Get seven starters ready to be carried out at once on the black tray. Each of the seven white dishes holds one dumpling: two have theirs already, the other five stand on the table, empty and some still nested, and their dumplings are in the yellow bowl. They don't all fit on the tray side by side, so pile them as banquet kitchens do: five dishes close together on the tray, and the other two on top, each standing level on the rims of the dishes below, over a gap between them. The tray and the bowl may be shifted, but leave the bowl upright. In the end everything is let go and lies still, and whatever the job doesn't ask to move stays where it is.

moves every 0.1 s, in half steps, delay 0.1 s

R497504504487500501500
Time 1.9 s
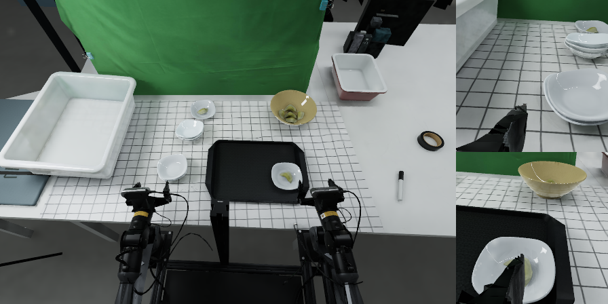C558 R579699341496528596600494506100 L433701340499533594600495502100

R494508507474498501500
R492510515461498503495
R490508520457496502495
R484510527453496502492
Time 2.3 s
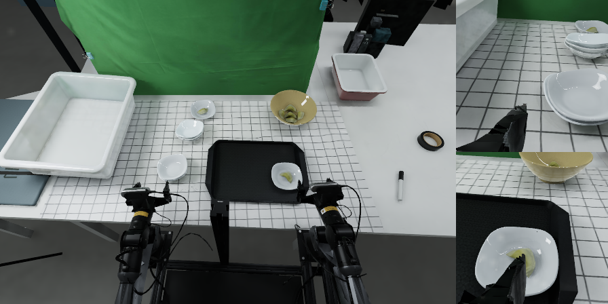C558 R578700342496542591600497506097 L433701340499533594600495502100

R482514533452496505494
R480518538452498505491
R479518541452500505493
R475522547452500505488
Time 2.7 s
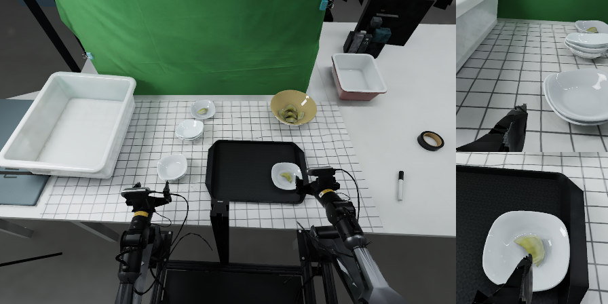C558 R575702348493565576600501509086 L433701340499533594600495502100

R474524554451500503491
R471528560453502502486
R468528564453504502489
R468530568457506502484
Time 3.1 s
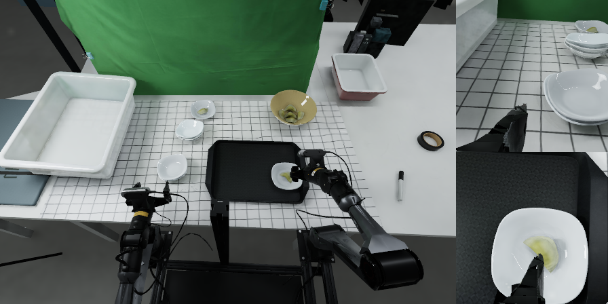C558 R571706357491583555600506507069 L433701340499533594600495502100

R468530568459508502489
R468532568462508500484
R466530569467508500489
R470540563471508500486
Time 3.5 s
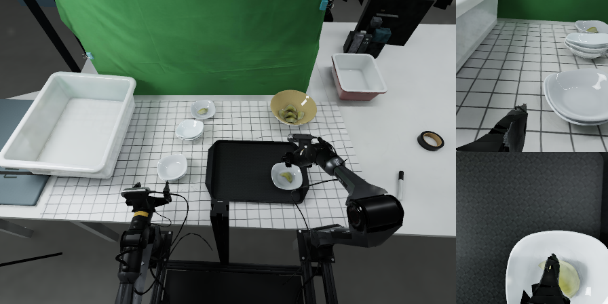C558 R565711369492593535600508501048 L433701340499533594600495502100

R474548558476508500490
R482566537484506499495
R488578521491504500500
R496560500499502498500 L502502499496504506500
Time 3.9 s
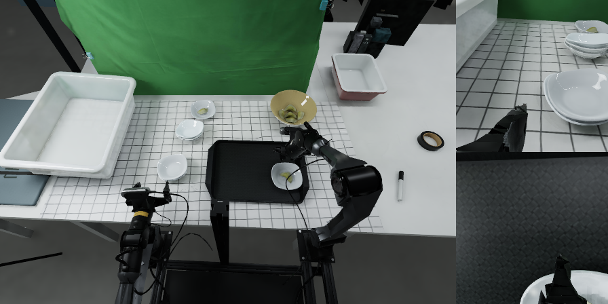C558 R561719378493597524600508497036 L433701340499533594600495502100

R499538487504500498500 L503502501493506512500
R501518473 L505504502490510520492
R499508465 L505500502488512526492
R501502460 L505498502487516528491
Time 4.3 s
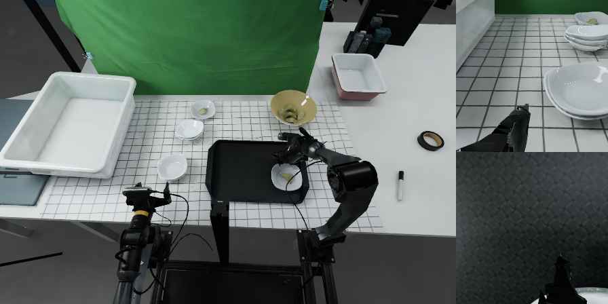C558 R561725376493597524600508496036 L433703340500537593600502500095

R499502456 L508500503487516528495
R499504456 L508500503486518526492
R500504458 L508500503488518530494
R501504473 L508498503488520530492
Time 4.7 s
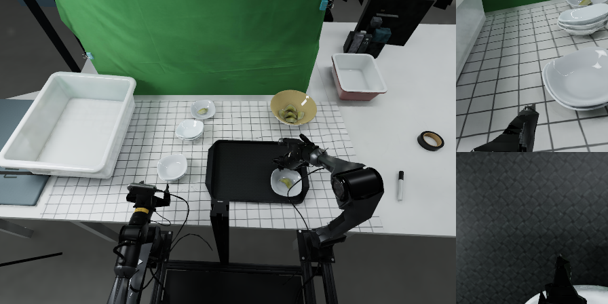C558 R560725369493597525600508496036 L434704340502544590598516490085

R502502486 L506500504489520529494
R505476506500502500500 L506500504489520529492
R508450523500508500500 L506500504489520529494
R506452522500506500500 L504498503492514521500
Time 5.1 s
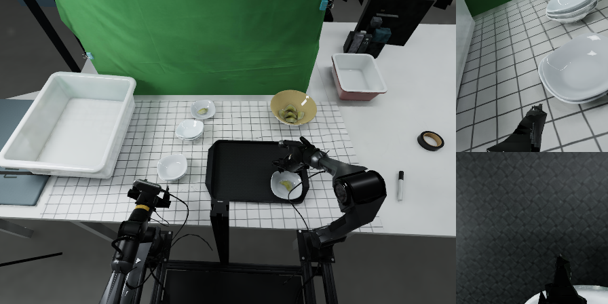C558 R560724368493597525600508495036 L435704340504551586593530478074

R513452532503520505500 L505498502492516521494
R520456537504532509500 L505498502492518521494
R522460543505542511500 L506500504490522527492
R522466543506546513500 L506500504490522527494
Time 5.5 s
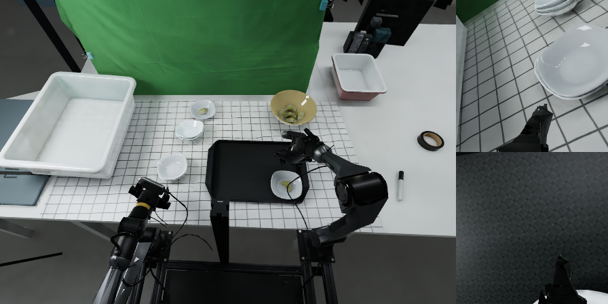C558 R562717374494596527598511484036 L436705340505556583586540468067

R521474541504548514500 L506500504490524527491
R522482538505548515500 L506500504490524527494
R522486538505546515500 L506500504490526527491
R522490538505546515500 L507500506490526527493
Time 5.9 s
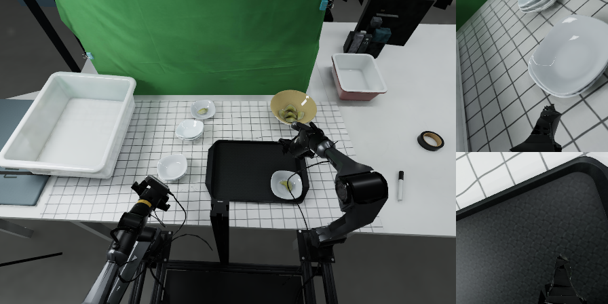C558 R565712380494594533590520460036 L437706340506561579575550456056

R522488543506546517500 L507502506491526524490
R522486547508546516500 L507502506490526522492
R522484547508546518500 L507502506492526521489
R522484547508546518500 L507502506492526521492
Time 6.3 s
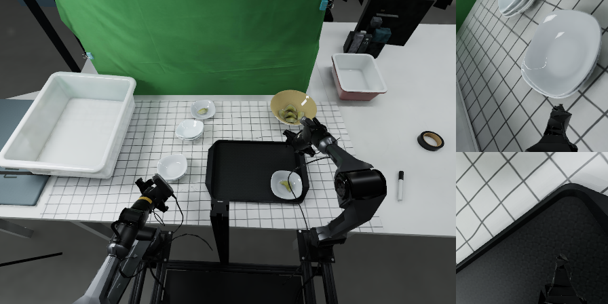C558 R568709387495593537575528440036 L438707341507566575559558443043

R522484547508546518500 L510502507491528519488
R522486547508544518500 L510502507491528519491
R522486547509544520500 L510504507491528519489
R524484546511544519500 L510506507491528519492
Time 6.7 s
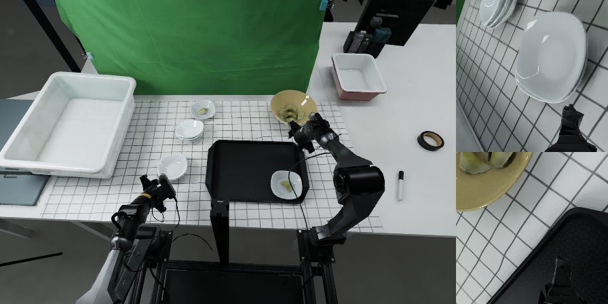C558 R571707394495591542554538425036 L439708341509571570541561433028

R524484546511544519495 L511508508492528521493
R524484546509544520495 L511508510494526520500
R519490535506528513500 L509504509497518512500
R519492531508524512500 L506502513499516512500
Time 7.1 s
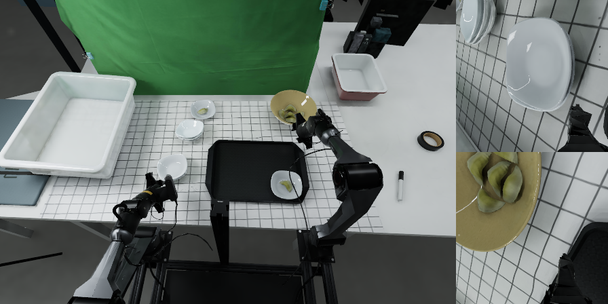C558 R573704401496588547530546416032 L441711342511576565524561425020

R518492529507524510500 L507502514501514511500
R516490530508526512500 L509502515500512509500
R514492525504520509500 L507500514501510506500
R514494520505514506500 L507502514502506504500
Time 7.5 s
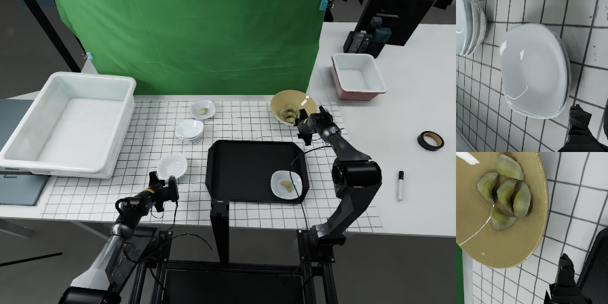C558 R575703404497587550516550415032 L442712343512577562515561422020

R514496520504512505500 L508502516502506504500
R514496520505514506500 L508504516
R512494521505514506500 L508508516502506504500
R512494521505514506500 L509510515502506504500
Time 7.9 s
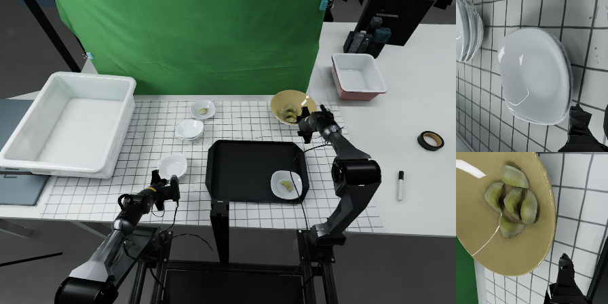C558 R576702407497585552507552415032 L443714345512578562510561421020

R509496515504510505500 L507506510
R510500511503506501500 L504504505
R508500507 L501504502
R508500507 L502504499
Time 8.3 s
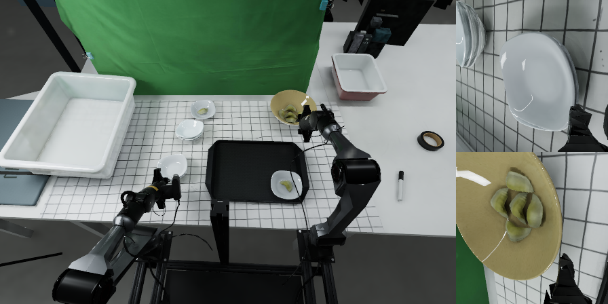C558 R577701408497585553501553415032 L444714346512577562507562422020

R508500507
R507500506
R506502504
R504500503
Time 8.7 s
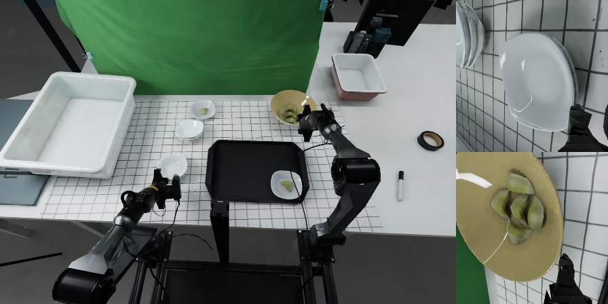C558 R577701409498585553501553415032 L444714346512577562507562422020

hold
hold
hold
L499504516499496498500
L496510533498492496500
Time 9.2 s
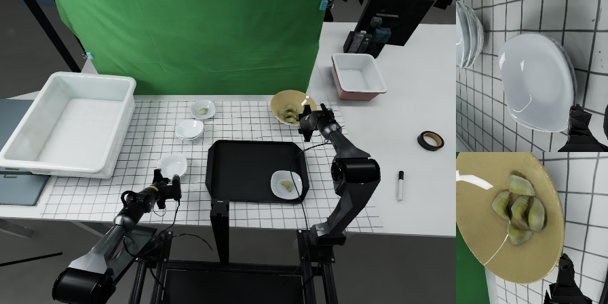C558 R578701409498584554501554416032 L444715346512578562507561421020

R500514520 L496512539501492497500
R500530538499500503500 L495508542504494498500
R501540546 L499504536504496500500
R501544546 L502504532
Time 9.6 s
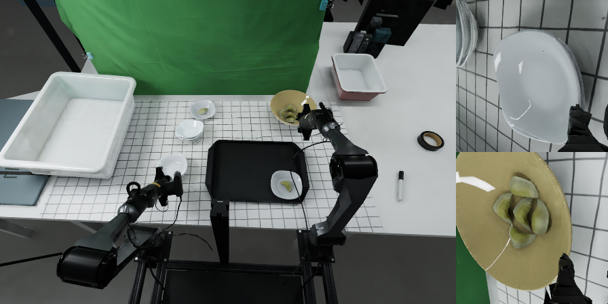C558 R578703412498584554501554416032 L444718350511579560510559420020

R501542539 L502502528504500500495
R498540534 L501502526505500502495
R497536528 L503500525505502502495
R497534526 L503500525
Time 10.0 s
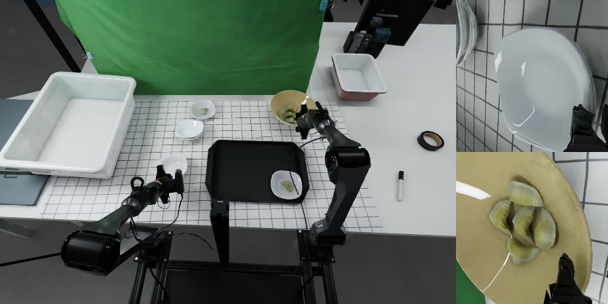C558 R579712419498585553500553415032 L444721353510579560511559420015

R497520517 L502498519
R497508508 L502494514
R499500503503500501469 L502494508503504501487
R501498502502502499469 L499496503501504502487
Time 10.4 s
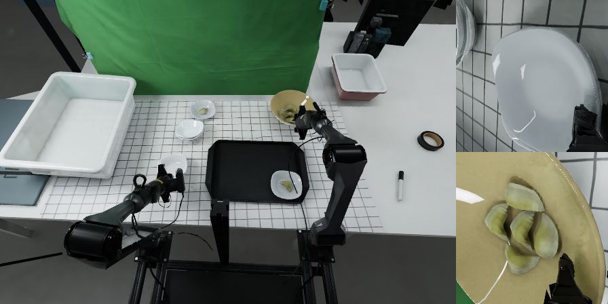C558 R579716422498585553500553415025 L444723355510579560511559420008

R500498500502502499484 L499496503
L499496503
R500500496 L499486498
R500500496 L499478494
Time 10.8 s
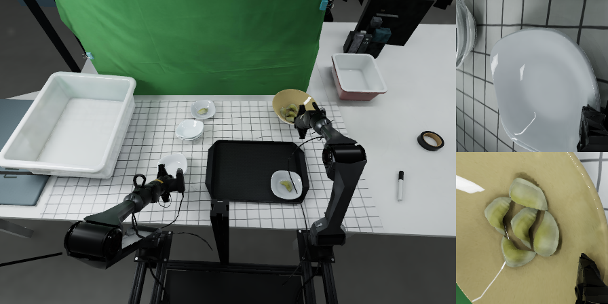C558 R579715422499584554501554416003 L444723355510579560510559420002

R500488496 L499460489
R500476496503500501499 L500446491
R500464496505500502499 L498428496
R500452496507500501499 L496418500
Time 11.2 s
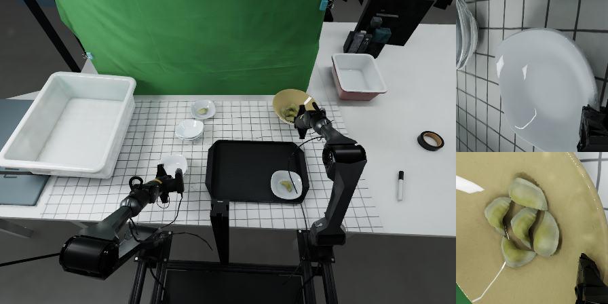C558 R579715422499584554501554416003 L444718352511580559509558419002

R500454500507500501499 L498438501
R498458505509500500499 L498464501
R496458511512500501499 L497482504
R497460512512500501499 L498486505
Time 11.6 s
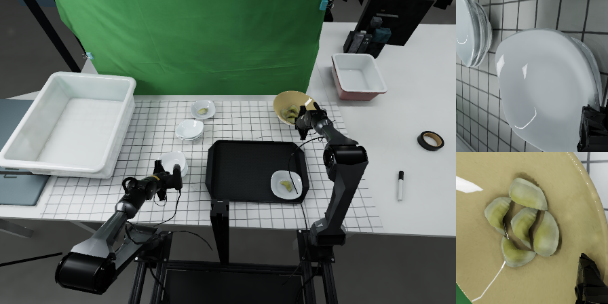C558 R579715420499586552500552414003 L444711352510581558509558419002

R497460512511498499499 L499484507
R497458512511498499499 L499484507
R497462512511498499499 L499486507
R498466514511498499499 L500492504
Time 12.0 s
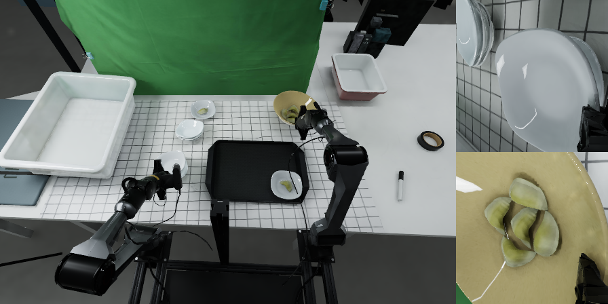C558 R579714420499586552499552414003 L444710352510580559509559419002

R498474514509498500499 L499496503
R497484512506498499499
R497492508
R498496505
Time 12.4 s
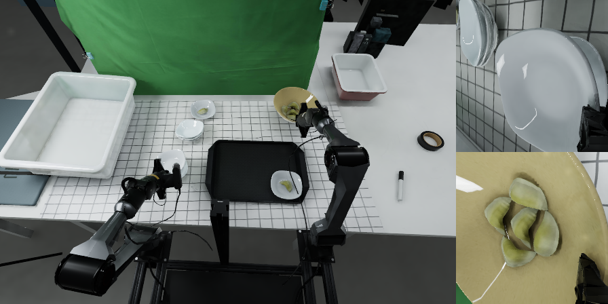C558 R579710421499584554500554416003 L444709353510579560509559420002

hold
hold
hold
hold
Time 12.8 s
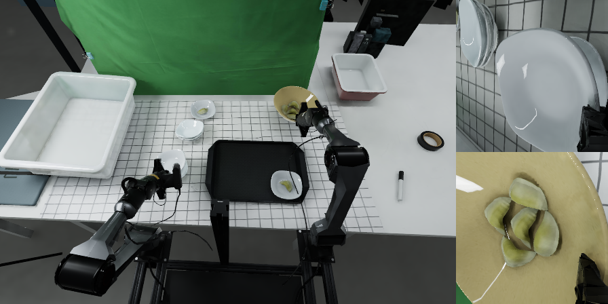C558 R579710421499583555500555417003 L444709353510579560508559420002

hold
hold
R506502489501502502499 L517500503498508501499
R511504477 L534502506496518502499
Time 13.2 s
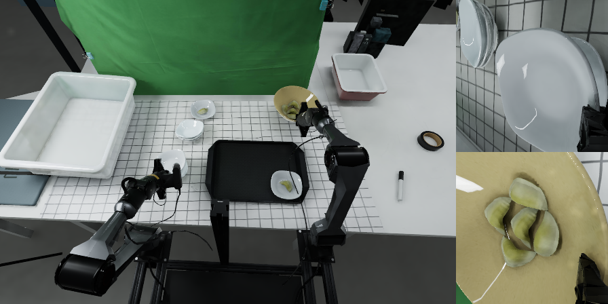C558 R579710422499583555500555417003 L444709353510579560508559420002

R522506457501504502499 L548502508495524503499
R535508442498508501499 L557506509495528503499
R543510431498512501499 L562508509493528503499
R546510428498512501499 L564508510493528503499
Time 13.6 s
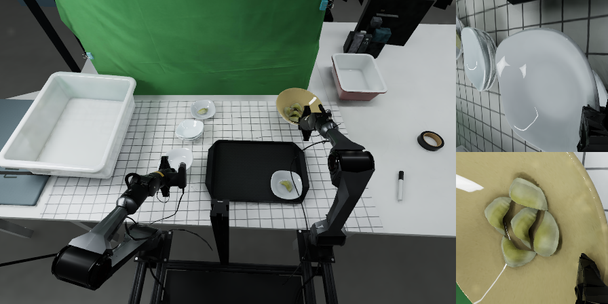C558 R582710415499583556498556417003 L451708354517580558498559419002

R546510428498512501499 L565508512495528504499
R546510428500514500499 L565508512495528504499
R544512429500514500499 L566506513495528504499
R542512430498514501499 L567504515498526505499
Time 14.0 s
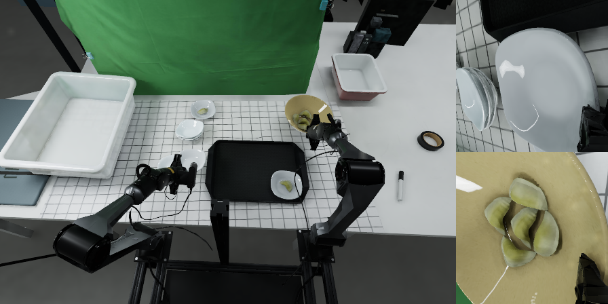C558 R589710404503582557493557418003 L462709356524583551484555418002

R543514431498514501499 L568506513498524505499
R542514430498516501499 L568506513499524503499
R542516430498516501499 L564506514500522504499
R540516430498516501499 L566506513502522504499
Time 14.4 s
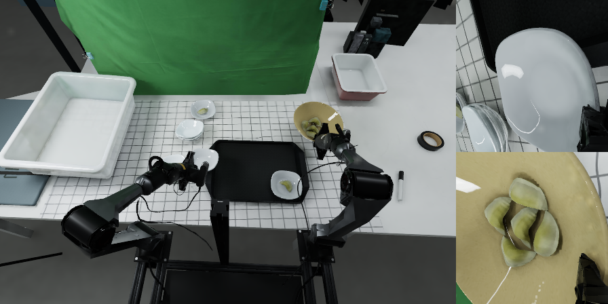C558 R595710393508582557488558419003 L472709358528584546472553420002

R536520439496514502499 L568506513501522502499
R528522447496512502499 L566506513501522502499
R518532463495510503499 L566504513502520504499
R511542475493506503499 L568504513503520501499
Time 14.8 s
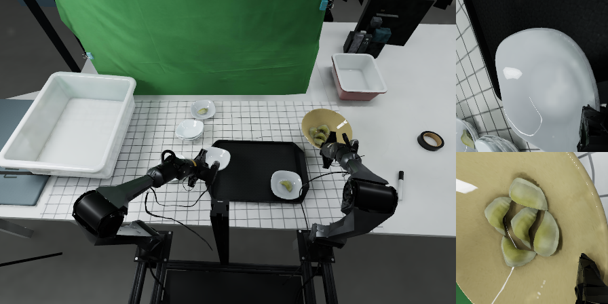C558 R601711384512582556482558420003 L483710360533585542462552424002

R504544485493504503499 L568506513503518501499
R504544489492504502499 L568506513504518503499
R502538490492502502499 L569506510503518501499
R501532488493502503499 L567506511504516500499
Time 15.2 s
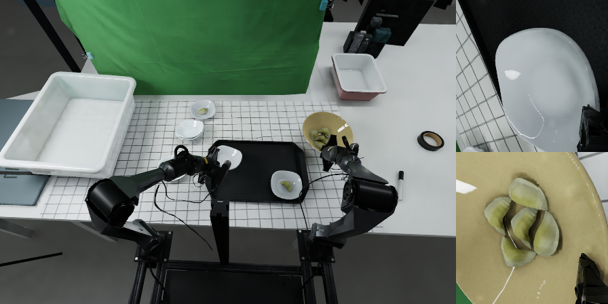C558 R602714383513582556480557420003 L493710362536585539455553428002

R499520489492500502529 L565506512504516500499
R499512489495502503529 L567506511504516500499
R500516485491502504519 L568504513504516500499
R497530475486502504500 L568504513506516499499
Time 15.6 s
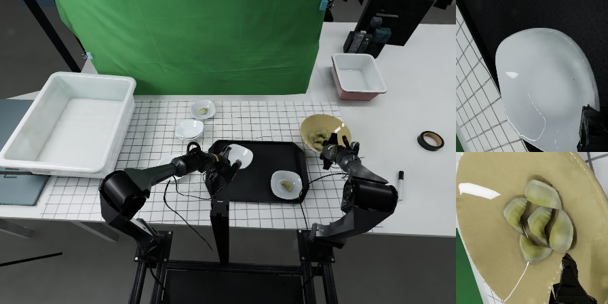C558 R602712385513579559481561423029 L504710364539584538449554433002

R494522463485502505500 L567504511506516499499
R491508453483502506500 L569506510506516499499
R492494446477496502500 L569506510506514499499
R493490443469490499500 L569504510507514497499
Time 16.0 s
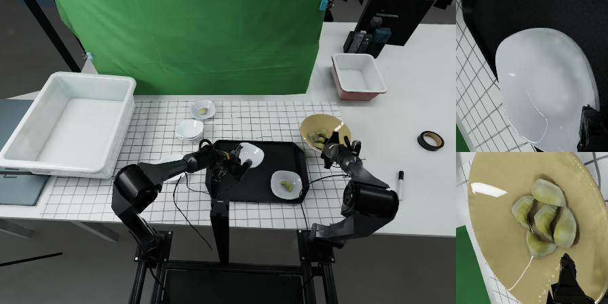C558 R602708384514578561481562424030 L514711366543583536444556438002

R500500462462482494505 L569504510507514497499
R506518475454474491505 L569504510508514498499
R509534482448470489506 L569502510507512497499
R510548484445468490500 L568502508507512497499
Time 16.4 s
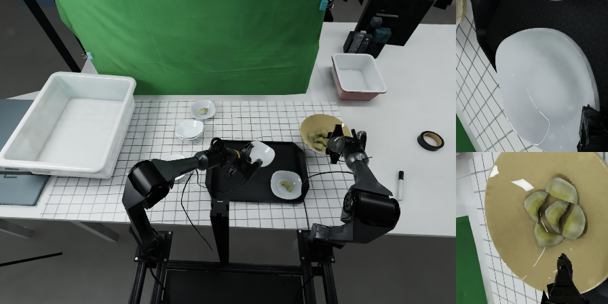C558 R603698385513581557493558419035 L525711369546581536441558444002

R508552485446468492505 L568504508507512497499
R509552487446468492500 L569504510509512496499
R505554478454478497500 L548504504507510497499
R506552475455480499500 L544502504507508497499
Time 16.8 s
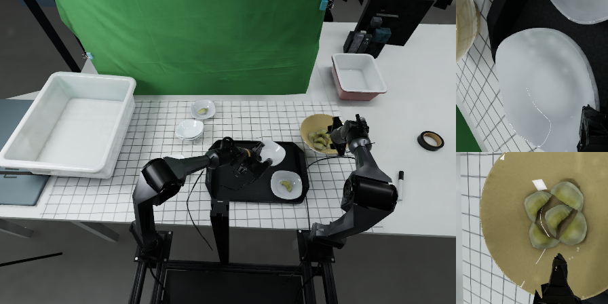C558 R605697389511588547513545412041 L535712371550579536440561449002

R506552475458482500500 L542502505507508497499
R504550476458480500500 L544502504507508497499
R502552471463486502500 L533502500505506497499
R501552469464490504505 L529502500504506498499
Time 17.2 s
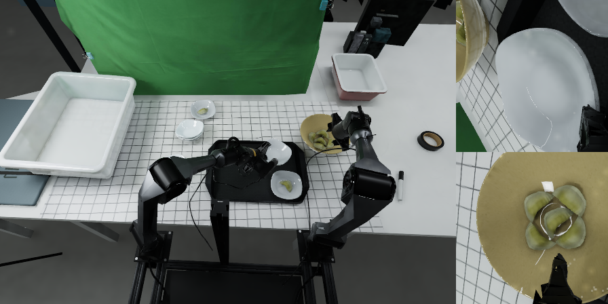C558 R606696391510591540524537410041 L540712372552577536439563452002

R501552469467492504505 L527500501505506497499
R501552469467492504500 L527500501505506497499
R501552469467492504500 L526502499504504498499
R501552469467492504500 L526502499504504498499
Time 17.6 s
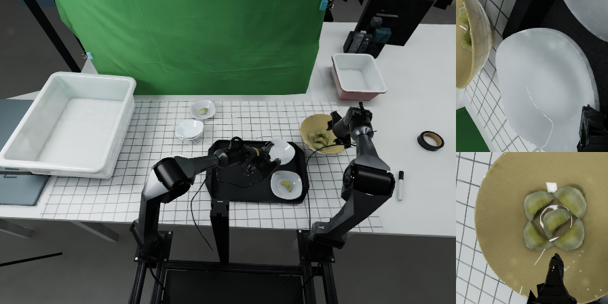C558 R607696393509593537530533410045 L544712373553576536439565454002

R501552469467492504500 L526502499
R500552467469494504500 L523502498504504498499
R499552465469498505500 L515504495
R498554463472500506500 L509504496
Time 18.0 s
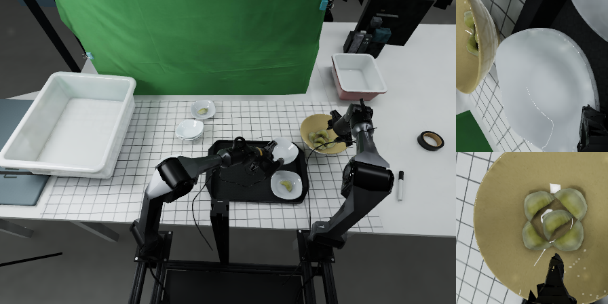C558 R607696393509594534534529411045 L547712373554575537439566455002

R496554462472500506500 L507502497
R496554462474500506500 L507502497
R496554462474500506500 L507502497
R496546469478502506500 L507502497
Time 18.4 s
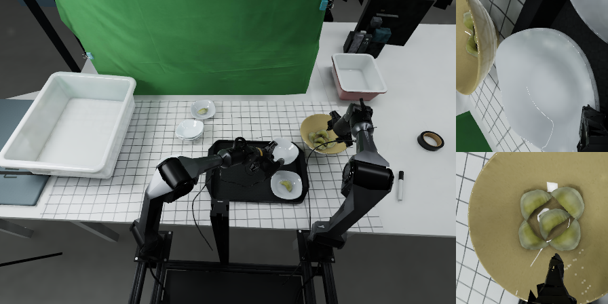C558 R607697393508594532535527410045 L547712373554576537439566456002

R498530477484502503500 L505500497
R499514487492500502500
R499504494
hold
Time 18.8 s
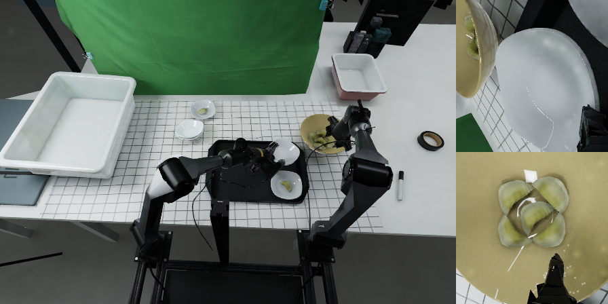C558 R607702389507597523534519408045 L548712373555575537439566457002

hold
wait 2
R496506511498512505500
R493512519497522508500
R495518531494534511500
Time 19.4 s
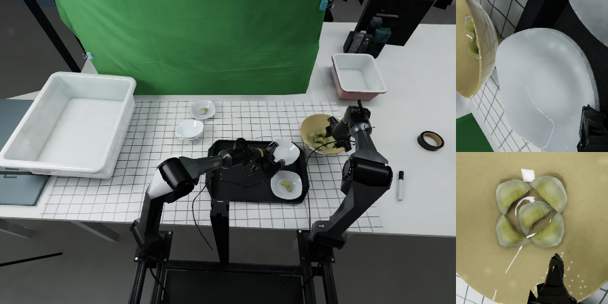C558 R607703389506597522533519408045 L548712373555575537438566457002

R494522538495540513500
R493522543495544513494
R493524543494546511494
R493522541494546511494
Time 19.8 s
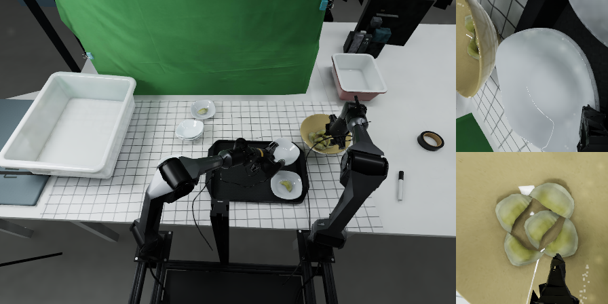C558 R607707395504599517508516402041 L548712373555575537439566457002

R494524540494546511500
R494524540493546510495 L504512503
R494524540495546509500 L508524507499498498499
R493522536495542509500 L510532511497496499499
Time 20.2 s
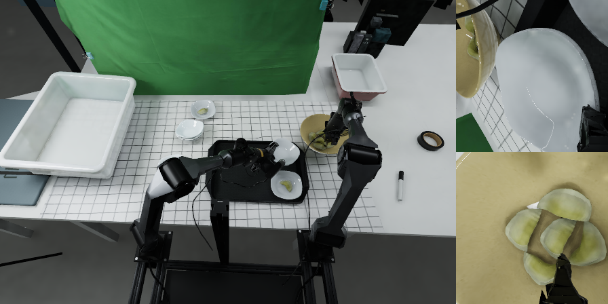C558 R608712401502599512482512402035 L548713373555575537439566457002

R493524532496536506500 L510536513
R494526525495526504500 L509528514499496498499
R494528520495520503500 L504522514
R495532518496512502500 L500520515
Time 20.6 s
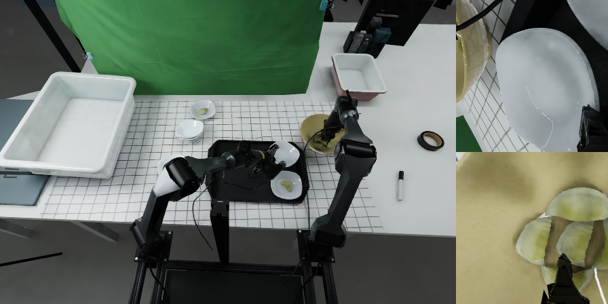C558 R608717406501600508463508408034 L550719374555575537440566455002

R497536517498506501500 L500518518501496497499
R495524513498502501515 L499516516
R497510512498500501515 L500514513
R498512514 L499510512
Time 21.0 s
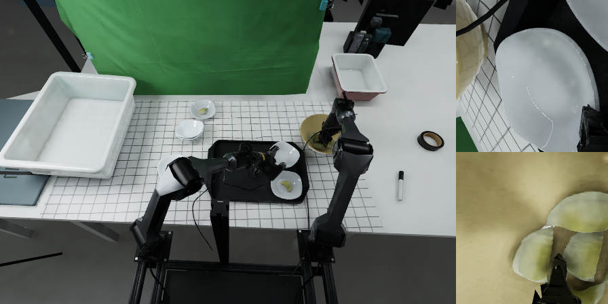C558 R608723407500600505459504409044 L551722375555575537440566455002

R497526512498500501495 L499510512
R495530509496500502492 L498506510
R494534507494500501495 L496502511
R493532503494500501500 L498500505501502502518
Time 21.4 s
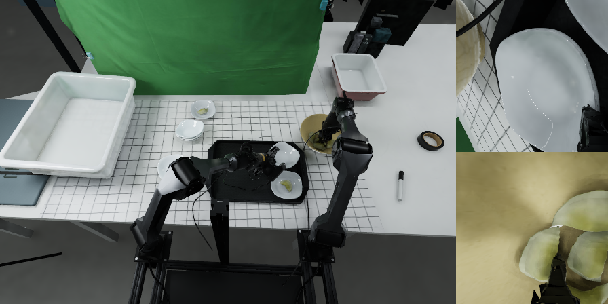C558 R608723408500600504459504409042 L551724375555575537441566455002

R494532501 L502498499503504501518
R498532501496498502460 L500500500503502501512
R502532499496498502460 L496504502
R501526502498498501475 L485496496
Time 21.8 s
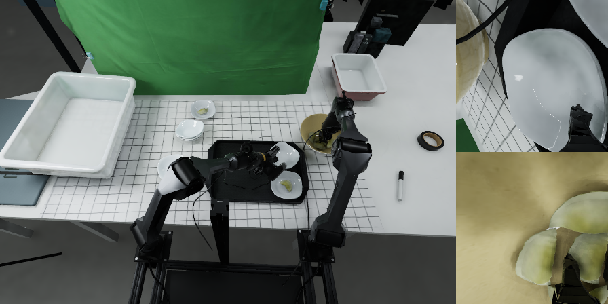C558 R608723407500600503459503409019 L552723376556574538441568456018

R497530504498498501489 L477486489
R498516501500498500500 L469474481
R498496501502498499500 L464464479
R497460499510498498500 L464448479
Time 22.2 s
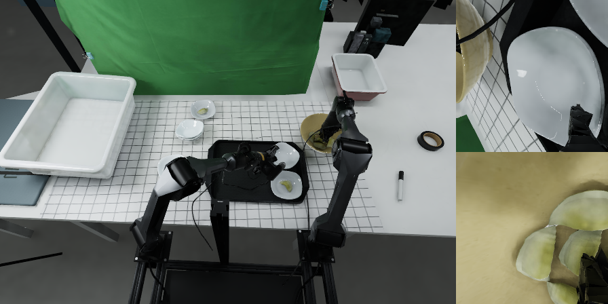C558 R608722408500600504459504409000 L550720375556573538441568457019

R496424497518498496500 L463436478496500506500
R497392499526498494500 L463428478494500507500
R500372504532500492500 L463426478494500507500
R501410506523500493500 L473454484496500506500
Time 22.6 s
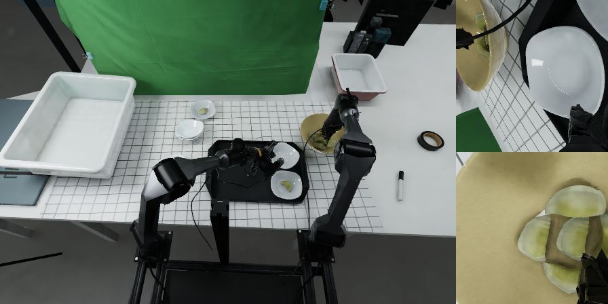C558 R608712407502599511460511409000 L546707372557573539441569457019

R500452504513500499500 L482480491
R500484504 L489500494
R502492504 L489506496496500506500
R500492504 L489506496
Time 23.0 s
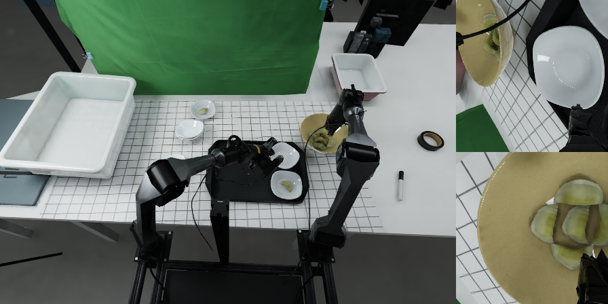C558 R608704407504598517460517410000 L544702371556573539441568457019

R497492504 L491506495
R497492504 L492504497
R497492504 L496500500
R497492504
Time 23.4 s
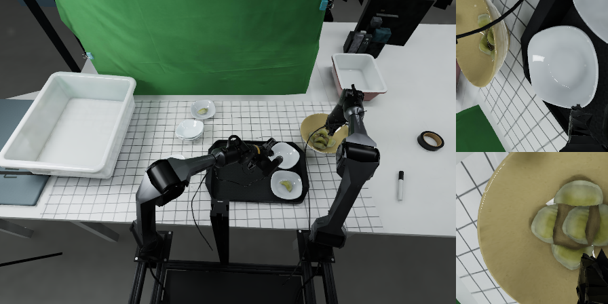C558 R608704407504598517460517410000 L544703370555575537440567456019

R499494503
R499494503
R499496503
hold
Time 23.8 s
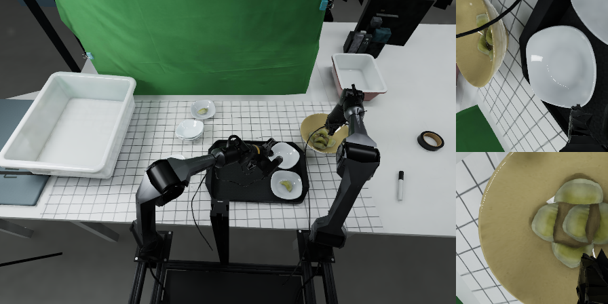C558 R608704407503598518460518410000 L543703370555575537440566456019

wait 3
L474504492497496504500
L448508483494490505500
L425516476491486509500
L415524474490482511500
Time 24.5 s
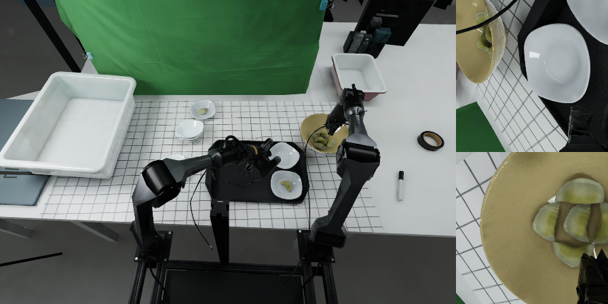C558 R608703407503598518460518410000 L539702368553576538440565454019

L412526473490482511505
L412524473490480511505
L412522473492480511505
L412524473492480511500
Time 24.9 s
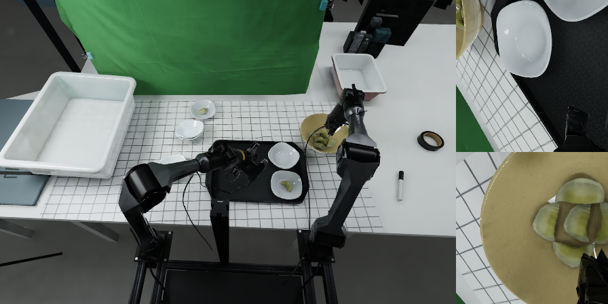C558 R608703407503598518460518410000 L526703364545580539441560446023

R502528508497496499516 L412524473492480511500
R503556516493494499516 L412524473493480510500
R502578514487492500527 L411524471493480510500
R503592507481492502517 L409522472495480509500
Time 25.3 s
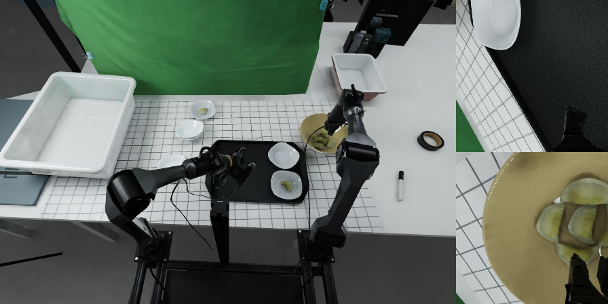C558 R608706409503598518461518410020 L512705360537583542445556438025

R497582504483492501510 L409522472495480509500
R493568503486492502500 L410522473497480508500
R493558503489494501500 L412524473497478508500
R496554502489496501500 L411524471497478508500
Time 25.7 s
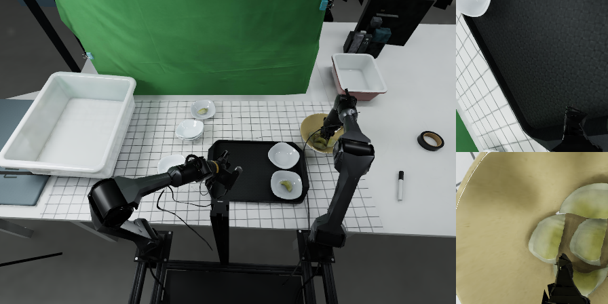C558 R608718410502599511464510407034 L498706356530584545450554432025

R497540499489498501515 L411522471498478505500
R500528496489498501515 L409522472500478504500
R500530496491498500500 L409522472500478504500
R500544496492498502495 L409522472502478504500
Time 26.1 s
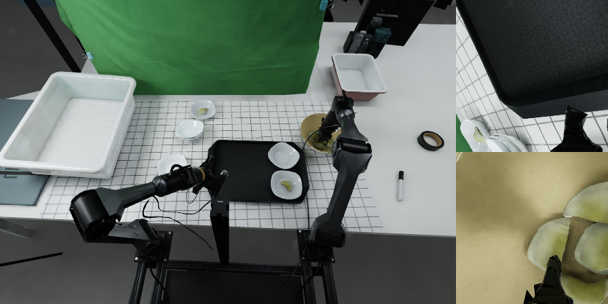C558 R608722411501600509465508407048 L484708352523584549457554427025

R499546494489498501492 L411522471504476503500
R499550487486498502494 L411522471504476503500
R497550484484498503500 L410522473504474500500
R496550482484498503500 L410522473506474499500
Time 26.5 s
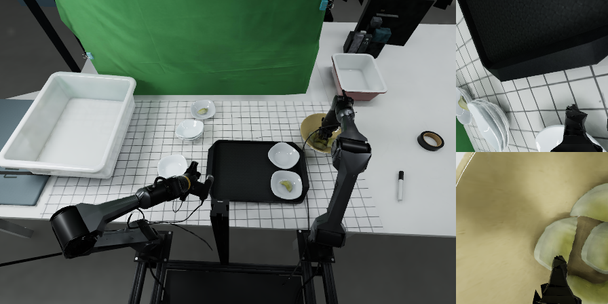C558 R608722412501600509465509407041 L470709348517582554467556424025

R501544479486500502460 L411522471509474496500
R505540478487500501460 L411520471511474495500
R503542472484500503476 L413524479507474492500
R497542470482500504500 L416526486505472491500
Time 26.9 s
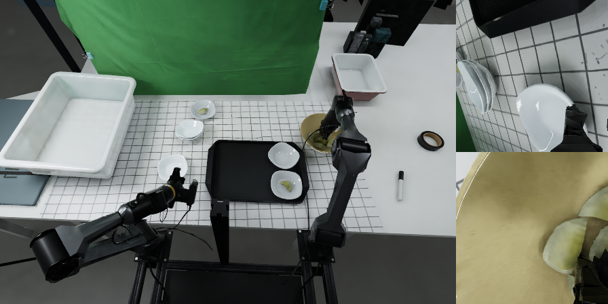C558 R609723413501599510465510407003 L456711344512578562480563425025

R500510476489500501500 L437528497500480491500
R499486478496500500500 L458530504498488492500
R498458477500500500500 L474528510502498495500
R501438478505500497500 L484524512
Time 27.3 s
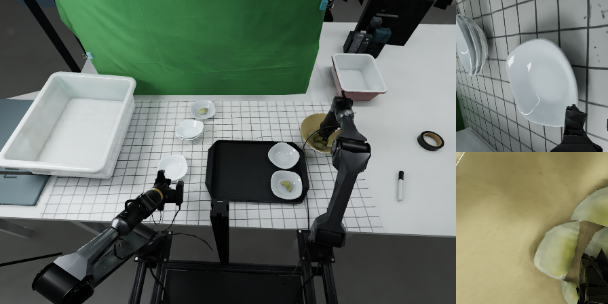C558 R608723412501600509465509407000 L444713345507576565493565425025

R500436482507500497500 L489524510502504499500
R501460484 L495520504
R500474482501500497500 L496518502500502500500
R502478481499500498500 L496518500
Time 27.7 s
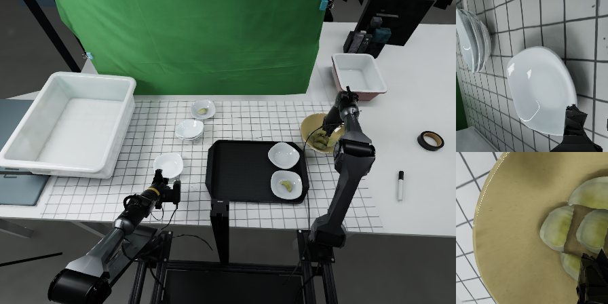C558 R608712411503599516465516408000 L442714347508574567492568427025

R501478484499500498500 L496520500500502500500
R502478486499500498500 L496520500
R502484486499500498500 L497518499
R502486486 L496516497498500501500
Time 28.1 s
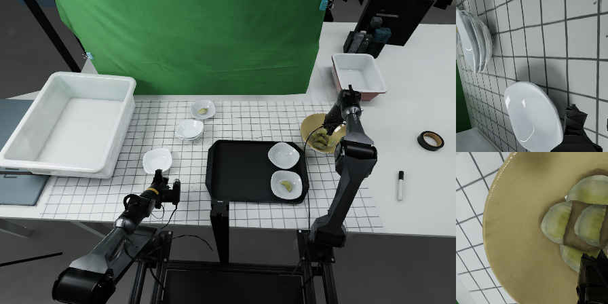C558 R608707411504598519465519408000 L441715348508572568491569428025

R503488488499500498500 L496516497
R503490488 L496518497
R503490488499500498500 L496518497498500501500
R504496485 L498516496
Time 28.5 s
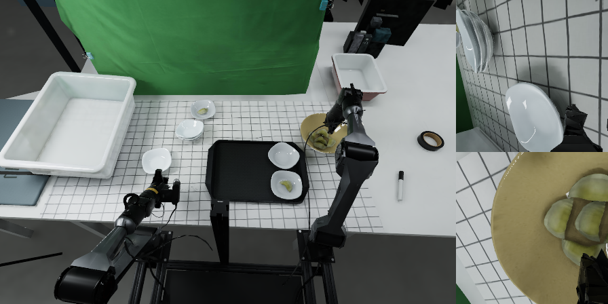C558 R608704411504598522465522409000 L441716348508572569490570429025

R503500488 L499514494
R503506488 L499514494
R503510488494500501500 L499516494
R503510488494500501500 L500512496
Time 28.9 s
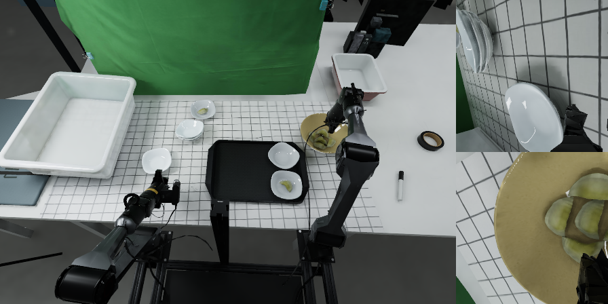C558 R608702410504597523466523409000 L441716348508572569489570429025

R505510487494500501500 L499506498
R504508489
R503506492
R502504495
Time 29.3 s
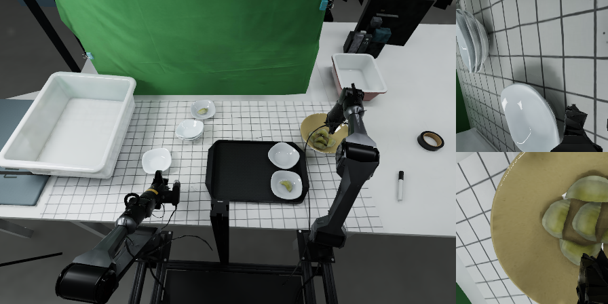C558 R608703409504598521465521409000 L441717348508572569490569428025

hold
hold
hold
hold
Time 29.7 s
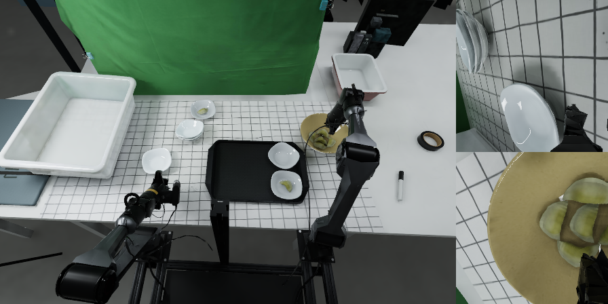C558 R608703409504598521465521408000 L441717348508572568490569428025

R496528500494500505515
R493556499488500512515
R492574497485500516527 L488494503499492498500
R494580496483500517518 L476488509499486498500
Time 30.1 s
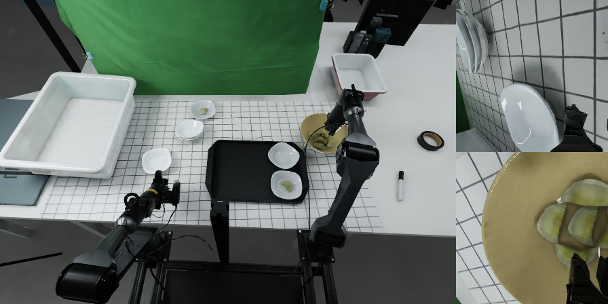C558 R608707409502598518465517408019 L440717348507572568490569428025

R496566500486500513512 L464484517497478499500
R497552504491500509500 L457480522497476499500
R498540505494500507500 L457486527497476499500
R497530508495500504500 L461492525498480501500
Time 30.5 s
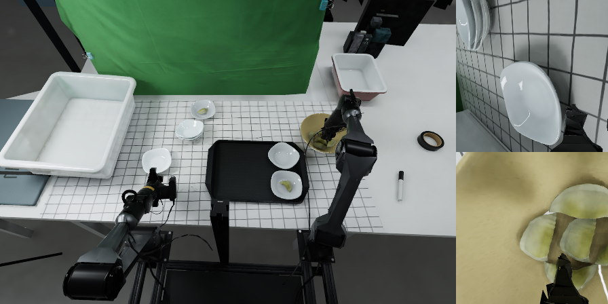C558 R608717407496599510465507407035 L434716350500573568500568427025

R498526510 L469494523498486501500
R498516510 L476496524501492502500
R497510508 L482498524
R497506508 L487498524503498501500
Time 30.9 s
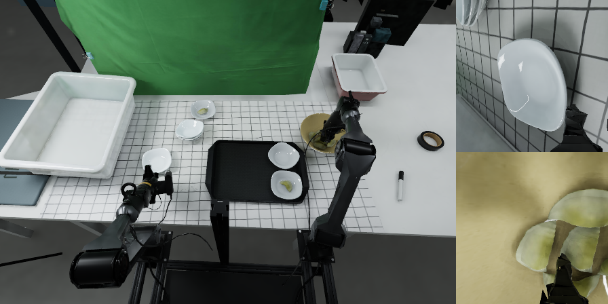C558 R608721407495600507465505407035 L429717353494575565505566425025

R497504508 L489498523
R497504508 L490496522504498500500
R497504508 L490498520
R497504508 L491496518
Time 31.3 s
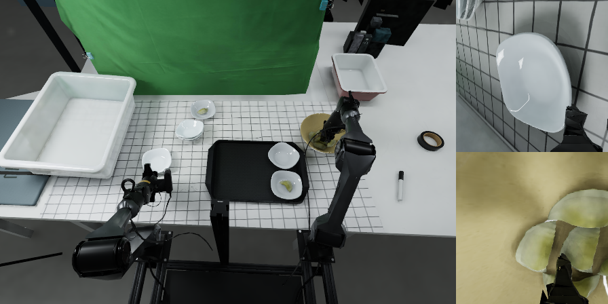C558 R608721407495600507465505407035 L428719355493576565506565425025

R498502505 L493494514
R497502504 L496492511
L498490510
L498490510
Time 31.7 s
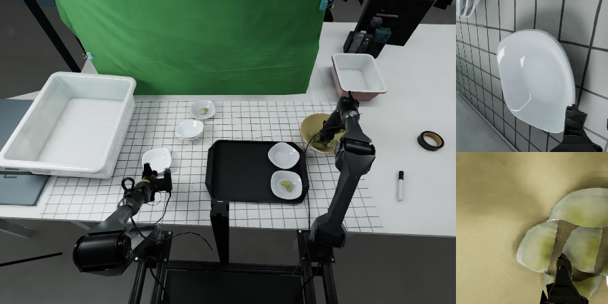C558 R608721408494600507464505407035 L427719356492575565506566425025

L499492507
L498494505
L499496503
hold
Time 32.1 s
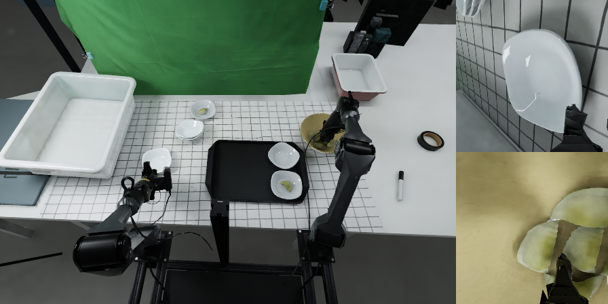C558 R608721408494600507464505407035 L427718357492575566506567426025

hold
hold
R500502500499496498500 L501516513498502501500
R500504500497494495500 L502530528
R502506504497492493500 L500534538
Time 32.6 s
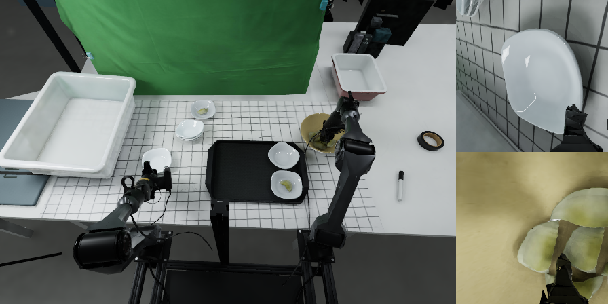C558 R608721408494600508464505407035 L427720358492575565506566425025

R501508506498490492500 L501530539
R503508505498490492500 L502526537504502503500
R504508505498490492500 L503524534
R506508504498490492500 L499514522504502503482
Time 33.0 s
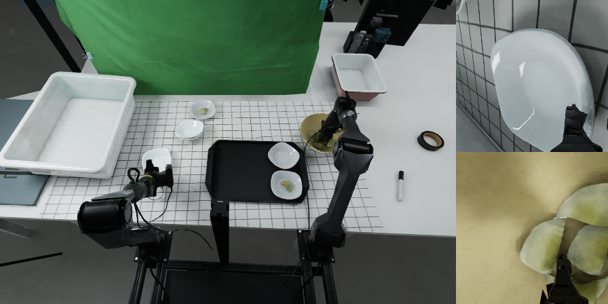C558 R607723409496600507468505405035 L426726363491576564506565424025

R505506502498490492500 L498506510503500501482
R505508502498490492500 L501502502502500499485
R505510502498490492500 L502502499502500499494
R505516502497490493500 L504502498
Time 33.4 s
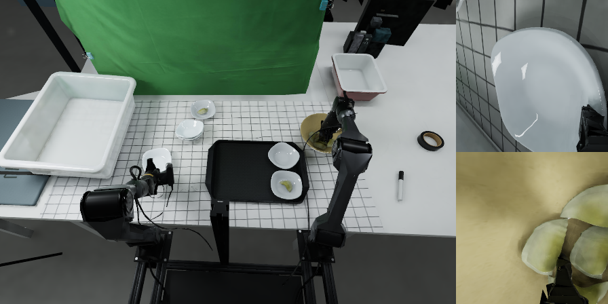C558 R607723409499600506472506404035 L425727365490575565507566425003

R504520503497492495500 L503502496
R504524503496494495500 L503490496
R503530501494494496500 L503480496
R503532501495496498500 L503464496
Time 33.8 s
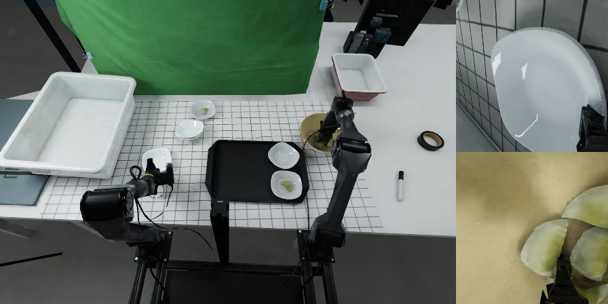C558 R607723410500600506474506404035 L426727365490575565507566425003

R504534498495496498500 L502454499502502499498
R504536498495496498500 L501454502
R504536498495496498500 L500460500
R504534498495496498500 L500466500
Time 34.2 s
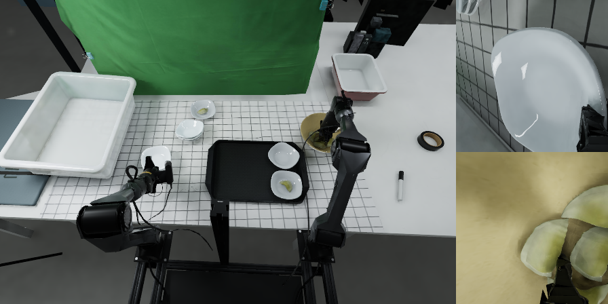C558 R608724410501600505474505403035 L426721365491575565506566425003

R504534498495496498500 L501470502502502499499
R504534498495496498500 L501472502
R504534498495496498500 L501472502
R504534498 L501472502
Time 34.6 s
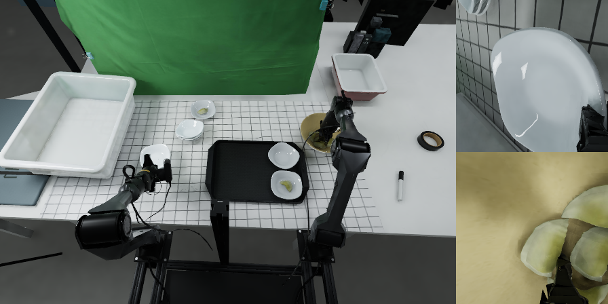C558 R608724410501600505475505403035 L426718364492576565507565425003

R504534498 L501472502
R504534498 L501478502
R504534498 L499484503
R504534498 L499488503
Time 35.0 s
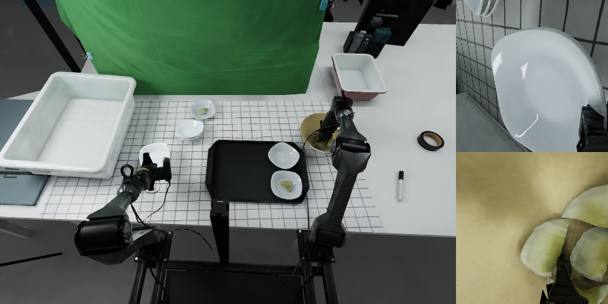C558 R608724410501600505475505403035 L426715364493576565507565424003

R504534498 L499490503
R504534498 L499490503
R504534498 L499490503
R504534498 L499490503
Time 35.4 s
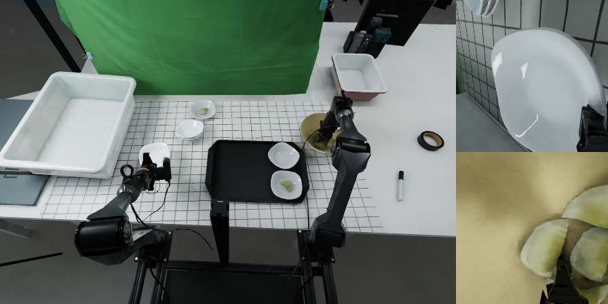C558 R608724410501600505475505403035 L426715364492576565506565425003

R504534498 L501494502
R504534498
R504534498
R504534498
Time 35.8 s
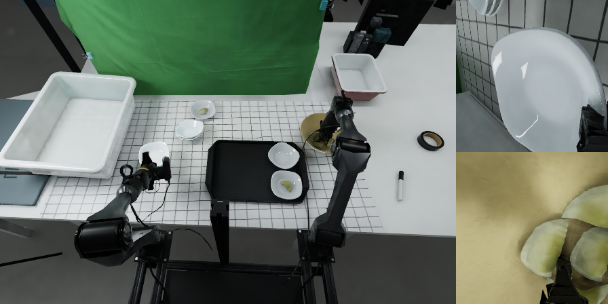C558 R608724410501600505475505403035 L426714365492575566506566425003

R504534498
R504534498
R504532498496496497505 L526500499498512501499
R504532498496496497505 L551502496498522501499
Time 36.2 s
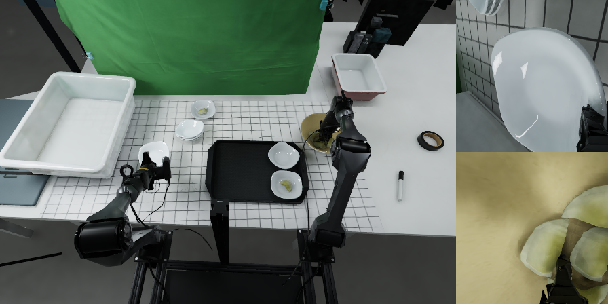C558 R607724410501600505475505403036 L426714365492575566506566425003

R504530498496496497513 L575502496500532500499
R503514496497498499511 L585502493500536500499
R502510495497498499507 L589504492497536499499
R502512495 L590508489497536499499
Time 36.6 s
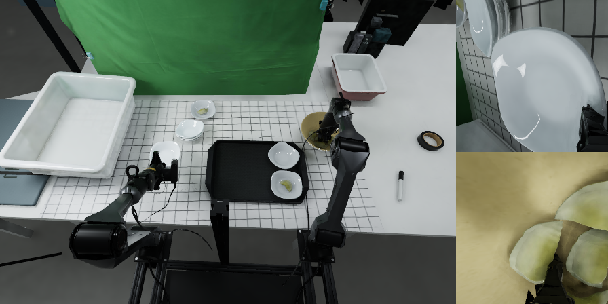C558 R607726411501600505476505403047 L438713365503575566493567426003

R502512495 L589508487496536500499
R502510495 L588506490496534500499
R502518495497498499496 L589506492496534500499
R502524495 L589508492496534500499
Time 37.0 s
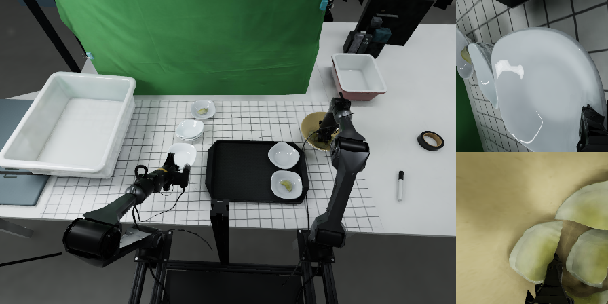C558 R607726411501600505476505403046 L452713363517575564479566428002

R501530493497498499495 L589508492494532501499
R501532493 L589508492495532503499
R500534491 L589506492495530503499
R499540489 L589508492495530503499
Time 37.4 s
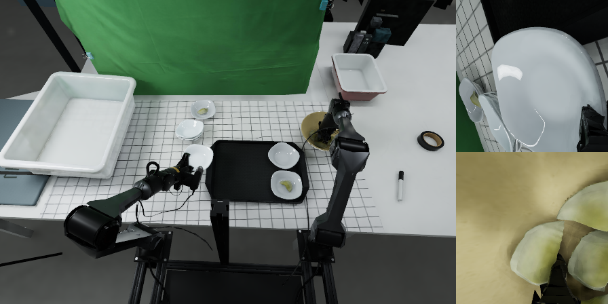C558 R607727411502600506477506403041 L467713362528576558466565432002

R499538489 L588508490496530502499
R499538489494500501500 L588508490496528502499
R499538489492500502500 L588508490496526502499
R499538489492500502500 L589508492496526500499
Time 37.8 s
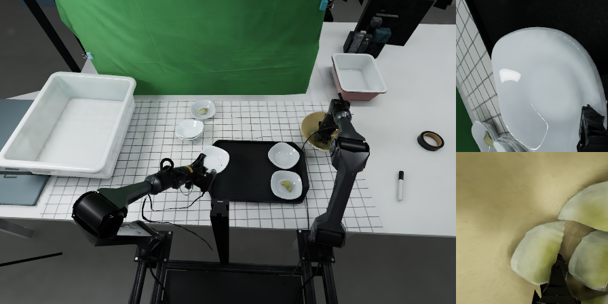C558 R608727411502600507477507403041 L479714361536577553455564437002

R499538489494500501500 L588508490498524501499
R499538489494500501500 L588508490498524501499
R499538489492500502500 L588506490498522501499
R499538489492500502500 L588506490498522501499
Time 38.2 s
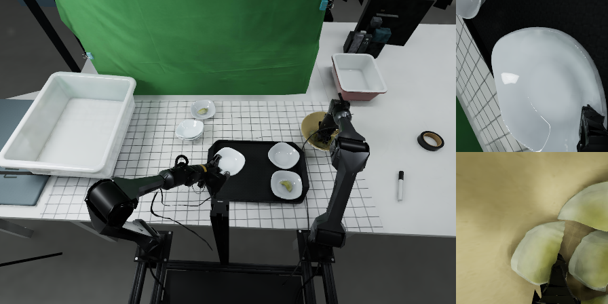C558 R608727411502600507477507403041 L496714360544577546446563444002

R499538489492500502500 L558508491498514501499
R499538489492500502500 L551508492498512501499
R499538489492500502500 L551508492498512501499
R499538489494500501500 L556508492500512500499
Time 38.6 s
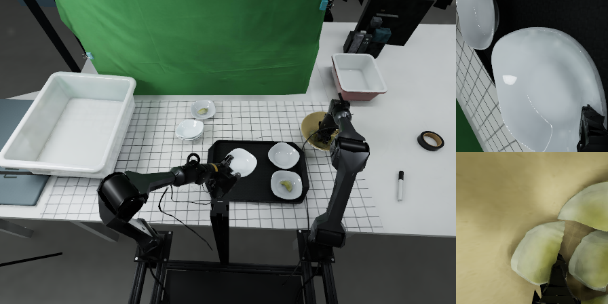C558 R608727411502600507477507403041 L506714359548577542442564449002

R499538489492500502500 L538508491500508500499
R499538489492500502500 L530508493500506500499
R499538487492500502500 L529506495500506500499
R499538489492500502500 L531504496500508500499
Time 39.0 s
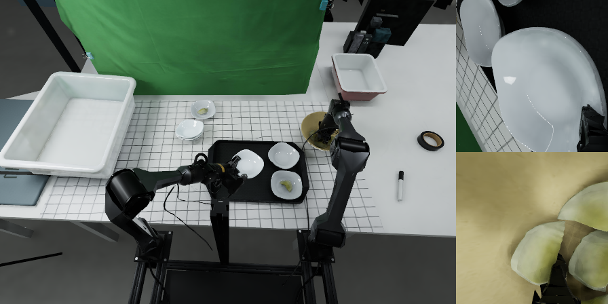C558 R608727411502600507477507403041 L512714358550577540440564452002

R499538489492500502500 L529504495500506500499
R499538489492500502500 L525506493
R499538489492500502500 L523508492498504501499
R499538489492500502500 L521508493
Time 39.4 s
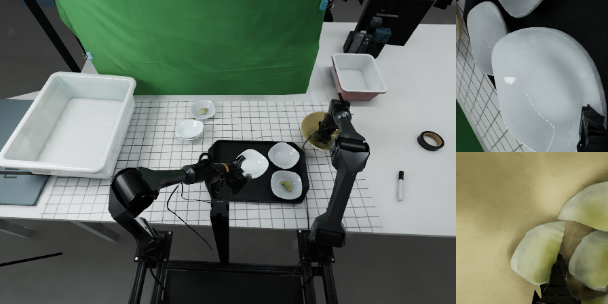C558 R608727411502600507477507403041 L516714358551576539440565454002

R499538489492500502500 L519508493498506501499
R499538489492500502500 L514508493
R499538489494500501500 L510508493
R499538489494500501500 L506508495
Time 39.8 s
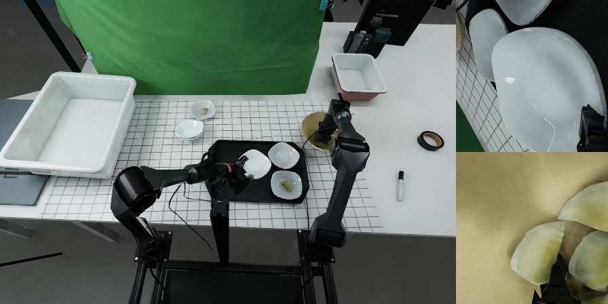C558 R608727411502600507477507403041 L518714358552576538439565455002

R499538489492500502500 L505508496
R499538489492500502500 L504508494
R499538489492500502500 L504508494
R499538489492500502500 L503506496
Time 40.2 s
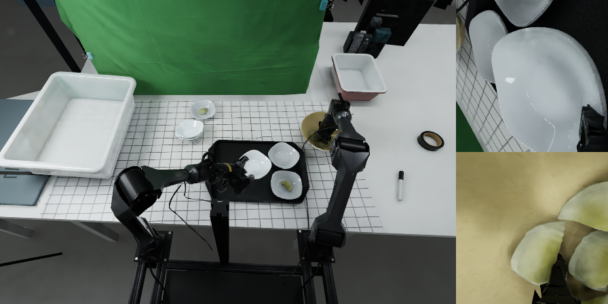C558 R608727411502600507477507403041 L519714358552576538438565455002

R499538489492500502500 L503504496
R499538489492500502500
R499538489492500502500
R499538489492500502500
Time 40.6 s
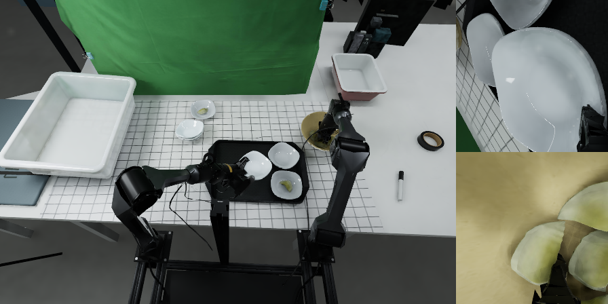C558 R608727411502600507477507403041 L519715357552577537438564455002

R499538489494500501500
R499538489492500502500
R499538489492500502500 L509524509503498496499
R499538489494500501500 L517548517505498496499
R499538489492500502500 L518556520506498495499
R499538489492500502500 L514554516505498496499
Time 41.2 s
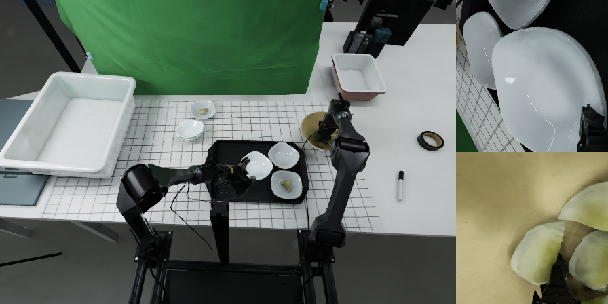C558 R608727411502600507477507403041 L521719359553576539439565455002

R499536487490500502500 L509542509
R498536486486500502500 L507534506
R500538485484500503494 L501520502
R499540487484500503495 L499510498
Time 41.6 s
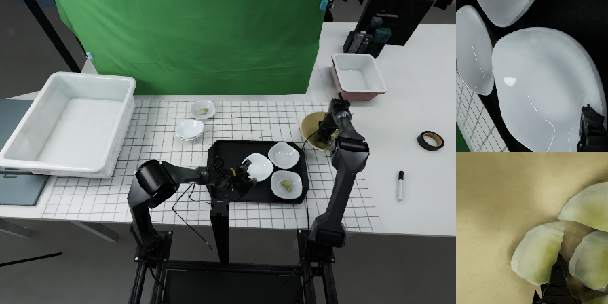C558 R608727411502600506477506403040 L523726361553575540440566455002

R498538486486502502500 L496504497500502500518
R499536483487502501500 L496504497499502503518
R500538485490502502464 L496504497499500503511
R501540488492502502464 L495504498
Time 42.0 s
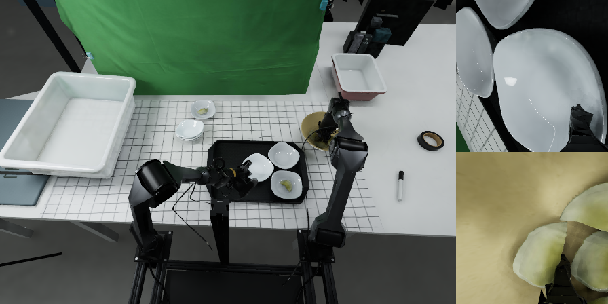C558 R608728412501600504477504403034 L523726361554575540440567456018

R499540487492502502471 L488494493
R499540487492502502471 L480484485
R499518487494502501471 L473470480
R500498485498502501490 L469460477
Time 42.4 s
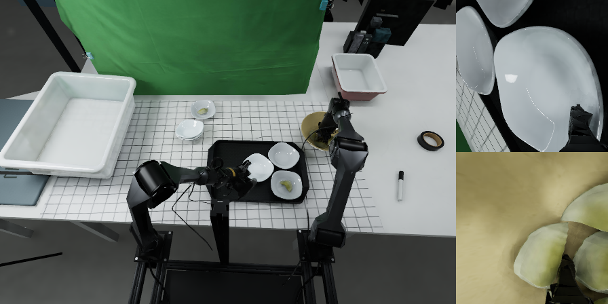C558 R608728412502600504477504403031 L522725360553575540440567455018

R499460483504502498490 L471442476
R498420481512500497490 L472428478
R498386481518500496490 L470420479
R500356487526500494490 L471418480
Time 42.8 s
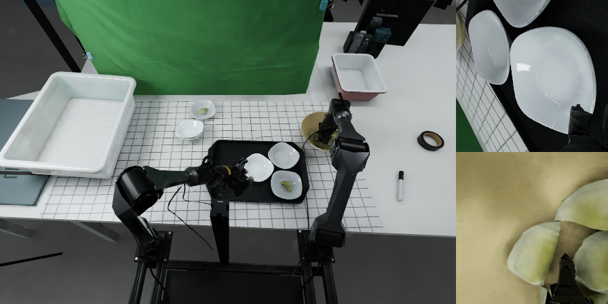C558 R607725410502600506477507403031 L518715357554575540440567455018

R500384491522502494490 L483442488
R500428491512502497490 L493468494
R501464488 L496488497
R499476489 L499494498
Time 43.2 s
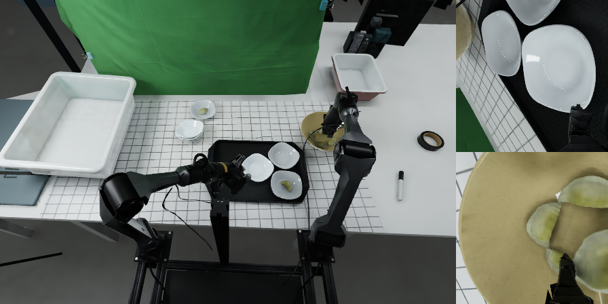C558 R607711410505599516478517404031 L515707355553575540440566455018

R500476491 L500492500
R500476491 L500492500
R501476493 L500492500
R502482495 L500494500
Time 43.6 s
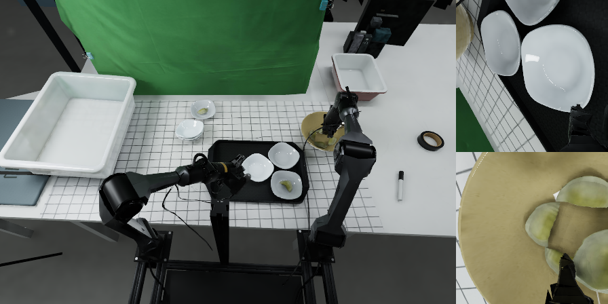C558 R607710410505599516478517404031 L515706355552575540440566455018

R501488497
R502494499
hold
hold
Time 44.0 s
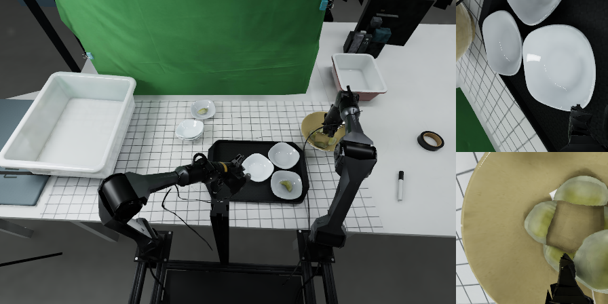C558 R607709409505599516477517404031 L515706355553575540440566455018

hold
R486498489500496500490 L478500515498494501500
R470498474498494501490 L455498527495486503500
R456500463498490501490 L436498539493478503500
R447504463498488501490 L427502543489474505500
R444504465499488503490 L425504542488472503500
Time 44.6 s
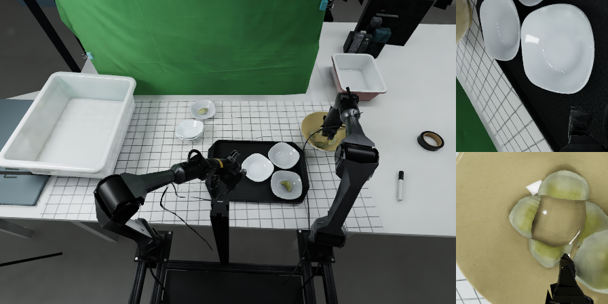C558 R604707404504599515479515403031 L509704359549576542442564451018

R445504466499488503490 L425504542488472503500
R445504464501486502490 L426500541487472501500
R444504465501486502490 L426500541487472501500
R442504465501486502490 L426498541489470501500
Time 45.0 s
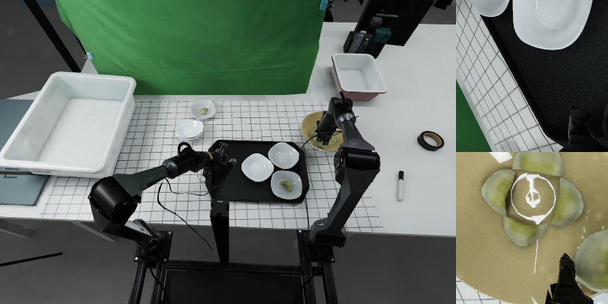C558 R596707397503599514485514402031 L497704366541580544448560439018

R441504464501484502490 L427498543489470501500
R443506463503484501490 L425498544488470499500
R443506463503484501490 L425498544488470499500
R444504465504484503490 L426500541488472499500
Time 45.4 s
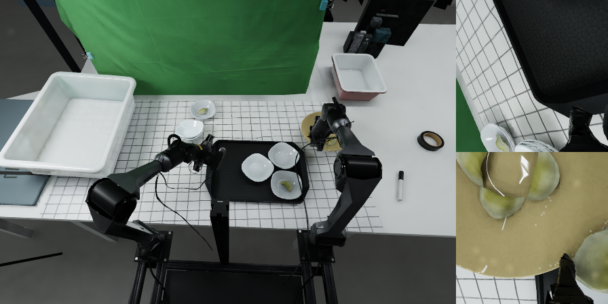C558 R588706390502599514493514401031 L485703374533582546458556429018

R444504465504484503490 L428502540488472499500
R443504463504482503490 L428506540486472498500
R442504461504482503490 L428508540486472498500
R442504461504480503490 L428508540485472496500
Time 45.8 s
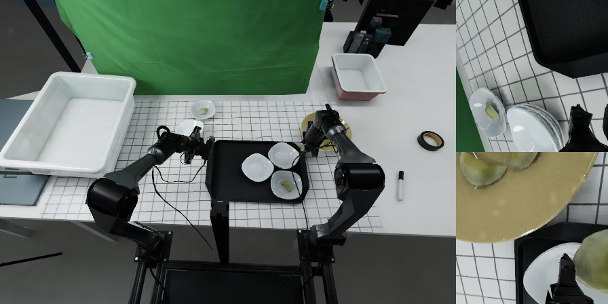C558 R580706383500599515501515401031 L474702381526584547470553421018

R442504461505480502490 L428510540487474495500
R458504476504486503490 L452510525489482496500
R461504478504486503490 L458518524492486497500
R462506480504486503490 L460522523492490497500
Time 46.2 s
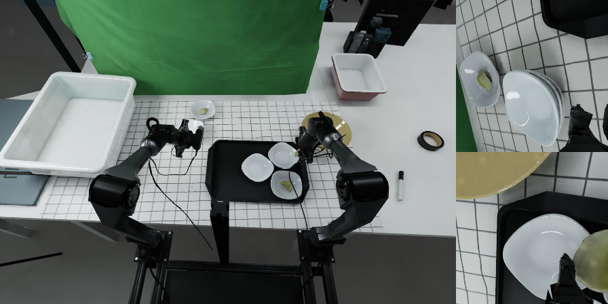C558 R573705377499599517509517402031 L464701387522586546481550416018

R463506478504486503490 L461526525492490497500
R471506485504490503490 L473520517494492496500
R474506488502490504490 L479522512495494498500
R474506488502492504490 L481524511
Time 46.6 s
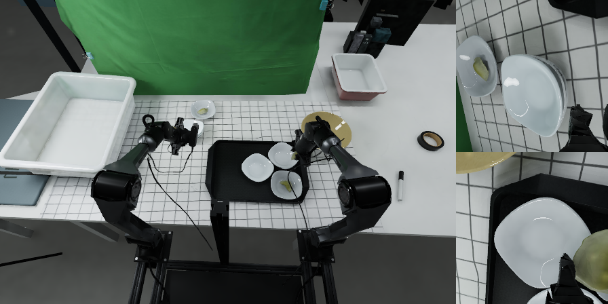C558 R569705374498598518515519403031 L458703391521587545485549414018

R474506488502490504490 L482526513
R477506489502492504490 L483524515
R478504490502492504490 L485520516
R478506490502492504490 L483518517
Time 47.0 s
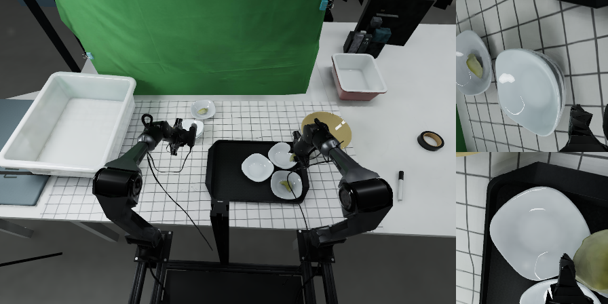C558 R567705372496598519518519403031 L456706392520588544484547413018

R478506490503492501490 L484518514
R481506491503492501490 L484516514
R484506494 L490512511
R490506498 L493510508
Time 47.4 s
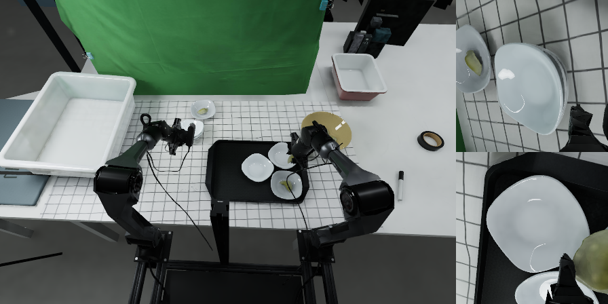C558 R564705370495598520521520404031 L455708393520588544484547413018

R493506499 L494508507
R494506501 L494508505
R494506501 L494508505
R494504501 L494508507
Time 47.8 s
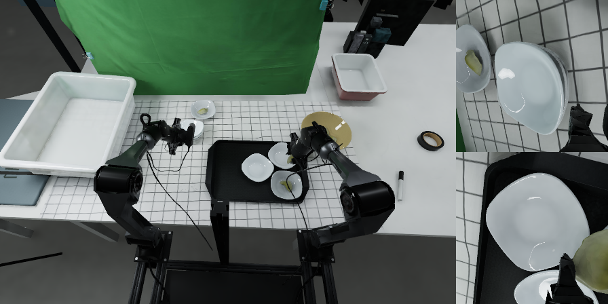C558 R564705370495598520521521404031 L454708393520588544484547413018

R496504500 L497508504
R497504499 L499506503
hold
hold
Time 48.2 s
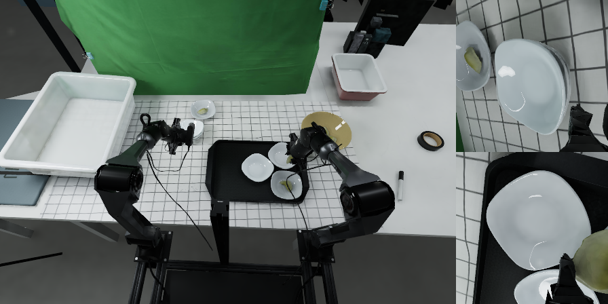C558 R563705370495598521522521405031 L454709394520587544486547413018

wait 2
R499520516488502497490 L501508511
R497538532479504492490 L501516522501498502500
R493550547474504492490 L501522530
R492552550474504492490 L500520533503496501500
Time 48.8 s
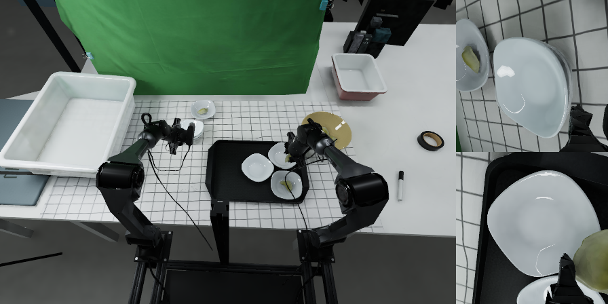C558 R562709374496599515522516404031 L454711396520588544487547413018

R492552548478504490490 L499518531
R493552545481504491490 L502516528
R496552533488504493490 L504514522503498501500
R499552521494502496490 L504512518
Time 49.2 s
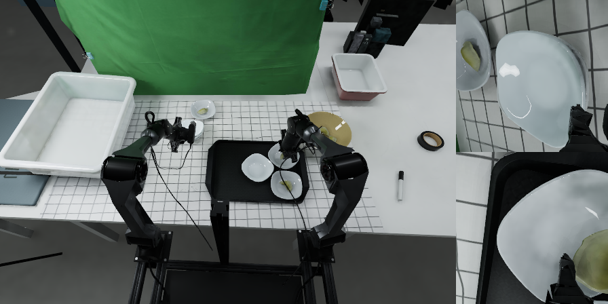C558 R560719382500600504521504402031 L454715401519587545488547413018

R502548510 L505510515503500501496
R502544508 L506510513
R504530503 L508510512501502502495
R504518500 L510508513
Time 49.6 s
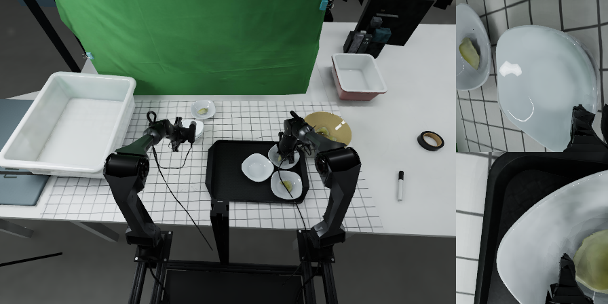C558 R560726384500600502520502402031 L453717403518587545489548413015

R500502500500500500514 L511504508
R498494501501500502511 L509500505
R498496501500500500508 L504498503503502501487
L502496504503500501487
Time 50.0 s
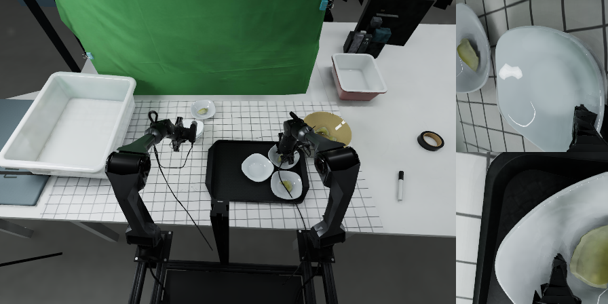C558 R560727384500600502520502402041 L454718404518587545489547413008

R499476498 L502496504
R501454497 L503496501
R505430487508500503500 L502482495
R508420479513502505500 L500472491
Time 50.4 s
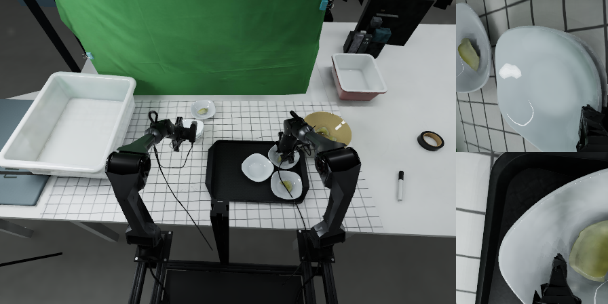C558 R560724384500600503521503402041 L454718404518587545489548413003

R510428473515502504500 L501464488
R508452474510502502500 L501466488
R511450466515502504505 L501440488
R514438460523502507505 L499410489
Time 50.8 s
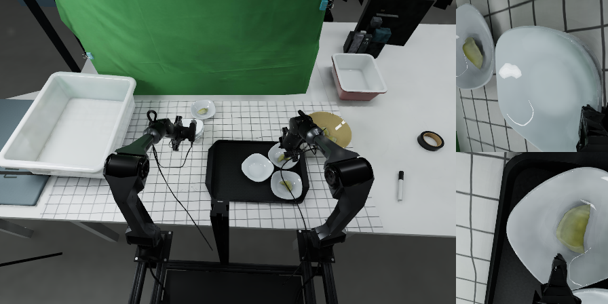C558 R560712381498599512521513403042 L454715403518587545490547413003

R512450470520502504500 L499422494
R507470488512502503500 L500448496
R504490498 L500478496
R504498500 L500486496
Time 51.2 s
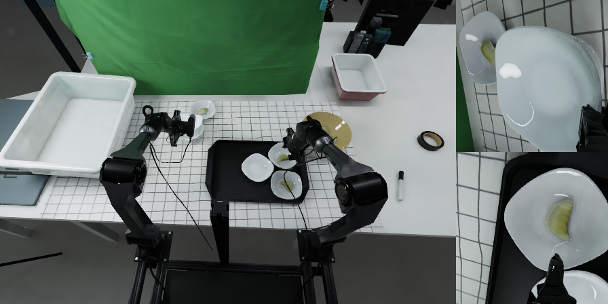C558 R561705376495598521520521404045 L454706402518587545489548413003

R504496500 L499486498
R504496500 L499486498
R504496500 L500486500
R503498501 L501490502
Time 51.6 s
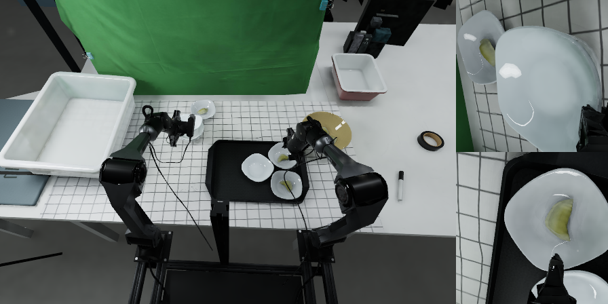C558 R561705376495598521520522404045 L454706402518587545489547413003

L501494502
hold
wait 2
R519498509498510501500 L523504483502506499498
R541498516498518501500 L544510466504512503498
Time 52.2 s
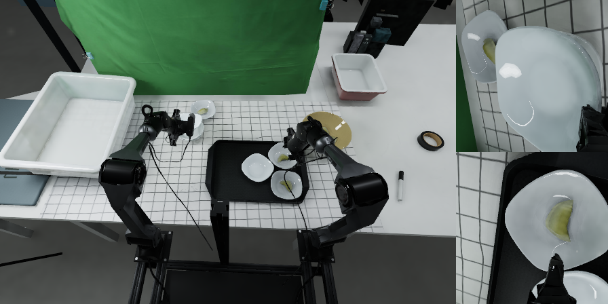C558 R562705376495598522519522404045 L454704402518587546489548413003

R558496526498526501500 L564516452506518504498
R564496528496530502500 L568520448506520504498
R566500529495532503500 L568520448506520504498
R568500528493532503500 L567520449508520503498
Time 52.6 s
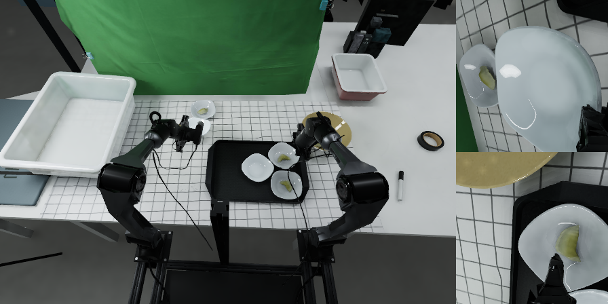C558 R572703381498597524505524403045 L464706394521586546479550416003

R568500528493530503500 L567520449510520502498
R567500526495530503500 L567520449510520502498
R567500526495530504500 L567518449510522502498
R567500526495530504500 L568518448509522500498
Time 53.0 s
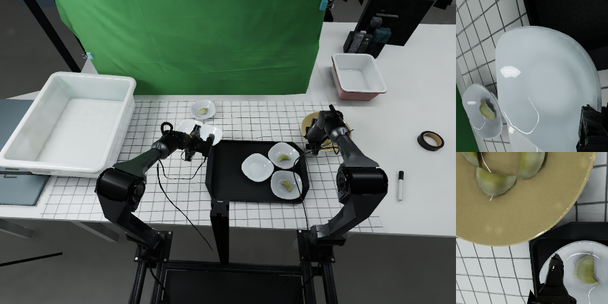C558 R584703386501597523487523403045 L475708386526584547468553422003

R543502517495520503500 L545514464506516499498
R538504515495516503500 L540512468506514499498
R535504514497516504500 L537512470506514499498
R539502517497516504500 L540512468506516499498
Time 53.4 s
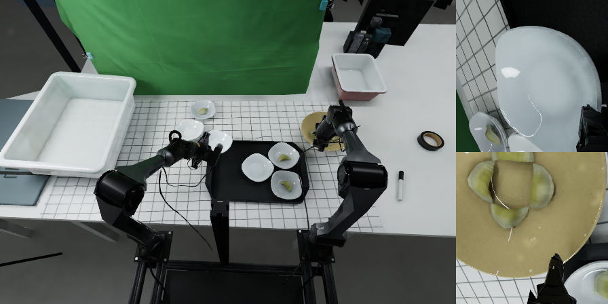C558 R591702389502598522476522406045 L482709380530583547462556426003

R525504511496512502500 L527510478506510499498
R519504509496508502500 L523510483504508500498
R517504508496508502500 L521510484504508498498
R521504508496508502500 L520510482504508498498
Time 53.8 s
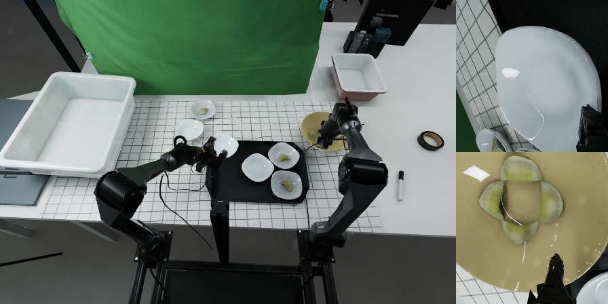C558 R597702392503597522468522408045 L488710375533581547456558431003

R519504507496508502500 L518510483504508498498
R516504506496506502500 L517508485502506499498
R513506505496506502500 L516508486502506499498
R511506506496504502500 L514508487
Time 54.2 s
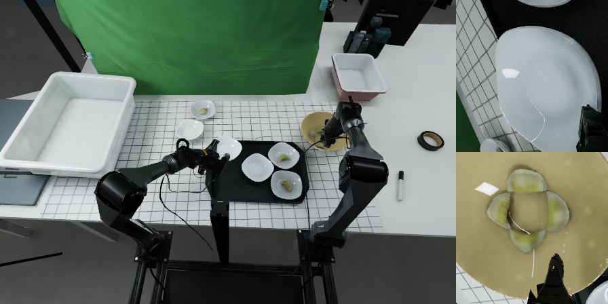C558 R601701393504597522464522409045 L491711373536581547454559434003

R511506506496504502500 L514510487502506499498
R508506503 L508508489
R503506501 L504508494
R500506500 L502508495
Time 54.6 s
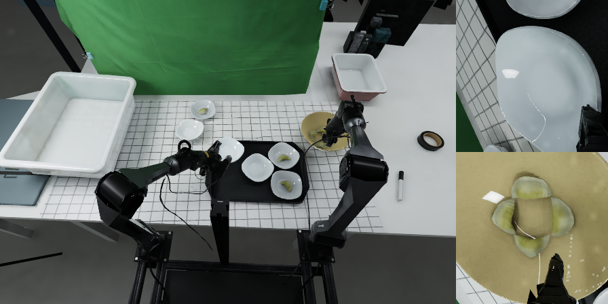C558 R603701394505597522462522410045 L493711372537580547452559435003

R498506501 L503506496
R498506501 L503506496
R498506501 L503506496
R497504499 L501506497
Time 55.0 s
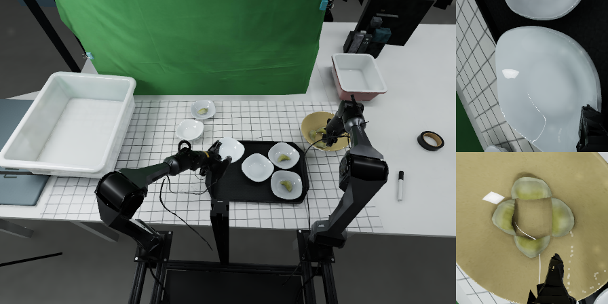C558 R603702394504598522462522410045 L493711371537580547452560436003

L499506498
hold
hold
hold
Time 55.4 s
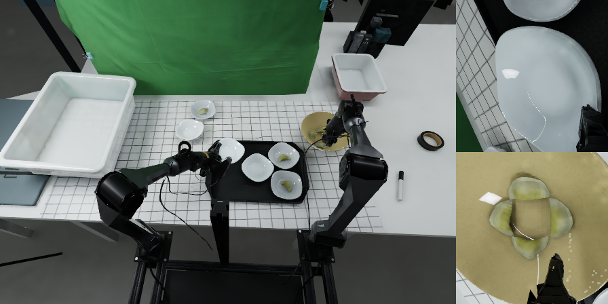C558 R603702394504598521462521410045 L493712371538580547452560436003

hold
R504522509492496502500
R509542515484492503500
R513560518479490503500 L502516504
R514564516479490503500 L506532508
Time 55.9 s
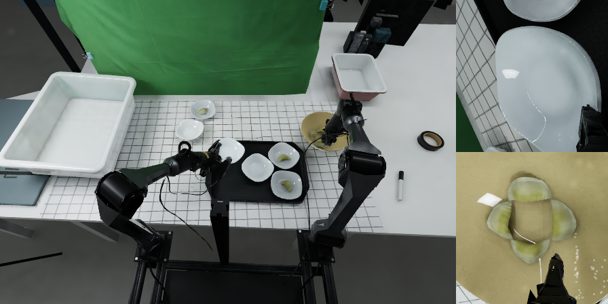C558 R603706396502599516463516408045 L493712371538580547452560436003

R510558513486492502500 L507542510501498502498
R508550512494494501500 L508546512
R506544508 L507538510
R503540507 L507530510
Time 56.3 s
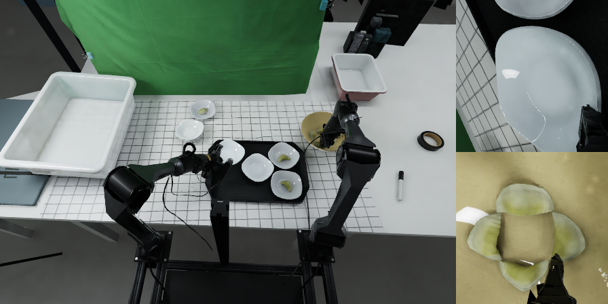C558 R604716397500600507466506406045 L494718373537580547452560436003

R507536514 L506524508
R510532522504498498500 L505524506
R513528527 L504520505
R514528529 L504518503
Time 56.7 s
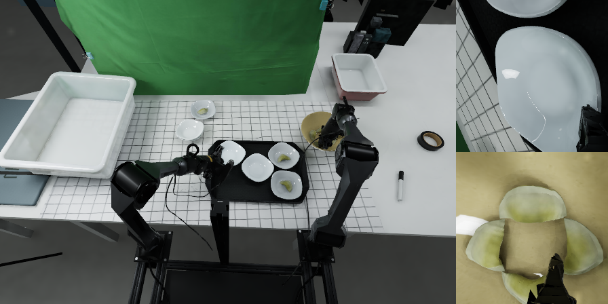C558 R605721400501600508466508406045 L495722374537580548452560436003

R513526527499498498500 L504516503
R514522525497498499500 L503516501
R513522523497498499495 L502516499
R513522523497498499495 L498514496
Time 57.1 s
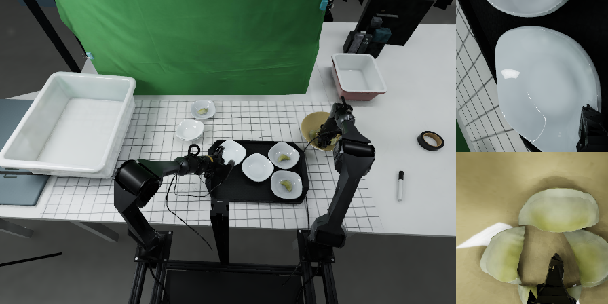C558 R607726405501600508466508406044 L496724375537579549453562437003

R510514513 L498506496498500501517
R507510506 L498500496498500501517
R505510497498500501460 L498500496498500501512
R505508497500502500460 L498502496
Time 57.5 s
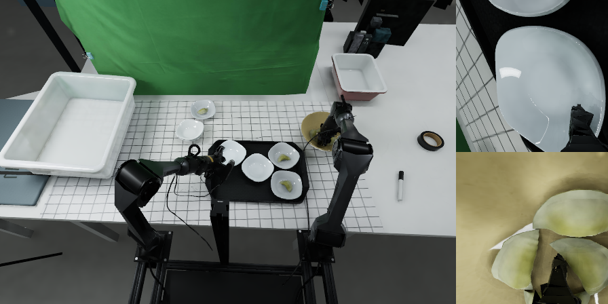C558 R607727407500600507466507406041 L496724376538579549453562437018

R506508499500502500461 L492490488
R505510497499502498462 L487480482
R505488497499500498462 L481468474
R505468496 L478462468
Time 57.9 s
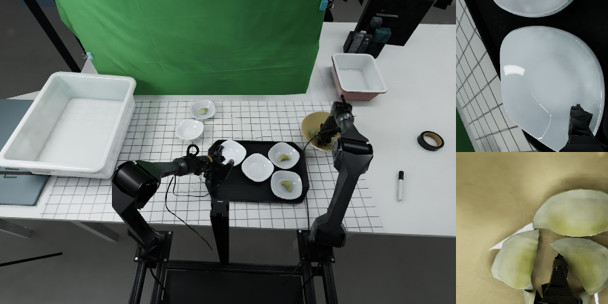C558 R607727407500600507466507406040 L496721375538578550454563437019

R505432497505500497490 L477444469
R504398500514500496490 L478430471495500504500
R502370504522500494490 L478422473495500504500
R501358506525500493490 L482414475
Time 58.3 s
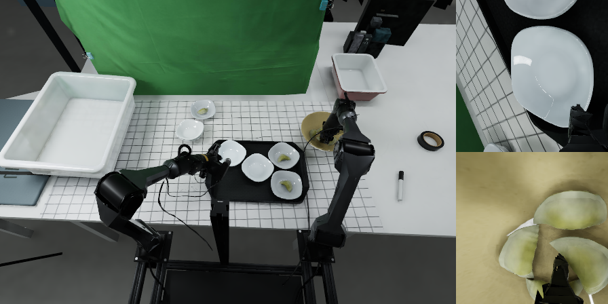C558 R608719407501600509465509407039 L492711370538578549454562437019

R500396504519500493490 L488442484
R500438500512500497490 L493470490
R499470498 L496492495
R499480498 L496496497
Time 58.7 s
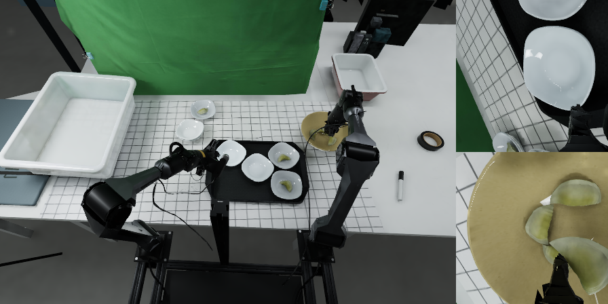C558 R609706408503598518465518408039 L491703368538579549454562436019

R498480496 L497494499
R496480497 L497494499
R497482499 L499496498
R499488498
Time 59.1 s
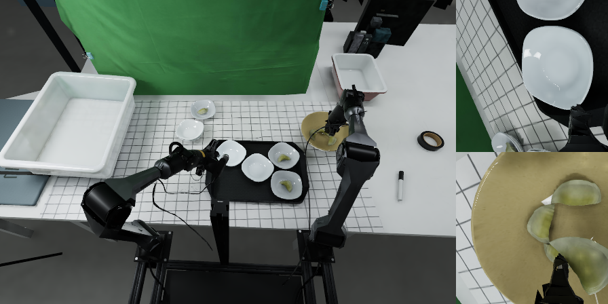C558 R609705408503598519465519408039 L491702368537579548453561436019

R497494499
hold
hold
hold
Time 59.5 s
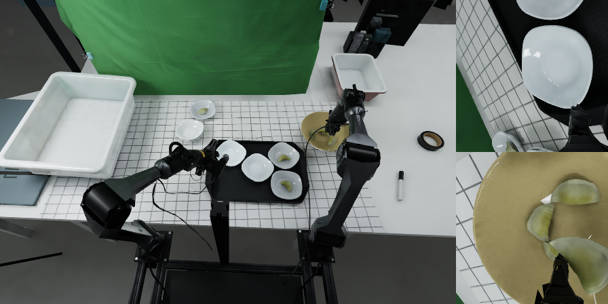C558 R609704408503598519465519408039 L491702368537579548453561436019

hold
R477502484497494499490
R456504468494490501490
R438506456494486501490
R431508451494484501490
R429508452496484500490
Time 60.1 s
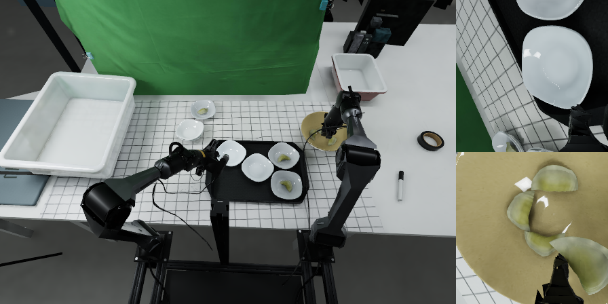C558 R602704402502599516470516406039 L491702368537579548453561436019

R430508453497484499490
R431508455497482499490 L483502515500494500500
R432508454500482500490 L466506527498486501500
R432508454500480500490 L453508535498480501500
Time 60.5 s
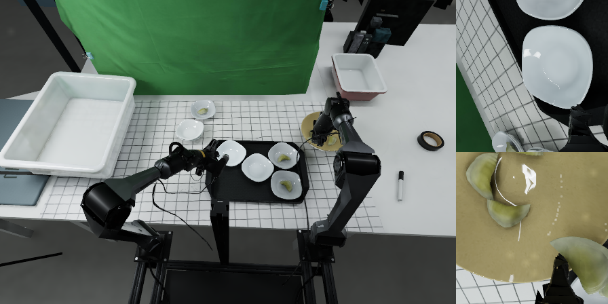C558 R590704393500599513480513403039 L490702369537579549454561436019

R432508454500480500490 L446510541496476500500
R431508455502478499490 L443514542496476500500
R431508455502476499490 L442518545496476502500
R431508455502476499490 L443520542495476503500
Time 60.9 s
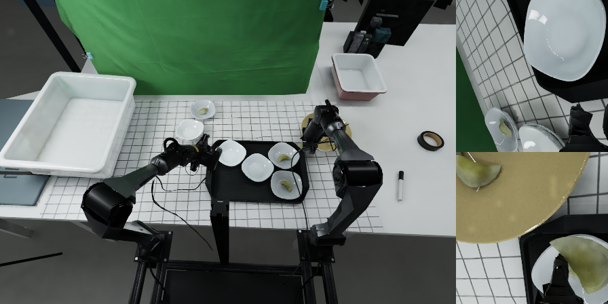C558 R578704384499599512492512401039 L482702375531579552462561430019

R430508453503476501490 L443518544496476500500
R430508453503474501490 L442516545496476500500
R430508453504472500490 L441518543496476500500
R430508453504472500490 L443518544496476500500
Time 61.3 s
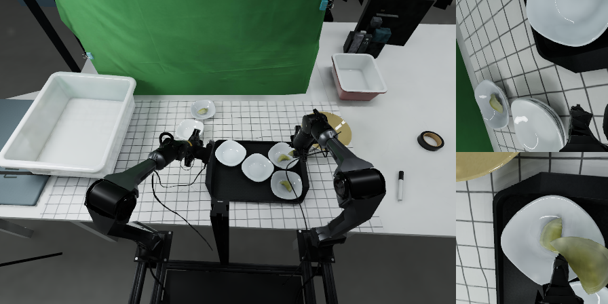C558 R566704376497599513507513401039 L473704382523580555471559425019

R430508453505472502490 L443518542496476500500
R431508455505470502490 L443520542497478499500
R430508453505470502490 L443522542497482499500
R453506469503480501490 L461520529498488501500
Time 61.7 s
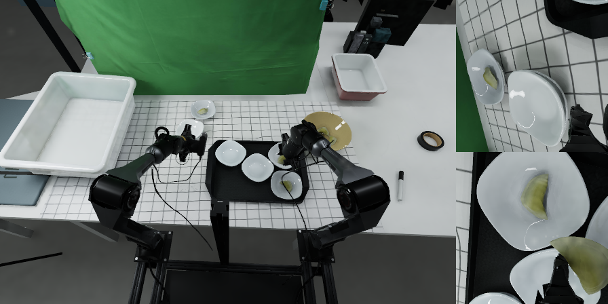C558 R554705367494599514523515404039 L464706388517581556481558421019

R457506474503480501490 L467520529500492500500
R460506475505482502490 L469520528499492498500
R459508473505480502490 L470520530500494500500
R471506480503486501490 L477516522
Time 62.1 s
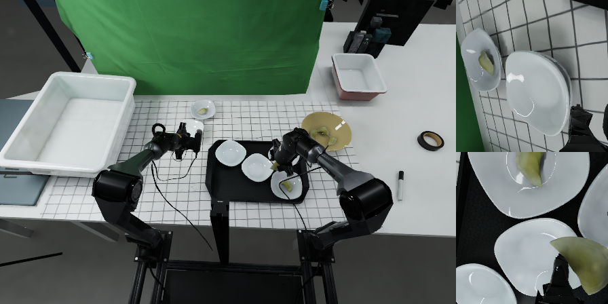C558 R547705362492599515534517408039 L458709392514582556485557419019

R476506487503488501490 L482516517
R476506487503490501490 L482516517
R476506487503490501490 L482518517
R480506490503492501490 L483516517
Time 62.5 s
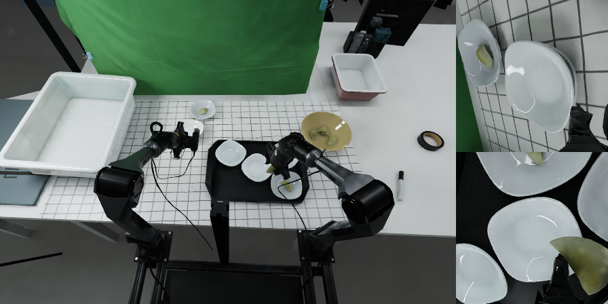C558 R543705358490598515541518410039 L456711395513582556486557419019

R482506491503492501490 L487514515
R485506492503492501490 L486514513
R485506492501492502490 L486514513
R485506492501492502490 L486514513
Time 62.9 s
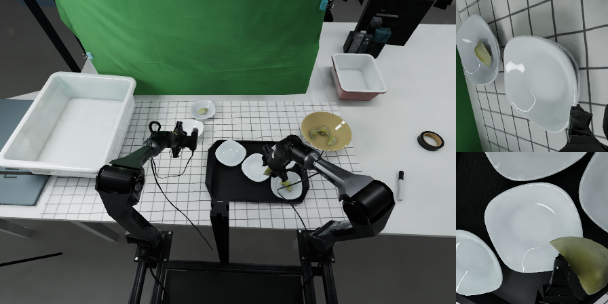C558 R540705356489598516544519412039 L455712396514582556485557419019

R489504494 L487510510
R492506497 L491508509
R493506499 L492506506
R496506500 L494508505
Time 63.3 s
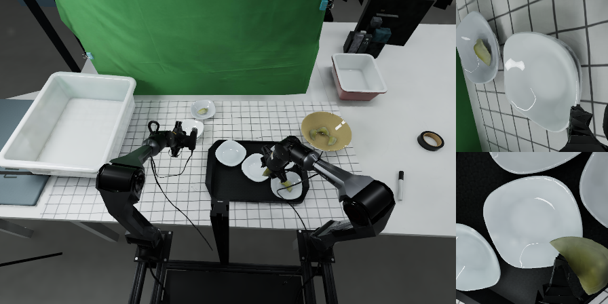C558 R539705356489598516546519413039 L454713397514582556485557419019

R496504500 L494508505
R496506500 L494508505
R496504500 L495506504
R497504499 L496504502
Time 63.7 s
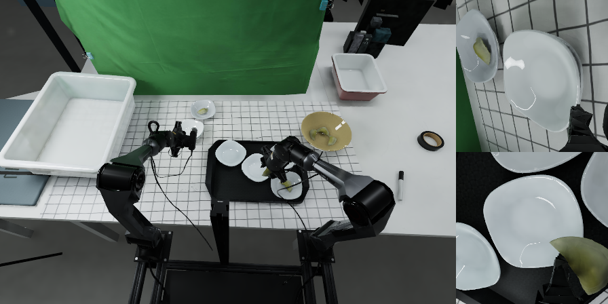C558 R539705356489598516547519414039 L453713397514582556486557419019

hold
hold
hold
hold
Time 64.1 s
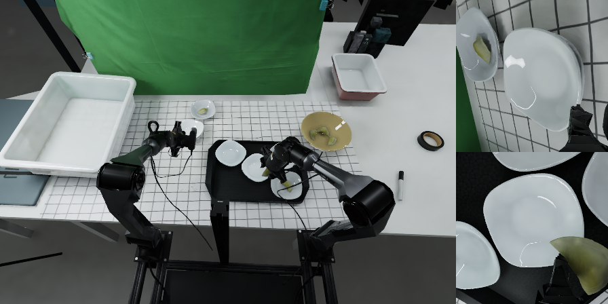C558 R539706356488598516547520414039 L453713398513582556486558419019

R494518516493504494490 L505510506
R487536535486506489490 L511518515
R481548549483506488490 L514522520
R479550554483506488490 L513520523502500499500
R479550550485508492490 L514516520
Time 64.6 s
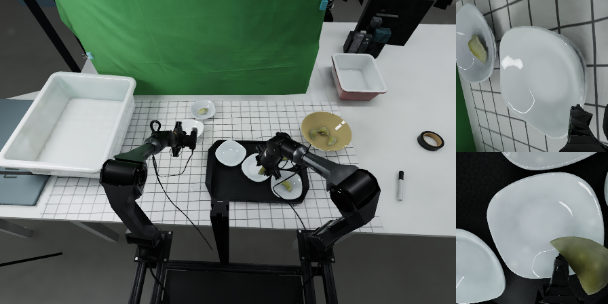C558 R535711361492599510547513413039 L453717400513582556488557419019

R477550546486508493490 L512514516
R484550532489508496490 L511510515
R492552521495508498490 L513508514
R500548513497506499490 L512508512502502499495
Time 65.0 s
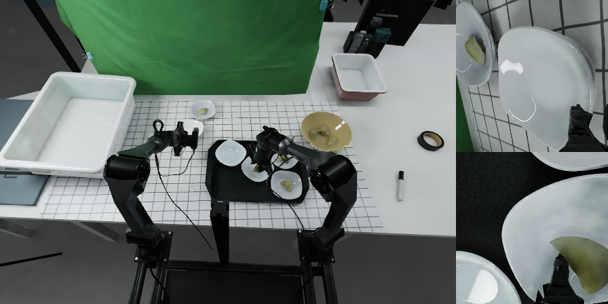C558 R531720367496600504546505412039 L454720402513582556488557419019

R501544511 L512508512502502499495
R505532506 L510508513501502497495
R505518502 L510506513
R504502503502502499514 L511502508
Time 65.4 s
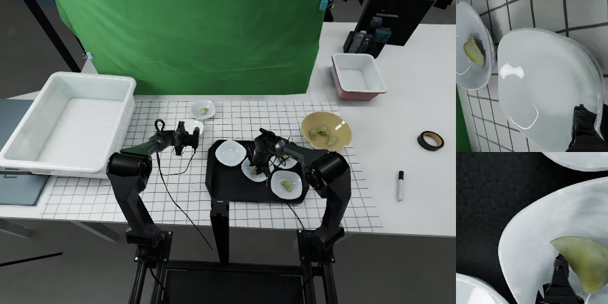C558 R530726368496600504546505411039 L455722404513582556488557419013

R504494503504500498510 L506498504
R504496503502500499508 L501498502501500502488
R506496504 L497498504501500502488
R505474502 L497496504
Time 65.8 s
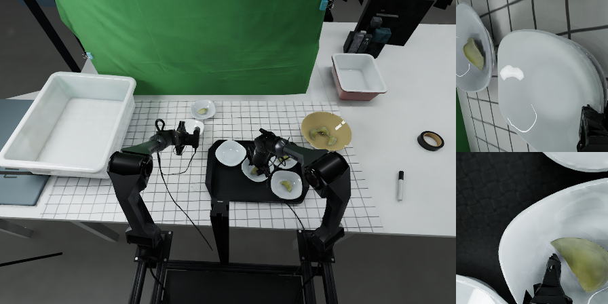C558 R530726368496600504546506411048 L455722405514582556488557419002

R507452501 L499496503
R512430492511502504500 L500482496
R518422483514502507500 L500470491
R521428479515502508500 L501464488
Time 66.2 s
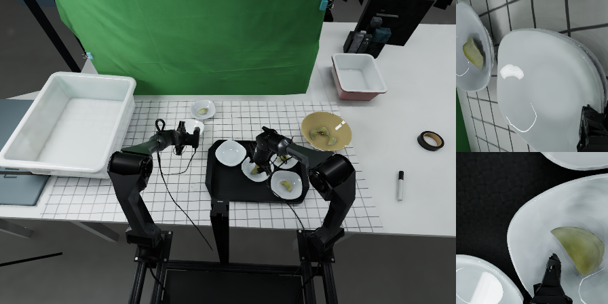C558 R531719368493599508545510411048 L455722405513582556488557419002

R518452483511502504500 L500466491
R522450476515502508500 L500438491
R528440469521502512500 L500410491
R522452476518502509500 L500420496
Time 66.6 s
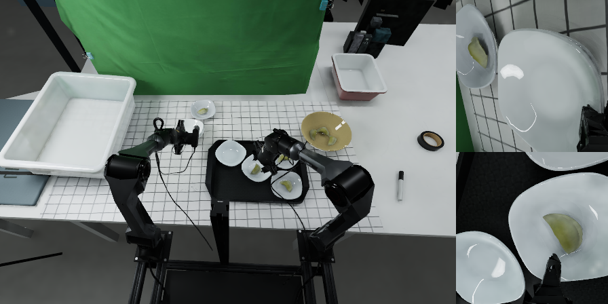C558 R533710364488598516545519413048 L455717403514582555488556418002

R512472492511502506500 L499448498
R505490502 L499478498
R504496503 L501488497
R504496503 L499486498
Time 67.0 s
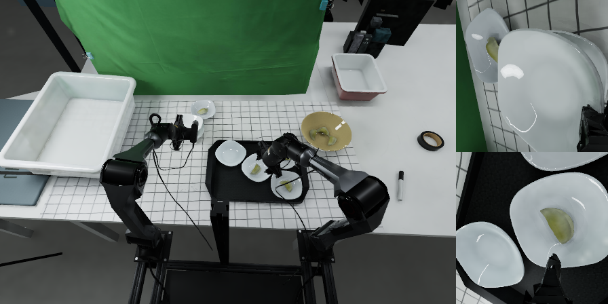C558 R535705362484596521543526414048 L455710403514582555487557419002

R504496503 L499486498
R504498503 L500486500
L501490502
L501494502
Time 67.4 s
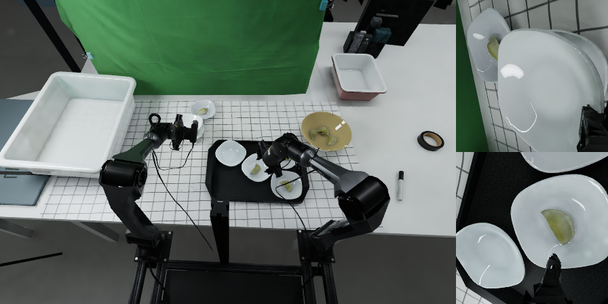C558 R535705362485596522543526414048 L454709403513582556487557419002

hold
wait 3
R527498510503496496500 L512502479500504500499
R551498520506492493500 L523504460500508500499
R571498529506488489500 L533510443500512500499
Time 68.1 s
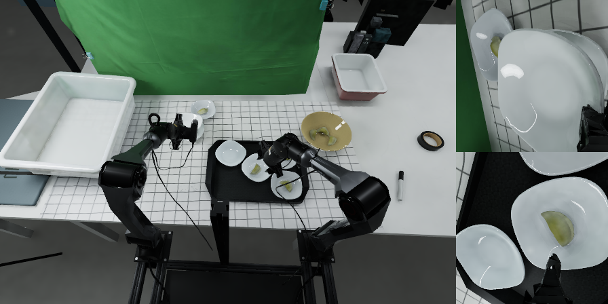C558 R537704363485596523544527414048 L455708402514582556487558419002

R578498534505488487500 L541514437500514500499
R580498533505486487500 L542514434500516500499
R582498530505486487500 L543514436500516500499
R582498530502486486500 L543512436502516499499
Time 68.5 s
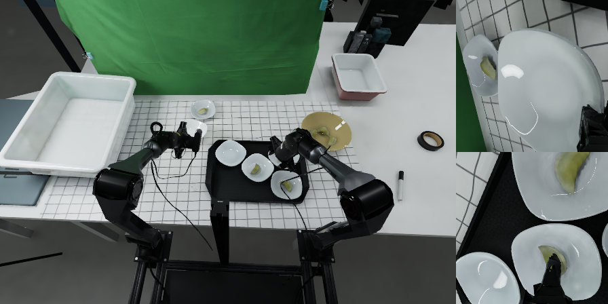C558 R549704369490596525550527418048 L460709392517582555481557420002

R582500528502486486500 L543512436502516499499
R580498529500486487500 L542512434502516499499
R581498531500486487500 L540514435502516499499
R580498533500484487500 L540514435502518499499
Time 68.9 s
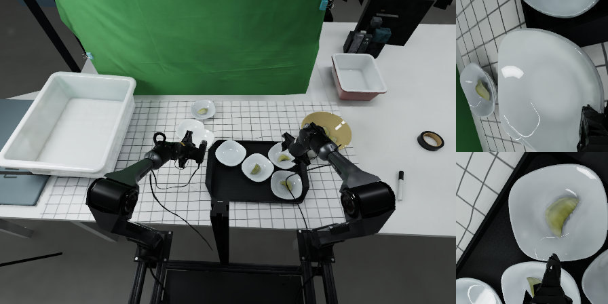C558 R563703374495596528557526422048 L467709381523581554474558423002

R579502532498484486500 L540514435502520499499
R579502532498484486500 L540512435504520500499
R577502532496484486500 L539512433504522498499
R579500532496482486500 L539512433504522498499
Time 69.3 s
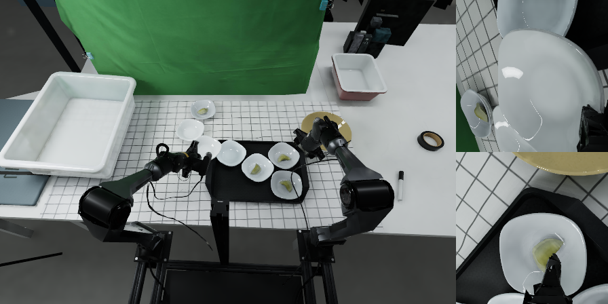C558 R576703379500596529565522427048 L473710370529580552466560427002

R579500532496482486500 L539514433504524498499
R579502532497480488500 L540514435503522496499
R579502532499480487500 L540514435504524498499
R579502532499480487500 L539512433503524496499
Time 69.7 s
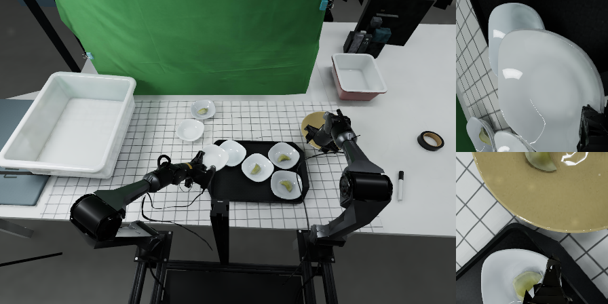C558 R588702384504596529572517433048 L479711361535579550459561433002

R577500532499480487500 L539512433503526496499
R550500523497486493500 L525510455504518498499
R545502521497486493500 L523510459502516499499
R542502520497486493500 L521510459501514497499
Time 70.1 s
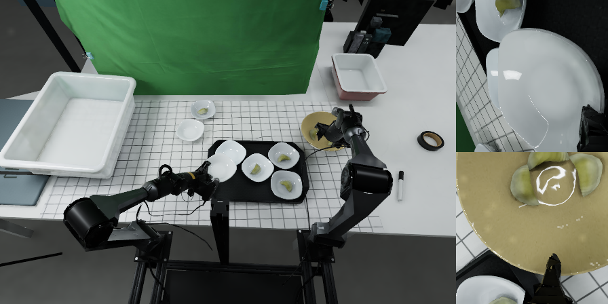C558 R601702389509595530580511441048 L485712351544577546451563440002

R547502520497486493500 L522510457501516497499
R531504514498490496500 L515510471502512499499
R526504512496492497500 L512510474502510499499
R523504511497492499500 L511508477502508499499
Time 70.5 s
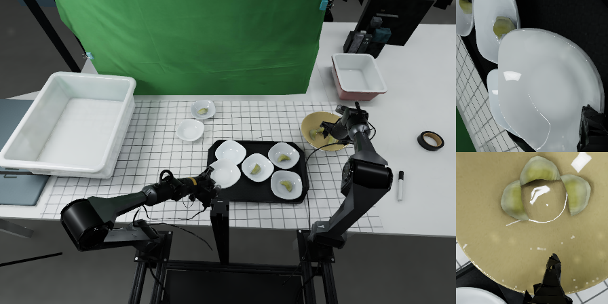C558 R608702392511595530584507447048 L488712345548577543447564445002

R525502511499492498500 L511508477500508500499
R522502510497494499500 L508510479500508500499
R518504509497494499500 L509510481500508500499
R516504510497494499500 L507510481500508500499
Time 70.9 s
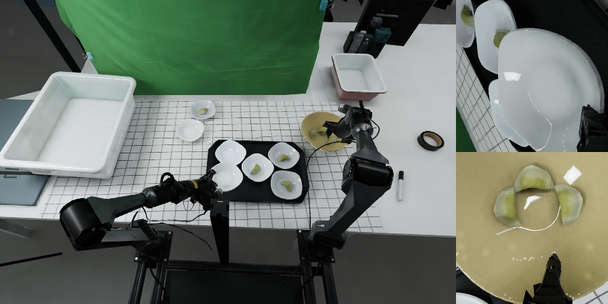C558 R611702393512594531587505450048 L490712342550576542445565447002

R517504508 L507508481500508500499
R517504508497496499500 L507508481499506498499
R511504506 L505508487
R506504504 L502508490
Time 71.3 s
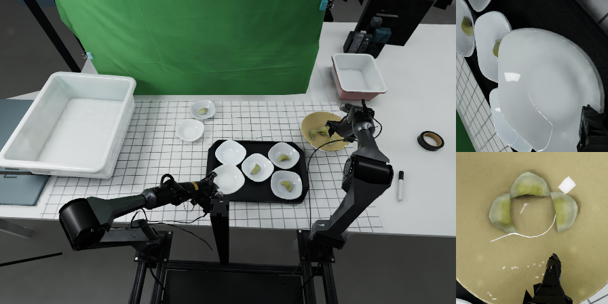C558 R614702394513594531588504452048 L491712340551576540444565449002

R504504503 L499508494
R503504501 L499508494
R501504502 L499508494
L499508494
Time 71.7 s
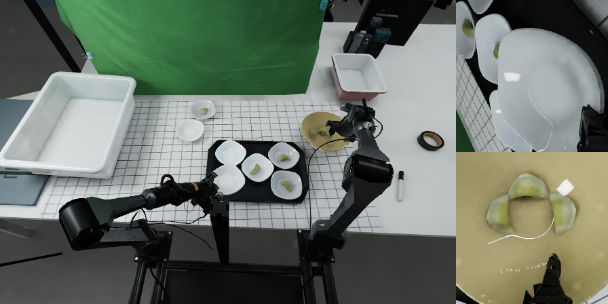C558 R615702394513594531588503453048 L492712340552576540444565449002

L498508496
L499506498
hold
hold
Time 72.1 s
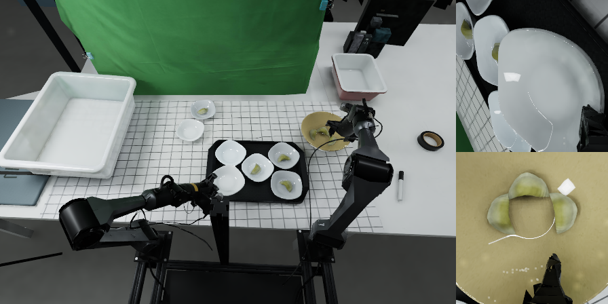C558 R614702395512595530588504453048 L492713339552576540444565449002

hold
R512516516493498503500 L503514501
R522530534483498506500 L504524505502500504499
R530544546477498507495 L505532506
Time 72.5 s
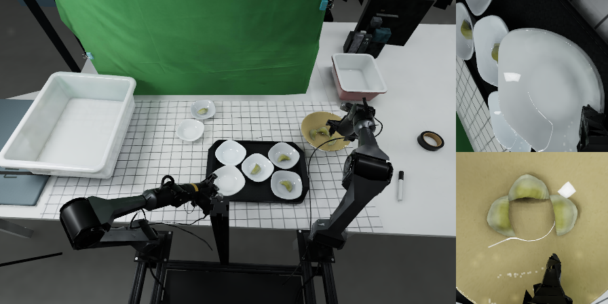C558 R616703397511595528588504453048 L492714339552576540444565450002

R530552546473498508495 L506534508
R523552536481498507500 L508532507
R517548523486500504500 L508528507
R509546514 L508526507
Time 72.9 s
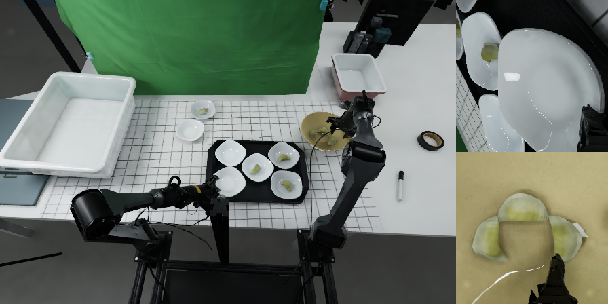C558 R620712404507598516589501454044 L493719341551576541443565449002

R505546511500500500500 L507526506
R496540511 L505522506500498500499
R488536512503500496500 L502518508
R479532512 L500514509
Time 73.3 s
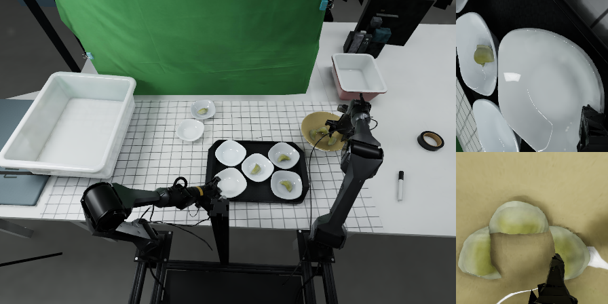C558 R621719405506599515589501454044 L494723341551576541443565450002

R474532510 L499514507
R471532509 L498512505
R471528509 L497512504
R469524510 L497512504
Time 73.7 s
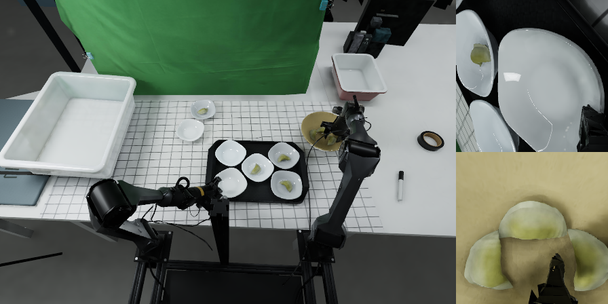C558 R617724407506599515588501453044 L495725342551576541444565450002

R467524509 L497516504
R467520509 L496514502
R465518510 L494512501
R477512507 L494508496496500502518
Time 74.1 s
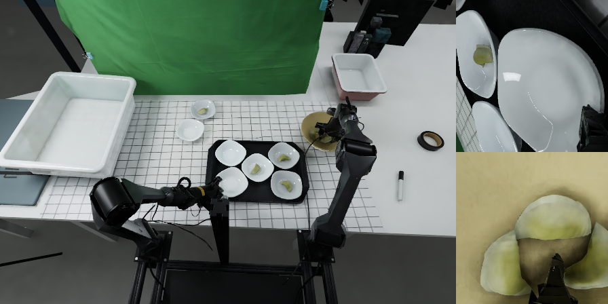C558 R612727408506599515588501453044 L496725343552574542444567451002

R486508504 L497502495498500501518
R491506500500498500460 L496502495496500502511
R492504497499498503460 L495504498
R491504495496498502462 L486492493
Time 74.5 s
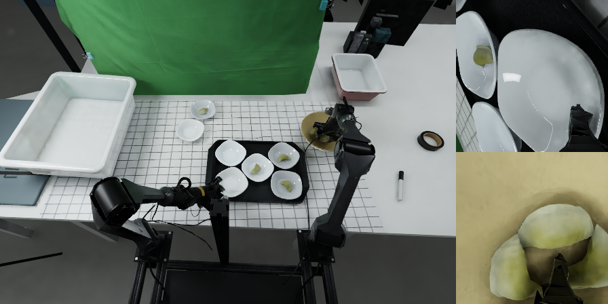C558 R611727409507599515588501453039 L496725343552574542445567450018

R493504494498498501462 L478482486
R491484495498498501462 L471472480
R492466497 L465468477
R489432496503498501490 L465450477
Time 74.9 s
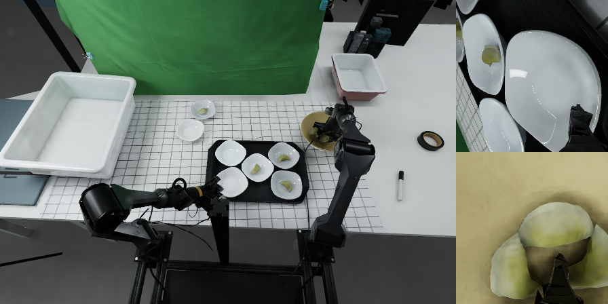C558 R611726409507599515588501453038 L494721341553573542445568451018

R489400496506498499464 L466434479
R489378501512498497465 L469424481
R490370502516500497465 L473418484
R492410502512500497490 L480446490
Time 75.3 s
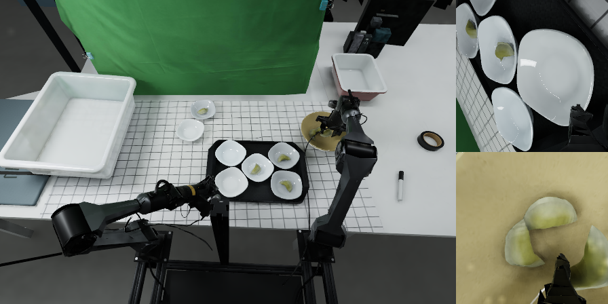C558 R611713408507598517588502453037 L490709337553574541445567451018

R493450499508500498490 L487476495
R493480499 L493494499
R493490499 L496496500
R493490499 L496496502
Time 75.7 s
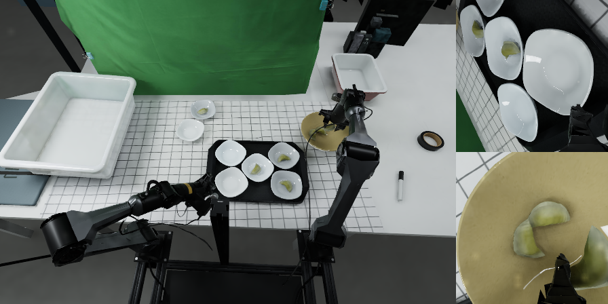C558 R611705409508598520588503453037 L488705336552575541444566450018

R495490498 L495496503
R495492498 L496496502
R495494498
R497498499
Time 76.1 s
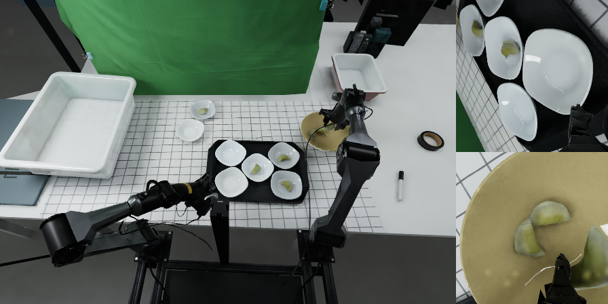C558 R610704409508597521589503454037 L488705336552575540444566450018

hold
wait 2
R475502494497494499490 L492502517500492500500
R450502488497488499490 L485504534501486502500
R428502483497482499490 L478506548501480502500
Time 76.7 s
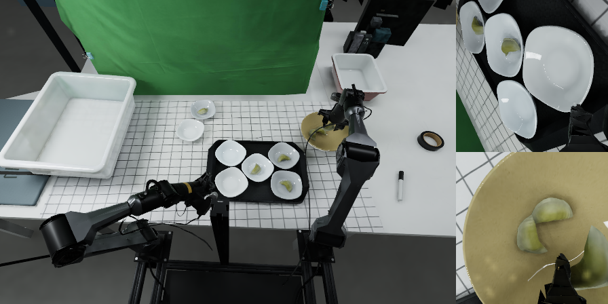C558 R608704408507598520589503455037 L487704337551575542445566448018

R422502484498480501490 L476510553499478503500
R424500485500478500490 L476512558499476503506
R425502486502478499490 L476512558501476502506
R425502486504478498490 L475510560501476502505
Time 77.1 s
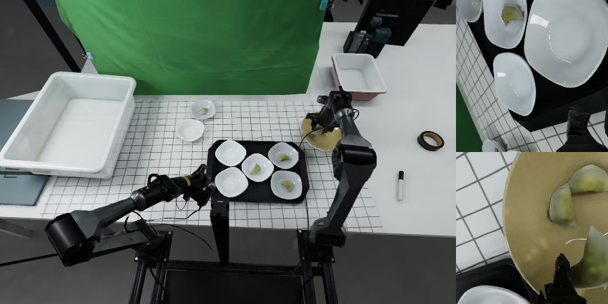C558 R595704404505598519594502465037 L482706346543576547451564441022

R423500487504476498490 L475508560501478502500
R423500487504476498490 L475510560501478502500
R423500487504474498490 L476510558501478502500
R423500487504474498490 L474510558501480502500
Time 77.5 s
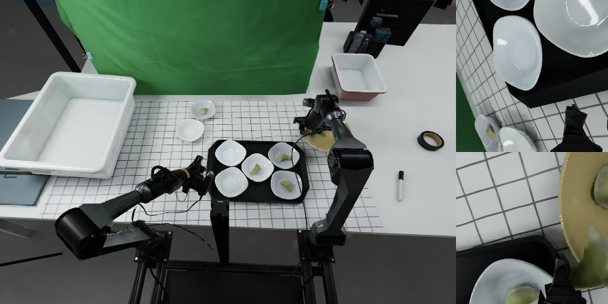C558 R582705401502598520597502477037 L478707355535577553459564435025

R423500485504474498490 L474510558500480500500
R423500485504474498490 L475510560500482500500
R423500487504474500490 L476512558500482500500
R425502486506474499490 L476510558500482500500
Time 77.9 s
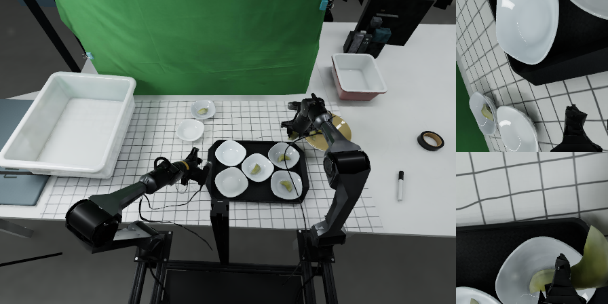C558 R568705397499598520599503490037 L473708365528577557466563430025

R425502486506474499490 L476510558502482499500
R423500485506474499490 L475510560502484499500
R421500486506472499490 L475512560502484499500
R423500485506472499490 L476512558502486499500
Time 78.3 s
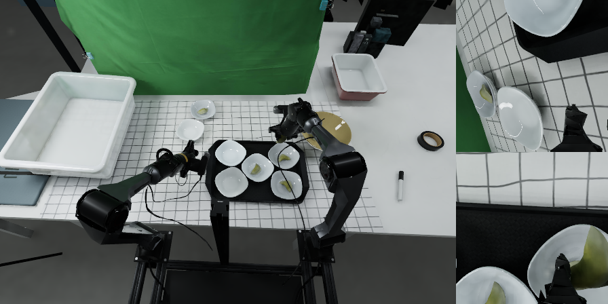C558 R555705394496598522600503504037 L468709374521577560473563427025

R423500487507472501490 L476512558501486497500
R423500487509474500490 L476512558504486498500
R421500486509474500490 L474512558503488496500
R421498486507474501490 L473514557503488496500
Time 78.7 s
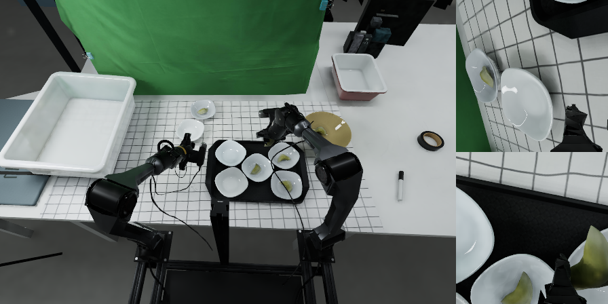C558 R542705390492597523598503519037 L464711384516577562480564426025

R423498485507474501490 L473516555504492498500
R449498495507482501490 L483514534501494497500
R451500499507484501490 L485516529502496499500
R452500501507484501490 L484518527
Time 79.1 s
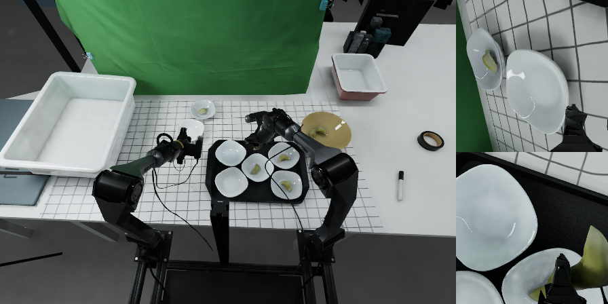C558 R531705386488596524595504531037 L459713391513576564484565426025

R452500501507484501490 L483518530
R464502504507488501490 L488514521502500499500
R469504505504490500490 L491512518
R472506506504492500490 L492514515502498499500
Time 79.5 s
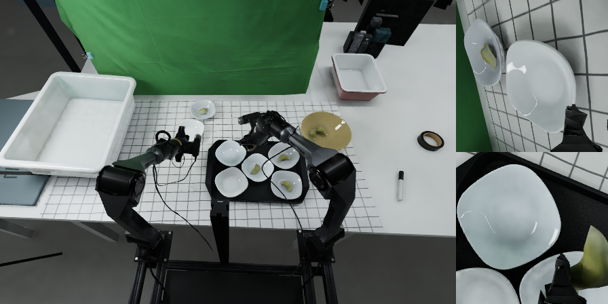C558 R525704385485596526593504537037 L456715395512576564485565426025

R474506506504490500490 L492514515
R476506505504492500490 L493512514
R477504507504492500490 L493510512
R477504507504492500490 L493510512
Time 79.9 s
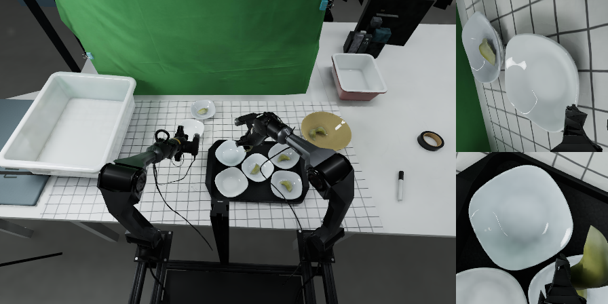C558 R521705384484595526592504540037 L455716397512576564486565426025

R477504508504492500490 L493512512
R479504507504494500490 L494510511502500499500
R486504509504494498490 L497508508
R491504509 L501506506
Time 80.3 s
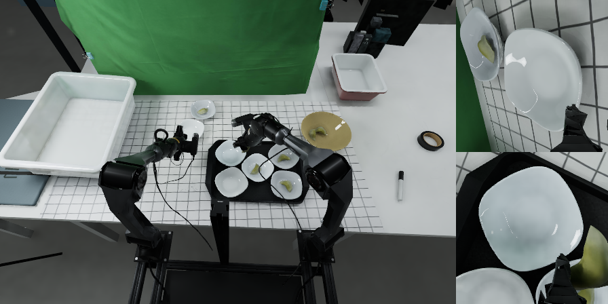C558 R518705383483595526590504542037 L453717398511576564485565426025

R494504511 L500506504
R496504511 L502506504
R496504511 L502504504
R498506510 L501504502
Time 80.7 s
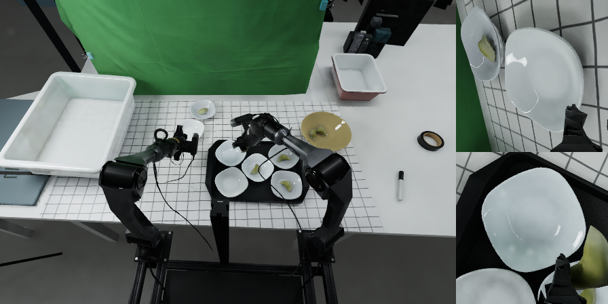C558 R518705383483595527590504543037 L454718398511575565485566426025

R498504510
R499502507
R500500504
hold
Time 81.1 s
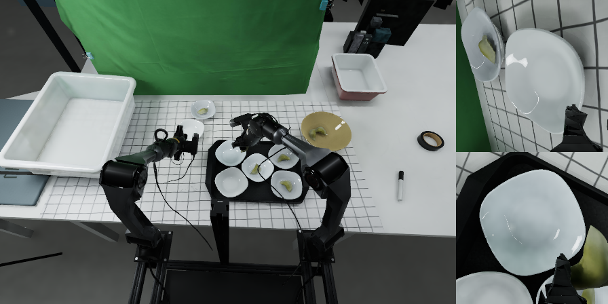C558 R518705384483595527590503544036 L454718399512575565486566426025

hold
hold
hold
R486518498492502497490 L502516514502502499500
R470536497483504492490 L506532528
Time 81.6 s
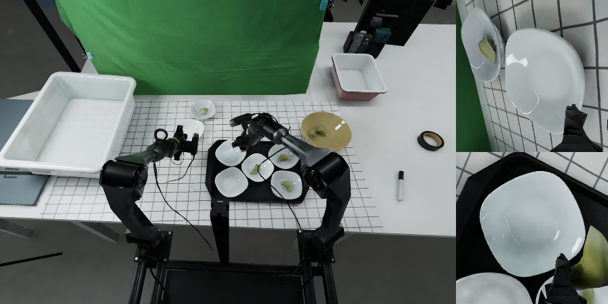C558 R517705384483595527590503544036 L454718399512575565486566426025

R454548497479504488490 L509538538
R450554492476502487490 L510532540
R453554493479502488490 L508524536
R456552496482502489490 L507522534
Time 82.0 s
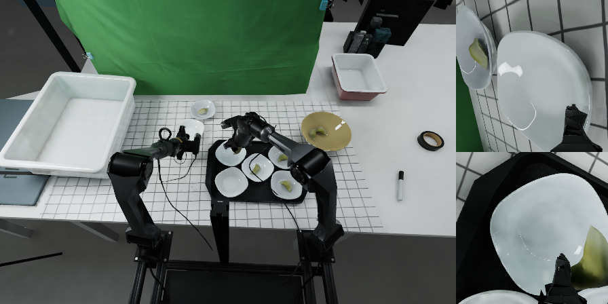C558 R509713385488597519590502544036 L455725404512575565485566426025

R470552497488504493490 L504514522503502501482
R480552496491504495490 L501506511503502501482
R493548494495504498490 L499500503502502499485
R496542500 L500498500502502499494
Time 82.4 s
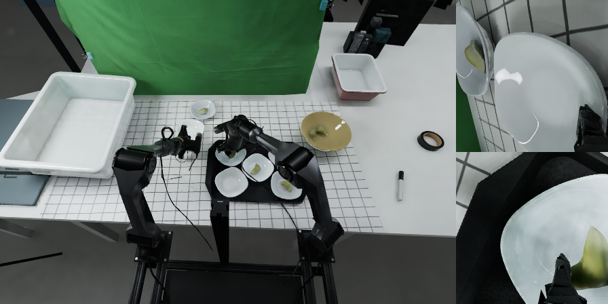C558 R504722385492599513590501544036 L455728407513575565485567427004

R497528499
R500516496
R500506496500500500514 L501480497
R499500498500498500510 L501460497501500502499
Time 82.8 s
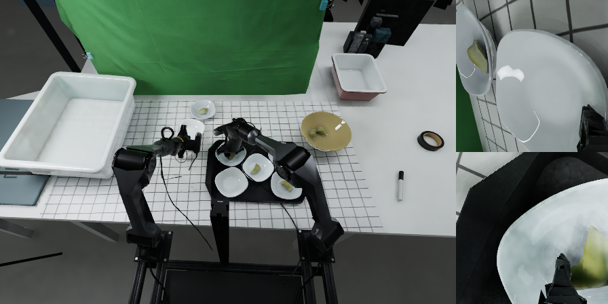C558 R504726386492599513590502544037 L455727407513574566485567427002

R498500496500498500508 L500434496
R500500496 L500410500501498502499
R500500496 L502414504
R502480495 L508442503
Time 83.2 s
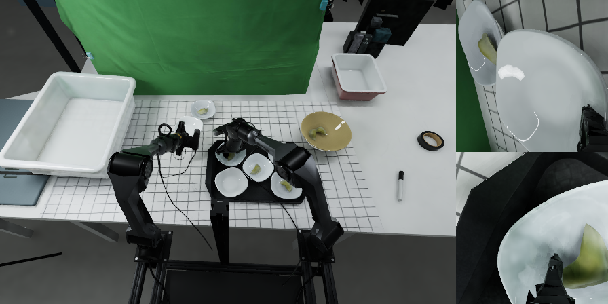C558 R503726386491599514590502544046 L454720407510575565485566426002

R504462494 L509470500
R514438491503502501500 L506482499
R522424490504504505500 L507484501
R526424490507504506500 L505482502
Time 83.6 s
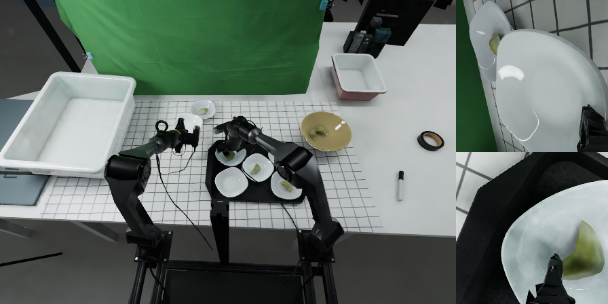C558 R504721386491598515590502544046 L454716407511576564485565426002

R524448491504504503500 L505482502
R527462492504504503500 L506484504
R530470493504506503500 L505490502
R528472494504506503500 L504494500
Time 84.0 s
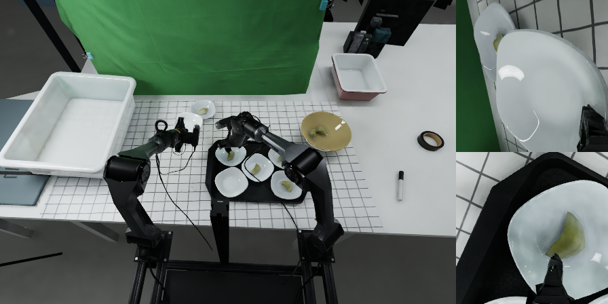C558 R506712385488598518590503544046 L454714407511575565485566426002

R522472496504504505500
R519474498504504505500
R517478499504504503500
R515478500504504503500
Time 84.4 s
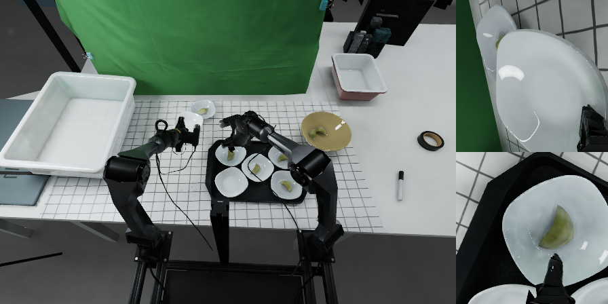C558 R509708384486597521590504543046 L455714407511575565485566427002

R515480500504504503500
R515482500504504503500
R513486500
R511490499
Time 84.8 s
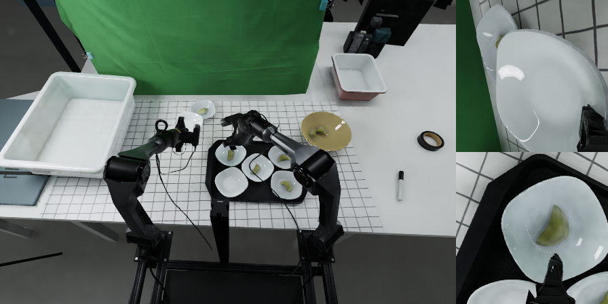C558 R510706384485596522591504542046 L455714407511575565486566427002

R509492500
R509494500
R507494501
R507494501
R507496501
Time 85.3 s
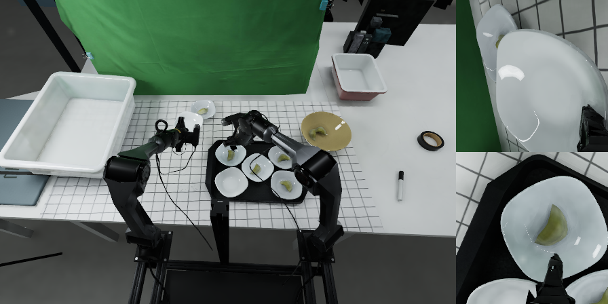C558 R510705384485596523591504542046 L455714407511575565486566427002

R504498500
hold
hold
hold
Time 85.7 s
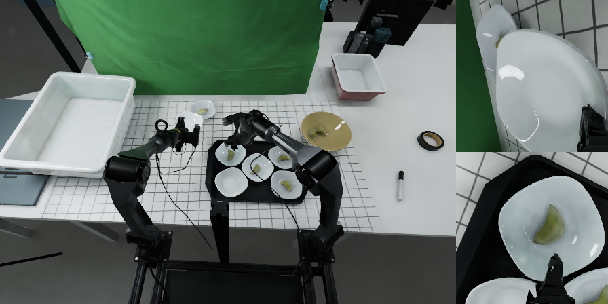C558 R511705384485596523591504541046 L455714407511575565486566427002

R526500503498506501500 L521500488500506500499
R554500506497510499500 L542498476498512501499
R573500510497514499500 L559500466498516501499
R579498509497514499500 L565504459496518502499
R579498509499512498500 L563506455494518501499
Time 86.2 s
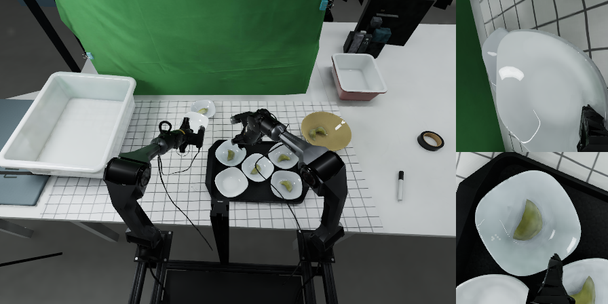C558 R520705385488597523594504535046 L462712404516574565481567428002

R577500508499512498500 L563506455494518501499
R576500506497514499500 L563506455496518500499
R577500508497514499500 L565506454496518500499
R579500507500516500500 L563506455496518500499
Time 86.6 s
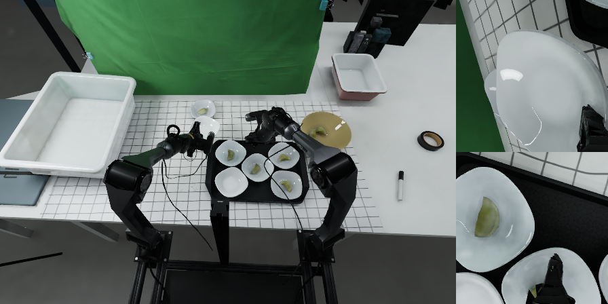C558 R534704387491597524596502526046 L473712397523575562472566430002

R579500507500516500500 L563504455496520500499
R577498508500516500500 L561506456496520500499
R577498508500516500500 L563506455496520502499
R577498508500516500500 L563506455496518500499
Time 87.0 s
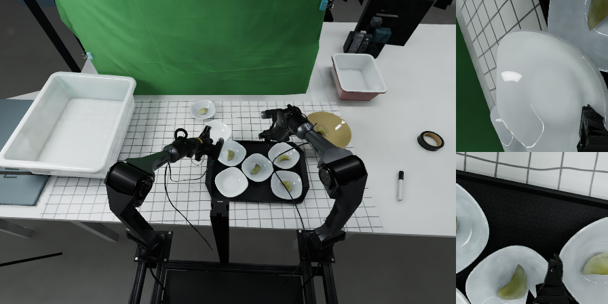C558 R548704389495597525599502516046 L485711391530575558465566433002

R577500508501516502500 L563506455496518500499
R577500508501518502500 L561504456496520502499
R577500508501518502500 L564502457496520502499
R577498508503518501500 L565500459497518499499
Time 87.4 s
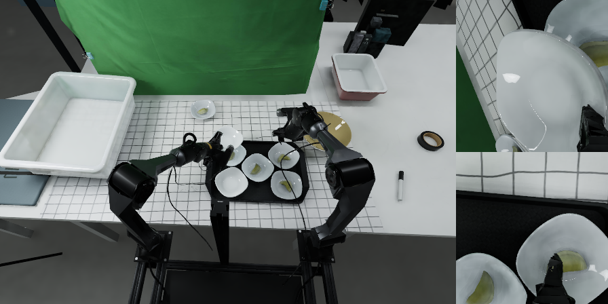C558 R562703390498597526600501504046 L496711384536576553457564437002

R574498507503518501500 L566496462497518499499
R575498509503518501500 L566498462497518499499
R575498509503518501500 L566500462497518499499
R577498508503516501500 L565506461497518499499
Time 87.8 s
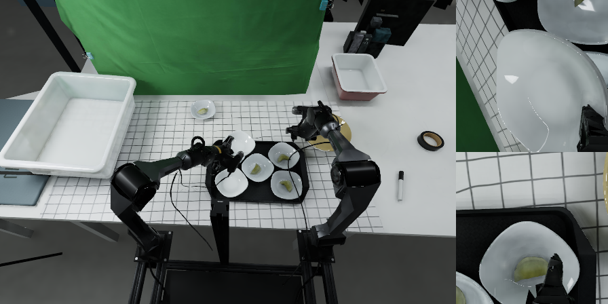C558 R576703392502596527600500492046 L507709377543576549450565442002

R577498508503516501500 L565508461498518501499
R575498509503516501500 L566506462498518501499
R576498511504518500500 L566506462498518501499
R577496515504518500500 L566506462498518501499
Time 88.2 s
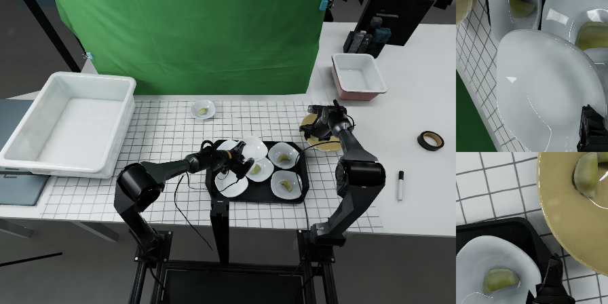C558 R589702393505596528598500481046 L518708370549576544445566448002

R576496517506516499500 L566506462498518501499
R549500515504510500500 L544508475498510501499
R544504513503508501500 L538508478498510501499
R542504514503508501500 L536508479497508499499
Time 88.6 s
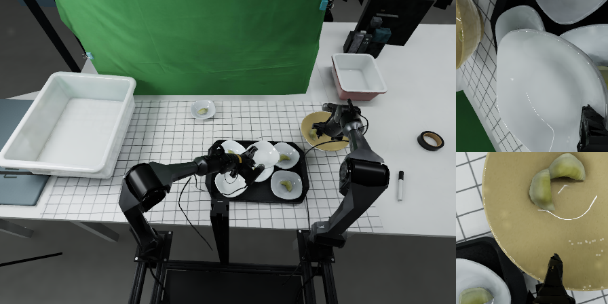C558 R601701394509595531596500472046 L528708365553575540441566453002

R546504514503508501500 L538508478498510501499
R530504512 L528508485498506501499
R523506511501504502500 L525508486498506501499
R520506510 L521510488
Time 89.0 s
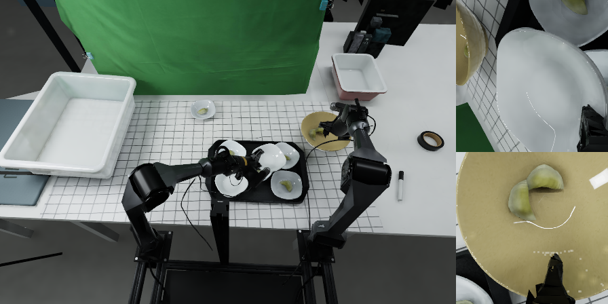C558 R608701395511594532595500467046 L533707361555575537440566456002

R521504512501504502500 L521510488498504501499
R520504510 L519510489
R516504510501502502500 L516508492498504501499
R515506508 L514508493
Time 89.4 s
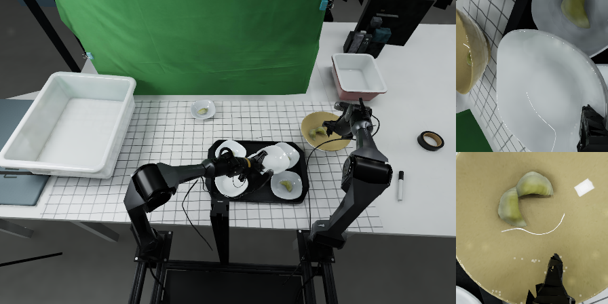C558 R612701395512594532594500465046 L536707359556574536439567457002

R513506509501502502500 L514510493499504503499
R513506509 L514510491
R509506509 L509510496
R502506510 L505510497
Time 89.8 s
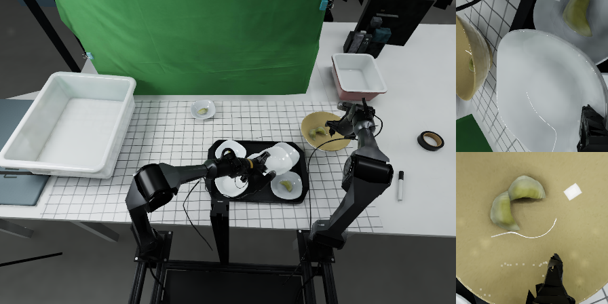C558 R614701395513594532593500463046 L539707358557574535438567458002

R498506510 L503510501
R498506510 L501510502
R498506510 L501512502
R498506510 L500510500
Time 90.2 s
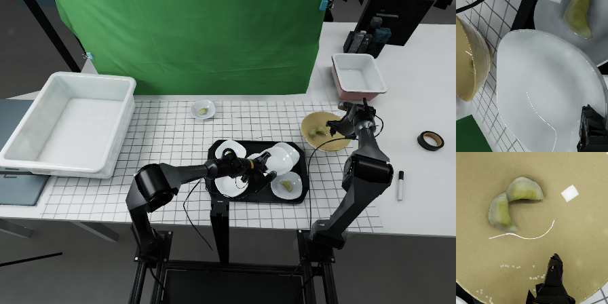C558 R615701396513594532593500463046 L539707358557575535438567458002

R498504505 L500508500
R499502503 L500504500
hold
hold
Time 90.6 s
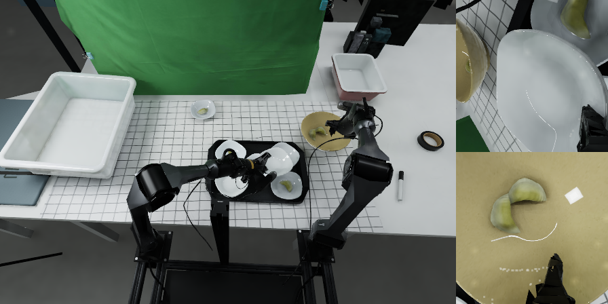C558 R615702396512594532593501464046 L539708358556575534438566458002

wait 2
R481510511493492499500
R463522524484484499500
R448530535479478499500
R438534538476474500500
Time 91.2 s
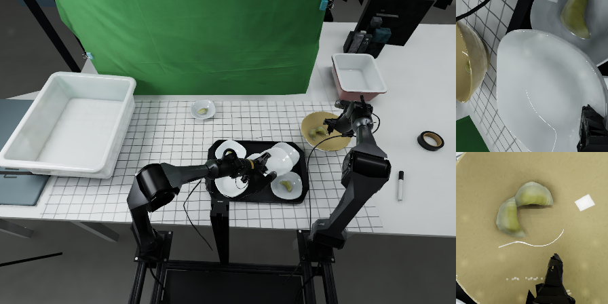C558 R613702399511594531594500466046 L539708358556575534438566458002

R441534539478476499500
R443532538479476499500
R443532540482478500500
R445532539484478499500
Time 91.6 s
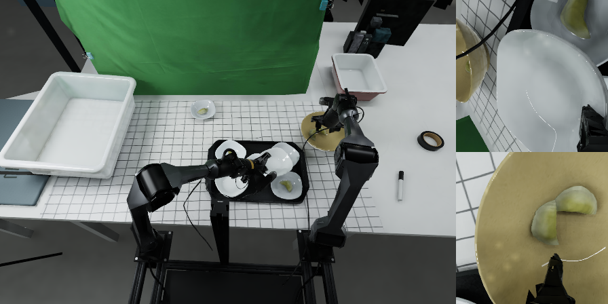C558 R603709408506597522598498480046 L539708358556575534438566458002

R459536530488484497500 L506510504501502497499
R472538524492488497500 L512518507
R486542509492492497500 L518524511502502495499
R493546499492496497500 L520524515501500493499
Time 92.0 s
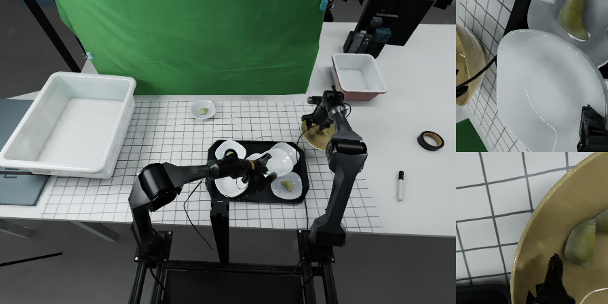C558 R596715414504598517599498489046 L540711358556575534437566459002

R505540496496500500500 L518518516504500494499
R513536494 L513512514504500494499
R520534491 L509510514
R521536488 L509510514
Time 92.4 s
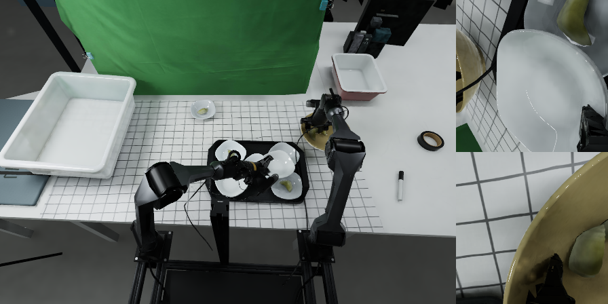C558 R597720415504599516599497489046 L542715359558574533437567460002

R524534485 L504512514
R524532485 L500510515
R525530484 L500508518501496497499
R525528484 L500508518
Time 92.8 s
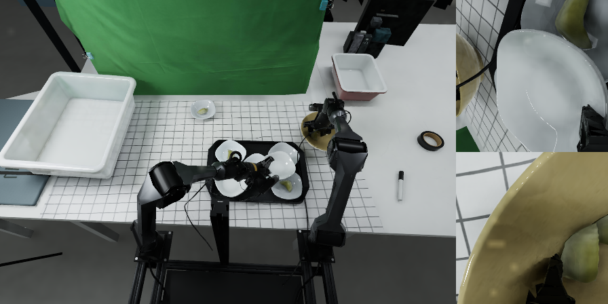C558 R601725413505599516599497489046 L544717359559574533437567460002

R527514483498500501495 L499504516
R527502483500500500495 L498500514
R518498487 L498498505502498499518
R509496491 L497502499500498500518
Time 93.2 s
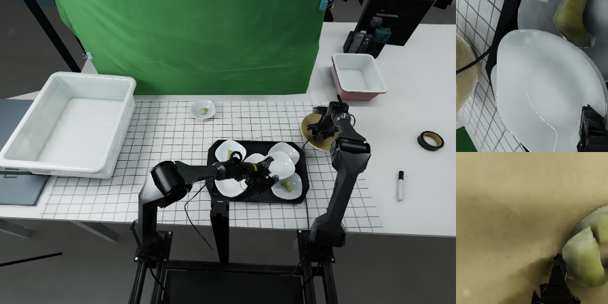C558 R606727412504599516599497489042 L543718360558574533438567460004

R502500495498500501460 L498502501498498501512
R500502496498500501460
R500502496498500501467 L489492496
R500502496498500501467 L478484490
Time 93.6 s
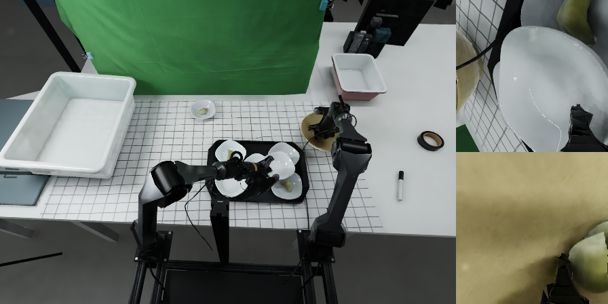C558 R607727411504599516599497489035 L544718360558574534438567460018

R500482496498500501467 L468472484
R499462494 L462464480
R498430492502500499490 L462448480
R499402489505500497490 L463434482
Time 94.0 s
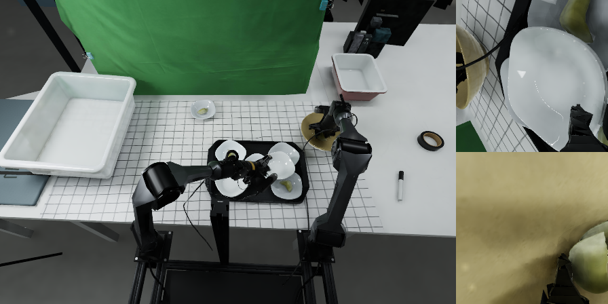C558 R607725412504599516599497489035 L541712359559573534439568460018

R499378489512500497490 L464426484
R501370488514500496490 L466422485
R501410488510500498490 L476446491
R499452489 L485474496
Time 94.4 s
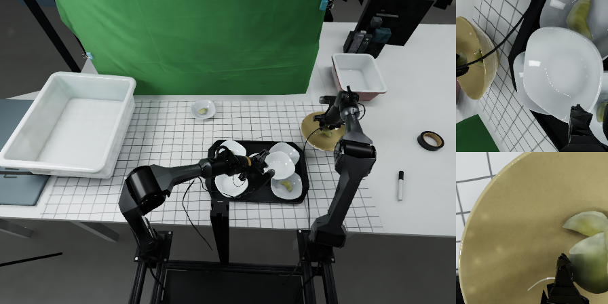C558 R607708412506597522599497489035 L537699356558574533438567459018

R499482489 L490496498
R498492490 L491502500
R498492490 L493502499
R498492492 L494502501
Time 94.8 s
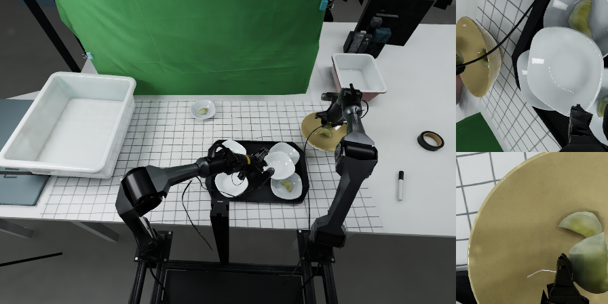C558 R607705411506597524599497489035 L536697356558574533438567459018

R498492492 L494500501
R499494494 L494502501
R498496496 L496502500
L496504500
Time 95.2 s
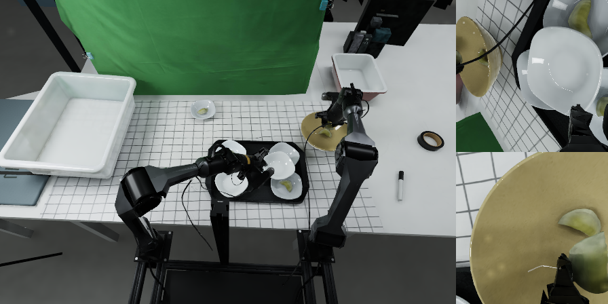C558 R607704411506597524599497489035 L536697356558574533438567459018

L497504499
hold
hold
hold
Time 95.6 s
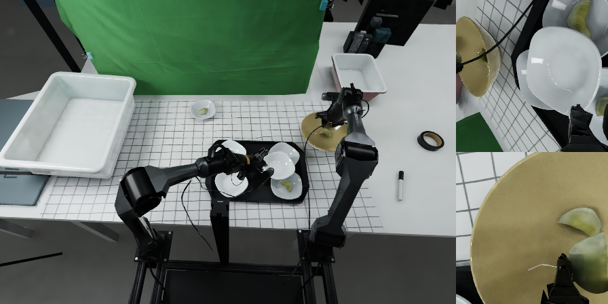C558 R607704410506597523599497489035 L535697355558574533438567459018

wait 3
R478502486497498499490 L481506520501494502500
R454502473496492500490 L463510539501486502500
R435502464496488502490 L448512555501480502500
R426500464498486501490 L445512561503478501500
R427500466500486500490 L446510563502478499506
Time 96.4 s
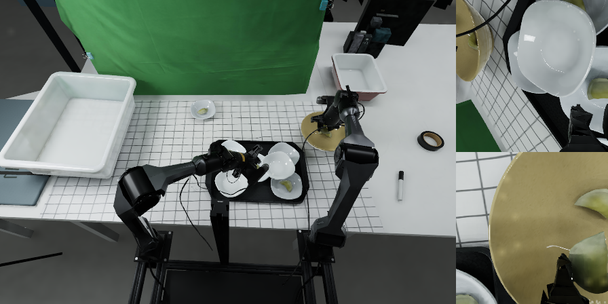C558 R600705404504598520600497494035 L529699361553576537440565454018

R427500466502486499490 L446508563502478499506
R427500468502486499490 L446508563504478498505
R427500468504484498490 L447508562504478498500
R429500467504482498490 L446508563504478498500
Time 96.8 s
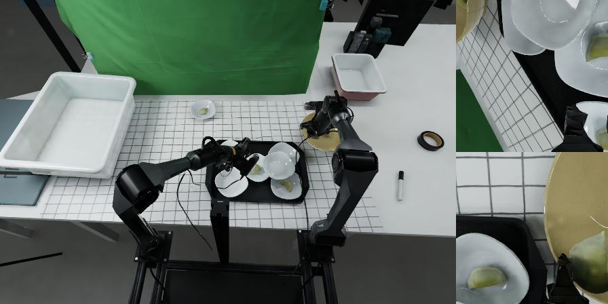C558 R589705398502598518600498502034 L520702370548577543445564447024

R428502465504482498490 L446510563504478498500
R428502465504482500490 L446514563502480499500
R428502465506480499490 L447516562502480499500
R428500465506480499490 L446520563502480499500
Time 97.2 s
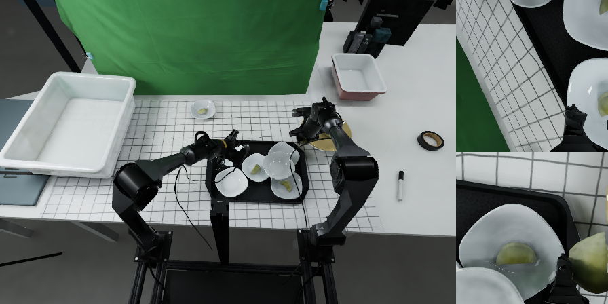C558 R576705390500598518599498514034 L509703381541576551453565441025

R427500466506480499490 L447520562502480499500
R427500466506478499490 L446520563502480499500
R427500466507478501490 L446518565502480499500
R427500466509476500490 L447514567504480498500
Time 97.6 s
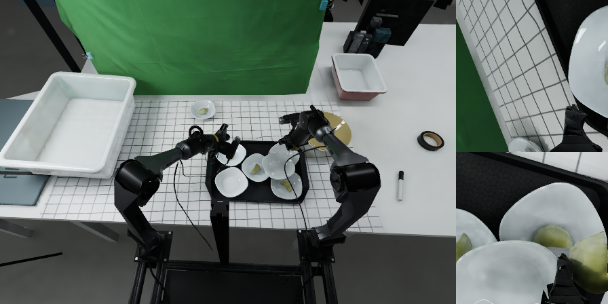C558 R565705383497598519597498524034 L500706390535576554459565436025

R428500465509476500490 L448510568505480497500
R427500466509476500490 L449508570505480497500
R427500466508476503490 L449510570505480497500
R426500464508474503490 L449510570508482498500
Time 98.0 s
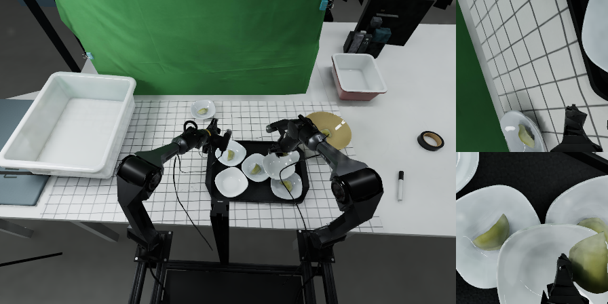C558 R552705375494597522592497539034 L489709401527576559468565431025

R426500464508474503490 L448510568508482498500
R423500463509474505490 L449508570507482497500
R423498463509474505490 L449508570507484497500
R423498463509474505490 L451514569507486497500
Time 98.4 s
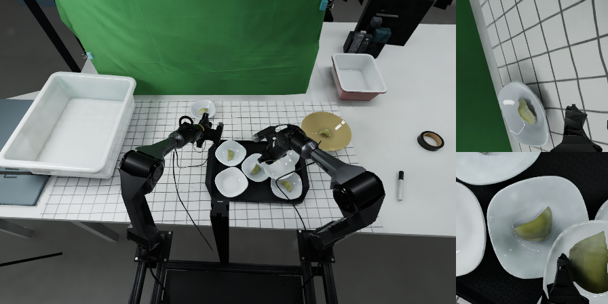C558 R540705367489597523585498553034 L479712411520575563476566429025

R423498463509474505490 L451518569505490497500
R448500478508484503490 L472514548505494497500
R454500482506484504490 L476516542
R454498482506486504490 L479516541
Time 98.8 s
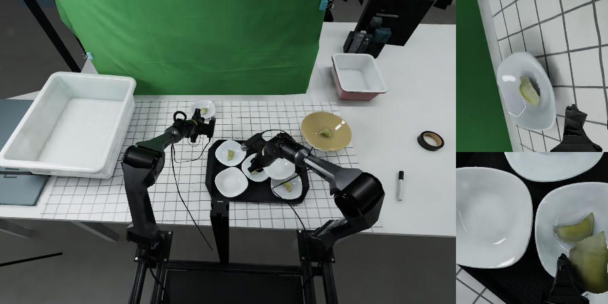C558 R530705361484596523577498564034 L470715419516574565481567429025

R453498480507484506490 L481516544
R465498487506490504490 L485510534
R470498492506492504490 L495504522
R472498493504492505490 L502498514
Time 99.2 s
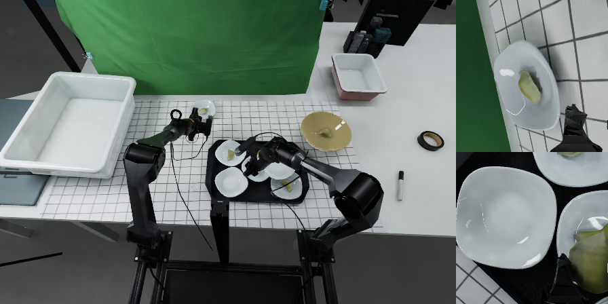C558 R525705358481595524573498569034 L468718423517574565481567429025

R472498493504492503490 L504496514
R474500492504492503490 L503496512
R475500494504494503490 L503496512
R476500496504494503490 L504496509
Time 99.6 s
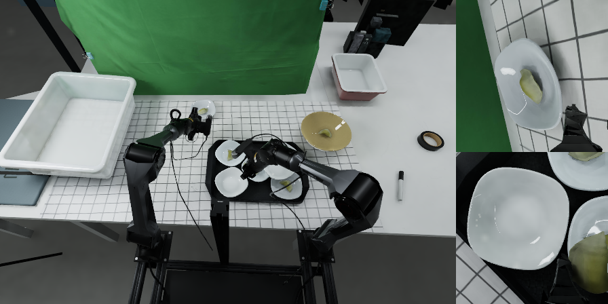C558 R521705355479595524570498572034 L467718424517573566481568429025

R476500496504494503490 L503498505
R476500496504494503490
R480500500504496503490
R484500503
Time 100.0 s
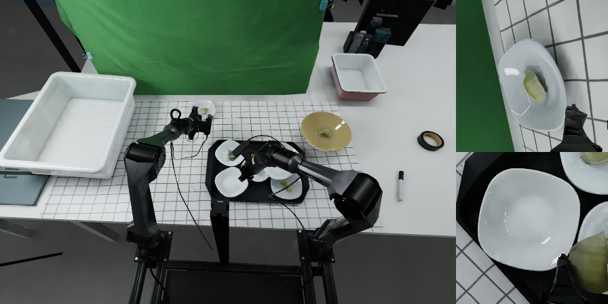C558 R519705354478595523567498574034 L468718425518572567481569430025

R487500506
R490502507
R490502507
R490502507
R492502506
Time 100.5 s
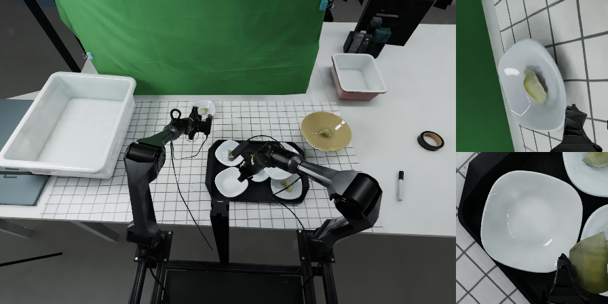C558 R518705354477594524567498574034 L468718425518572567481569430025

R495502504
R497500504
hold
hold
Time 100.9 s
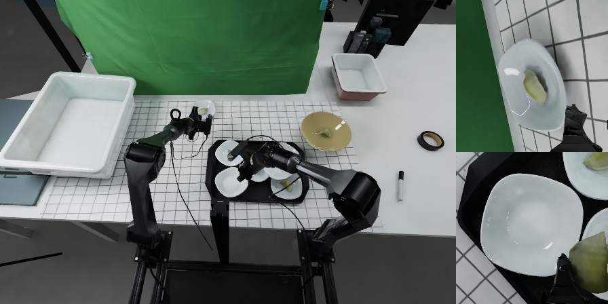C558 R517705354477594524567497574034 L468718425518572567481569430025

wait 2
R484514494495492494490 L496506511499498503500
R467526487488484488490 L495512522
R455542484483478483490 L493518528
R451552481482474480490 L493522528495498504500
R452556478483476482490 L492522526495498503500
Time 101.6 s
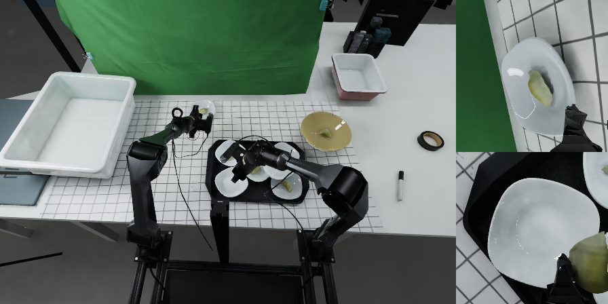C558 R511709354480596519560497580034 L468719429517572567482569430025

R455556479485478483490 L492518526
R468554484489484490490 L493518523
R480554490493490494490 L496520520
R492550493495494498490 L499520516
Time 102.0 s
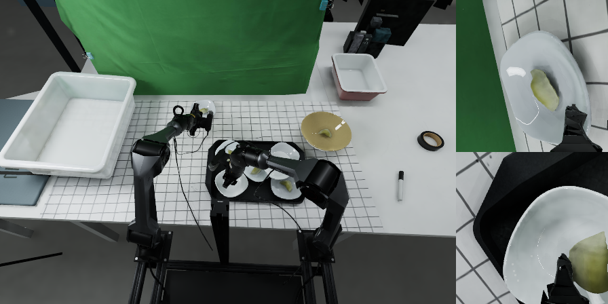C558 R504719352487599511551498586034 L467722434516573567481569430025

R496544495 L500522515
R501530493 L501520513
R503518492 L501518513
R506508495499500498514 L502510508500498500482
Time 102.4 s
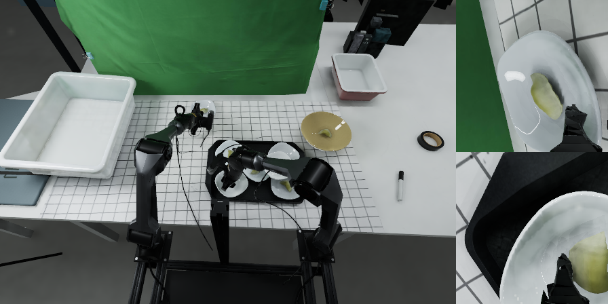C558 R503725352486599510550498587034 L468725437516573567481569430025

R507506497498502496510 L501504506502500499482
R509506496498502496508 L501500502502500499484
R508506494 L500500500503500501494
R508484494
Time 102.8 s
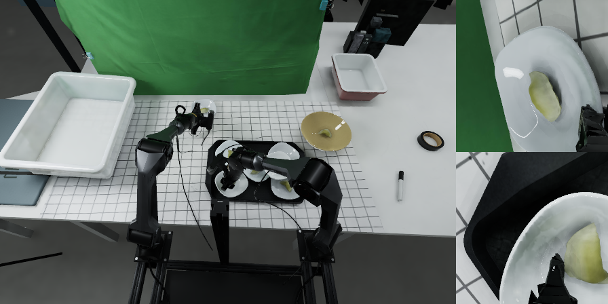C558 R503725352486599510550498586044 L468726439516572567482569430004

R510464493
R522438494504502503500 L498486496
R531424495507504510500 L498474496
R534426497510506511500 L498466496
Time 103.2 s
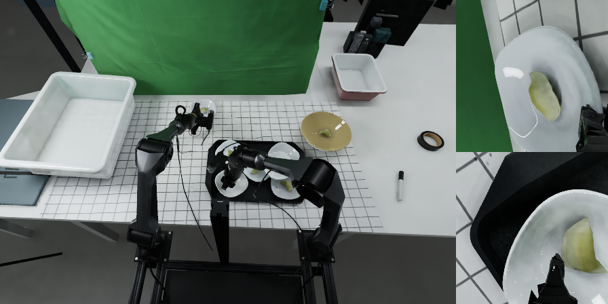C558 R503720352485598512550497586044 L467726439515572568483569430004

R531452496506504508500 L498466496
R539450499510508511500 L498432501
R551438500515510517500 L499400503
R538448502511508515500 L499410503
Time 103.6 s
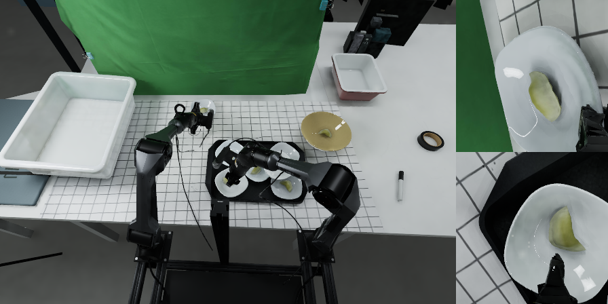C558 R508710352479596518553496585044 L467723437515574566482567428003

R523470502507504510500 L499436503
R512492501 L501466502
R511500499 L500482500
R508498498 L500482500
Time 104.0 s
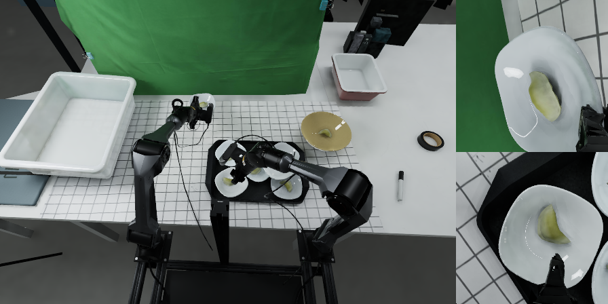C558 R510705353474594522555495583044 L467715438515573567482568429003

R508498498 L501482502
R505498497 L501484502
R504498498 L501488502
L499494503
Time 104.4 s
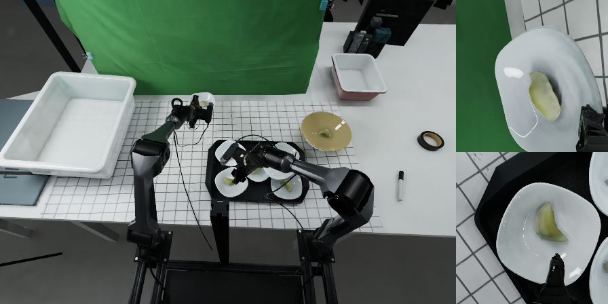C558 R511705353474594523555495583044 L467713438515572567482569430003

hold
hold
hold
hold
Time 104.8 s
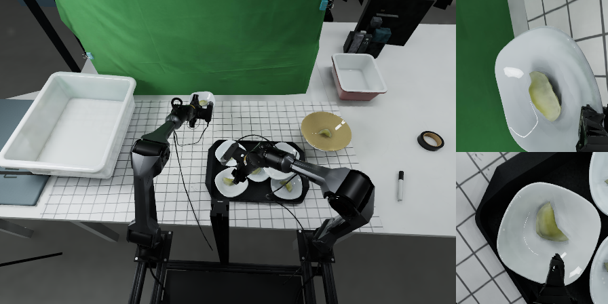C558 R511705353474594523555495583044 L467713438515572568482569430003

hold
R524500513502498495500 L508502479497504499498
R548498528503498492500 L516502459496506497498
R568498537504496489500 L522502443496508495498
R576498540505494487500 L528502438497508493498
R578498539504494485500 L535500437498508492498
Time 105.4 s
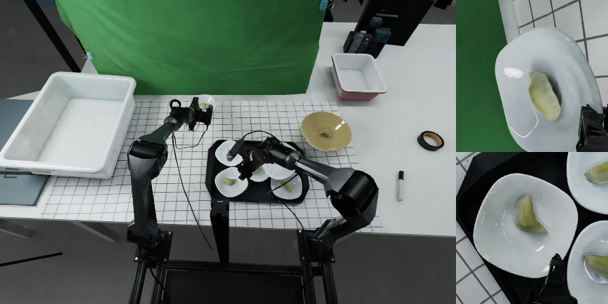C558 R519704358476594525554492584044 L468712432518573565480568429003

R575498538502494486500 L535500437498508492498
R578498539502494486500 L534500436498508492498
R578498539502494486500 L532502436497506495498
R576496540502494486500 L532502436497506495498
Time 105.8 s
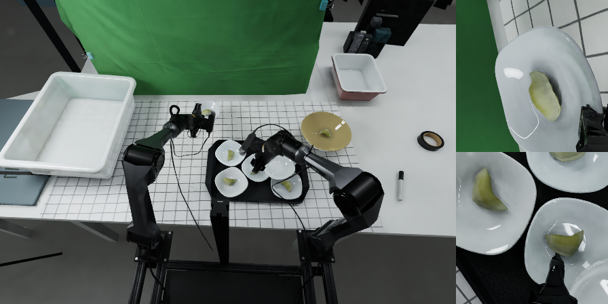C558 R531703365482595526551486585044 L473712422523574563480567429003

R575494538503494488500 L532502436499506494498
R574492540503494488500 L531502435500508496498
R573492543503494488500 L529502435500508496498
R574490545501494488500 L529502435498508496498
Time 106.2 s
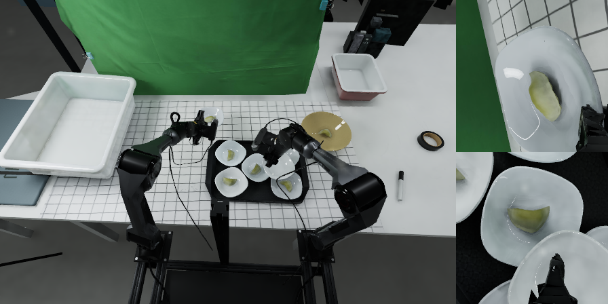C558 R544703372487595528548482586044 L477711411527574562478567430003

R573494543500494487500 L529502435499508498498
R573498543499494487500 L529502435499508498498
R572500541499494487500 L529504434499510498498
R573500543497492488500 L527504435499510498498
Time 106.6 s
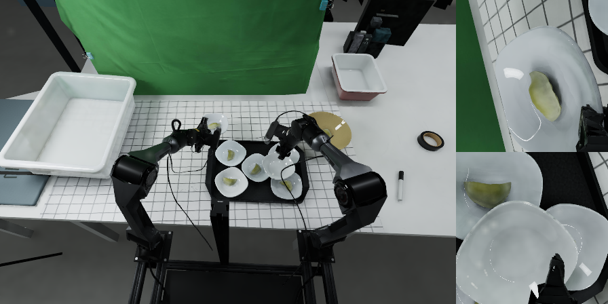C558 R556701379492595530545477586044 L482710401531574560475567431003

R575500542497492488500 L527504435499510498498
R575500542497490488500 L527504435499510498498
R572500541497490488500 L527504435499510498498
R572500541497490488500 L527504435500512500498
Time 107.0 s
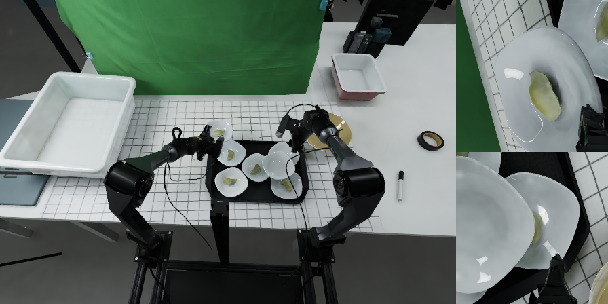C558 R569700387496595530540474588044 L486709391535573558470568432003

R570502540497490488500 L527504435498512501498
R572502541497490488500 L526504433497512499498
R572500541497488488500 L526506433498512501498
R574500540497486488500 L526506433498512501498
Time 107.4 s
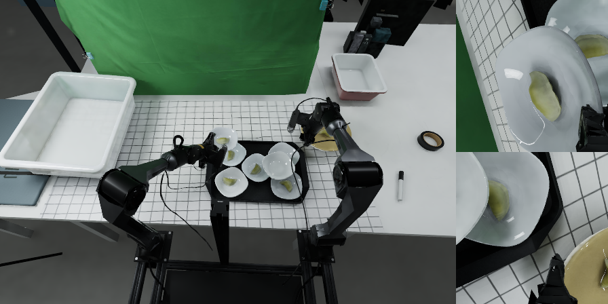C558 R579699393500595531535471589044 L490708382539573556466568435003

R574500540497486488500 L524506434498514501498
R574502540497486488500 L524506434500514500498
R574502540497486488500 L524506434497514499498
R548504526497490493500 L516506453497510499498
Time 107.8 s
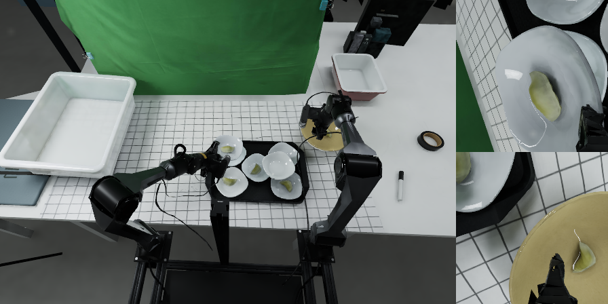C558 R593698401504595532525468591044 L495708370544574552460567438003

R543504522497490493500 L514506458498510501498
R541504523497490493500 L514508458498510501498
R544502524498490492500 L514510454496510502498
R531504514497494495500 L508512465496506502498
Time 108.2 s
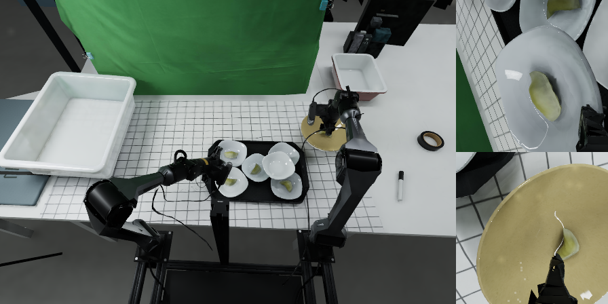C558 R601697406506594533519467592044 L497707363547573549457568441003

R524506513498494496500 L506512471496506502498
R521506512496494497500 L505512473496506502498
R523506511496494497500 L506512471496506502498
R520506510496496497500 L505512473496504502498
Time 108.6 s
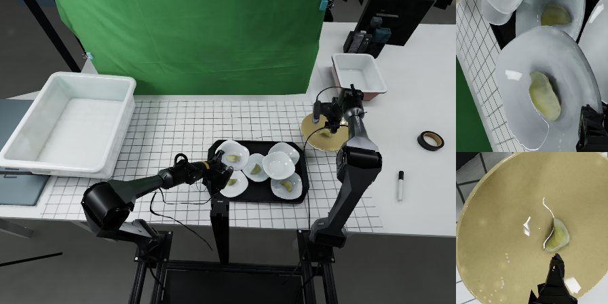C558 R606697409507594534514465593044 L499706360549573548454568443003

R517506508496496497500 L503514474496504502498
R515508508 L502514477
R515508508496496497500 L502512477496504502498
R515508508 L503512479
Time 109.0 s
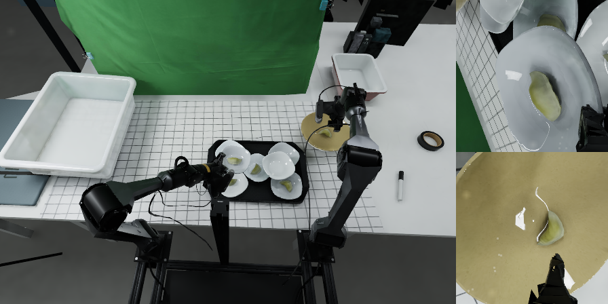C558 R609697410508594535512465593044 L500706357550573547453568443003

R509508505 L501512484
R505508502 L499512487
R502508499 L498512490
R502508499 L498512490
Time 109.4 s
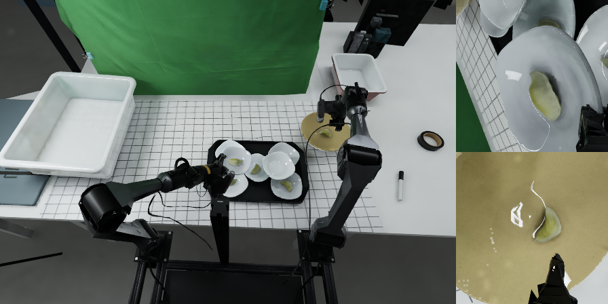C558 R610697411508593535510465593044 L500706356550573546453568444003

R502508499 L498514490
R502508499 L498512492
R500506500 L500506496
R500504500 L499504498
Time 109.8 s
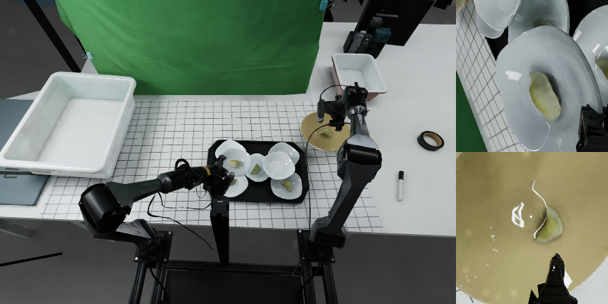C558 R610697411508594534510466593044 L500707355550574545453567443003

hold
hold
hold
hold
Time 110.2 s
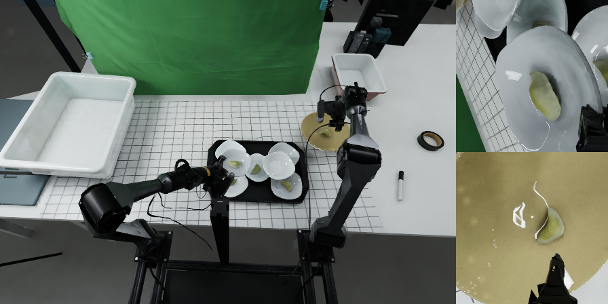C558 R610698411508594533510466594044 L500708355550574545453567443003

R502522508496502500500
R503544516489504501500
R510562522487508500500 L509508509502502499498
R515570522484508499500 L517518517
R516568521486508498500 L522524523503500496498
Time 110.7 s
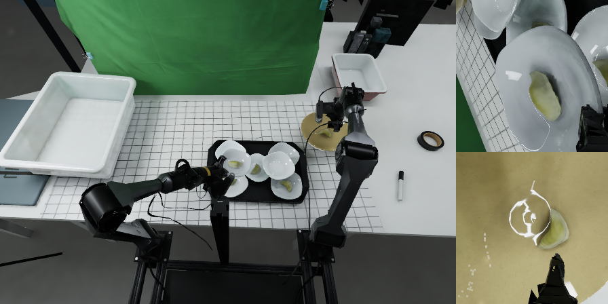C558 R612705414508596528513471595044 L501709355550574545451567444003

R516564519486506498500 L523524527504498494498
R510554513488504497500 L521516526504500494498
R506546508490502498500 L516512521
R502538510 L515510517503502496498
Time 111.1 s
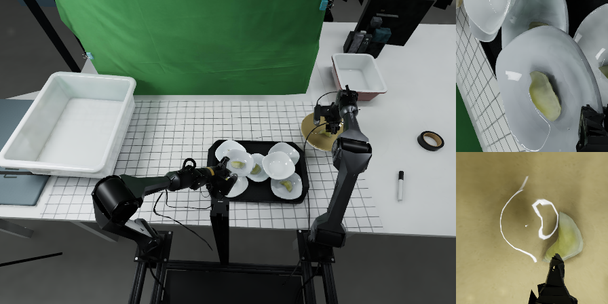C558 R615716417510597520516478596044 L503714357550574546451568445003

R500536515 L514508516
R497534508496502500500 L513508514
R492534497492502502500 L510508511
R483524492495504503500 L506508508498498496498
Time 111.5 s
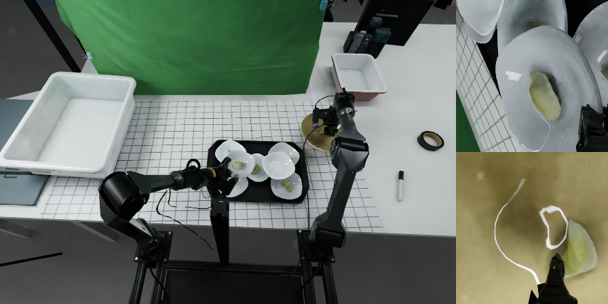C558 R615722417510598516516482597044 L505717359551573546451568446003

R476514491498504505500 L503512507
R474514488498502505500 L501508506
R475514485495502504500 L498506505
R481504493 L495502503497496499517
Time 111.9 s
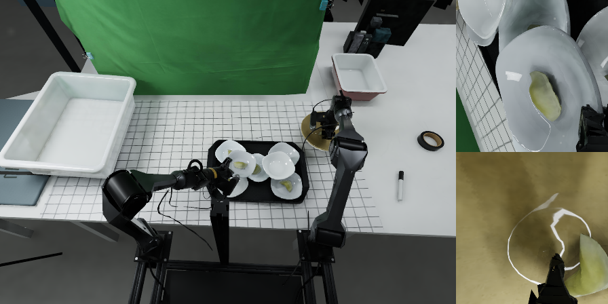C558 R613726415508599512518487597044 L506717359552572546451569446003

R487498500 L494500501498496501517
R496502495500500500460 L494500501498498501511
R505506491496498497460 L494500501
R505504491496498497472 L483488492
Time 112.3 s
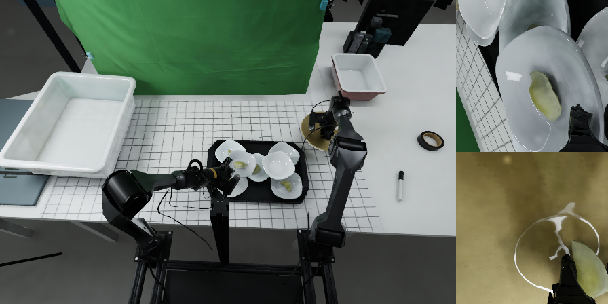C558 R612727414508599511519488598029 L506717359552572546451569446018

R499504494497498499472 L474476483
R500484496502498499472 L465458477496496502506
R499464494504498498490 L461448474495496503506
R498428490509498496490 L462422471495498503517
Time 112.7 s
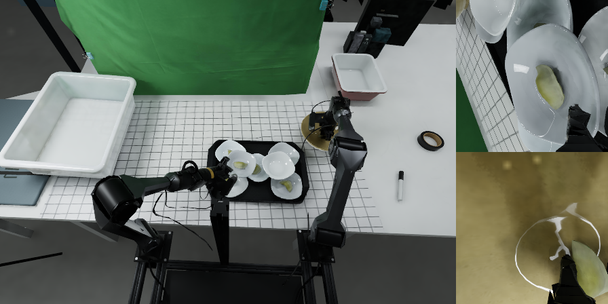C558 R612727414508599511519488598029 L503711357552571547453570447022

R495396489517498494490 L465402468495500503515
R494380487522498494490 L469392471494500501519
R491376486523496493490 L468390473496498502513
R493418490515496495490 L476432482495498503506
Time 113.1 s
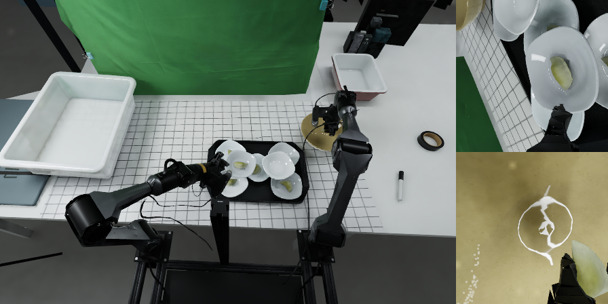C558 R612712413510598520518479596029 L498695352552572546452570446046

R494458492507498497490 L484468490495498503500
R495488494 L490494498
R495496494 L493498499
R497496495 L496496500
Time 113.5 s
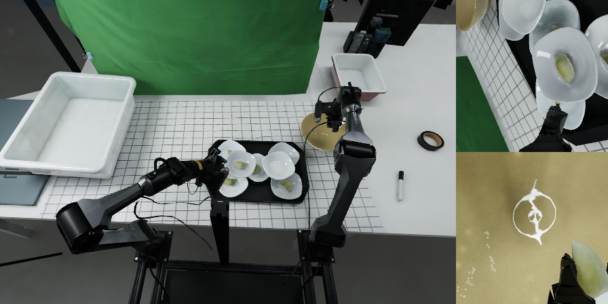C558 R612704413511596525517474595029 L496689351551573545451568446049

R497494495 L498496501
R498494496 L498496501
R497494499
R497496499
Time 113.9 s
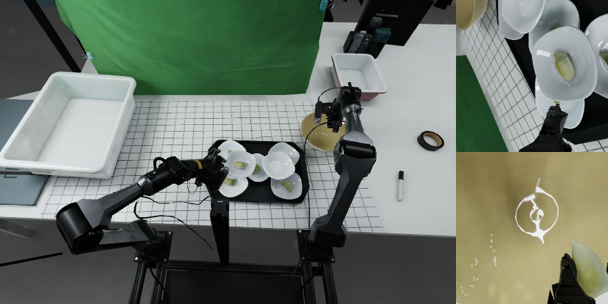C558 R612704412512596524517474595029 L496689351551573545451568445049

hold
hold
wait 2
R478498486498494501490
R455494470495490503490
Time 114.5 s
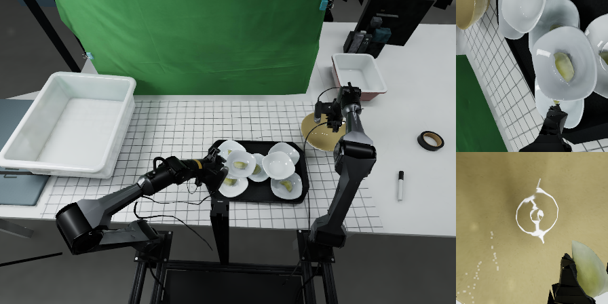C558 R611704412511596524516474595029 L496689351551573545452568445049

R435492460495486503490
R427490457495484504490
R427490457495484504490 L482502504500494500500
R428490459497484504490 L463506506500488500500
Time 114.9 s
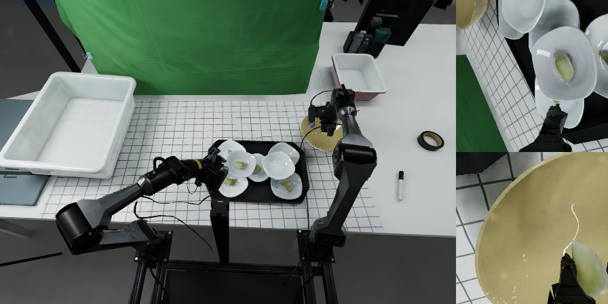C558 R602702404509597521510478597029 L496689351551573545452568445049

R427490457498482505490 L447512509501484502500
R425490458498482505490 L440522508499482503500
R423490459500482504490 L437524507497482504500
R424492460500480504490 L437522507497482504500
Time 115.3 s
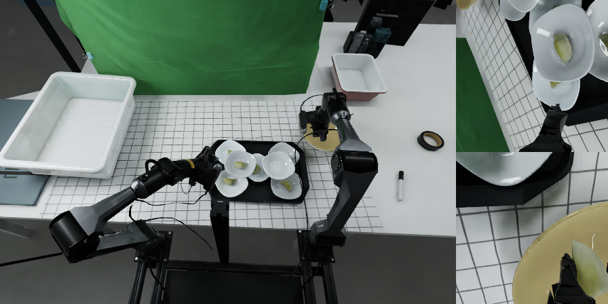C558 R590700396506598519500481598029 L488689353547572550458569441049

R424492460501480506490 L437520507499480503500
R424490460503480505490 L439522506499480503500
R424490460503478505490 L439524506497480504500
R422490461503478505490 L437522507497478504500
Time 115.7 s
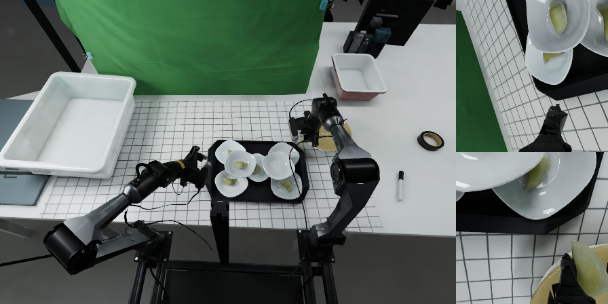C558 R578698388503598519488482598029 L478690355541572555464569437049

R423490463505478506490 L437522507497478504500
R422490461505476506490 L439522506497478504500
R428490465505478506490 L441522506497480504500
R437492470503480505490 L449520504497482504500
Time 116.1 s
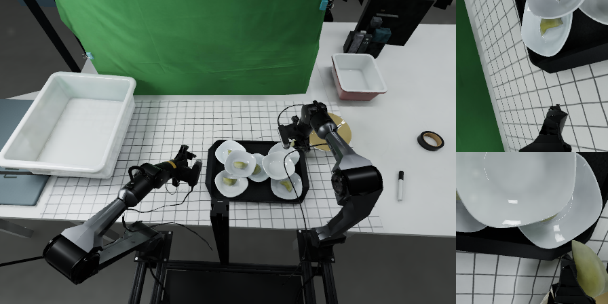C558 R566696381498598520476480595029 L468692357533573560473569432049

R447494476503482505490 L459520502497486504500
R465496486503488505490 L475516498496490502500
R470498488503490505490 L477516498496492502500
R472498491503492505490 L479514499496492502500
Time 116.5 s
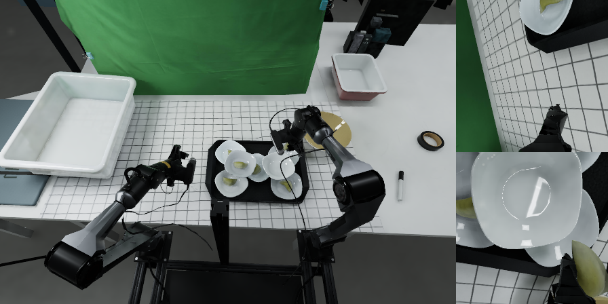C558 R559695376495598520467479592029 L462693358528573563478568430049

R472498491502492504490 L479516497496492502500
R472498493502492504490 L483516497496494502500
R477498493502494504490 L483516497496494502500
R480498494502494504490 L485516496496494502500
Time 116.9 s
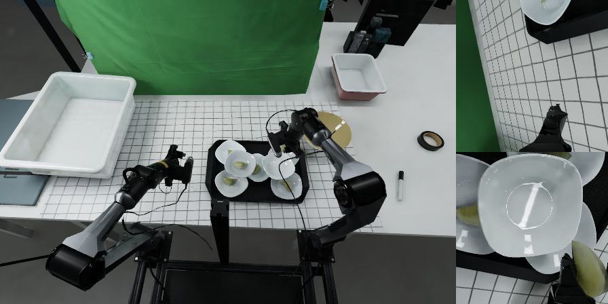C558 R555694374494598521463479590029 L459693359525573564480568429049

R480498494502494504490 L485514496496496502500
R478498495502494504490 L485514496496496502500
R483500497 L489514496
R488500499 L495514494
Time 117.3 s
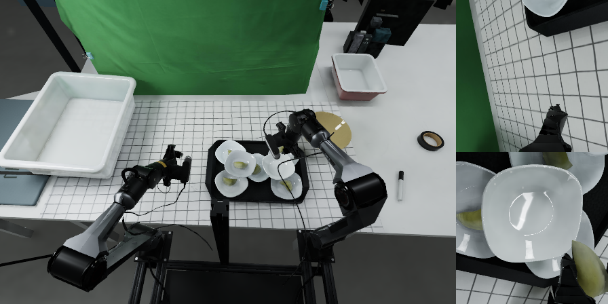C558 R553694373493598521460478589029 L457694359523573564482568429049

R492500502 L497514495
R493500503 L497514495
R493502503 L497514495
R493502503 L497514495
R493500503 L498510496
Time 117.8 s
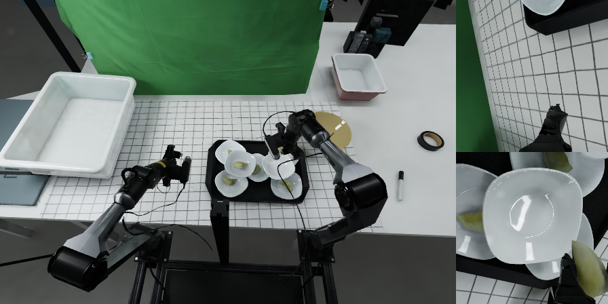C558 R553694373492597521460478589029 L457694359523574564482568428049

R495500503 L499506498
hold
hold
hold
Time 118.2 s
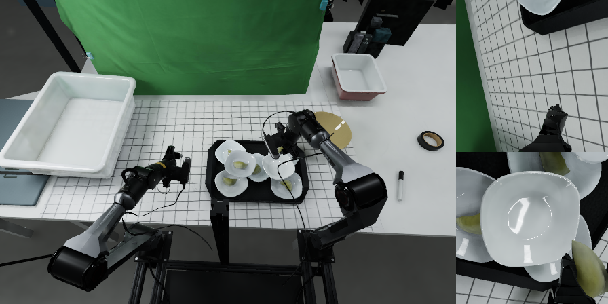C558 R552694373491597521460477589029 L457695358523574563482567428049

hold
R502528495496502495490
R505556487490502489490
R505574478489502485490
R505580473485500483490
R504576476488500484490
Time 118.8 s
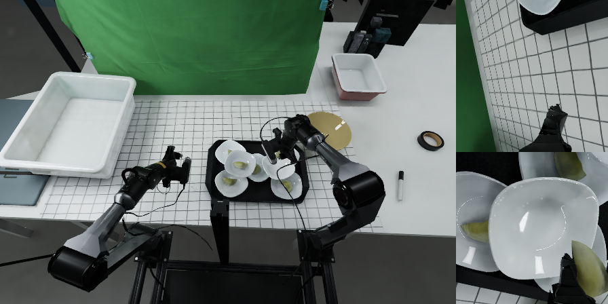C558 R551701370495598517459482589029 L456695358523574563482567428049

R503572479491498485490
R505564487493500490490
R506558493497500493490
R505552497
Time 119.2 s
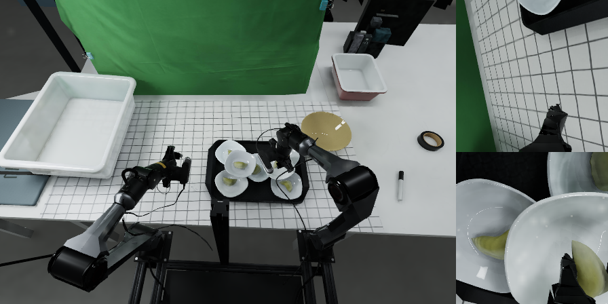C558 R551712366501599512457490590029 L456695358523574563482567428049

R504548500
R505532502
R505518502
R502504499499500498514
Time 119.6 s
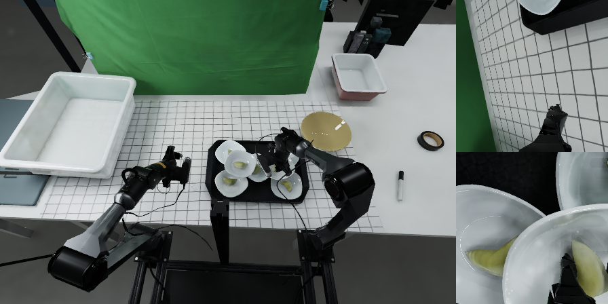C558 R551718366501599512457490590029 L456695358523574563482567428049

R501498497500500500512
R501500497500500500509
hold
R503478496
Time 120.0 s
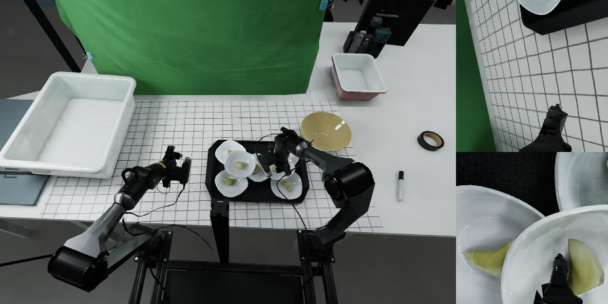C558 R551718366501599512457490590040 L456695358523574563482567428049

R505456496
R506424489511498506500
R506402480523498511500
R507400472532498516505
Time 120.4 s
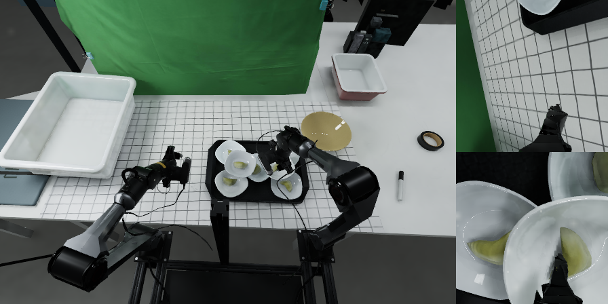C558 R551710366499598517457484589040 L456695358523574563482567428049

R509410467534498517505
R510422469533498518500
R506428475533498518500
R504454485523498511500
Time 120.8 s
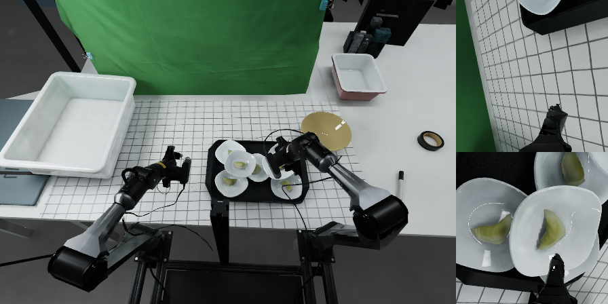C558 R552695361488593536458463583044 L456695358523574563482567428049

R501478493511500506500
R501496497
hold
hold
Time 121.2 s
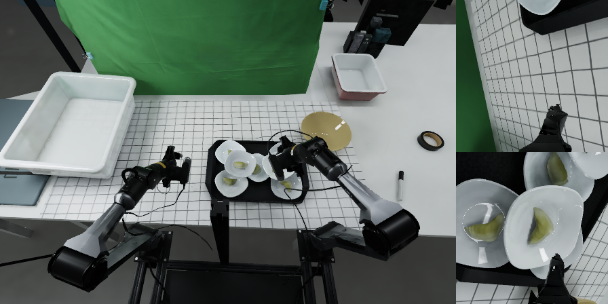C558 R552691360484589542459455579044 L456695358523574563482567428049

hold
hold
hold
hold
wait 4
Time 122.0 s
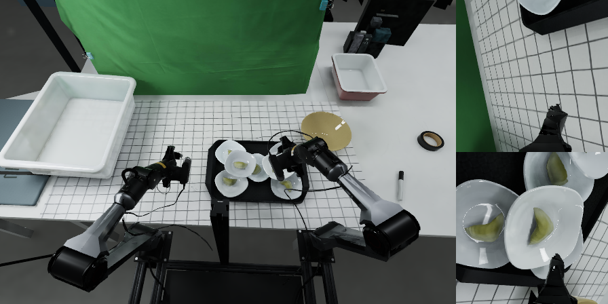C558 R552691360484589542459455580044 L456695358523574563482567428049

hold
hold
hold
hold
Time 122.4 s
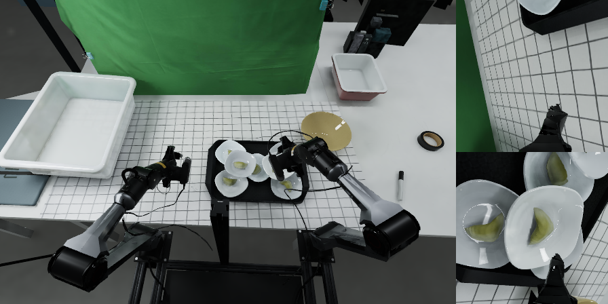C558 R552691360484589542459455580044 L456695358523574563482567428049

hold
hold
hold
hold
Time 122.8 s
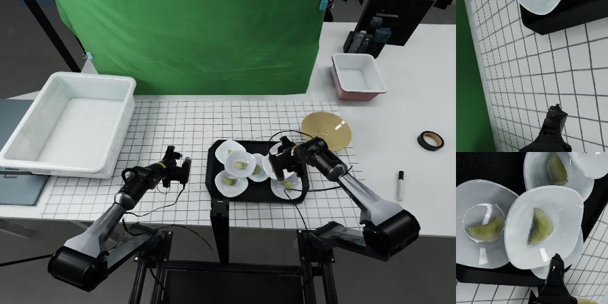C558 R552691360484589542459455580044 L456695358523574563482567428049

done
